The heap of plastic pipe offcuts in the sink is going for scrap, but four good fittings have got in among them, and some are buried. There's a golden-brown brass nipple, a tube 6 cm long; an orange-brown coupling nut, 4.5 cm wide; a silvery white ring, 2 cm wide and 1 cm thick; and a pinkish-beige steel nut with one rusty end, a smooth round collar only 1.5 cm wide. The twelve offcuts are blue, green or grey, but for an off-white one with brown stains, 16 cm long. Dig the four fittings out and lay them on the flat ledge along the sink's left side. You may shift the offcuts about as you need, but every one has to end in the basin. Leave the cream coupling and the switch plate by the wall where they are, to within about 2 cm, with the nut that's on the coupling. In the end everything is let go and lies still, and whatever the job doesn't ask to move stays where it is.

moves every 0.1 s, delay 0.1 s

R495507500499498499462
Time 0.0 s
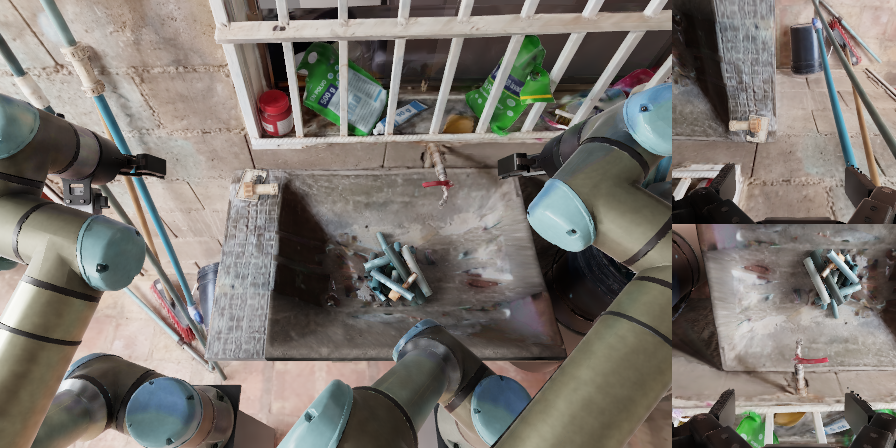C559 R582651364498589546400498500087 L404649366501588548400501500087

R490515499498495499462
R476535498495488497464
R467550497493483496481
R456564496490479494500
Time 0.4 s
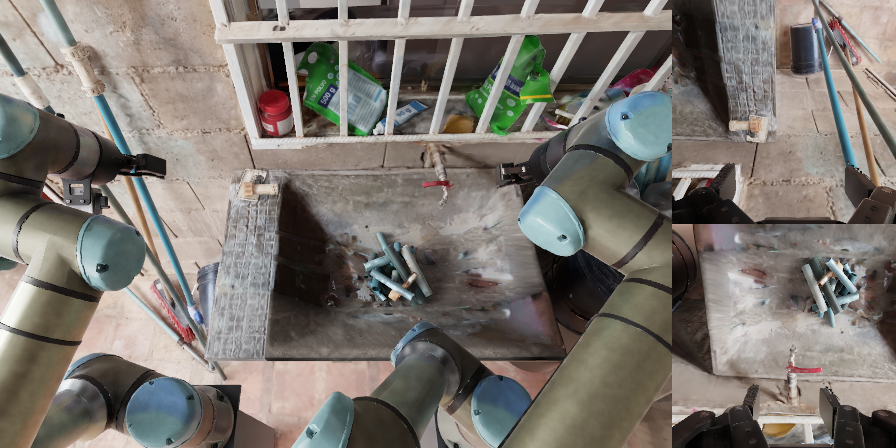C559 R573664364495592539401501485049 L404649366501588548400501500087

R455567496490478494500
R453569496489477493500
R453570496490477494500
R453569496490477493500
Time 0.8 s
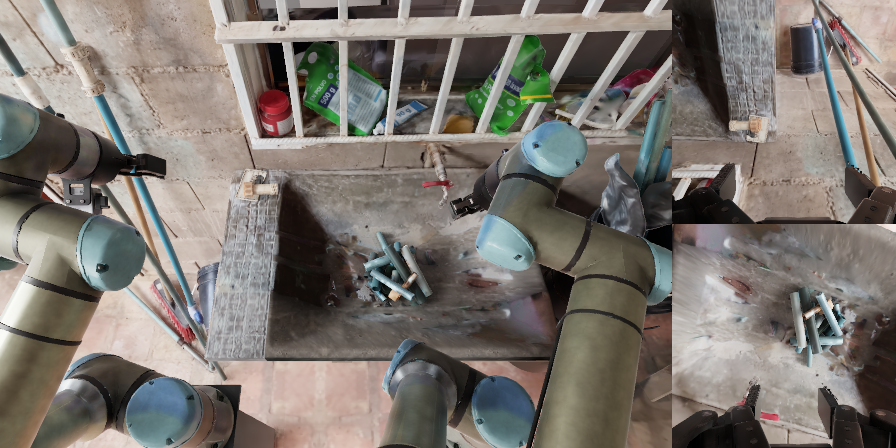C559 R556689363493597525410505458049 L404649366501588548400501500087

R453570495490477494500
R454569495489477493500
R454570495489477494500
R457570497490479494500
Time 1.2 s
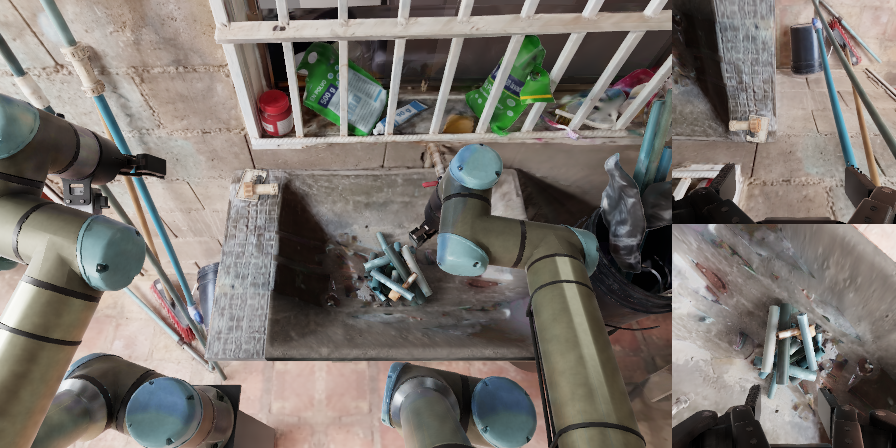C559 R539714362496599510426504433049 L404649366501588548400501500087

R460571499491481495500
R467571502493485496500
R471572504495488497500
R480570507497492498500
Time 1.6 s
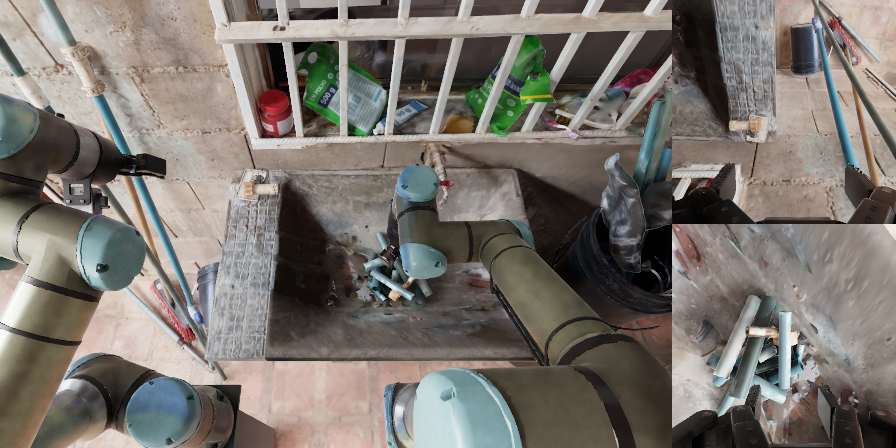C559 R528736363499600502438501422049 L404649366501588548400501500087

R484568509498495498500
R492551508
R494536505
R499515502
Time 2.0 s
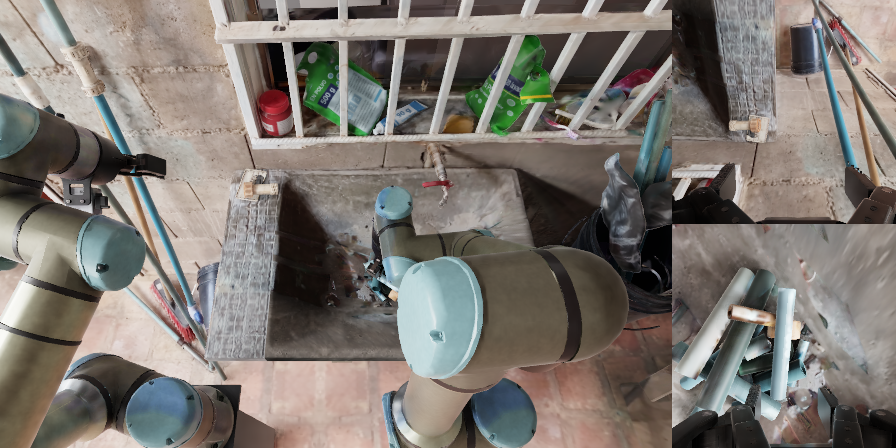C559 R524756366500600500442500419049 L404649366501588548400501500087

R499507501
hold
hold
R505506498498501498491
R509513496497503496491
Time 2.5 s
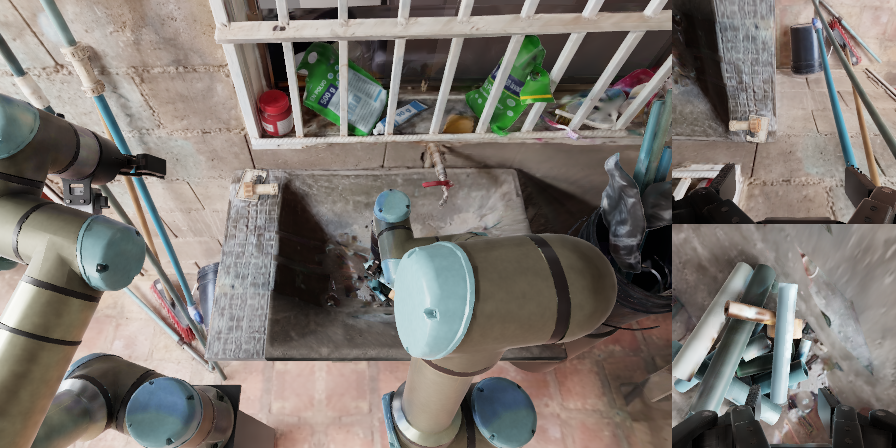C559 R524758366501600500441500419049 L404649366501588548400501500087

R517526493494505493492
R520534492494507492500
R516532493495505494500
R508524497498503497500
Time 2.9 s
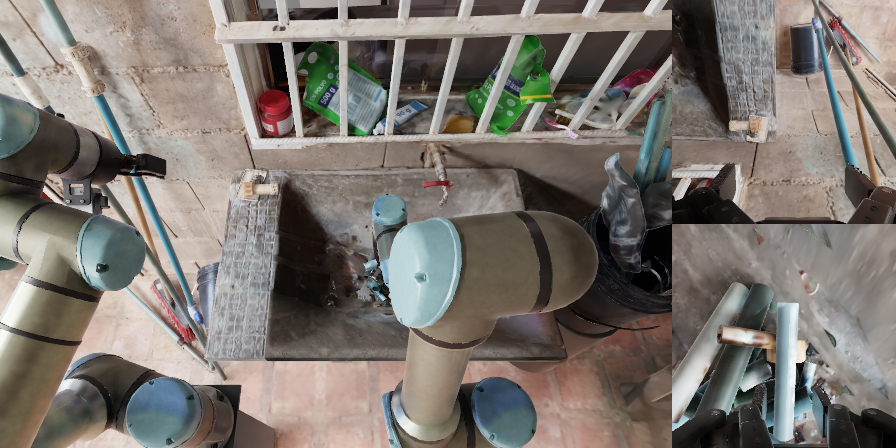C559 R530768363509599492436500423040 L404649366501588548400501500087

R502516498
R501514499
R502512499
R502511499
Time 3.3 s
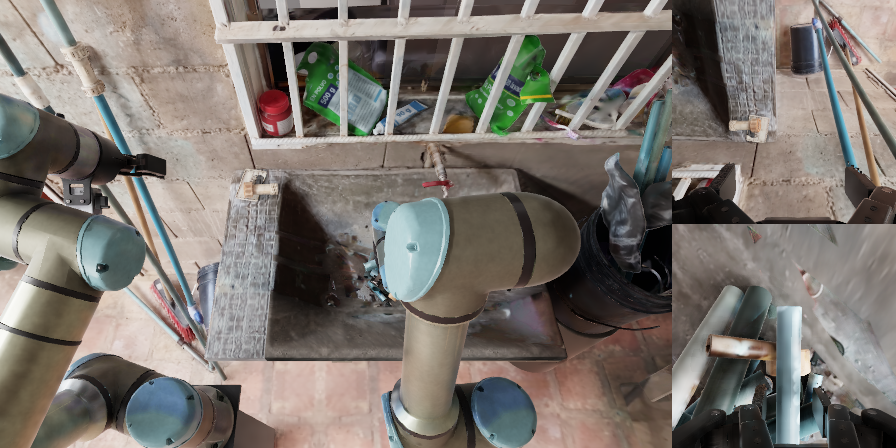C559 R531773363509599492436500423040 L404649366501588548400501500087

R501507499500500500460
R500503499500500500460
R500500500500500500461
R500500500500500500478
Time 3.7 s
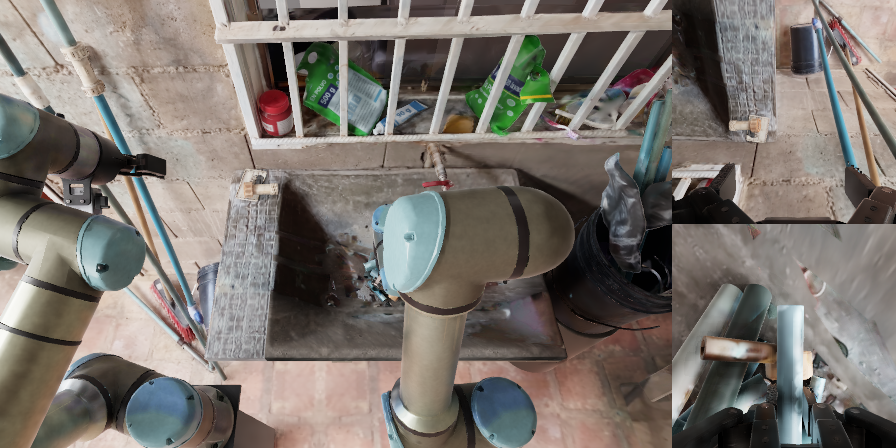C559 R531775362509599492436500424020 L404649366501588548400501500087

R500500500500500500480
R500500500500500500480
R500500500500500500480
hold
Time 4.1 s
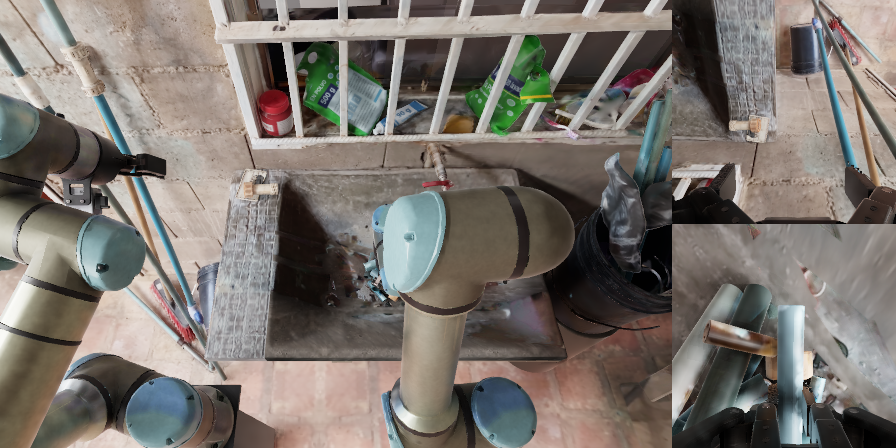C559 R531775362509599492436500424020 L404649366501588548400501500087

hold
hold
hold
hold
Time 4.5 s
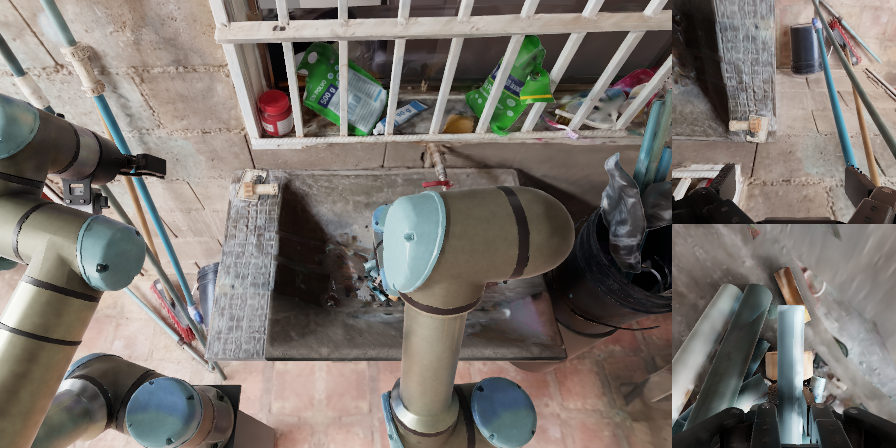C559 R531775362509599492436500424020 L404649366501588548400501500087

hold
hold
hold
hold
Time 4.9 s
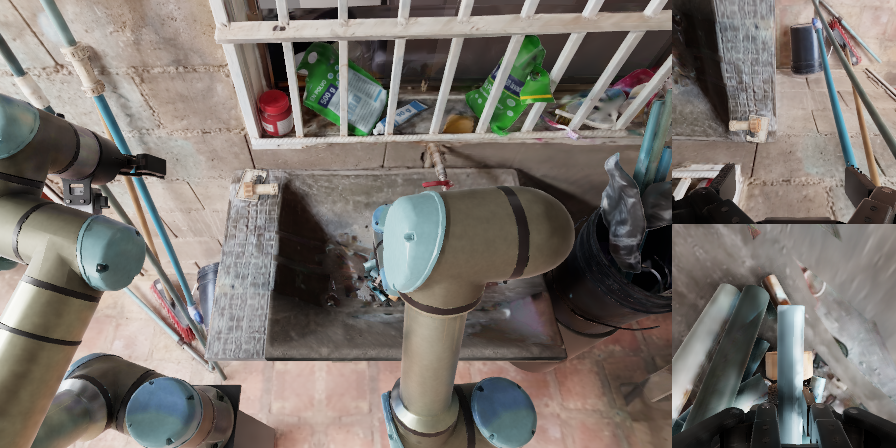C559 R531775362509599492436500424020 L404649366501588548400501500087

R500494500
R500487500
R500471500
R500461501
R489459501502504501490
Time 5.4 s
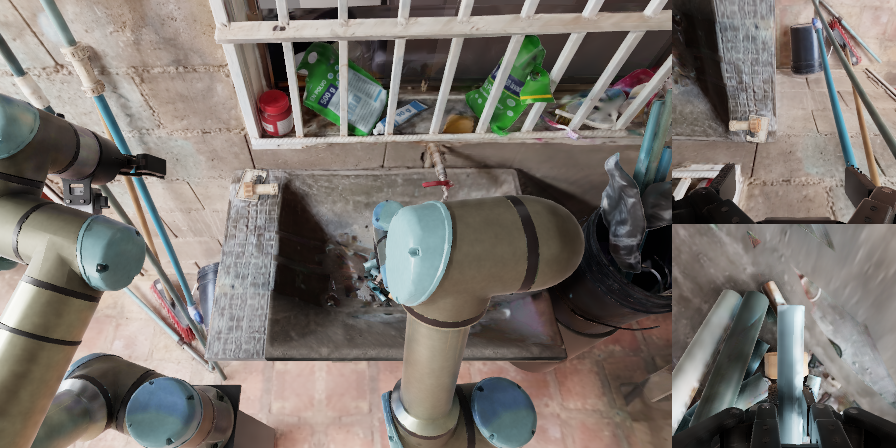C559 R531765362509599492435499424020 L404649366501588548400501500087

R479466501503508502490
R456482499505518504490
R442493498506524506490
R442512497506523505490
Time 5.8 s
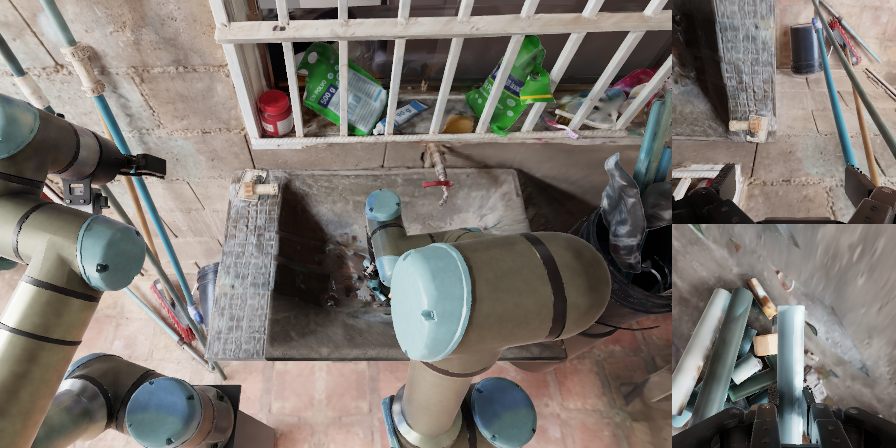C559 R518758362504600495423500437020 L404649366501588548400501500087

R454522498505518504490
R476535499503510502490
R488538500501505502490
R499541499
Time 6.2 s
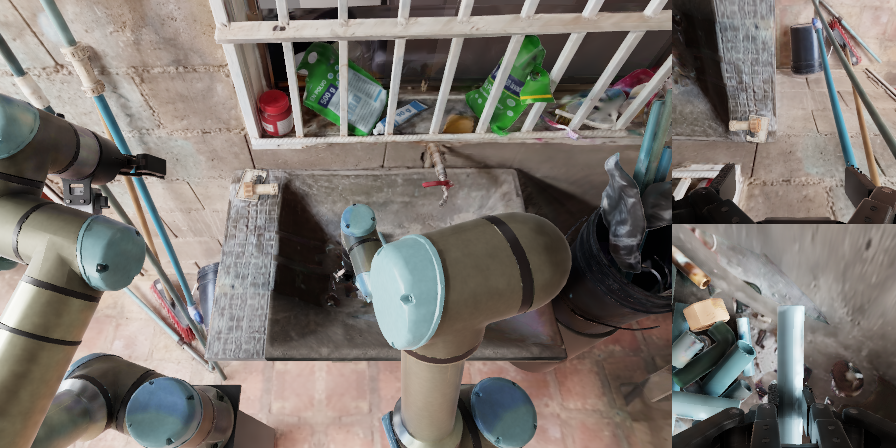C559 R507769362500600500413500450020 L404649366501588548400501500087

R500539500
R500530499
R500522500
R500513500
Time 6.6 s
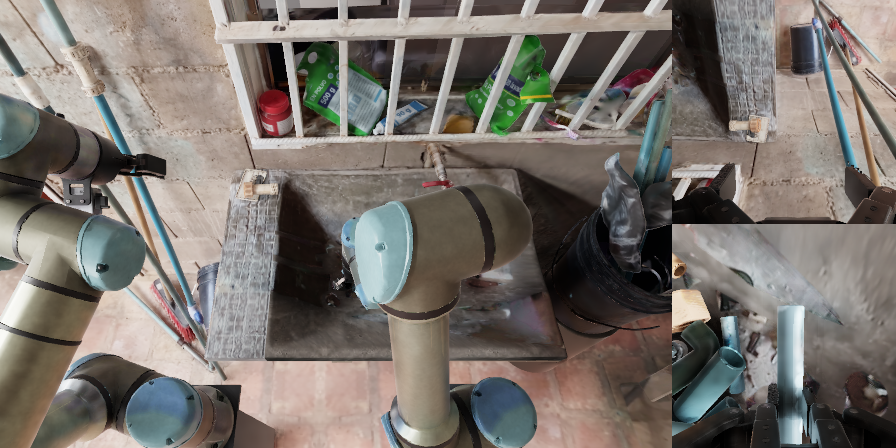C559 R507780362500600500413499450020 L404649366501588548400501500087

R500512500
R500506500500500500514
R500503500500500500514
R500500501500500500514
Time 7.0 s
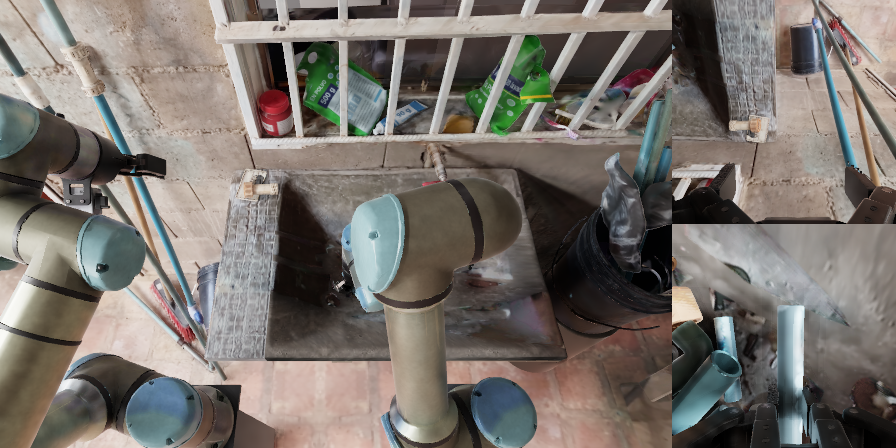C559 R507783362500600499413499450027 L404649366501588548400501500087

R500500501500500500506
hold
hold
hold
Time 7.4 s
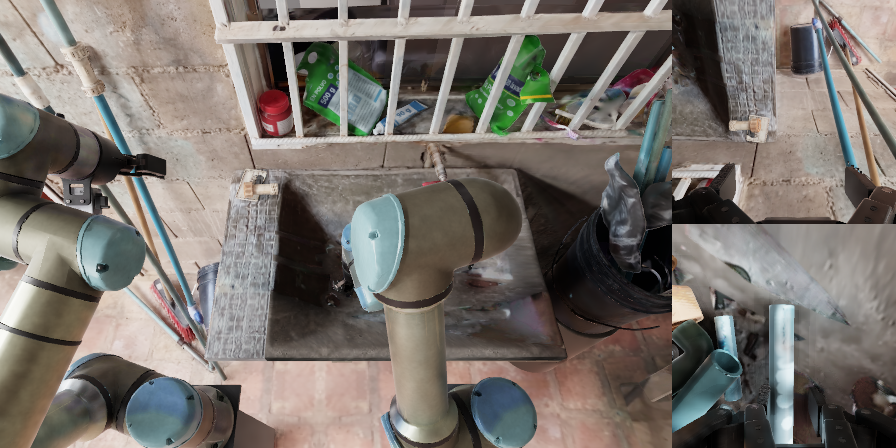C559 R507783362500600499413499450034 L404649366501588548400501500087

R500492500
R500484500
R500464500
R500451500
R510445503501509500500
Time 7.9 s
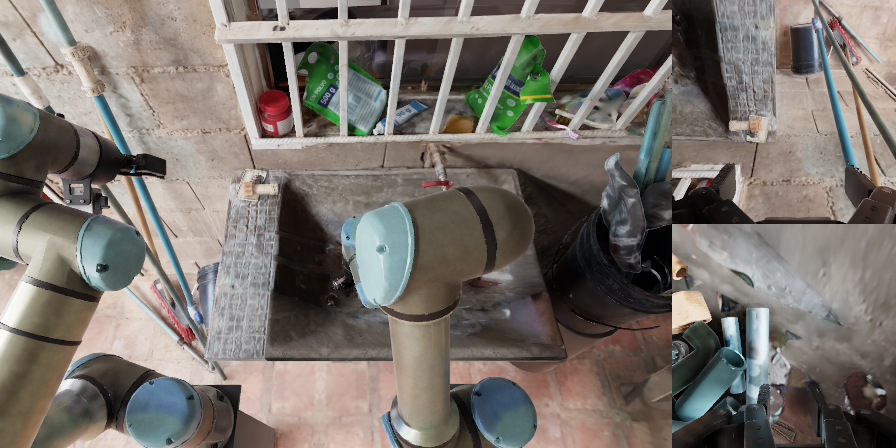C559 R507773362500600499413499450034 L404649366501588548400501500087

R520450505501518500500
R543468510501537500516
R558482512500549500516
R570494514500559499515
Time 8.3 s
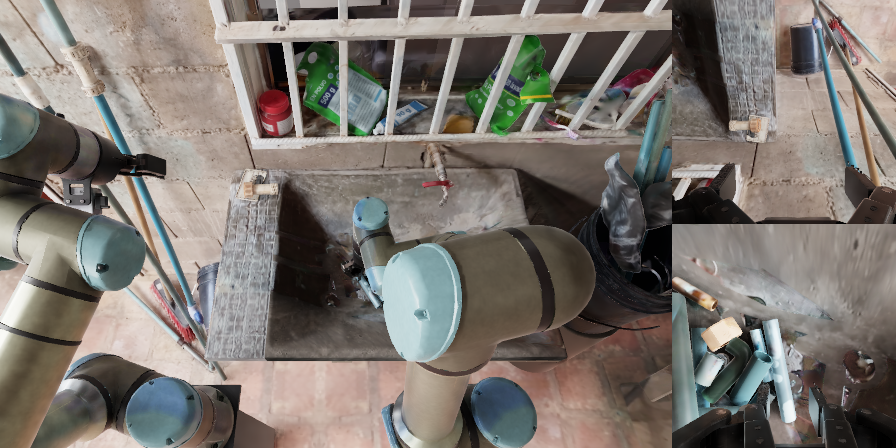C559 R523759365500600500400500495049 L404649366501588548400501500087

R570494514500559499500
R568495513500557499500
R566495513500555500500
R549497510500541500500
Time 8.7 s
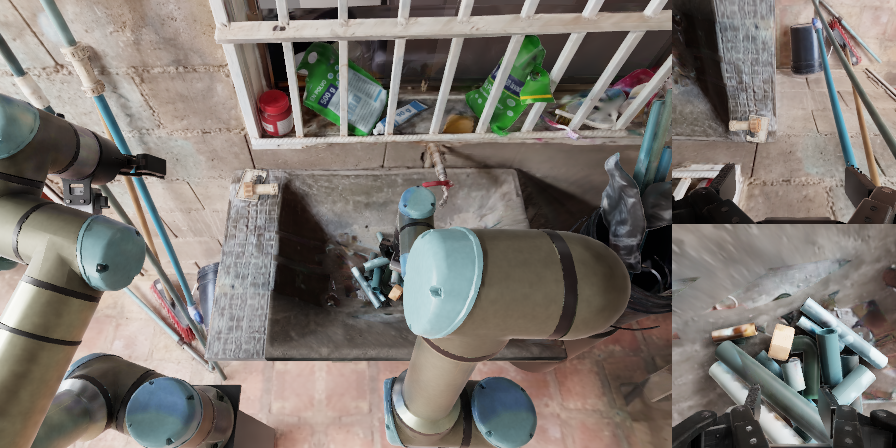C559 R544758368500600500416501554050 L404649366501588548400501500087

R534498507500529500500
R514499503500513500500
R507499501500506500500
hold
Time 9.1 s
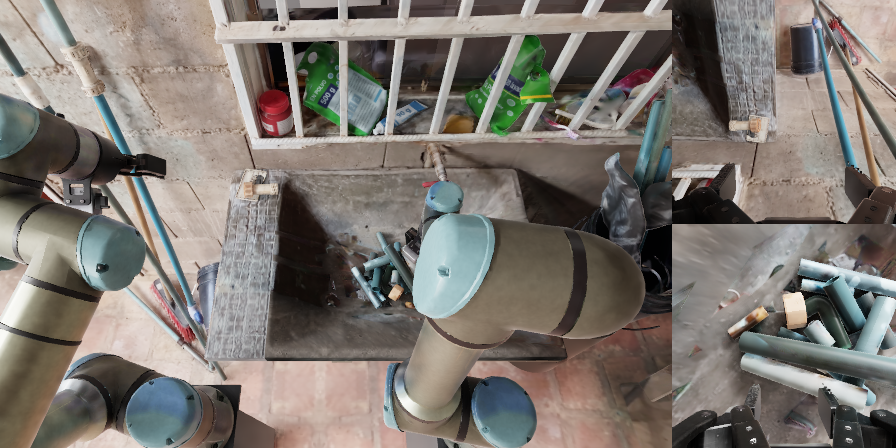C559 R553757370500600499433501574050 L404649366501588548400501500087

hold
hold
hold
R499505494500495500524
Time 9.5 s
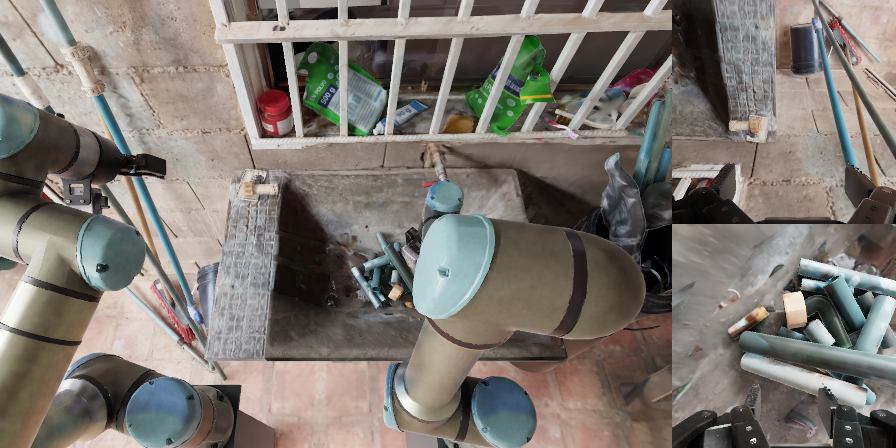C559 R553757370500600499432501574050 L404649366501588548400501500087

R499510488500490500524
R498521475500479500522
R497529466500472501509
R497536458500466501500
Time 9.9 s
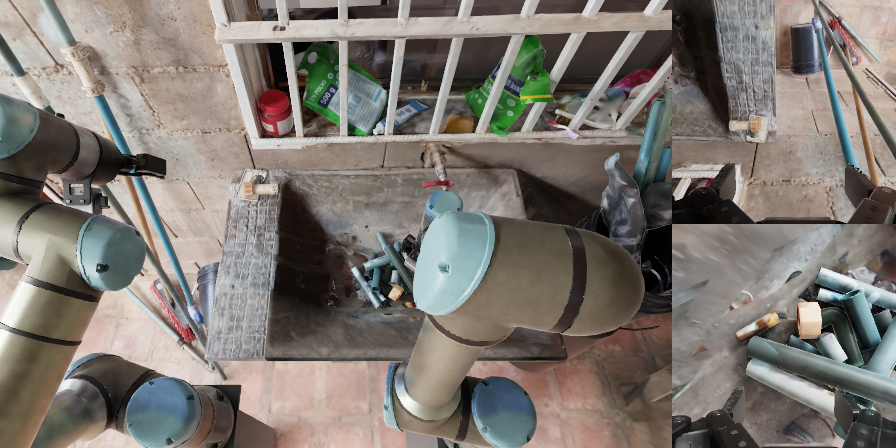C559 R552765361500600500415500553073 L404649366501588548400501500087

R497537458500465501500
R497535464500470500500
R497533471500476500500
R498526484500488500500
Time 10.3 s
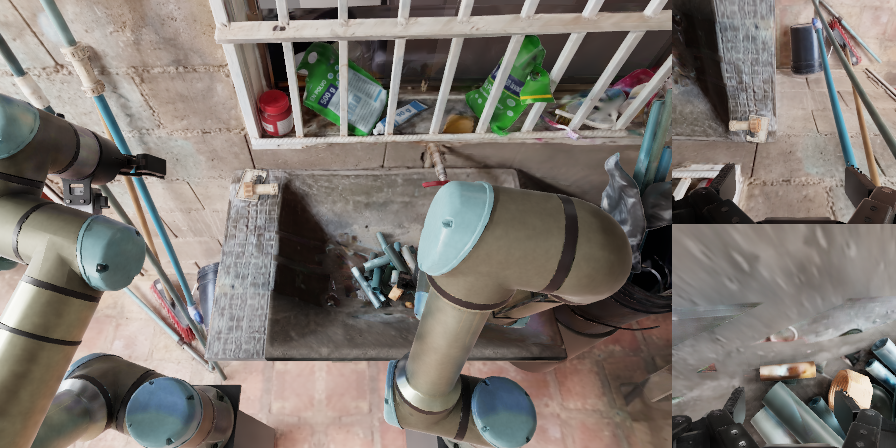C559 R550776350500600500403500523073 L404649366501588548400501500087

R500521492500495500500
R500515500
R500514500
R500512500
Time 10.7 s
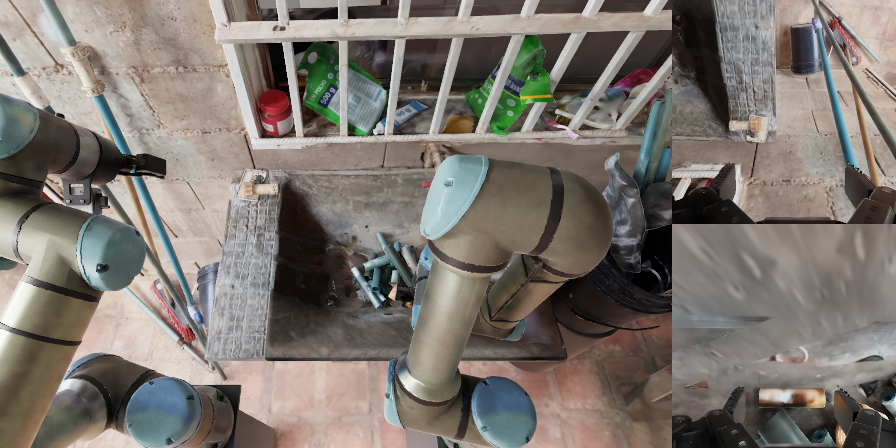C559 R550782348500600500402500519073 L404649366501588548400501500087

R500511500
R500507500500500500460
R500503500500500500460
R500500501500500500460
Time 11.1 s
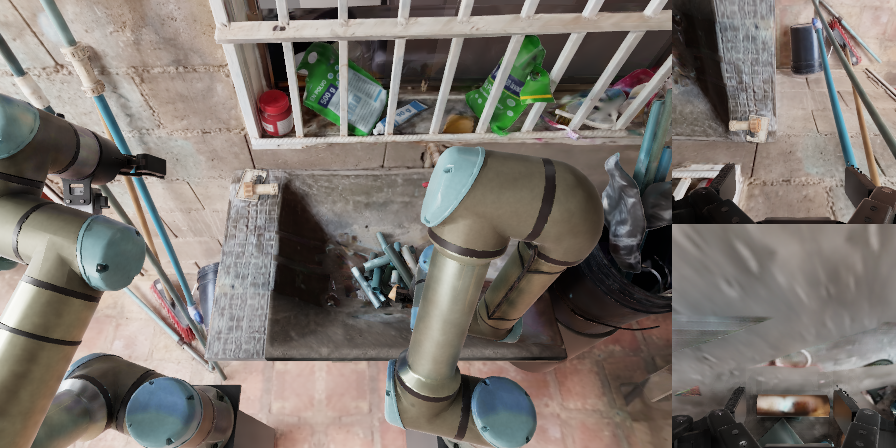C559 R550785348500600500402500519059 L404649366501588548400501500087

R500500500500500500460
R500500501500500500460
R500500500500500500460
hold
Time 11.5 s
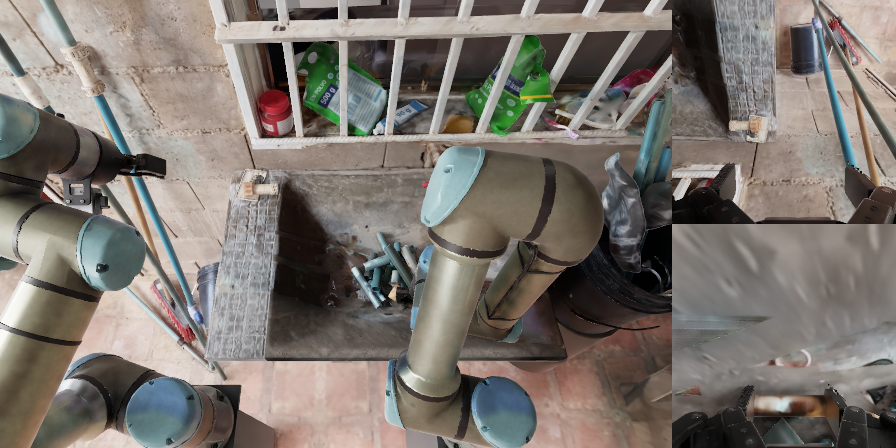C559 R550785348500600500402500519059 L404649366501588548400501500087

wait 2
R500493497
R500487494
R500469495
R500457498
R489449505
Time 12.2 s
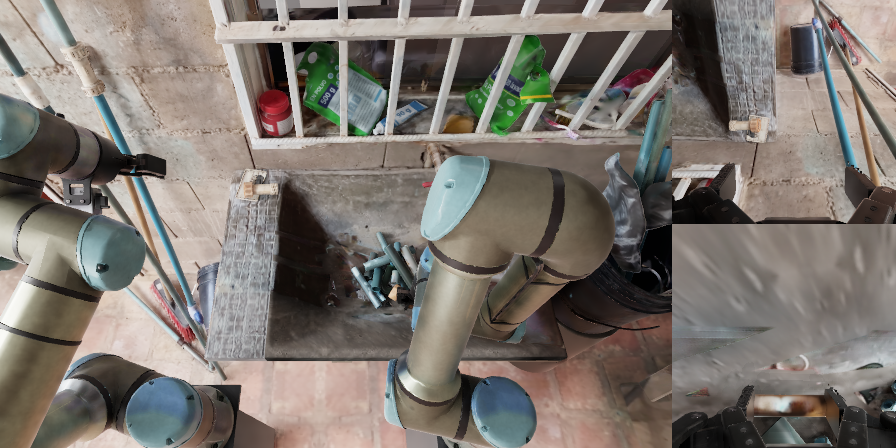C559 R550774346499600499402500519059 L404649366501588548400501500087

R478452508
R454462516
R440470521
R428476524
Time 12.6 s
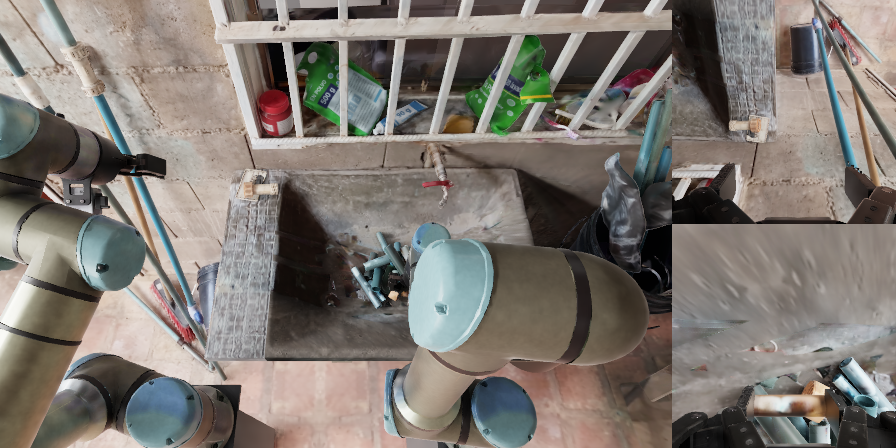C559 R537761351499600500402500519059 L404649366501588548400501500087

R429476524
R428476524
R428477524
R428477524
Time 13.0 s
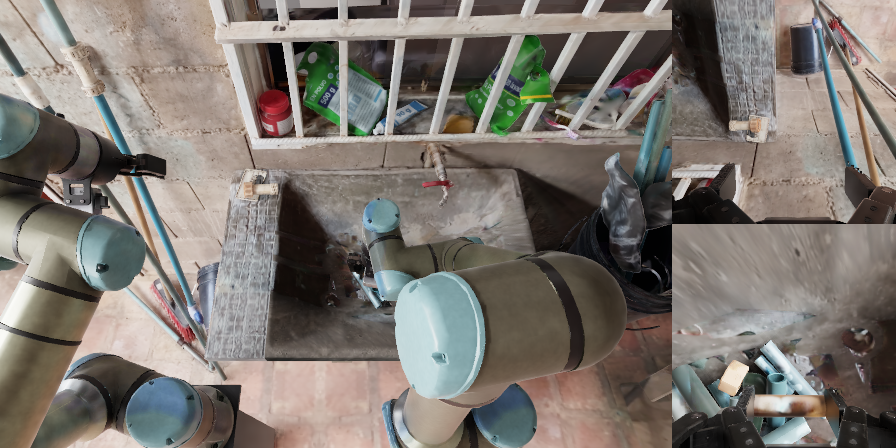C559 R511753361499600500402499519059 L404649366501588548400501500087

R428477523
R428477524
R427478523
R427481523
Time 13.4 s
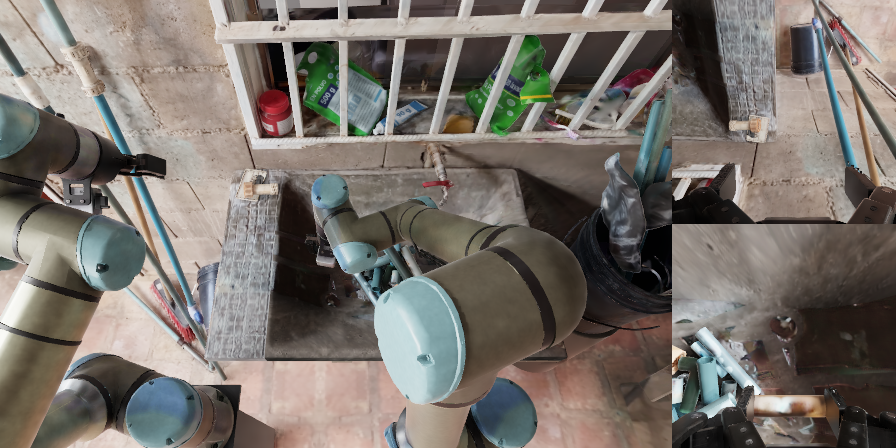C559 R486744370499600500402500519059 L404649366501588548400501500087

R426485522
R425490522
R424494521
R424497520
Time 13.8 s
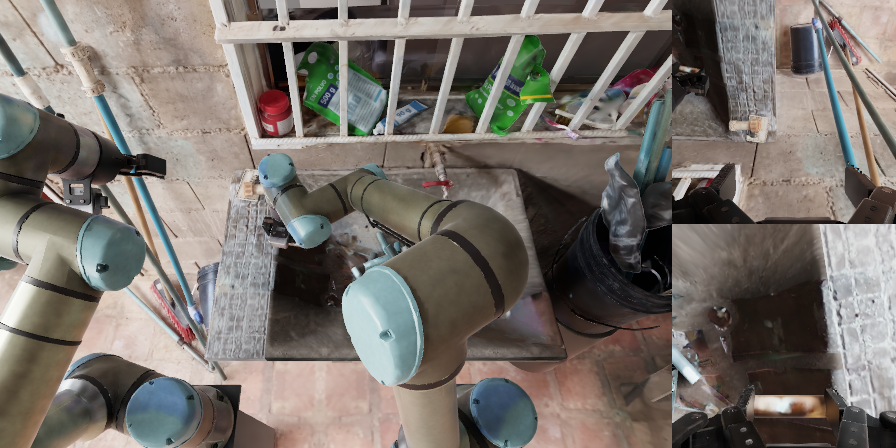C559 R456740380499600500402500519059 L404649366501588548400501500087

R424498520
R437503516
R449506513
R473519506
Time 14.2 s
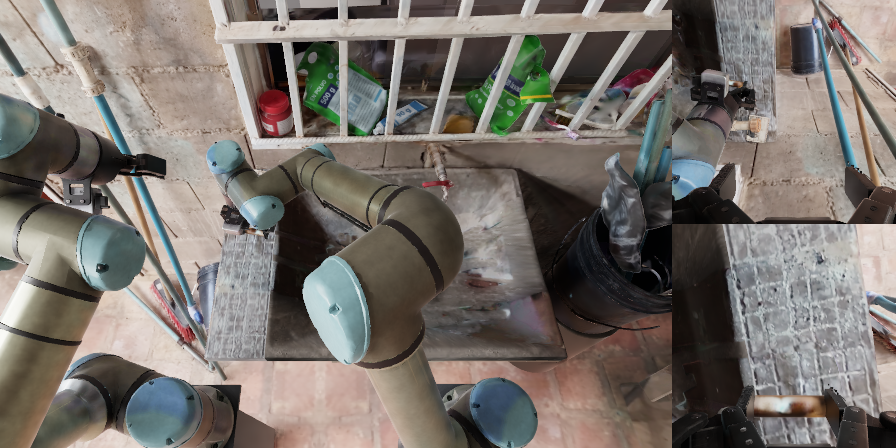C559 R436740386500600500402500519059 L404649366501588548400501500087

R486527504
R498527500
R499519500
R500512499
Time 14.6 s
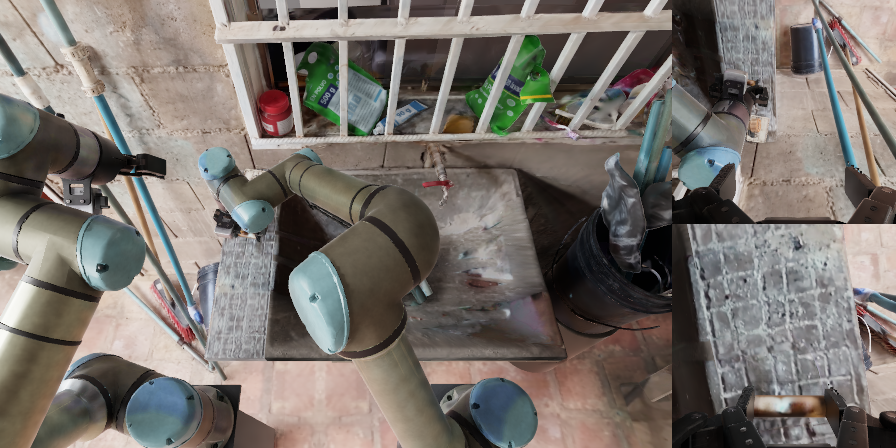C559 R432748387500600500402500519059 L404649366501588548400501500087

R500511499
R500506499500500500516
R500503499500500500516
R500501499500500500516
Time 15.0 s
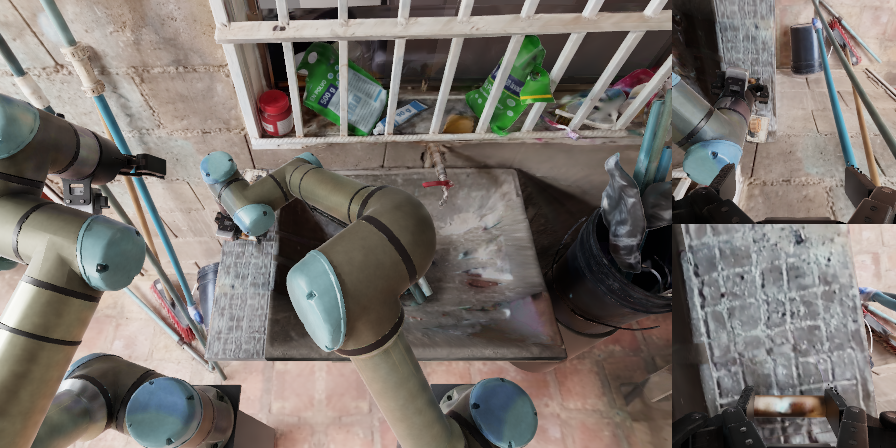C559 R433750387500600500402500519070 L404649366501588548400501500087

R500500500500500500511
hold
hold
R500492500
R500483500
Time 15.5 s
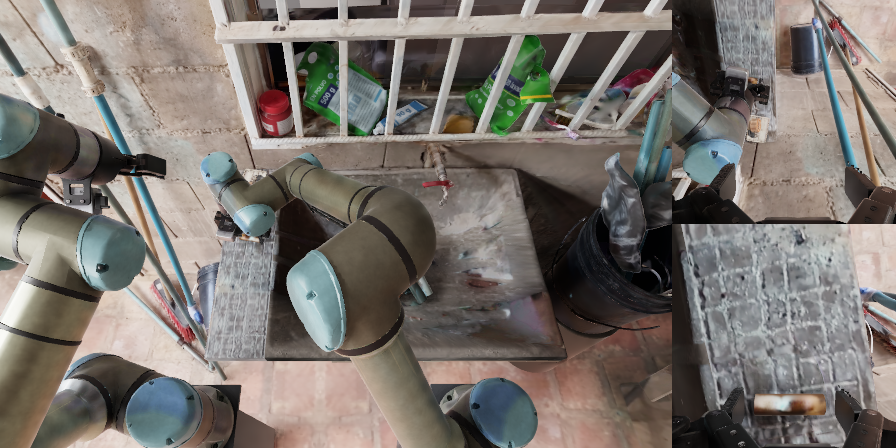C559 R433750387500600500402500519075 L404649366501588548400501500087

R501467500
R502456500
R520463497500502500470
R536477495500504500470
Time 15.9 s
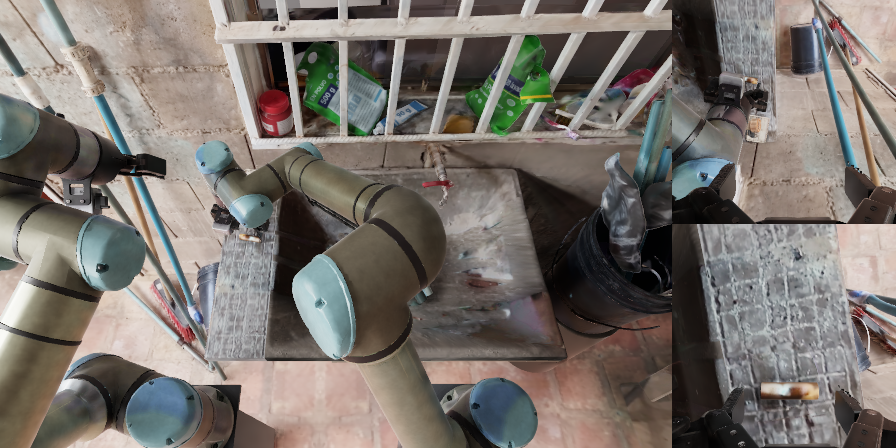C559 R434737386500600500402500519074 L404649366501588548400501500087

R561492490500507500472
R571496489500508500489
R581501487500509500500
R581504488500508500500
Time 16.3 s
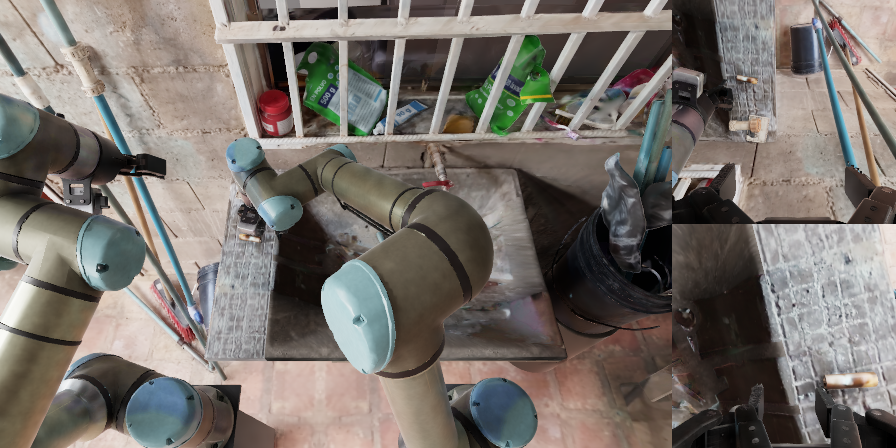C559 R458736381500600499404500528045 L404649366501588548400501500087

R580510487500508500500
R580515488500508500500
R578522489500508500500
R577525490501508500500
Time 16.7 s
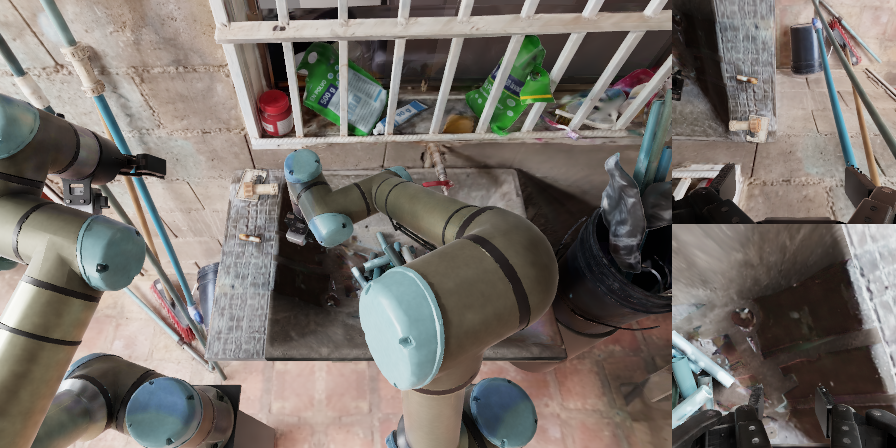C559 R490742375500600499408500539045 L404649366501588548400501500087

R576528489500507500500
R576528489500507500500
R576529489500507500500
R575529489501508500500
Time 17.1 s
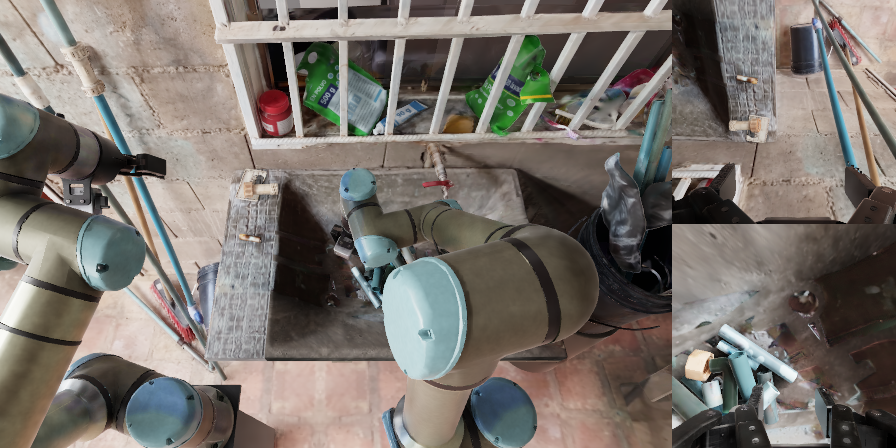C559 R513751371500600499411500546045 L404649366501588548400501500087

R573527490500507500500
R569525491500507500500
R551519493500505500500
R534514494500504500500
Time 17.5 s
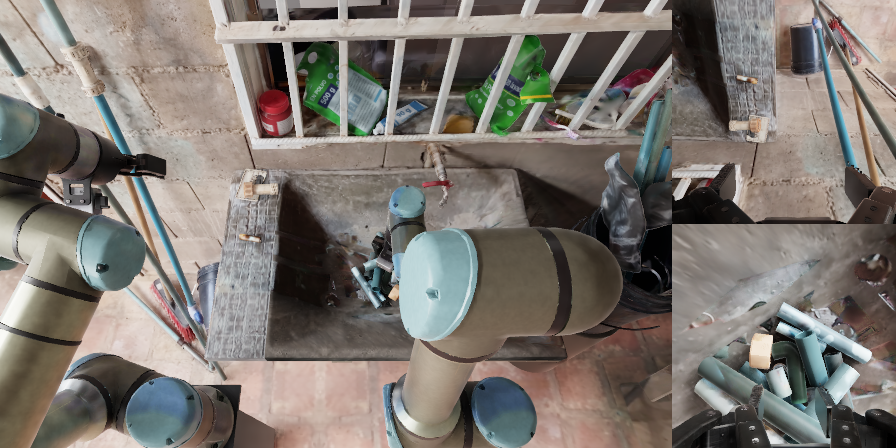C559 R538760367500600500416500554045 L404649366501588548400501500087

R514506498
R507503499
hold
hold
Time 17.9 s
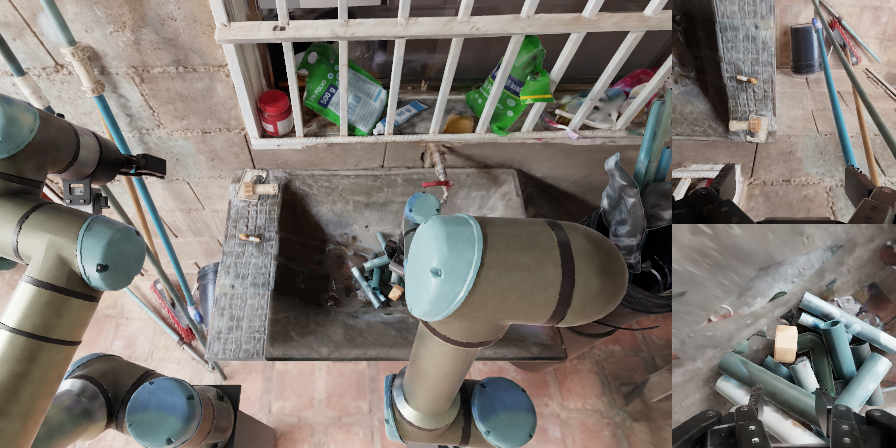C559 R541762366500600500416500555045 L404649366501588548400501500087

R497506494
R494512489500501500500
R488523479500502500500
R485529474500503500500
R488529479
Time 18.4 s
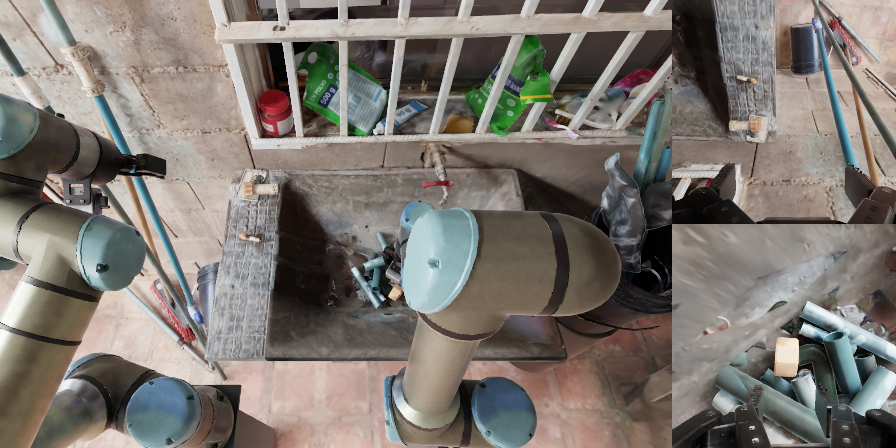C559 R538769360500600500417500556045 L404649366501588548400501500087

R494525490
R499519499
R500516499
R500512500
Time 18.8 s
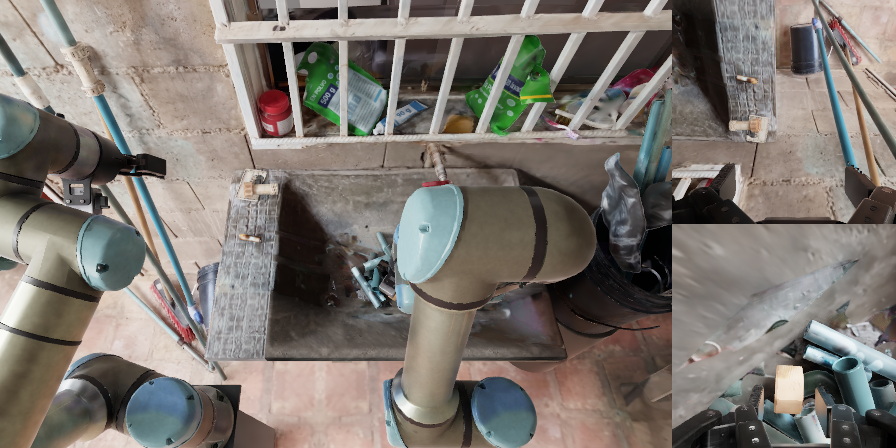C559 R536776358500600500418500557045 L404649366501588548400501500087

R500512500
R500508500500500500460
R500504500500500500460
R500500500500500500460
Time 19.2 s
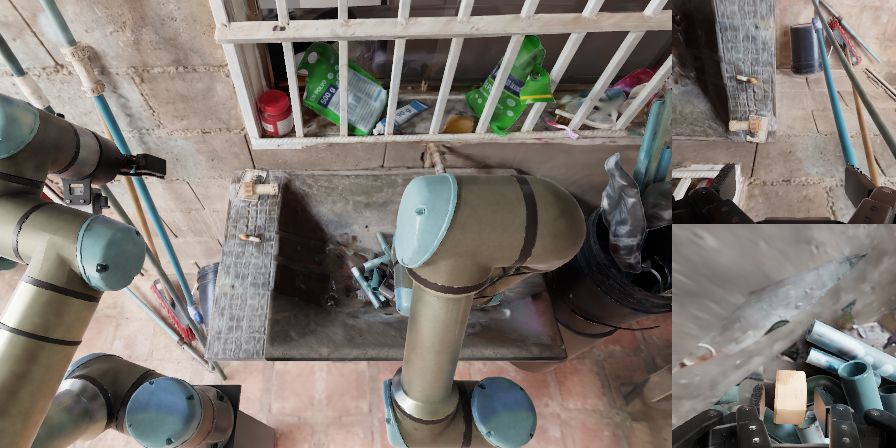C559 R536779358500600500418500557026 L404649366501588548400501500087

R500500500500500500473
R500500500500500500477
R500500500500500500477
R500500500500500500477
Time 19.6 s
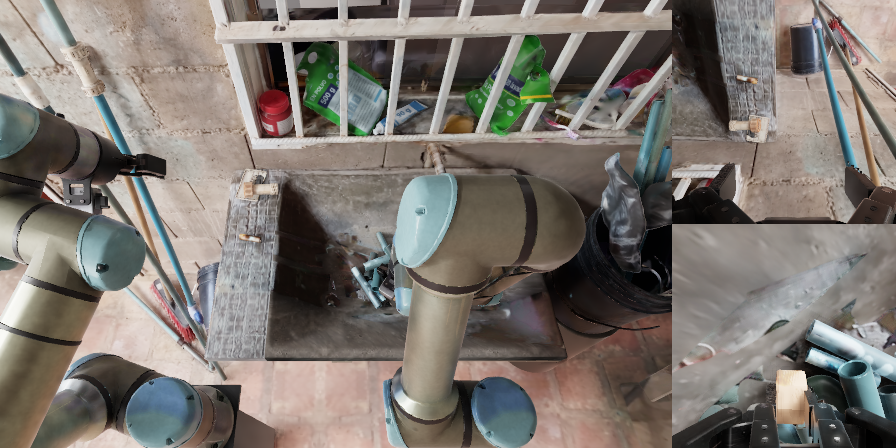C559 R536779358500600500418500557023 L404649366501588548400501500087

hold
R501493498
R503486496
R503467497
R502454499
R490446506502498499490
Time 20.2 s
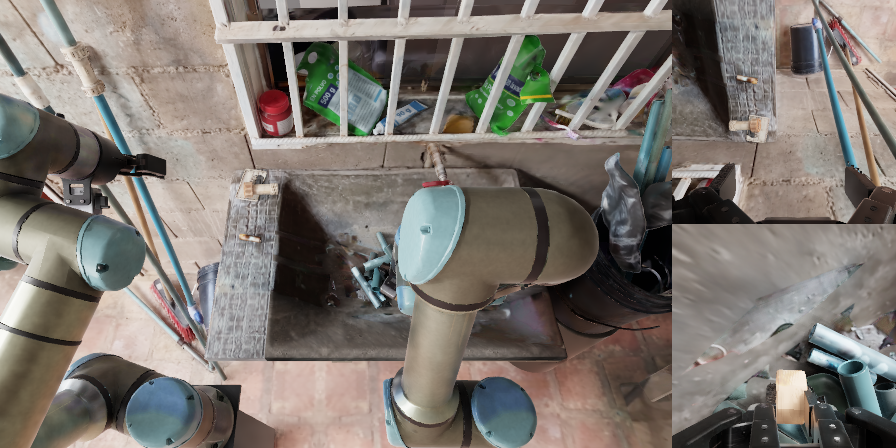C559 R537767357500600499418500557023 L404649366501588548400501500087

R479449511503496499490
R456459522506492498490
R442467529508490498490
R430474534509487498490
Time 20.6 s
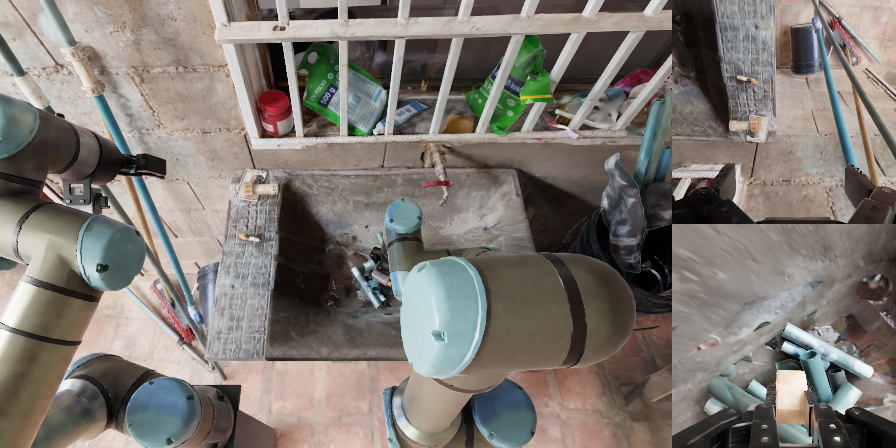C559 R521753365502600507413498549023 L404649366501588548400501500087

R430475533508487498490
R429475533508487497490
R430475533509488497490
R430474533509487497490
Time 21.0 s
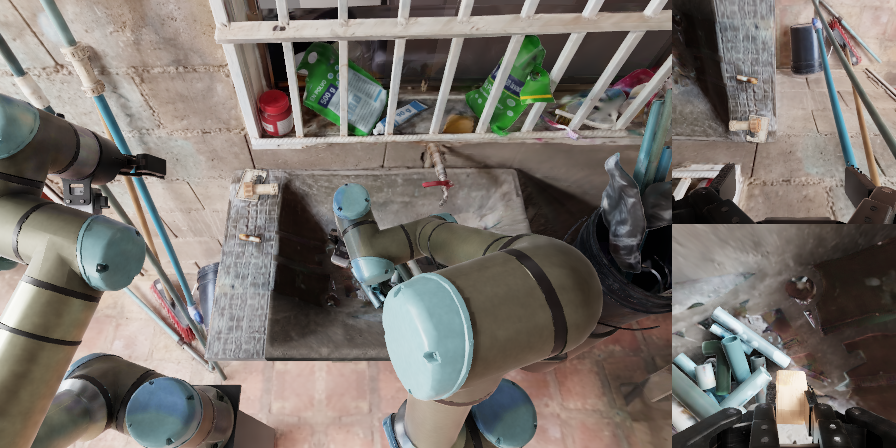C559 R496744378504598518406497534023 L404649366501588548400501500087

R430475533508487498490
R428478532508487498490
R427482531508488498490
R425488528508489498490
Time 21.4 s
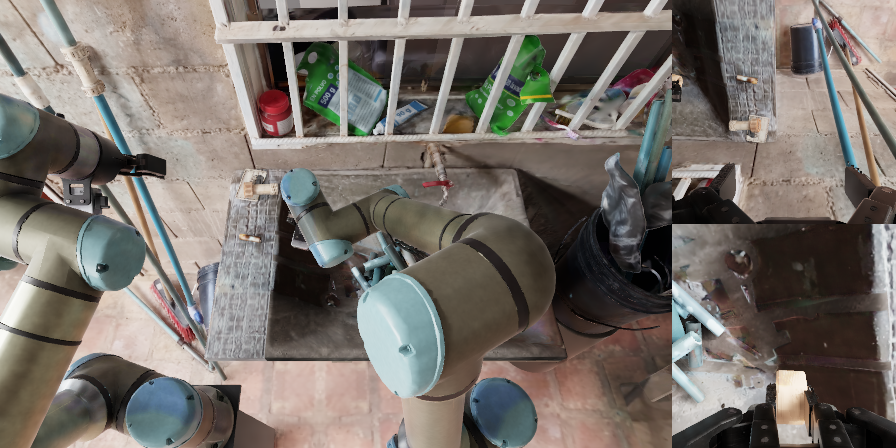C559 R474737389503596527402497520023 L404649366501588548400501500087

R423492526507489498490
R422496524506490498490
R422497524506490498490
R434501520505492498490
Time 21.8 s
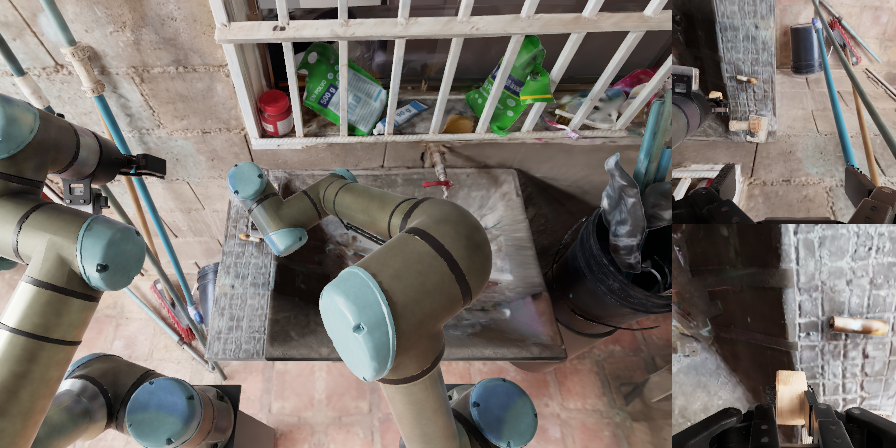C559 R446734399501594535400499507023 L404649366501588548400501500087

R446504517505493498490
R469517509503496499490
R484528505
R497528500
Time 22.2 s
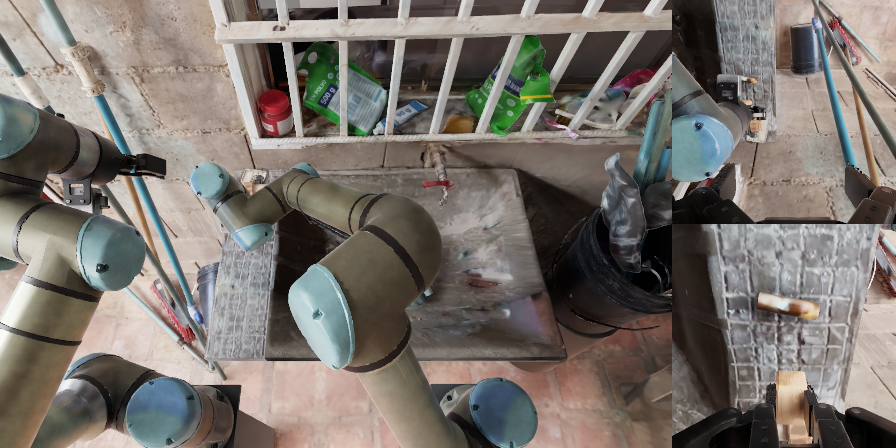C559 R432740404500592539400500501023 L404649366501588548400501500087

R499520500
R500511499
R500510500
R500506500500500500516
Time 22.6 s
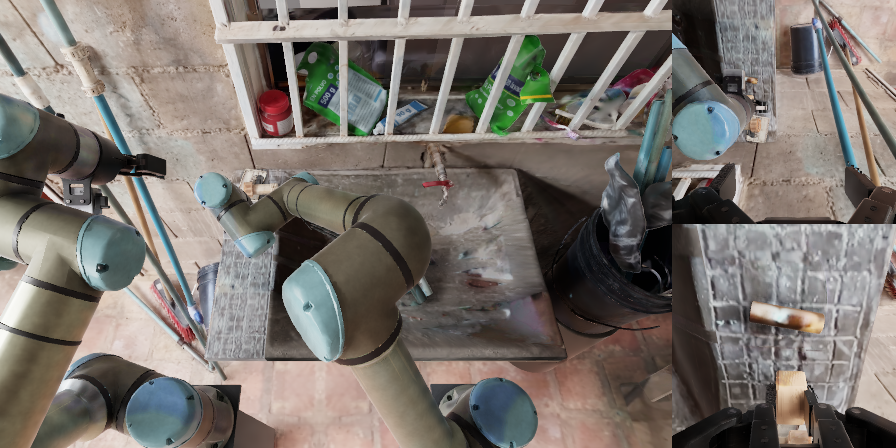C559 R432745404500592539400500501023 L404649366501588548400501500087

R500503500500500500516
R500501500500500500516
R500501500500500500509
hold
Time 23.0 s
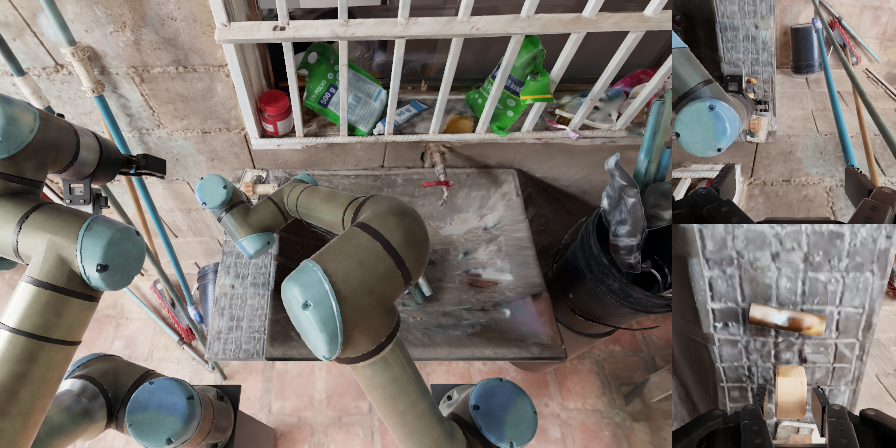C559 R432745404500592539400500501039 L404649366501588548400501500087

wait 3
R500492500
R500484500
R501467500
R502455500500499500500
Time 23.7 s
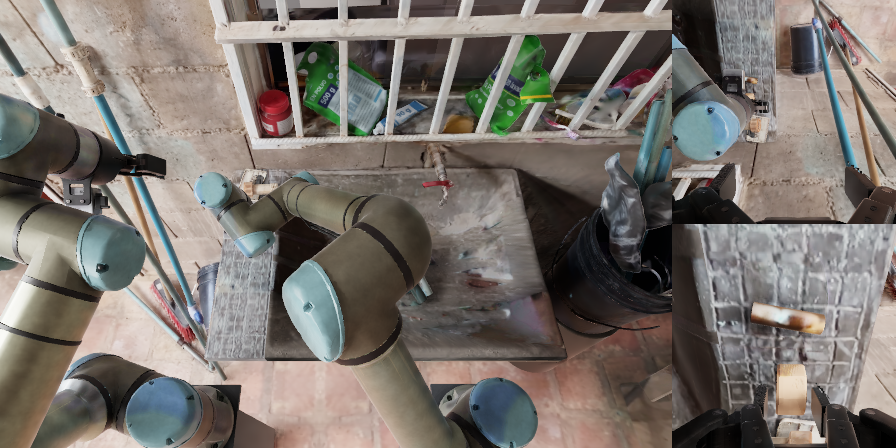C559 R433739404501592539400500501039 L404649366501588548400501500087

R518461496498496499511
R534475493496494499511
R558490488494491498510
R570494486493489498500
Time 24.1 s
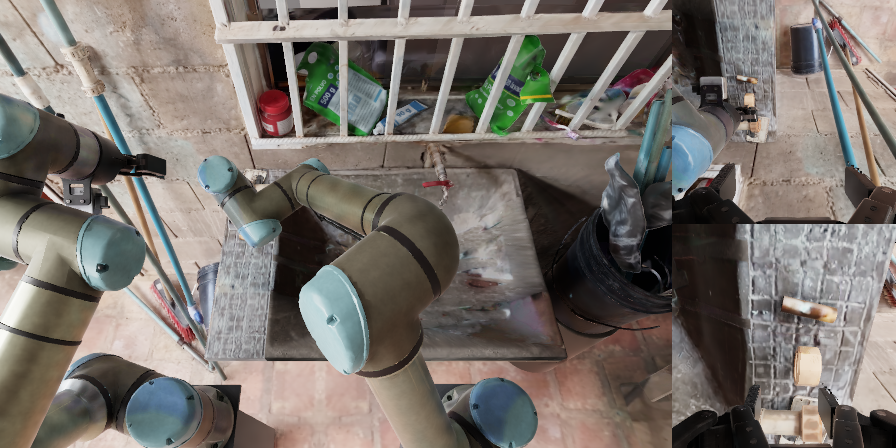C559 R446731400499594534400502493050 L404649366501588548400501500087

R579499484492487497500
R579502484491487498500
R578508485492487498500
R577514485492487498500
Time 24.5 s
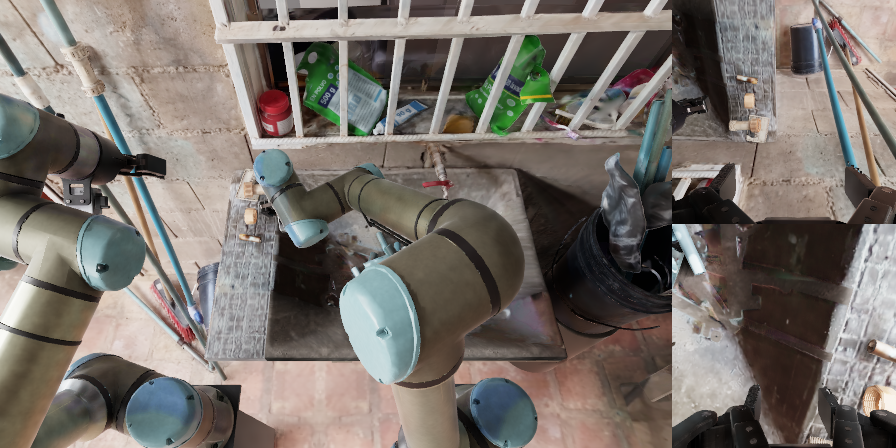C559 R474733393497597523403503476050 L404649366501588548400501500087

R575521485493488497500
R574525485492488497500
R574528486493489497500
R574529487493488498500
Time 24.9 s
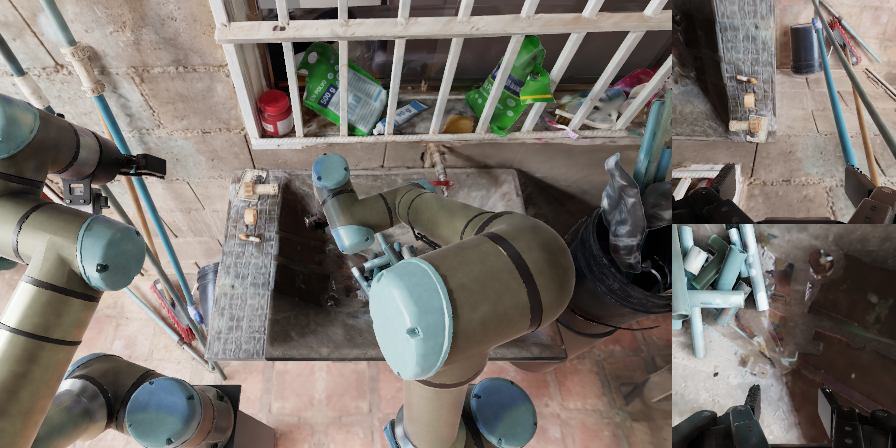C559 R501743387498599513408503462050 L404649366501588548400501500087

R573529486493489498500
R573529486492488498500
R569528486493489498500
R566526488494490498500
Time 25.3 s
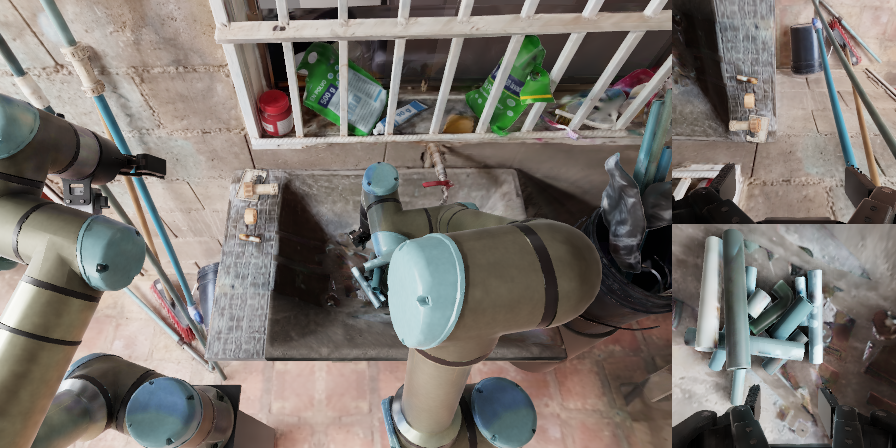C559 R526753381499600503414501449050 L404649366501588548400501500087

R548520491495493498500
R533513494496495499500
R514506497
R507502498
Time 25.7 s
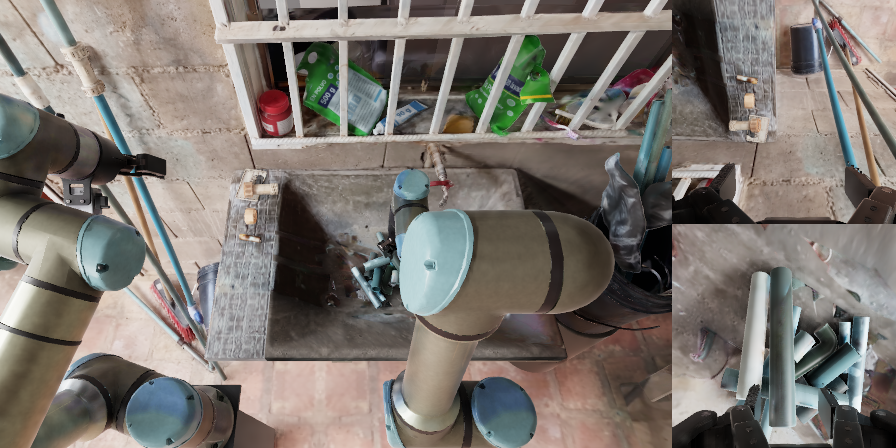C559 R537758378500600499417499444050 L404649366501588548400501500087

hold
hold
R506504496504501502528
R512508491508501505528
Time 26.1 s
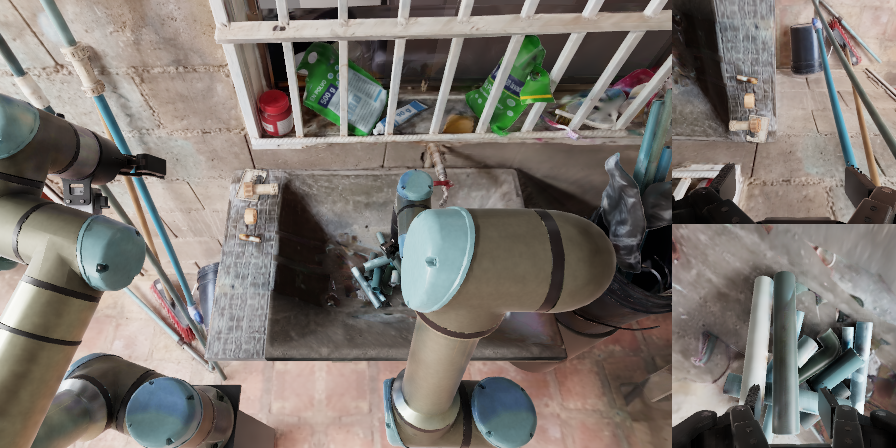C559 R538759378499600501417500444058 L404649366501588548400501500087

R525518479516502510527
R533523473521502514513
R531529474520502513500
R523529482515501510500
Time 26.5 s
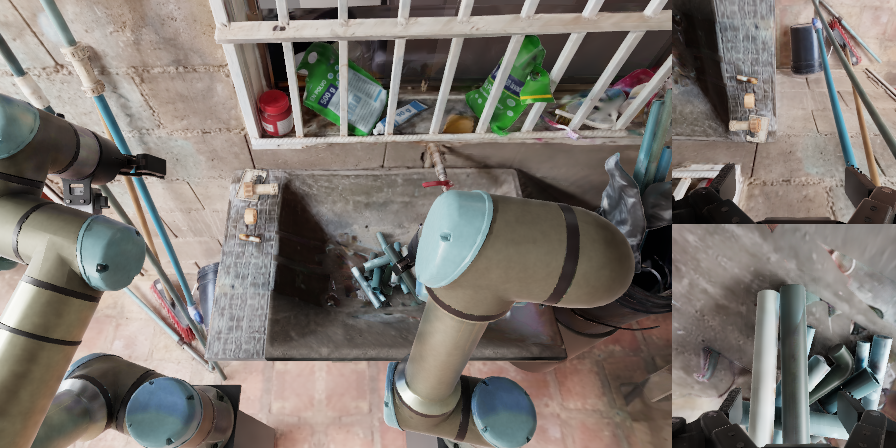C559 R548767369485596525416500446078 L404649366501588548400501500087

R509527495507500505500
R502524501503500502500
R496519507
R497516505
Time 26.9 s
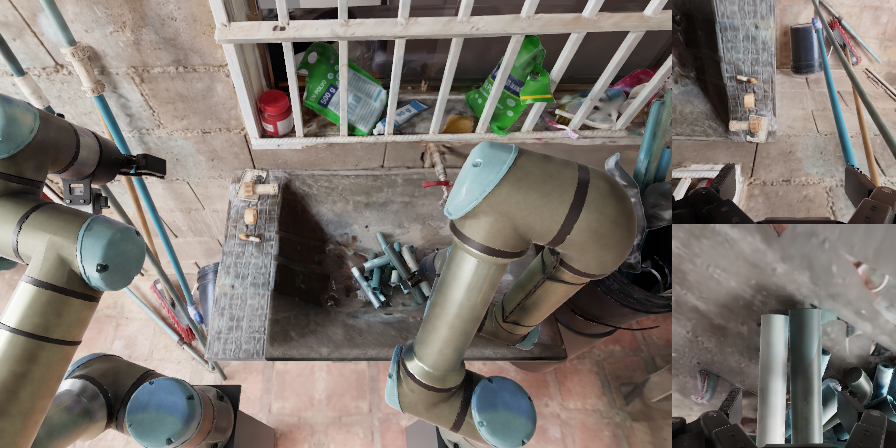C559 R549776369482594529416501446078 L404649366501588548400501500087

R498512504
R498511504
R498507502500500500460
R499503502500500500460
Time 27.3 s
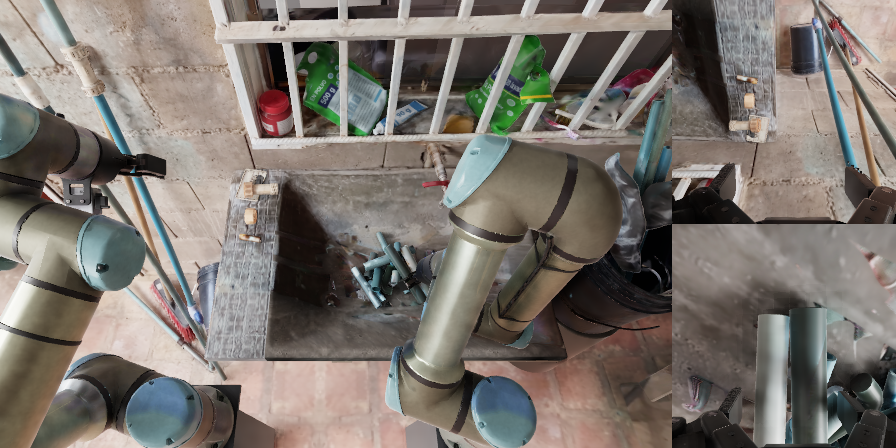C559 R548779370482594529416501446076 L404649366501588548400501500087

R500500500500500500460
R500500500500500500460
R500500501500500500460
R500500501500500500460
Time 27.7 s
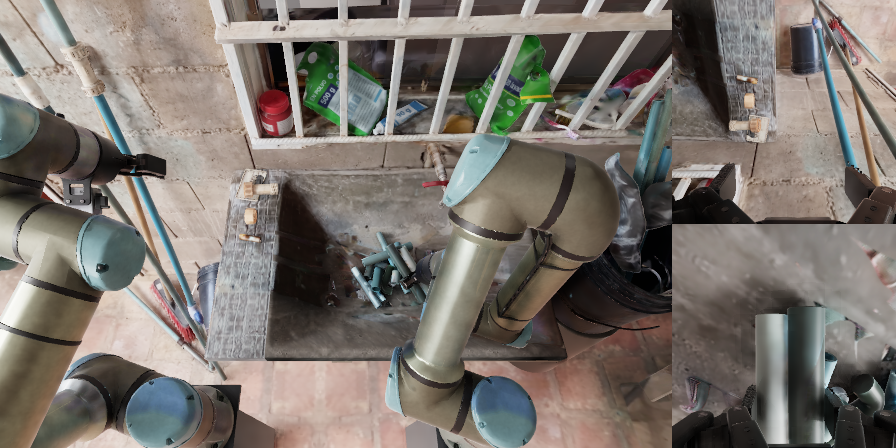C559 R548779370482594529416500446053 L404649366501588548400501500087

R500500500500500500460
hold
hold
hold
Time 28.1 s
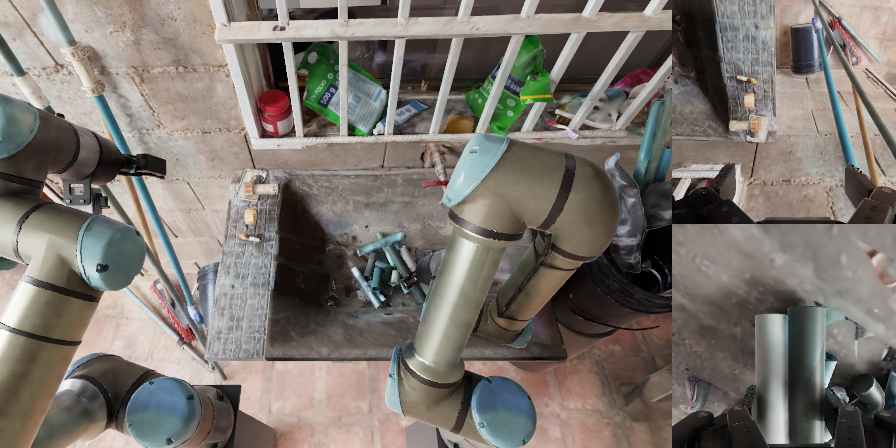C559 R548779370482594529416500446053 L404649366501588548400501500087

hold
hold
hold
hold
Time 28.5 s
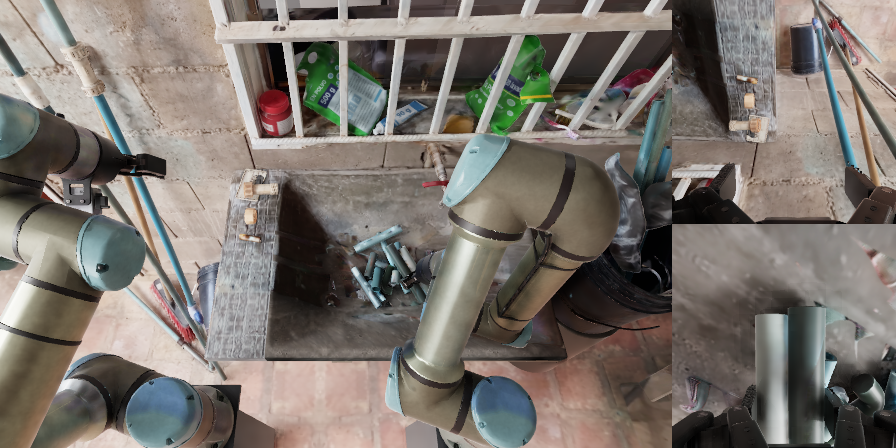C559 R548779370482594529416500446053 L404649366501588548400501500087

R500492500
R500485500
R502468501
R502458501500501500490
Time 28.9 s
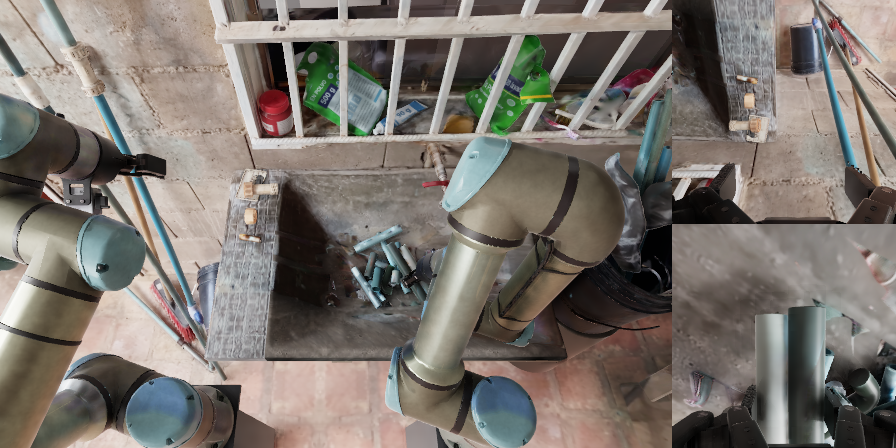C559 R549772370482594529416500446053 L404649366501588548400501500087

R518461507494507497490
R533475511487512494490
R554492518479519490490
R563499519475522488490
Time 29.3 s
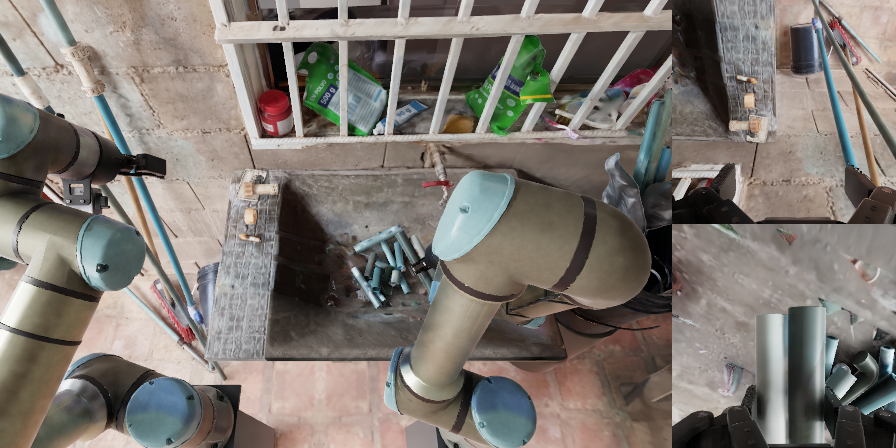C559 R562764374493599513408499461053 L404649366501588548400501500087

R552517516480519490490
R536530510486512494490
R514543503494505498490
R507542503498502499490
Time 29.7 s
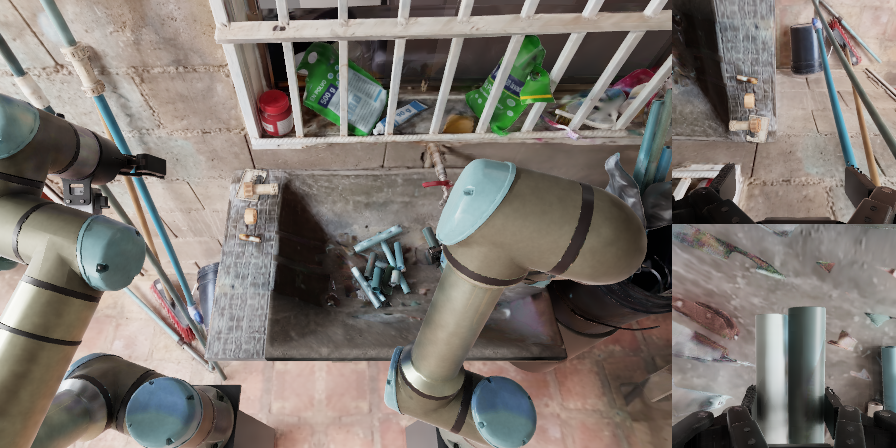C559 R574775377501600497403500475053 L404649366501588548400501500087

R500535500
R499525499
R500515499
R500513500
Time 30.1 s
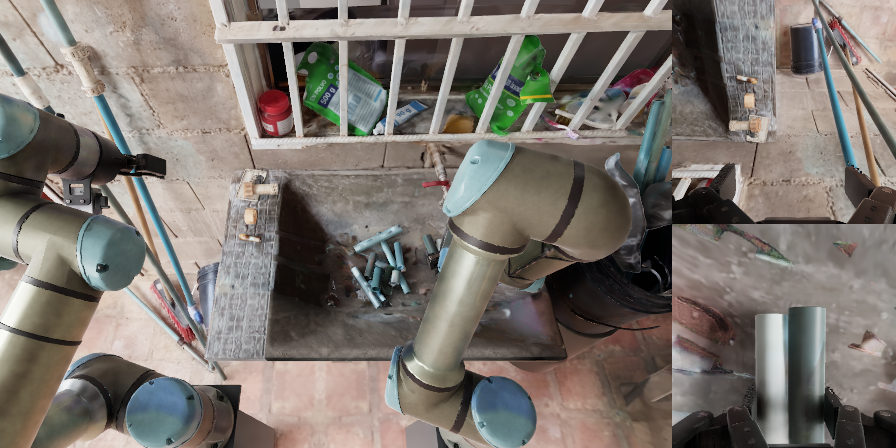C559 R574783377501600498403500475053 L404649366501588548400501500087

R500507500500500500514
R500504500500500500514
R500500500500500500514
R500500501500500500508
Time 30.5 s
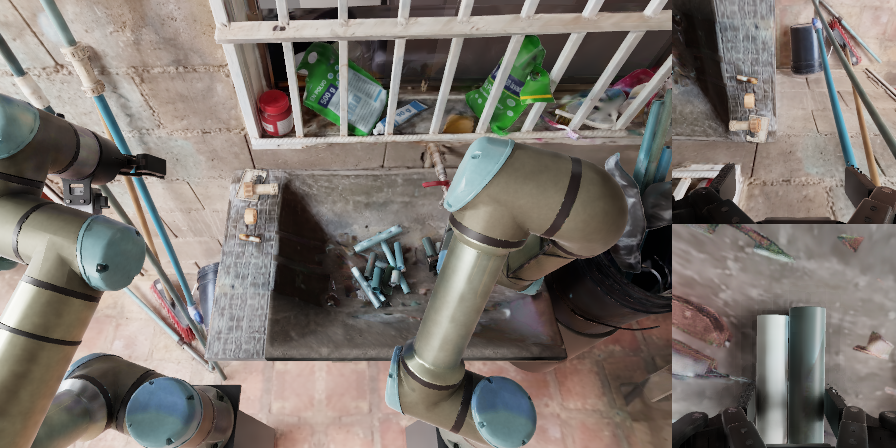C559 R574785377501600497403500475067 L404649366501588548400501500087

hold
hold
hold
hold
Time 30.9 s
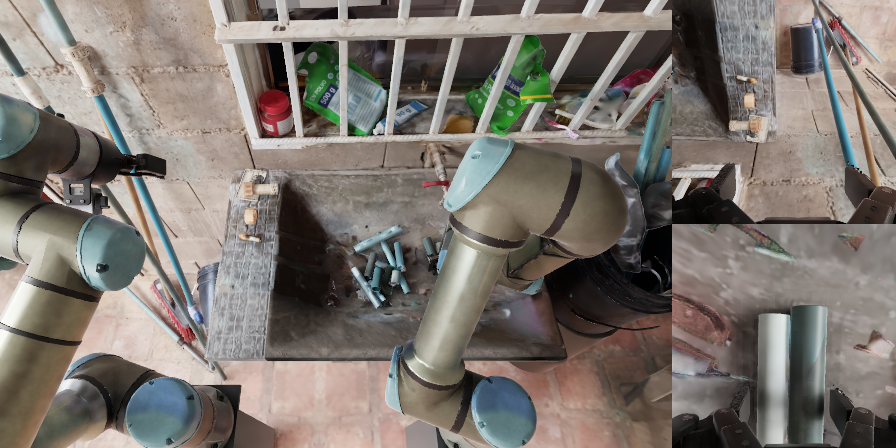C559 R574785377501600497403500475067 L404649366501588548400501500087

R499492499
R500485499
R500466500
R500455501
R490450504500502500500
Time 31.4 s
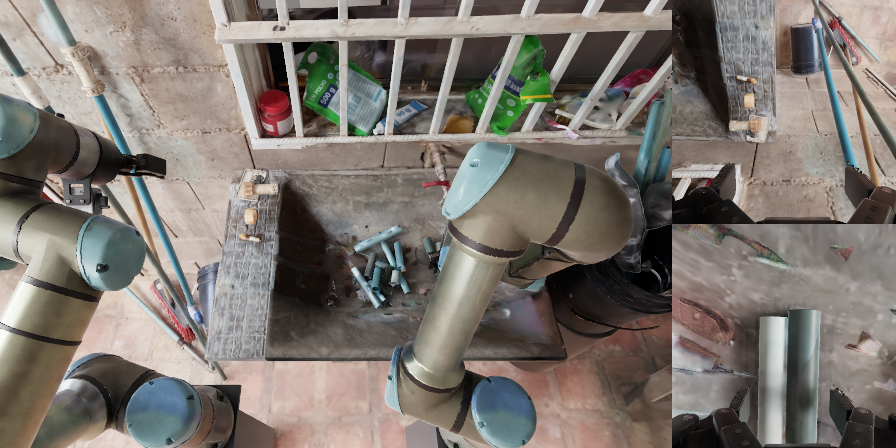C559 R574775377501600497403500475067 L404649366501588548400501500087

R480456506501503500500
R456472512501507500482
R440483515502509500482
R431494517501510501484
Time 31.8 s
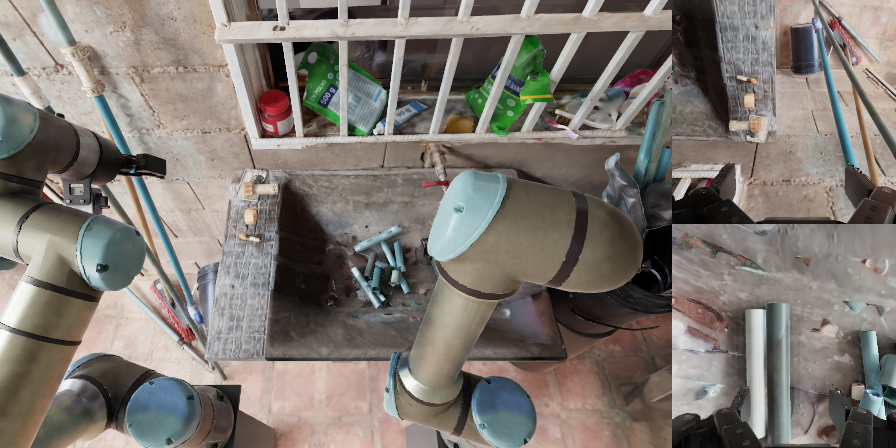C559 R561764381501600498402500482050 L404649366501588548400501500087

R435495515501509501500
R452497512501507501500
R466498508501505500500
R487499503
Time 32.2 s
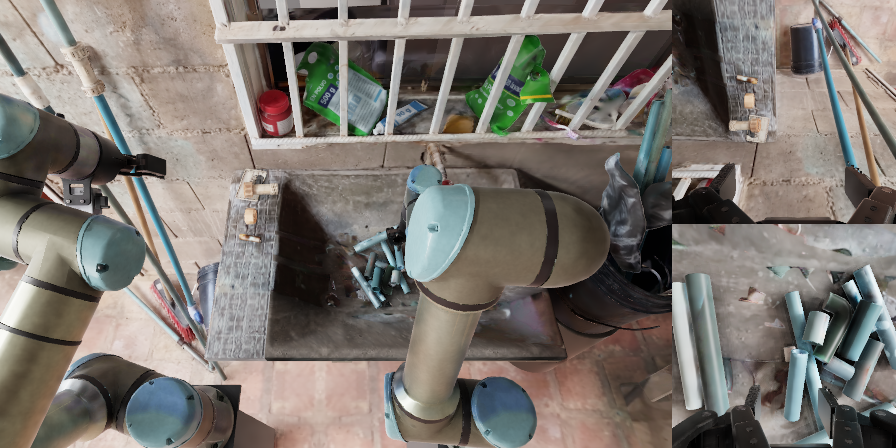C559 R542762385500600499400500491049 L404649366501588548400501500087

R494500502
hold
hold
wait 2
R499504493503503501489
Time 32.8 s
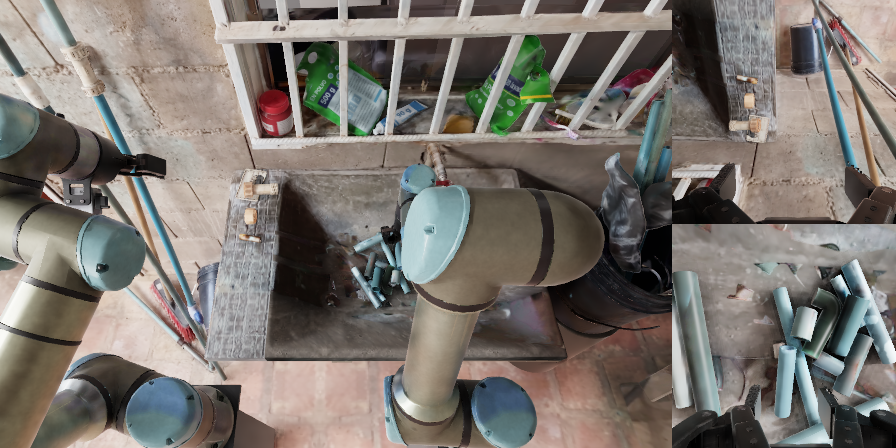C559 R541762386500600500400500492049 L404649366501588548400501500087

R498508484506506503489
R495518466512513506490
R494523456517517508500
R494527459515516507500
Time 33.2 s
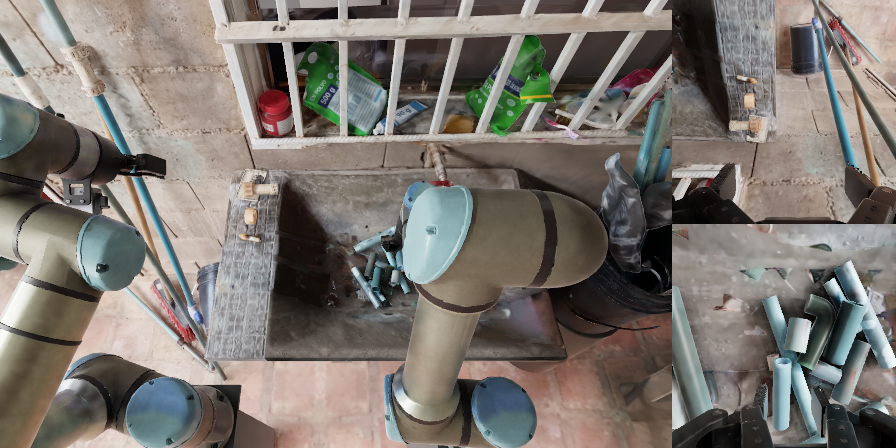C559 R539769374494599516400493507038 L404649366501588548400501500087

R495525471511512505500
R497519489505505502500
R498514495502502501500
R499509502
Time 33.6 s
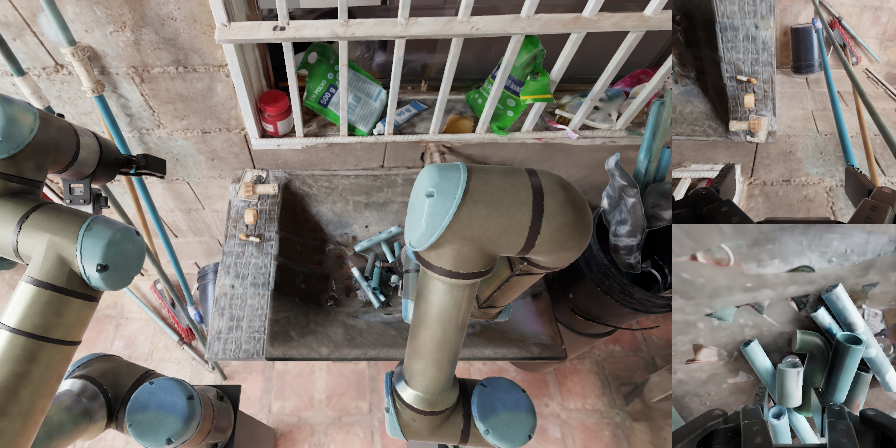C559 R538775370493597523401490513038 L404649366501588548400501500087

R499508502
R499507502
R499507502
R499507501
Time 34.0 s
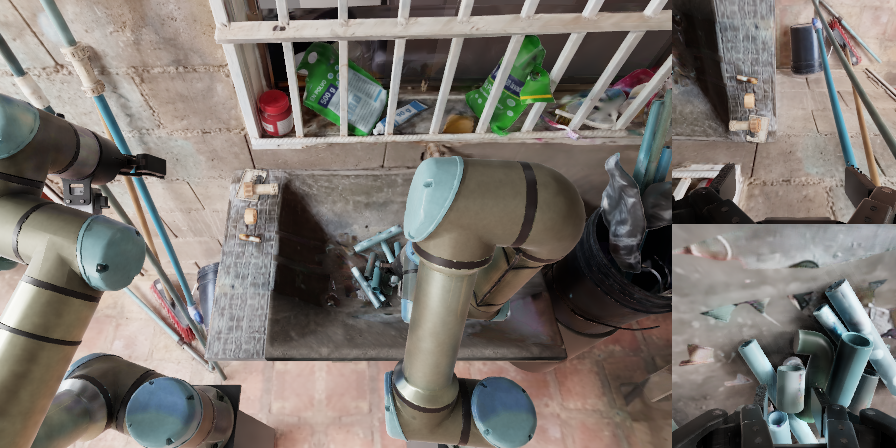C559 R538777371493597523401490513038 L404649366501588548400501500087

R499507501
R499506501
R499505501
R499503500500500500461
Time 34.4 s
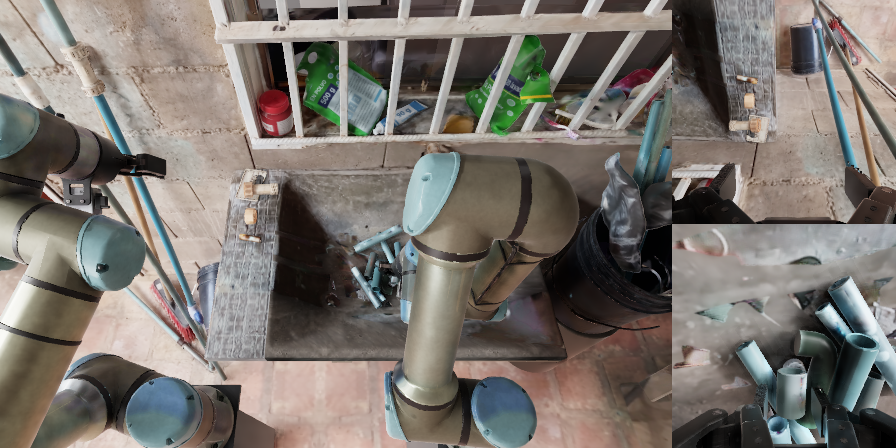C559 R537780371493597523401490513038 L404649366501588548400501500087

R499501500500500500461
R499500500500500500463
R500500500500500500476
R500500500500500500476
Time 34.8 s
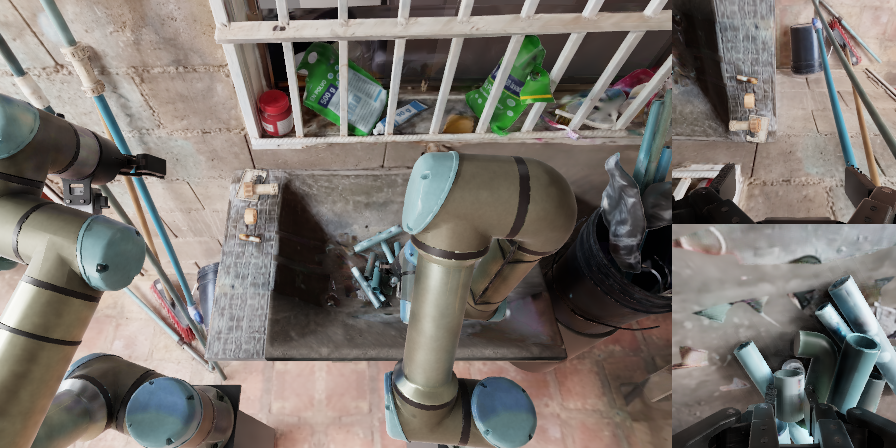C559 R537780371493597523401490513024 L404649366501588548400501500087

R500500500500500500476
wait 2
R500492500
R500485500
R503472498499501500490
R506467495
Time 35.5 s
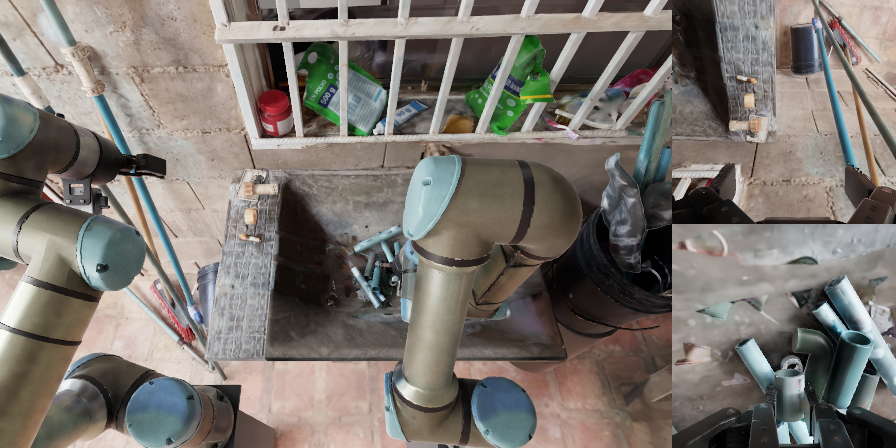C559 R538774370493597523401490514024 L404649366501588548400501500087

R526475484493501498490
R542489473488501496490
R556500465484502495490
R556502463485503495490
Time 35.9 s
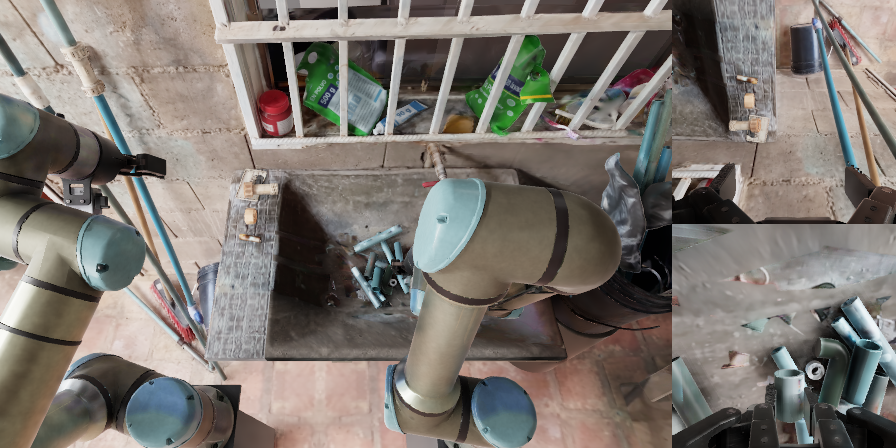C559 R549769362497599511401495516024 L404649366501588548400501500087

R541515474489502497490
R525526484493501498490
R508529495
R503523497
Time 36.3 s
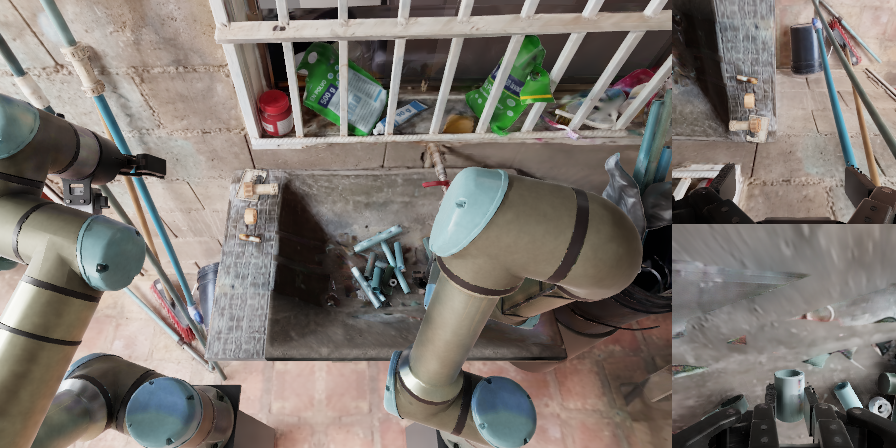C559 R560777355500600500402500518024 L404649366501588548400501500087

R500516499
R500514499
R500507500500500500514
R500503500500500500514
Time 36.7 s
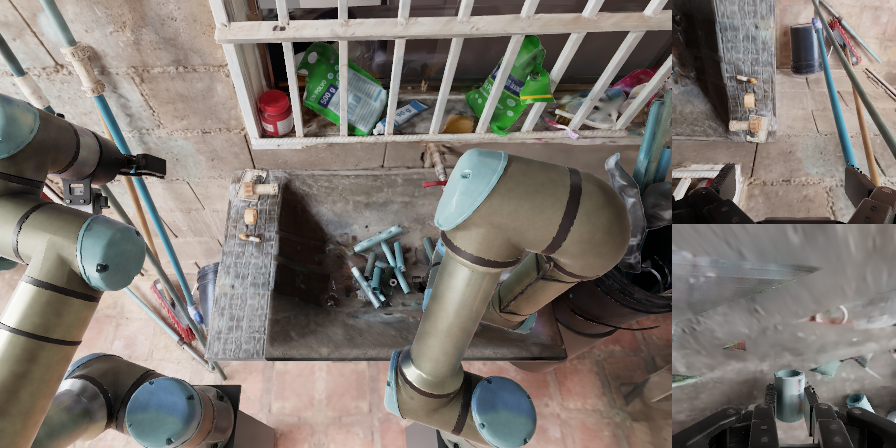C559 R560782355500600500402500518027 L404649366501588548400501500087

R500500500500500500514
R500500500500500500507
hold
hold
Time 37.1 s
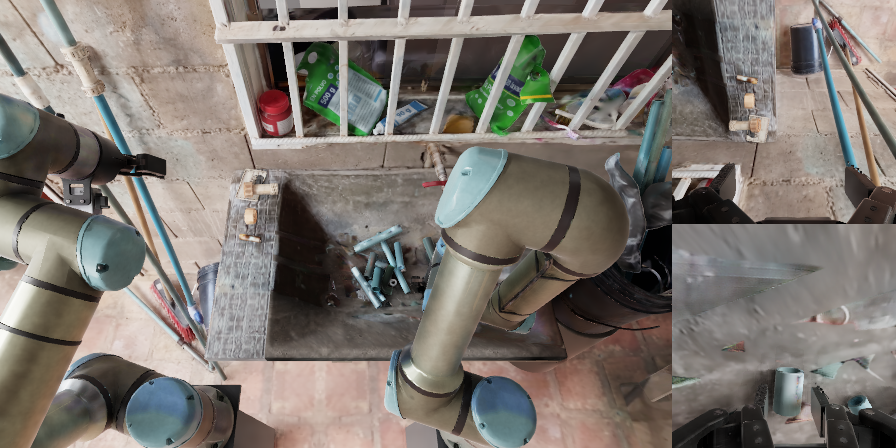C559 R560782355500600500402500518038 L404649366501588548400501500087

hold
R500492500
R500484500
R500467501
R500457501500501500500
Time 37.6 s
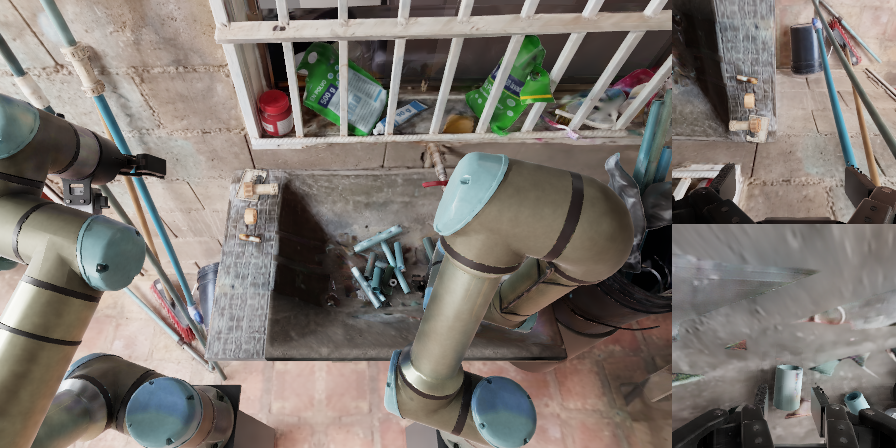C559 R560777354500600499402500518038 L404649366501588548400501500087

R496457514500517500507
R493466525500532500507
R489482538500549499506
R488490542500553499500
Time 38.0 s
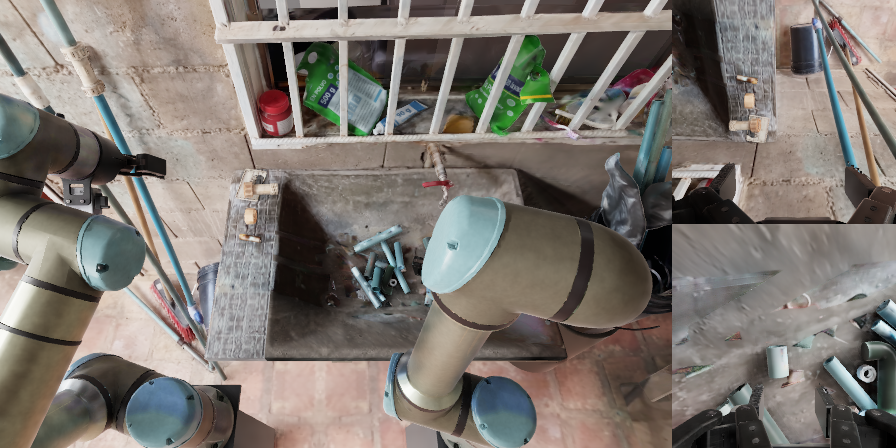C559 R559764362500600500413500548045 L404649366501588548400501500087

R486497545500558500500
R487497544500557500500
R489497536500547500500
R491498528500536500500
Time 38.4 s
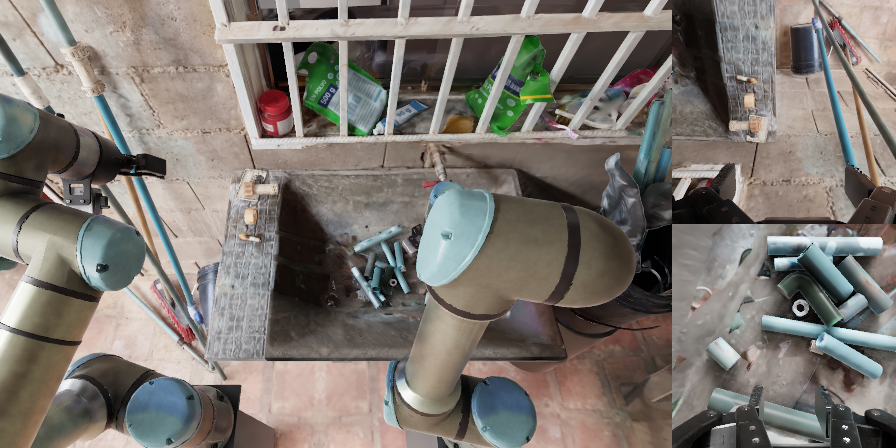C559 R555762378500600500465500594044 L404649366501588548400501500087

R495499513500518500500
R497500505500508500500
hold
hold
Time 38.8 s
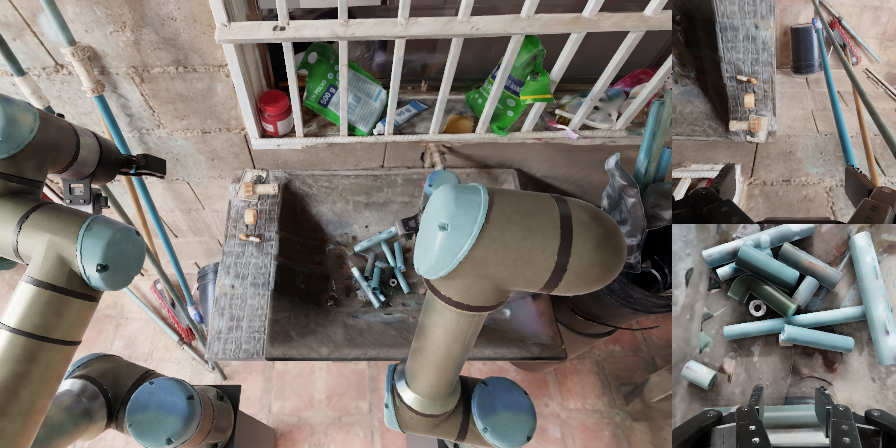C559 R554762381500600500480500598044 L404649366501588548400501500087

hold
R497509499500500500485
R494518498500500500485
R488536497500501500487
R485547496
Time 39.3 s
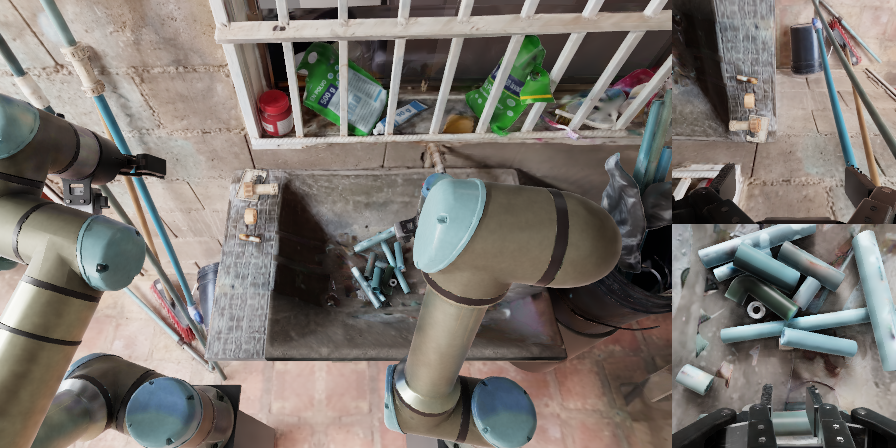C559 R551770381500600500480500598029 L404649366501588548400501500087

R488546496
R494537497
R499524499
R500519499
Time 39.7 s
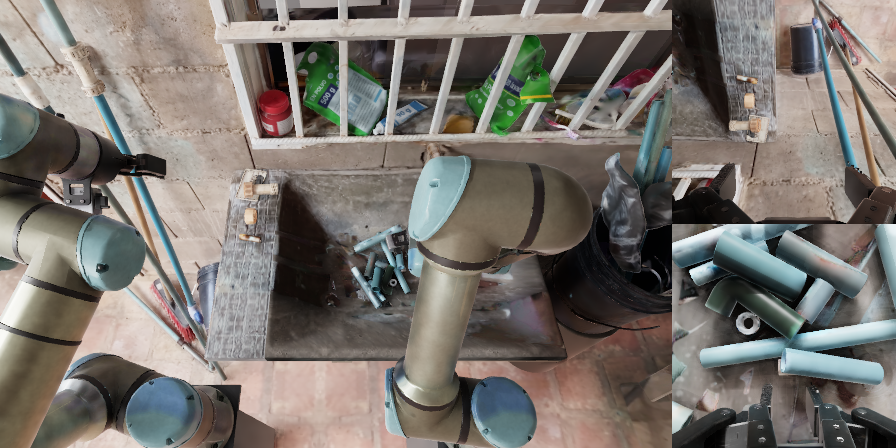C559 R549782380500600500480500598030 L404649366501588548400501500087

R500514500
R499513500
R495509499
R491504498
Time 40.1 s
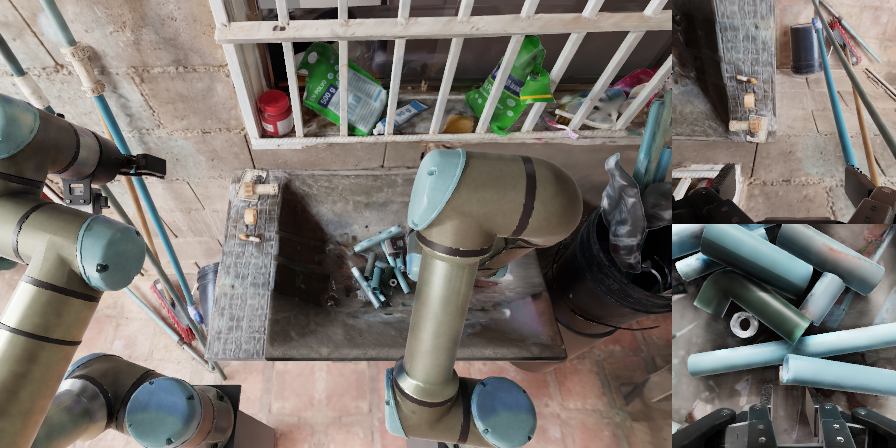C559 R548786380500600500480500598030 L404649366501588548400501500087

R490501498
R491501498
R495501499500501501470
R498501500500501501470
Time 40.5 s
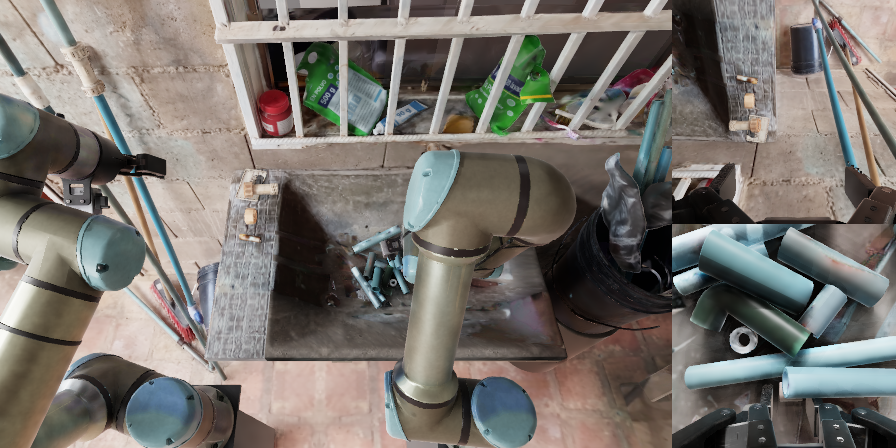C559 R545786379500600500481500598028 L404649366501588548400501500087

R500500500500500501471
R500500500500500500481
R500500500500500500481
R500500500500500500481
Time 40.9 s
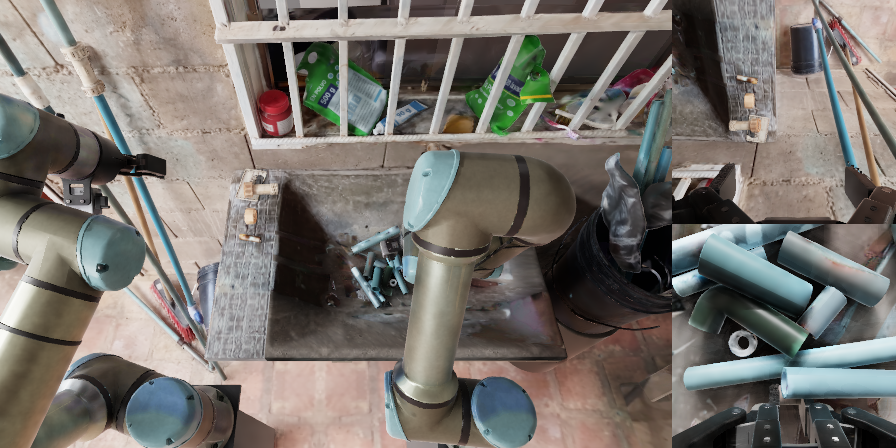C559 R545786379499600500481500598018 L404649366501588548400501500087

hold
hold
R503493500
R506486501
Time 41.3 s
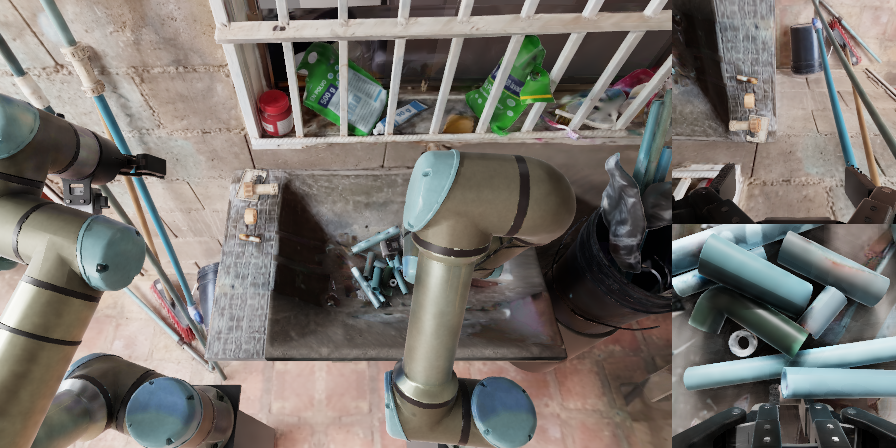C559 R545786379499600500481500598018 L404649366501588548400501500087

R504466501
R500453501
R478448500500495500490
R460456498500489500490
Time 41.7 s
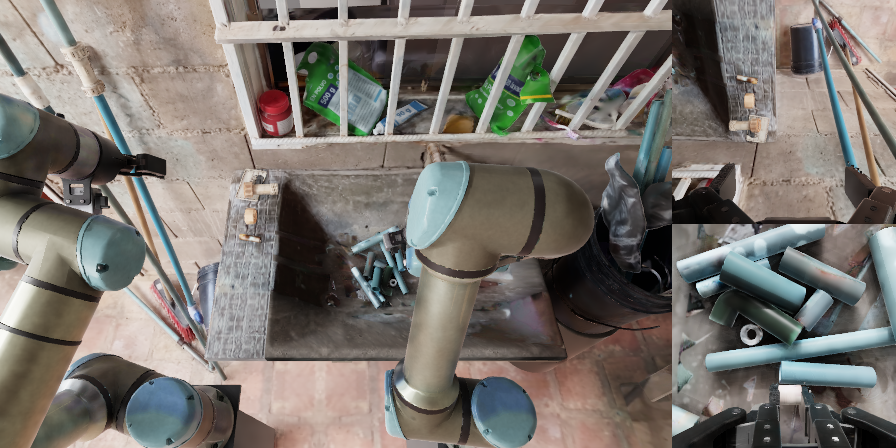C559 R543770379499600500478500597018 L404649366501588548400501500087

R436464497500483500490
R429467496500481500490
R421469496500480500490
R422469496501480500490
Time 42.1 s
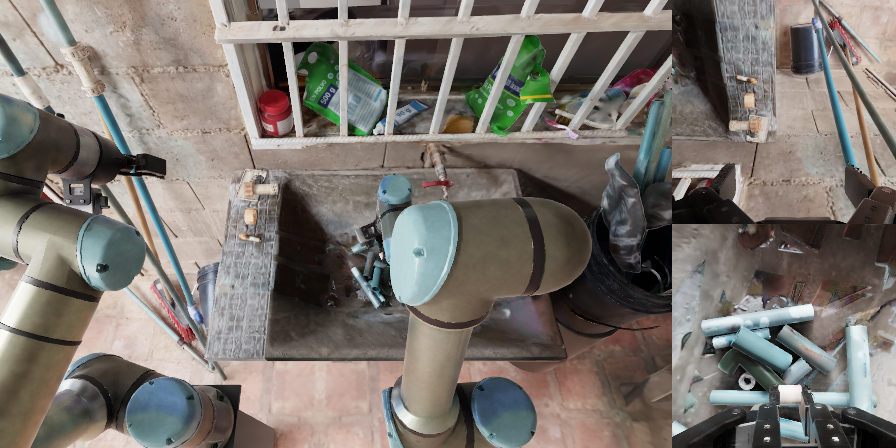C559 R517759378500600499456501590018 L404649366501588548400501500087

R421469496501480500490
R422469495501480500490
R422470495500479500490
R421471495500479500490
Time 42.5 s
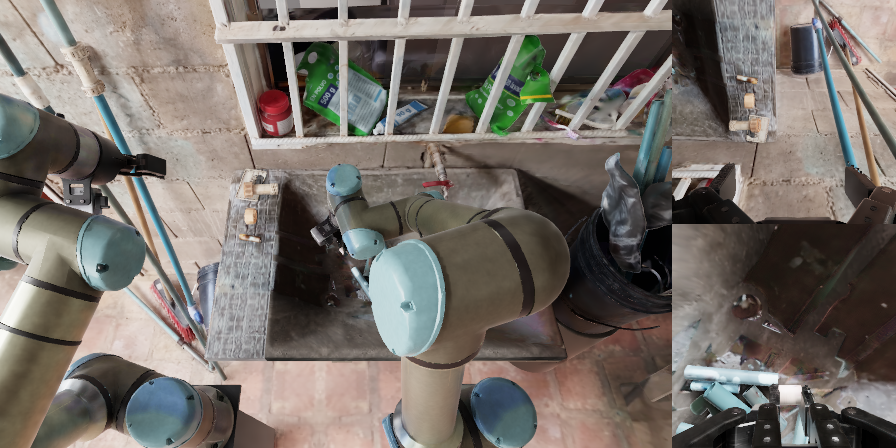C559 R492749377500600500437500578018 L404649366501588548400501500087

R420476495500479500490
R418480495500480500490
R418489494500480499490
R417493495500480499490
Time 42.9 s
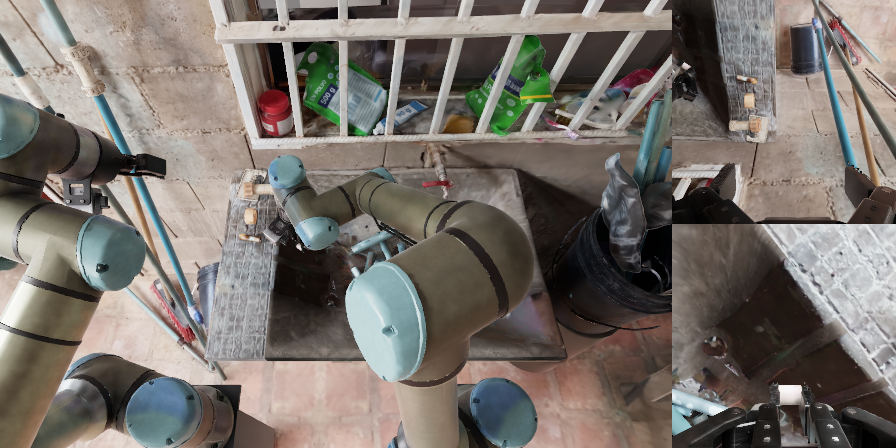C559 R463741377500600500420500560018 L404649366501588548400501500087

R427499495500482500490
R438501496500484500490
R463516497500491500490
R480527498500495500490
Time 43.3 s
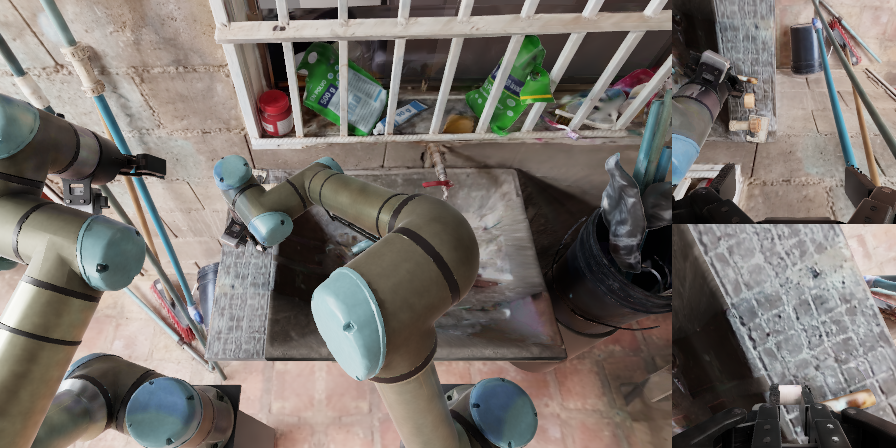C559 R440743376500600500409500542018 L404649366501588548400501500087

R496529499
R498520499
R500512499
R500510499
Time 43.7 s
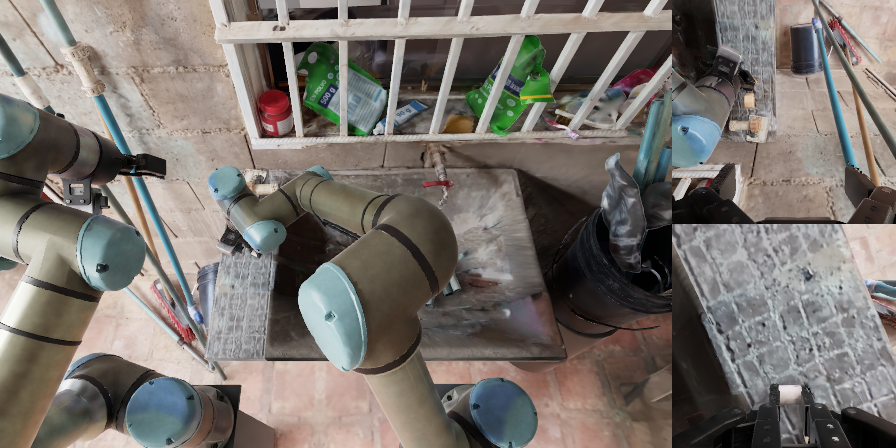C559 R439750376500600500409500542018 L404649366501588548400501500087

R500506499500500500516
R499503500500500500516
R500501500500500500516
R500501500500500500508
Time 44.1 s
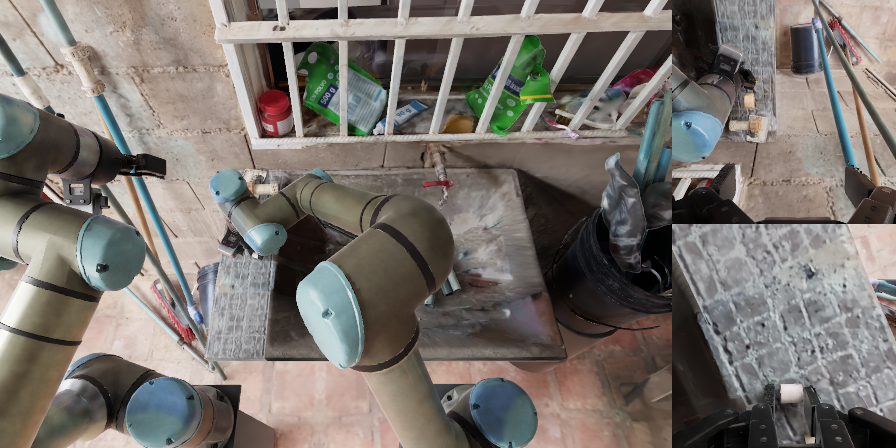C559 R439751376500600500409500542034 L404649366501588548400501500087

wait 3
R500492499
R500484499
R501467500
R501457501
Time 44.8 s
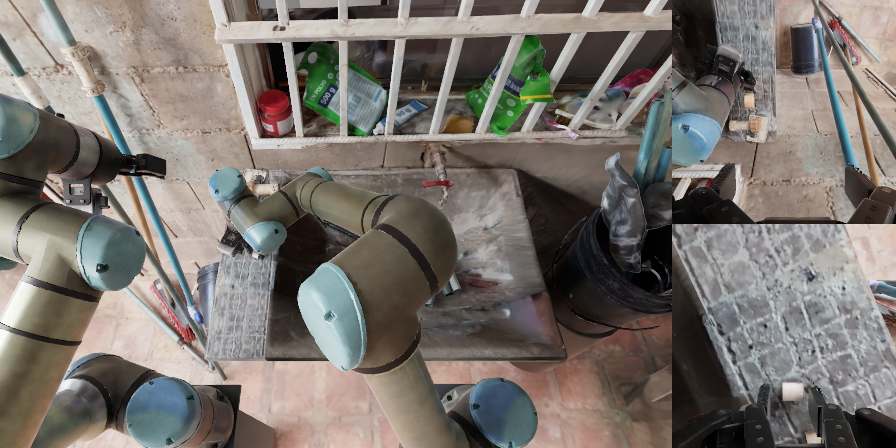C559 R439747376500600500409500542034 L404649366501588548400501500087

R518462499500505500466
R534475498500509500466
R559491495500515500467
R569496494500518500485
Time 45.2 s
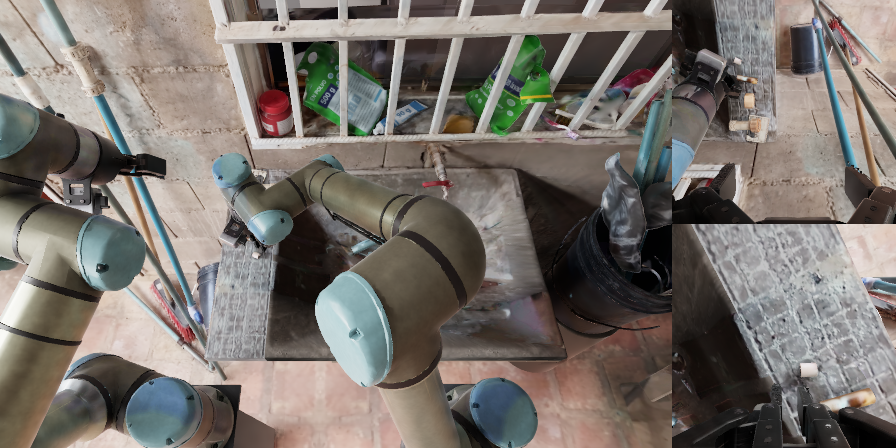C559 R450737374500600499413501550000 L404649366501588548400501500087

R579503493500520500500
R579505494500519500500
R579512495501517501500
R578517495501516501500
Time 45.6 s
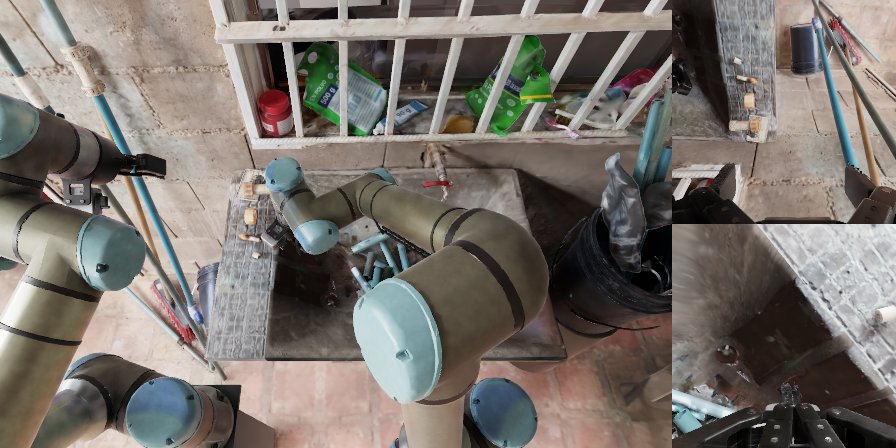C559 R478740371500600499427501569000 L404649366501588548400501500087

R576522496500515500500
R576524496500514500500
R576524496500514500500
R577525496501514500500
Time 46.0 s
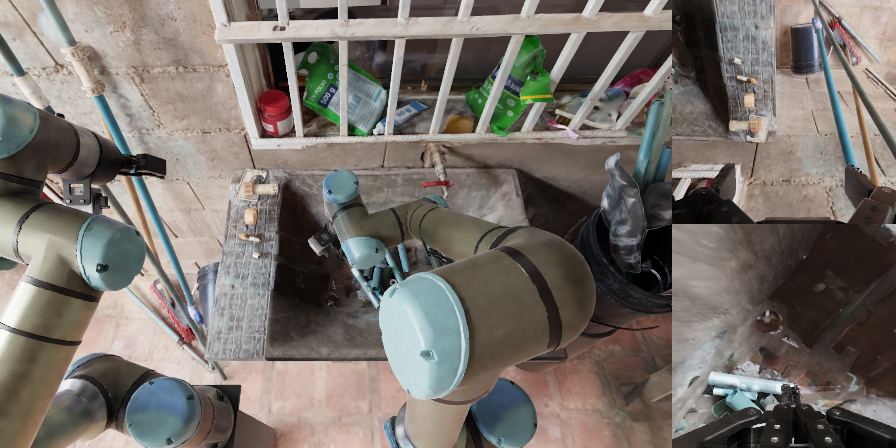C559 R506748368500600499441501581000 L404649366501588548400501500087

R576524496500514500500
R576525496500514500500
R572524496500513500500
R567523497500512500500
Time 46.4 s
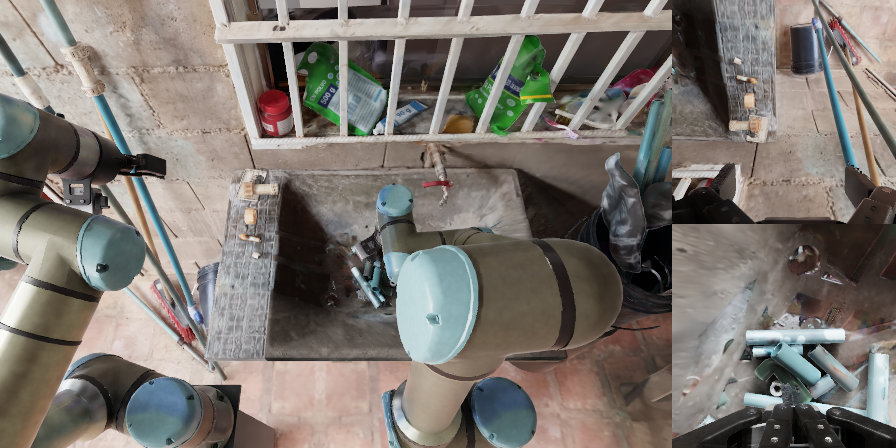C559 R535758366500600499458501591000 L404649366501588548400501500087

R549517497500508500500
R534511498500506500500
R514504499
R507502500
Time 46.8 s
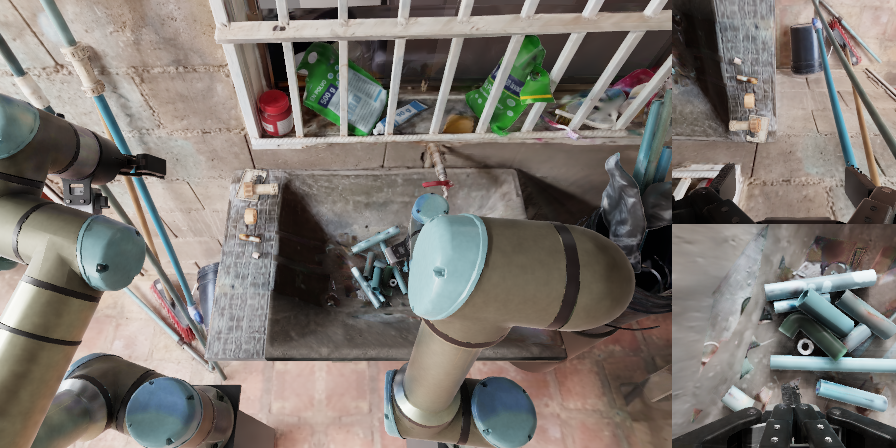C559 R547762365500600499464501593000 L404649366501588548400501500087

hold
hold
R496507496
R493514491
R486527483
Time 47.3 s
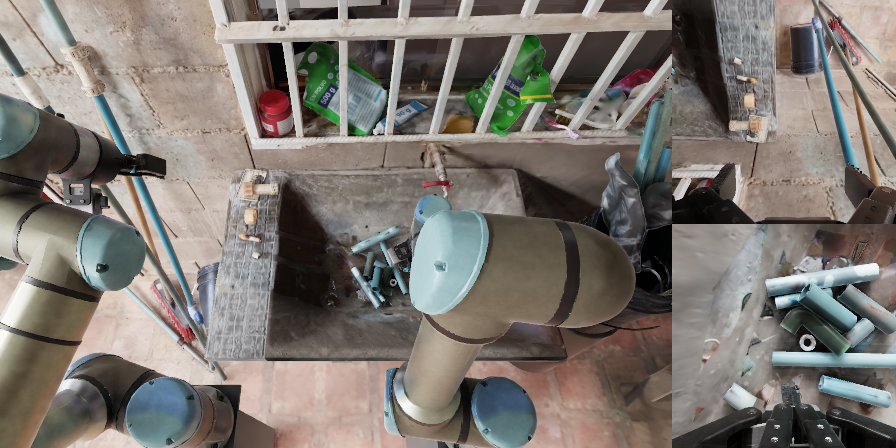C559 R545765363500600500464500593000 L404649366501588548400501500087

R482534478
R481539478
R485538482
R492530490
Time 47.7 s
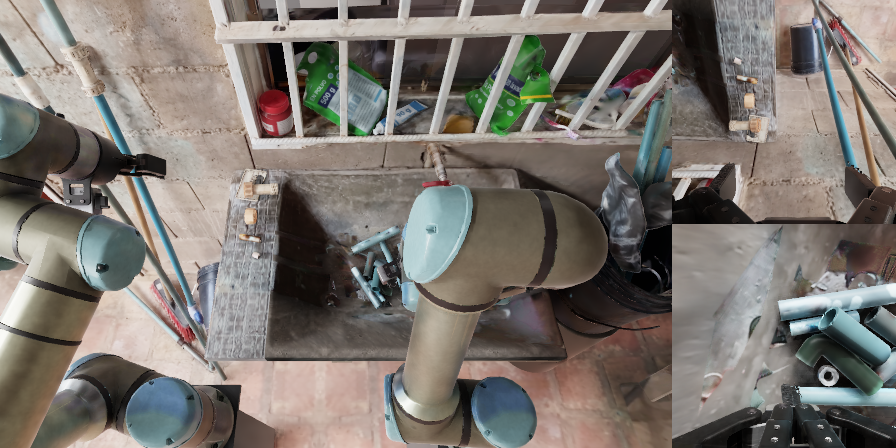C559 R540777357500600500464500593000 L404649366501588548400501500087

R496522496
R499515500
R500515501
R501510505
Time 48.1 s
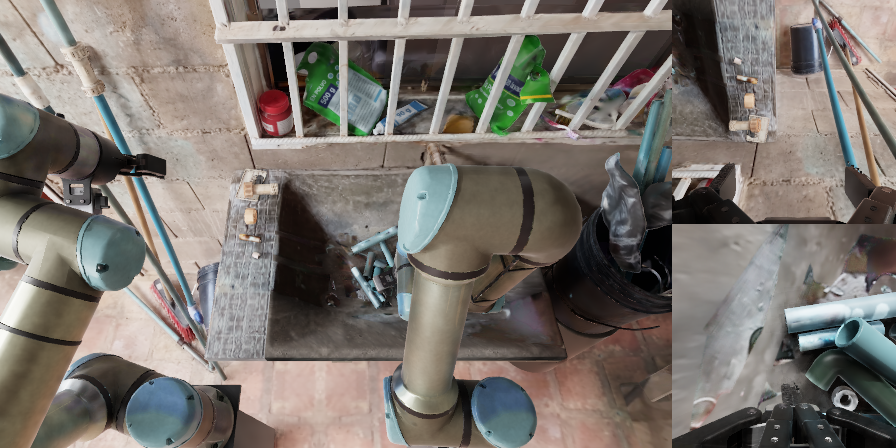C559 R539785355500600499464501593000 L404649366501588548400501500087

R502506511
R507502513
R511501511
R515500508
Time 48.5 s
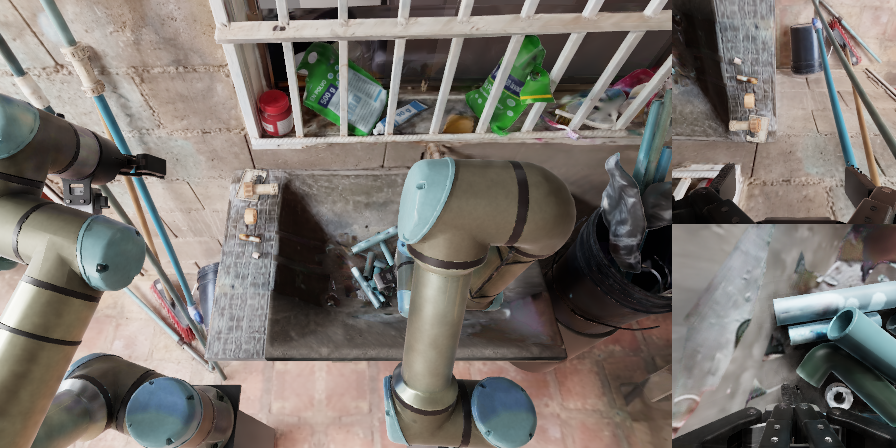C559 R541786359500600499464501593000 L404649366501588548400501500087

R515500508
R516500507
R516500507
R515500506
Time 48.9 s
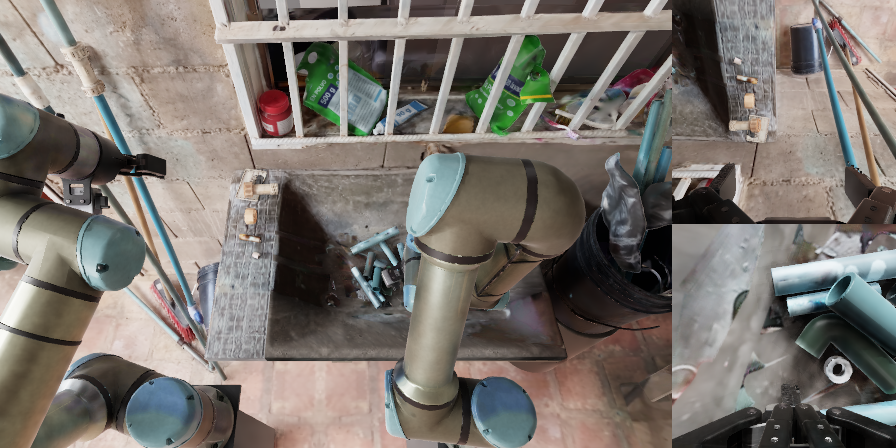C559 R547786361500600499464501593000 L404649366501588548400501500087

R514500506
R509500504
R505500502
hold
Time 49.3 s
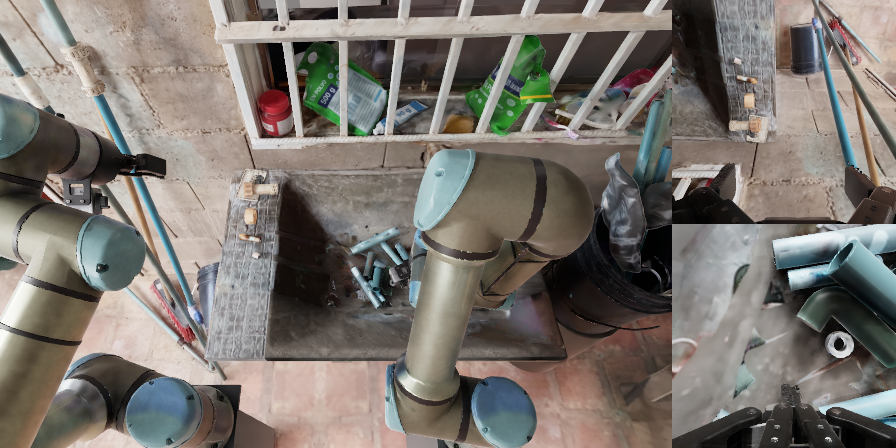C559 R550786362500600499464500593000 L404649366501588548400501500087

hold
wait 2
R500493500
R500487500
R499473501501501500500
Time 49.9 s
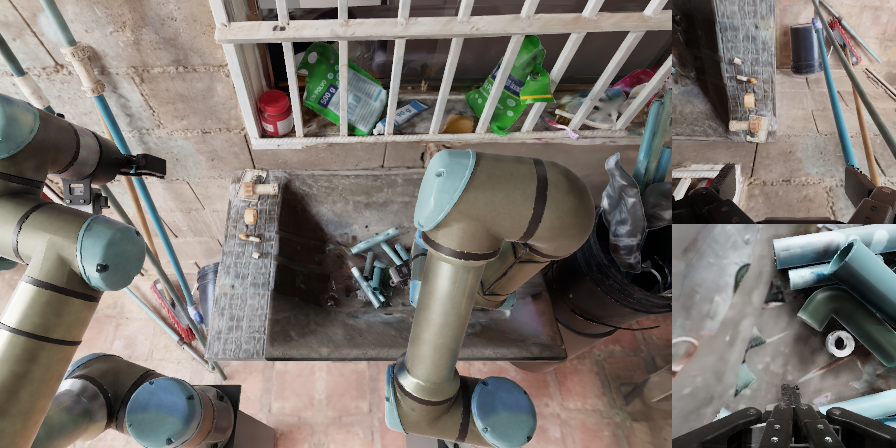C559 R550783362500600499464501593000 L404649366501588548400501500087

R499465501501502500500
R490466506501518500534
R481474511501532500534
R478486513501537500532
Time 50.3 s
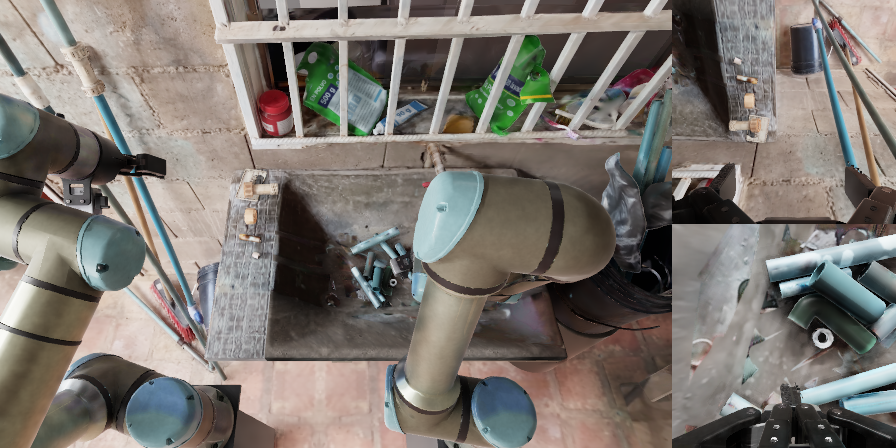C559 R547773364500600500482500598015 L404649366501588548400501500087

R482490511501531500519
R490496506500517500505
R495498503500508500500
hold
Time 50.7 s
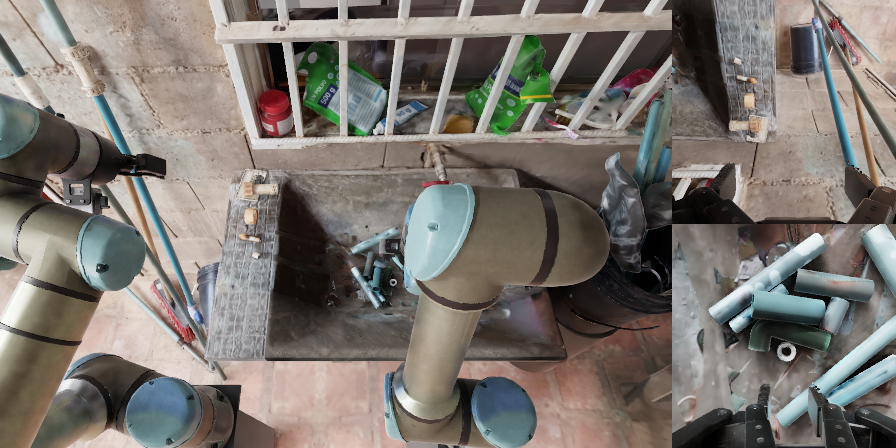C559 R543771367500600500509500600033 L404649366501588548400501500087

hold
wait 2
R493505500500495501500
R486511501500491501500
R487523501500491501500
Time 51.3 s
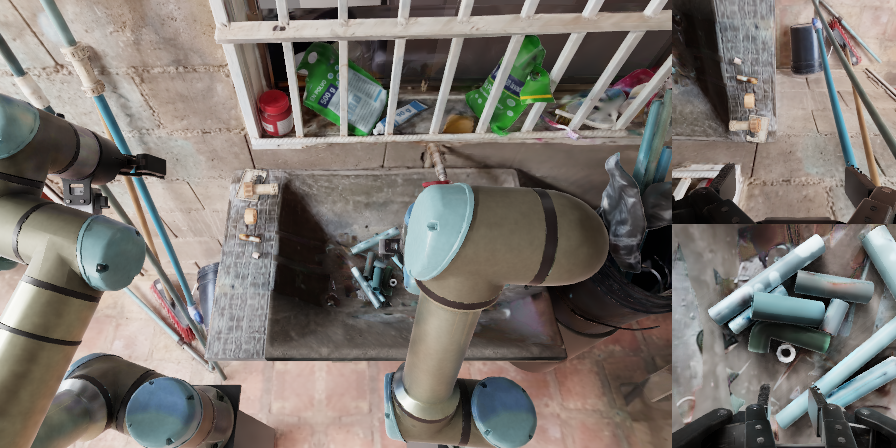C559 R541773367500600500505500600033 L404649366501588548400501500087

R492530501500495500500
R498528500
R499521499
R500515501
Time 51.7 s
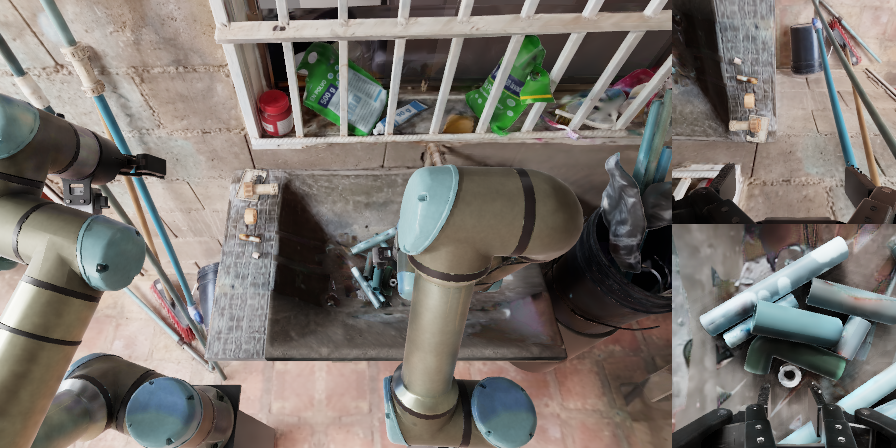C559 R539782367499600500500500600033 L404649366501588548400501500087

R500515500
R498511501
R495508500
R492503500
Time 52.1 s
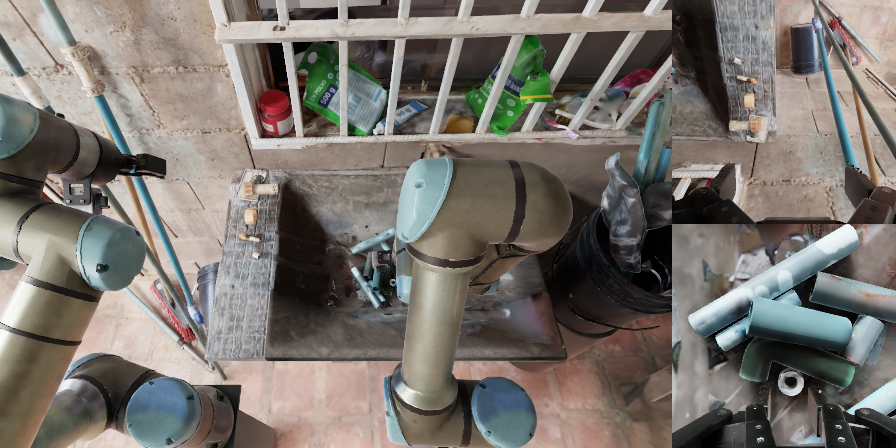C559 R538786367499600500500500600033 L404649366501588548400501500087

R492502500
R495500500500500500466
R498500501500500500466
R500500500500500500468
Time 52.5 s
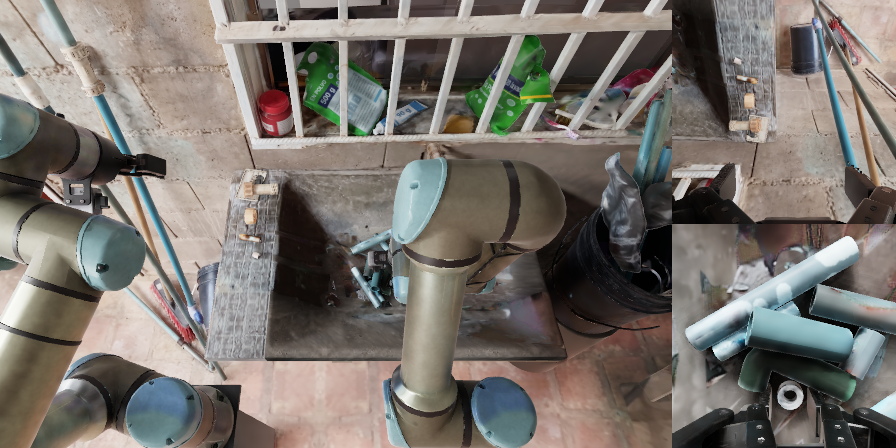C559 R536786368499600500500500600020 L404649366501588548400501500087

R500500500500500500479
R500500500500500500479
R500500500500500500479
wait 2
R501492500
R503485500
R503466500
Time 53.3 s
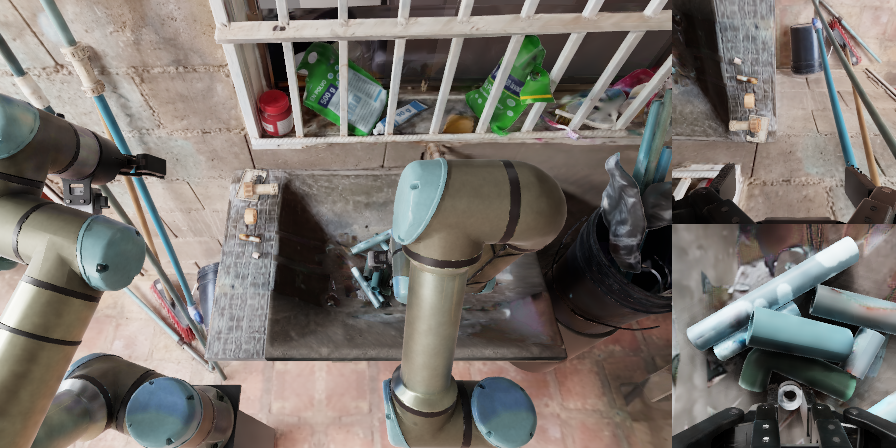C559 R537783367499600500500500600020 L404649366501588548400501500087

R502453500
R500441501
R500440501
R498440502
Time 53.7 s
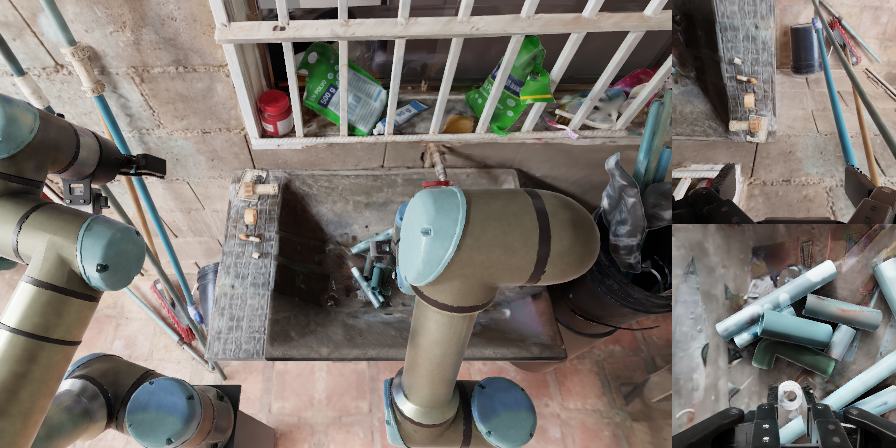C559 R537763367499600500500500600020 L404649366501588548400501500087

R495440501
R474455502500497500490
R455468503500495500490
R433484504500492500490
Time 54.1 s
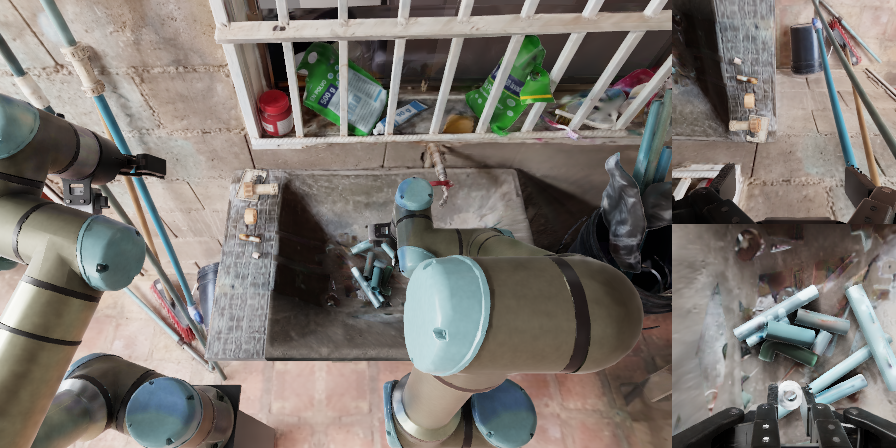C559 R529749368499600500497500600020 L404649366501588548400501500087

R425488503500492500490
R418491503500491500490
R418491503500491500490
R419491504500491500490
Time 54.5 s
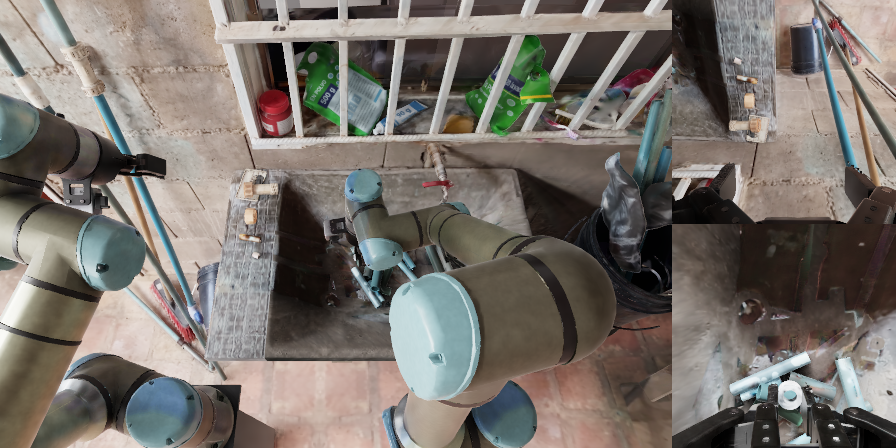C559 R498744370500600500485500599020 L404649366501588548400501500087

R419492503500491500490
R418493503500492500490
R418494502500493500490
R418496502500494500490
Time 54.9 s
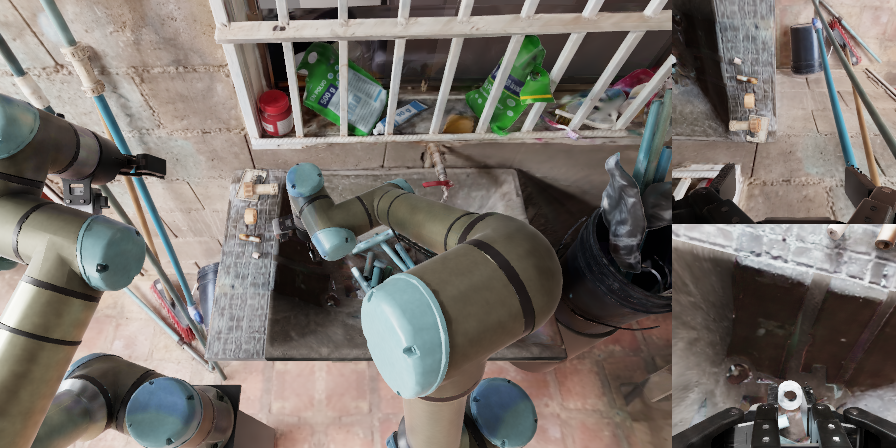C559 R469742372500600500476500597020 L404649366501588548400501500087

R418497501500494500490
R418498501499494500490
R418498501499494500490
R430501500500495500490
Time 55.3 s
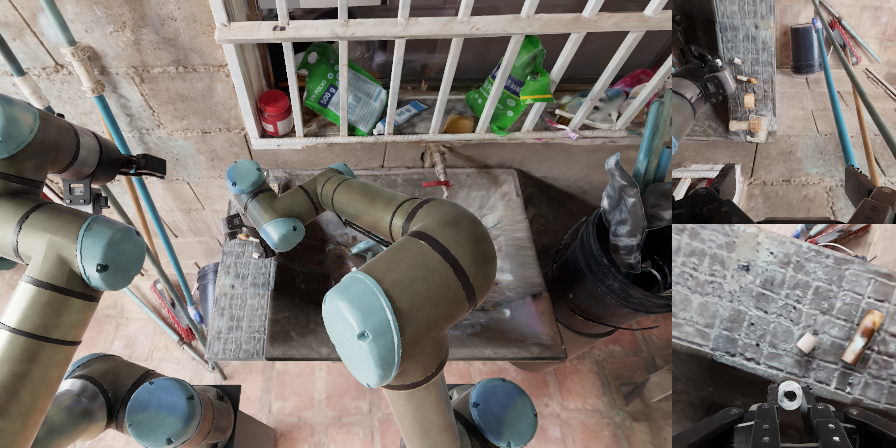C559 R440741374500600500469500595020 L404649366501588548400501500087

R441504500500496500490
R467517500
R482527501
R497528499
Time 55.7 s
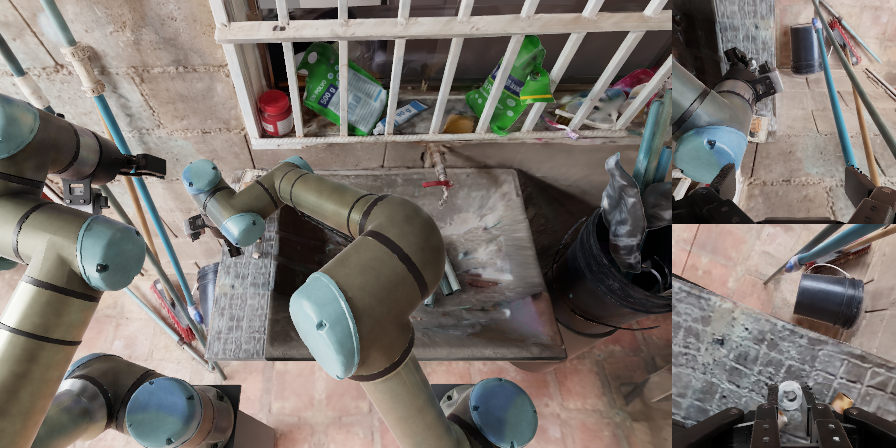C559 R428745374500600500466500594020 L404649366501588548400501500087

R498520499
R500512499
R500510499
R500506499500500500516
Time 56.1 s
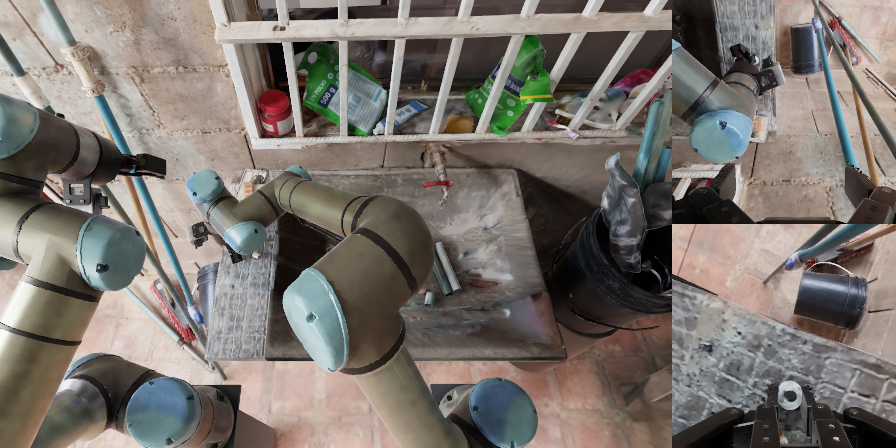C559 R427751374500600500466500594020 L404649366501588548400501500087

R500503500500500500516
R500501500500500500516
R500501500500500500508
hold
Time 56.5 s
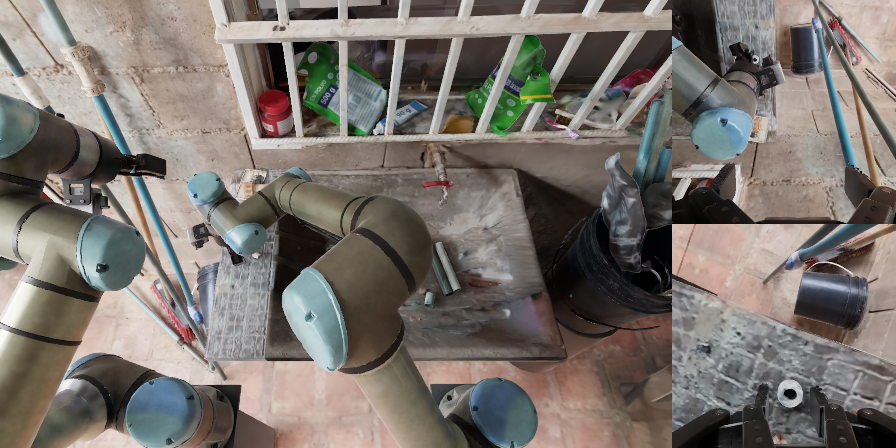C559 R427752374500600500466500594036 L404649366501588548400501500087

hold
R500492500
R500483500
R501464502
R502451505
R511453521500500500533
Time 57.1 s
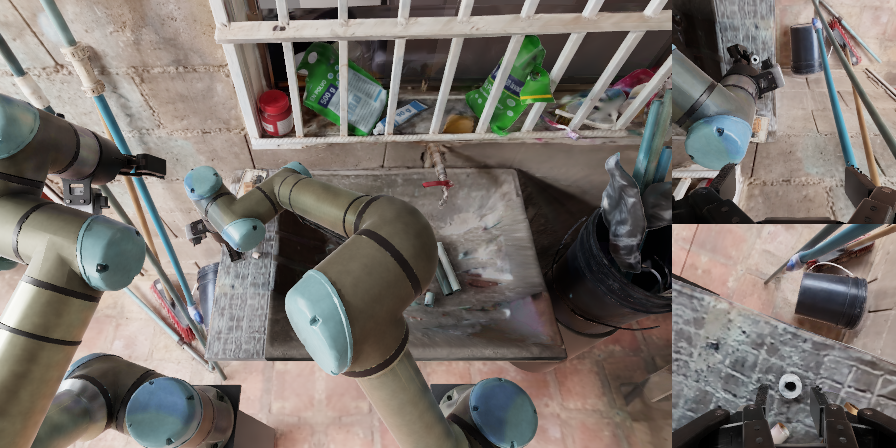C559 R428742374500600499466501594036 L404649366501588548400501500087

R519463536500500500533
R527473549500500500532
R528474550501500500518
R523480541501500500505
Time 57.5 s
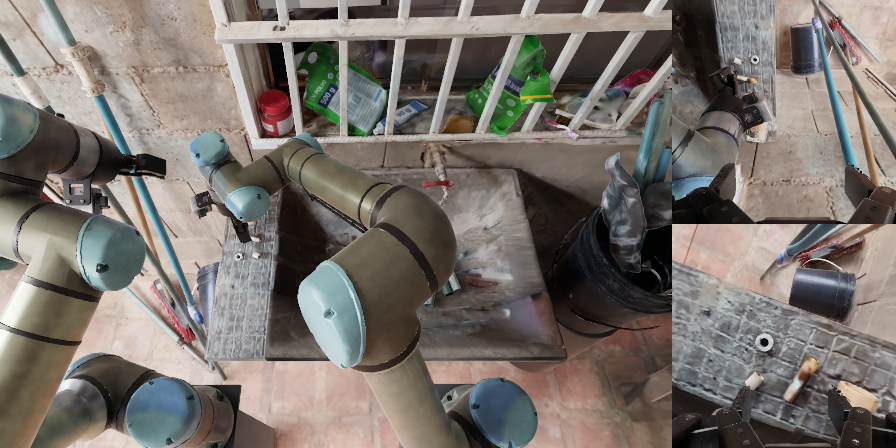C559 R437730390500600499466501594070 L404649366501588548400501500087

R517485530
R508492514
R504496507
hold
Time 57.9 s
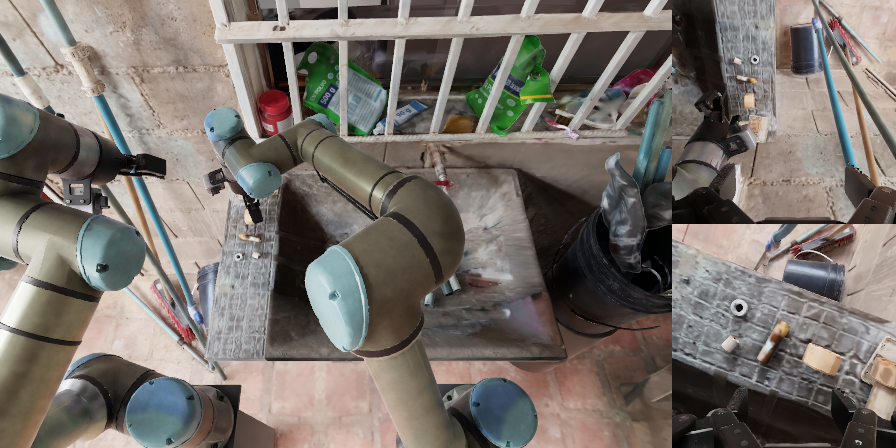C559 R441728395500600500466500594070 L404649366501588548400501500087

hold
hold
hold
hold
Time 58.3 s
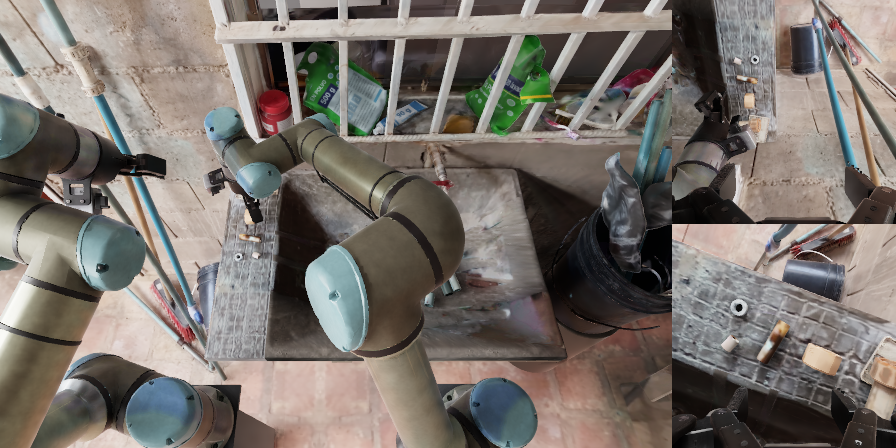C559 R441728396500600500466500594070 L404649366501588548400501500087

hold
hold
hold
hold
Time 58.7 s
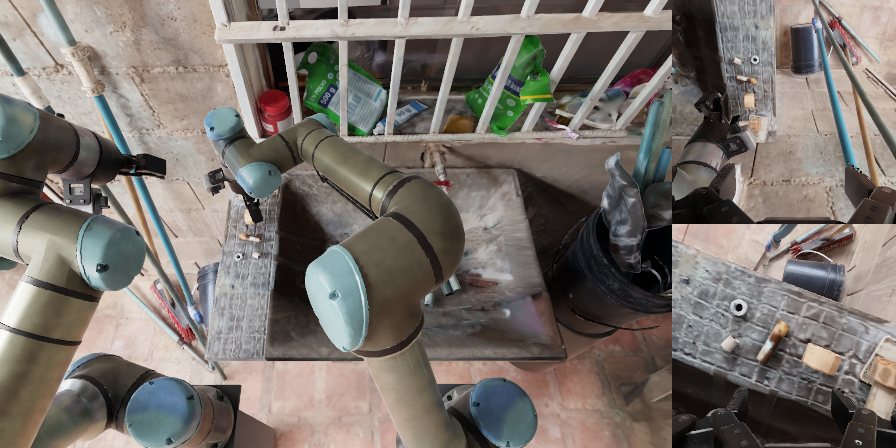C559 R441728396500600500466500594070 L404649366501588548400501500087

hold
hold
hold
hold
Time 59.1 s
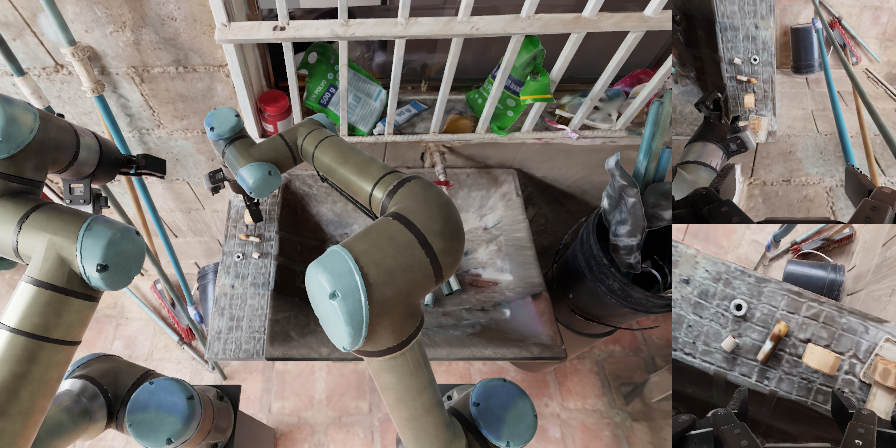C559 R441728396500600500466500594070 L404649366501588548400501500087

done
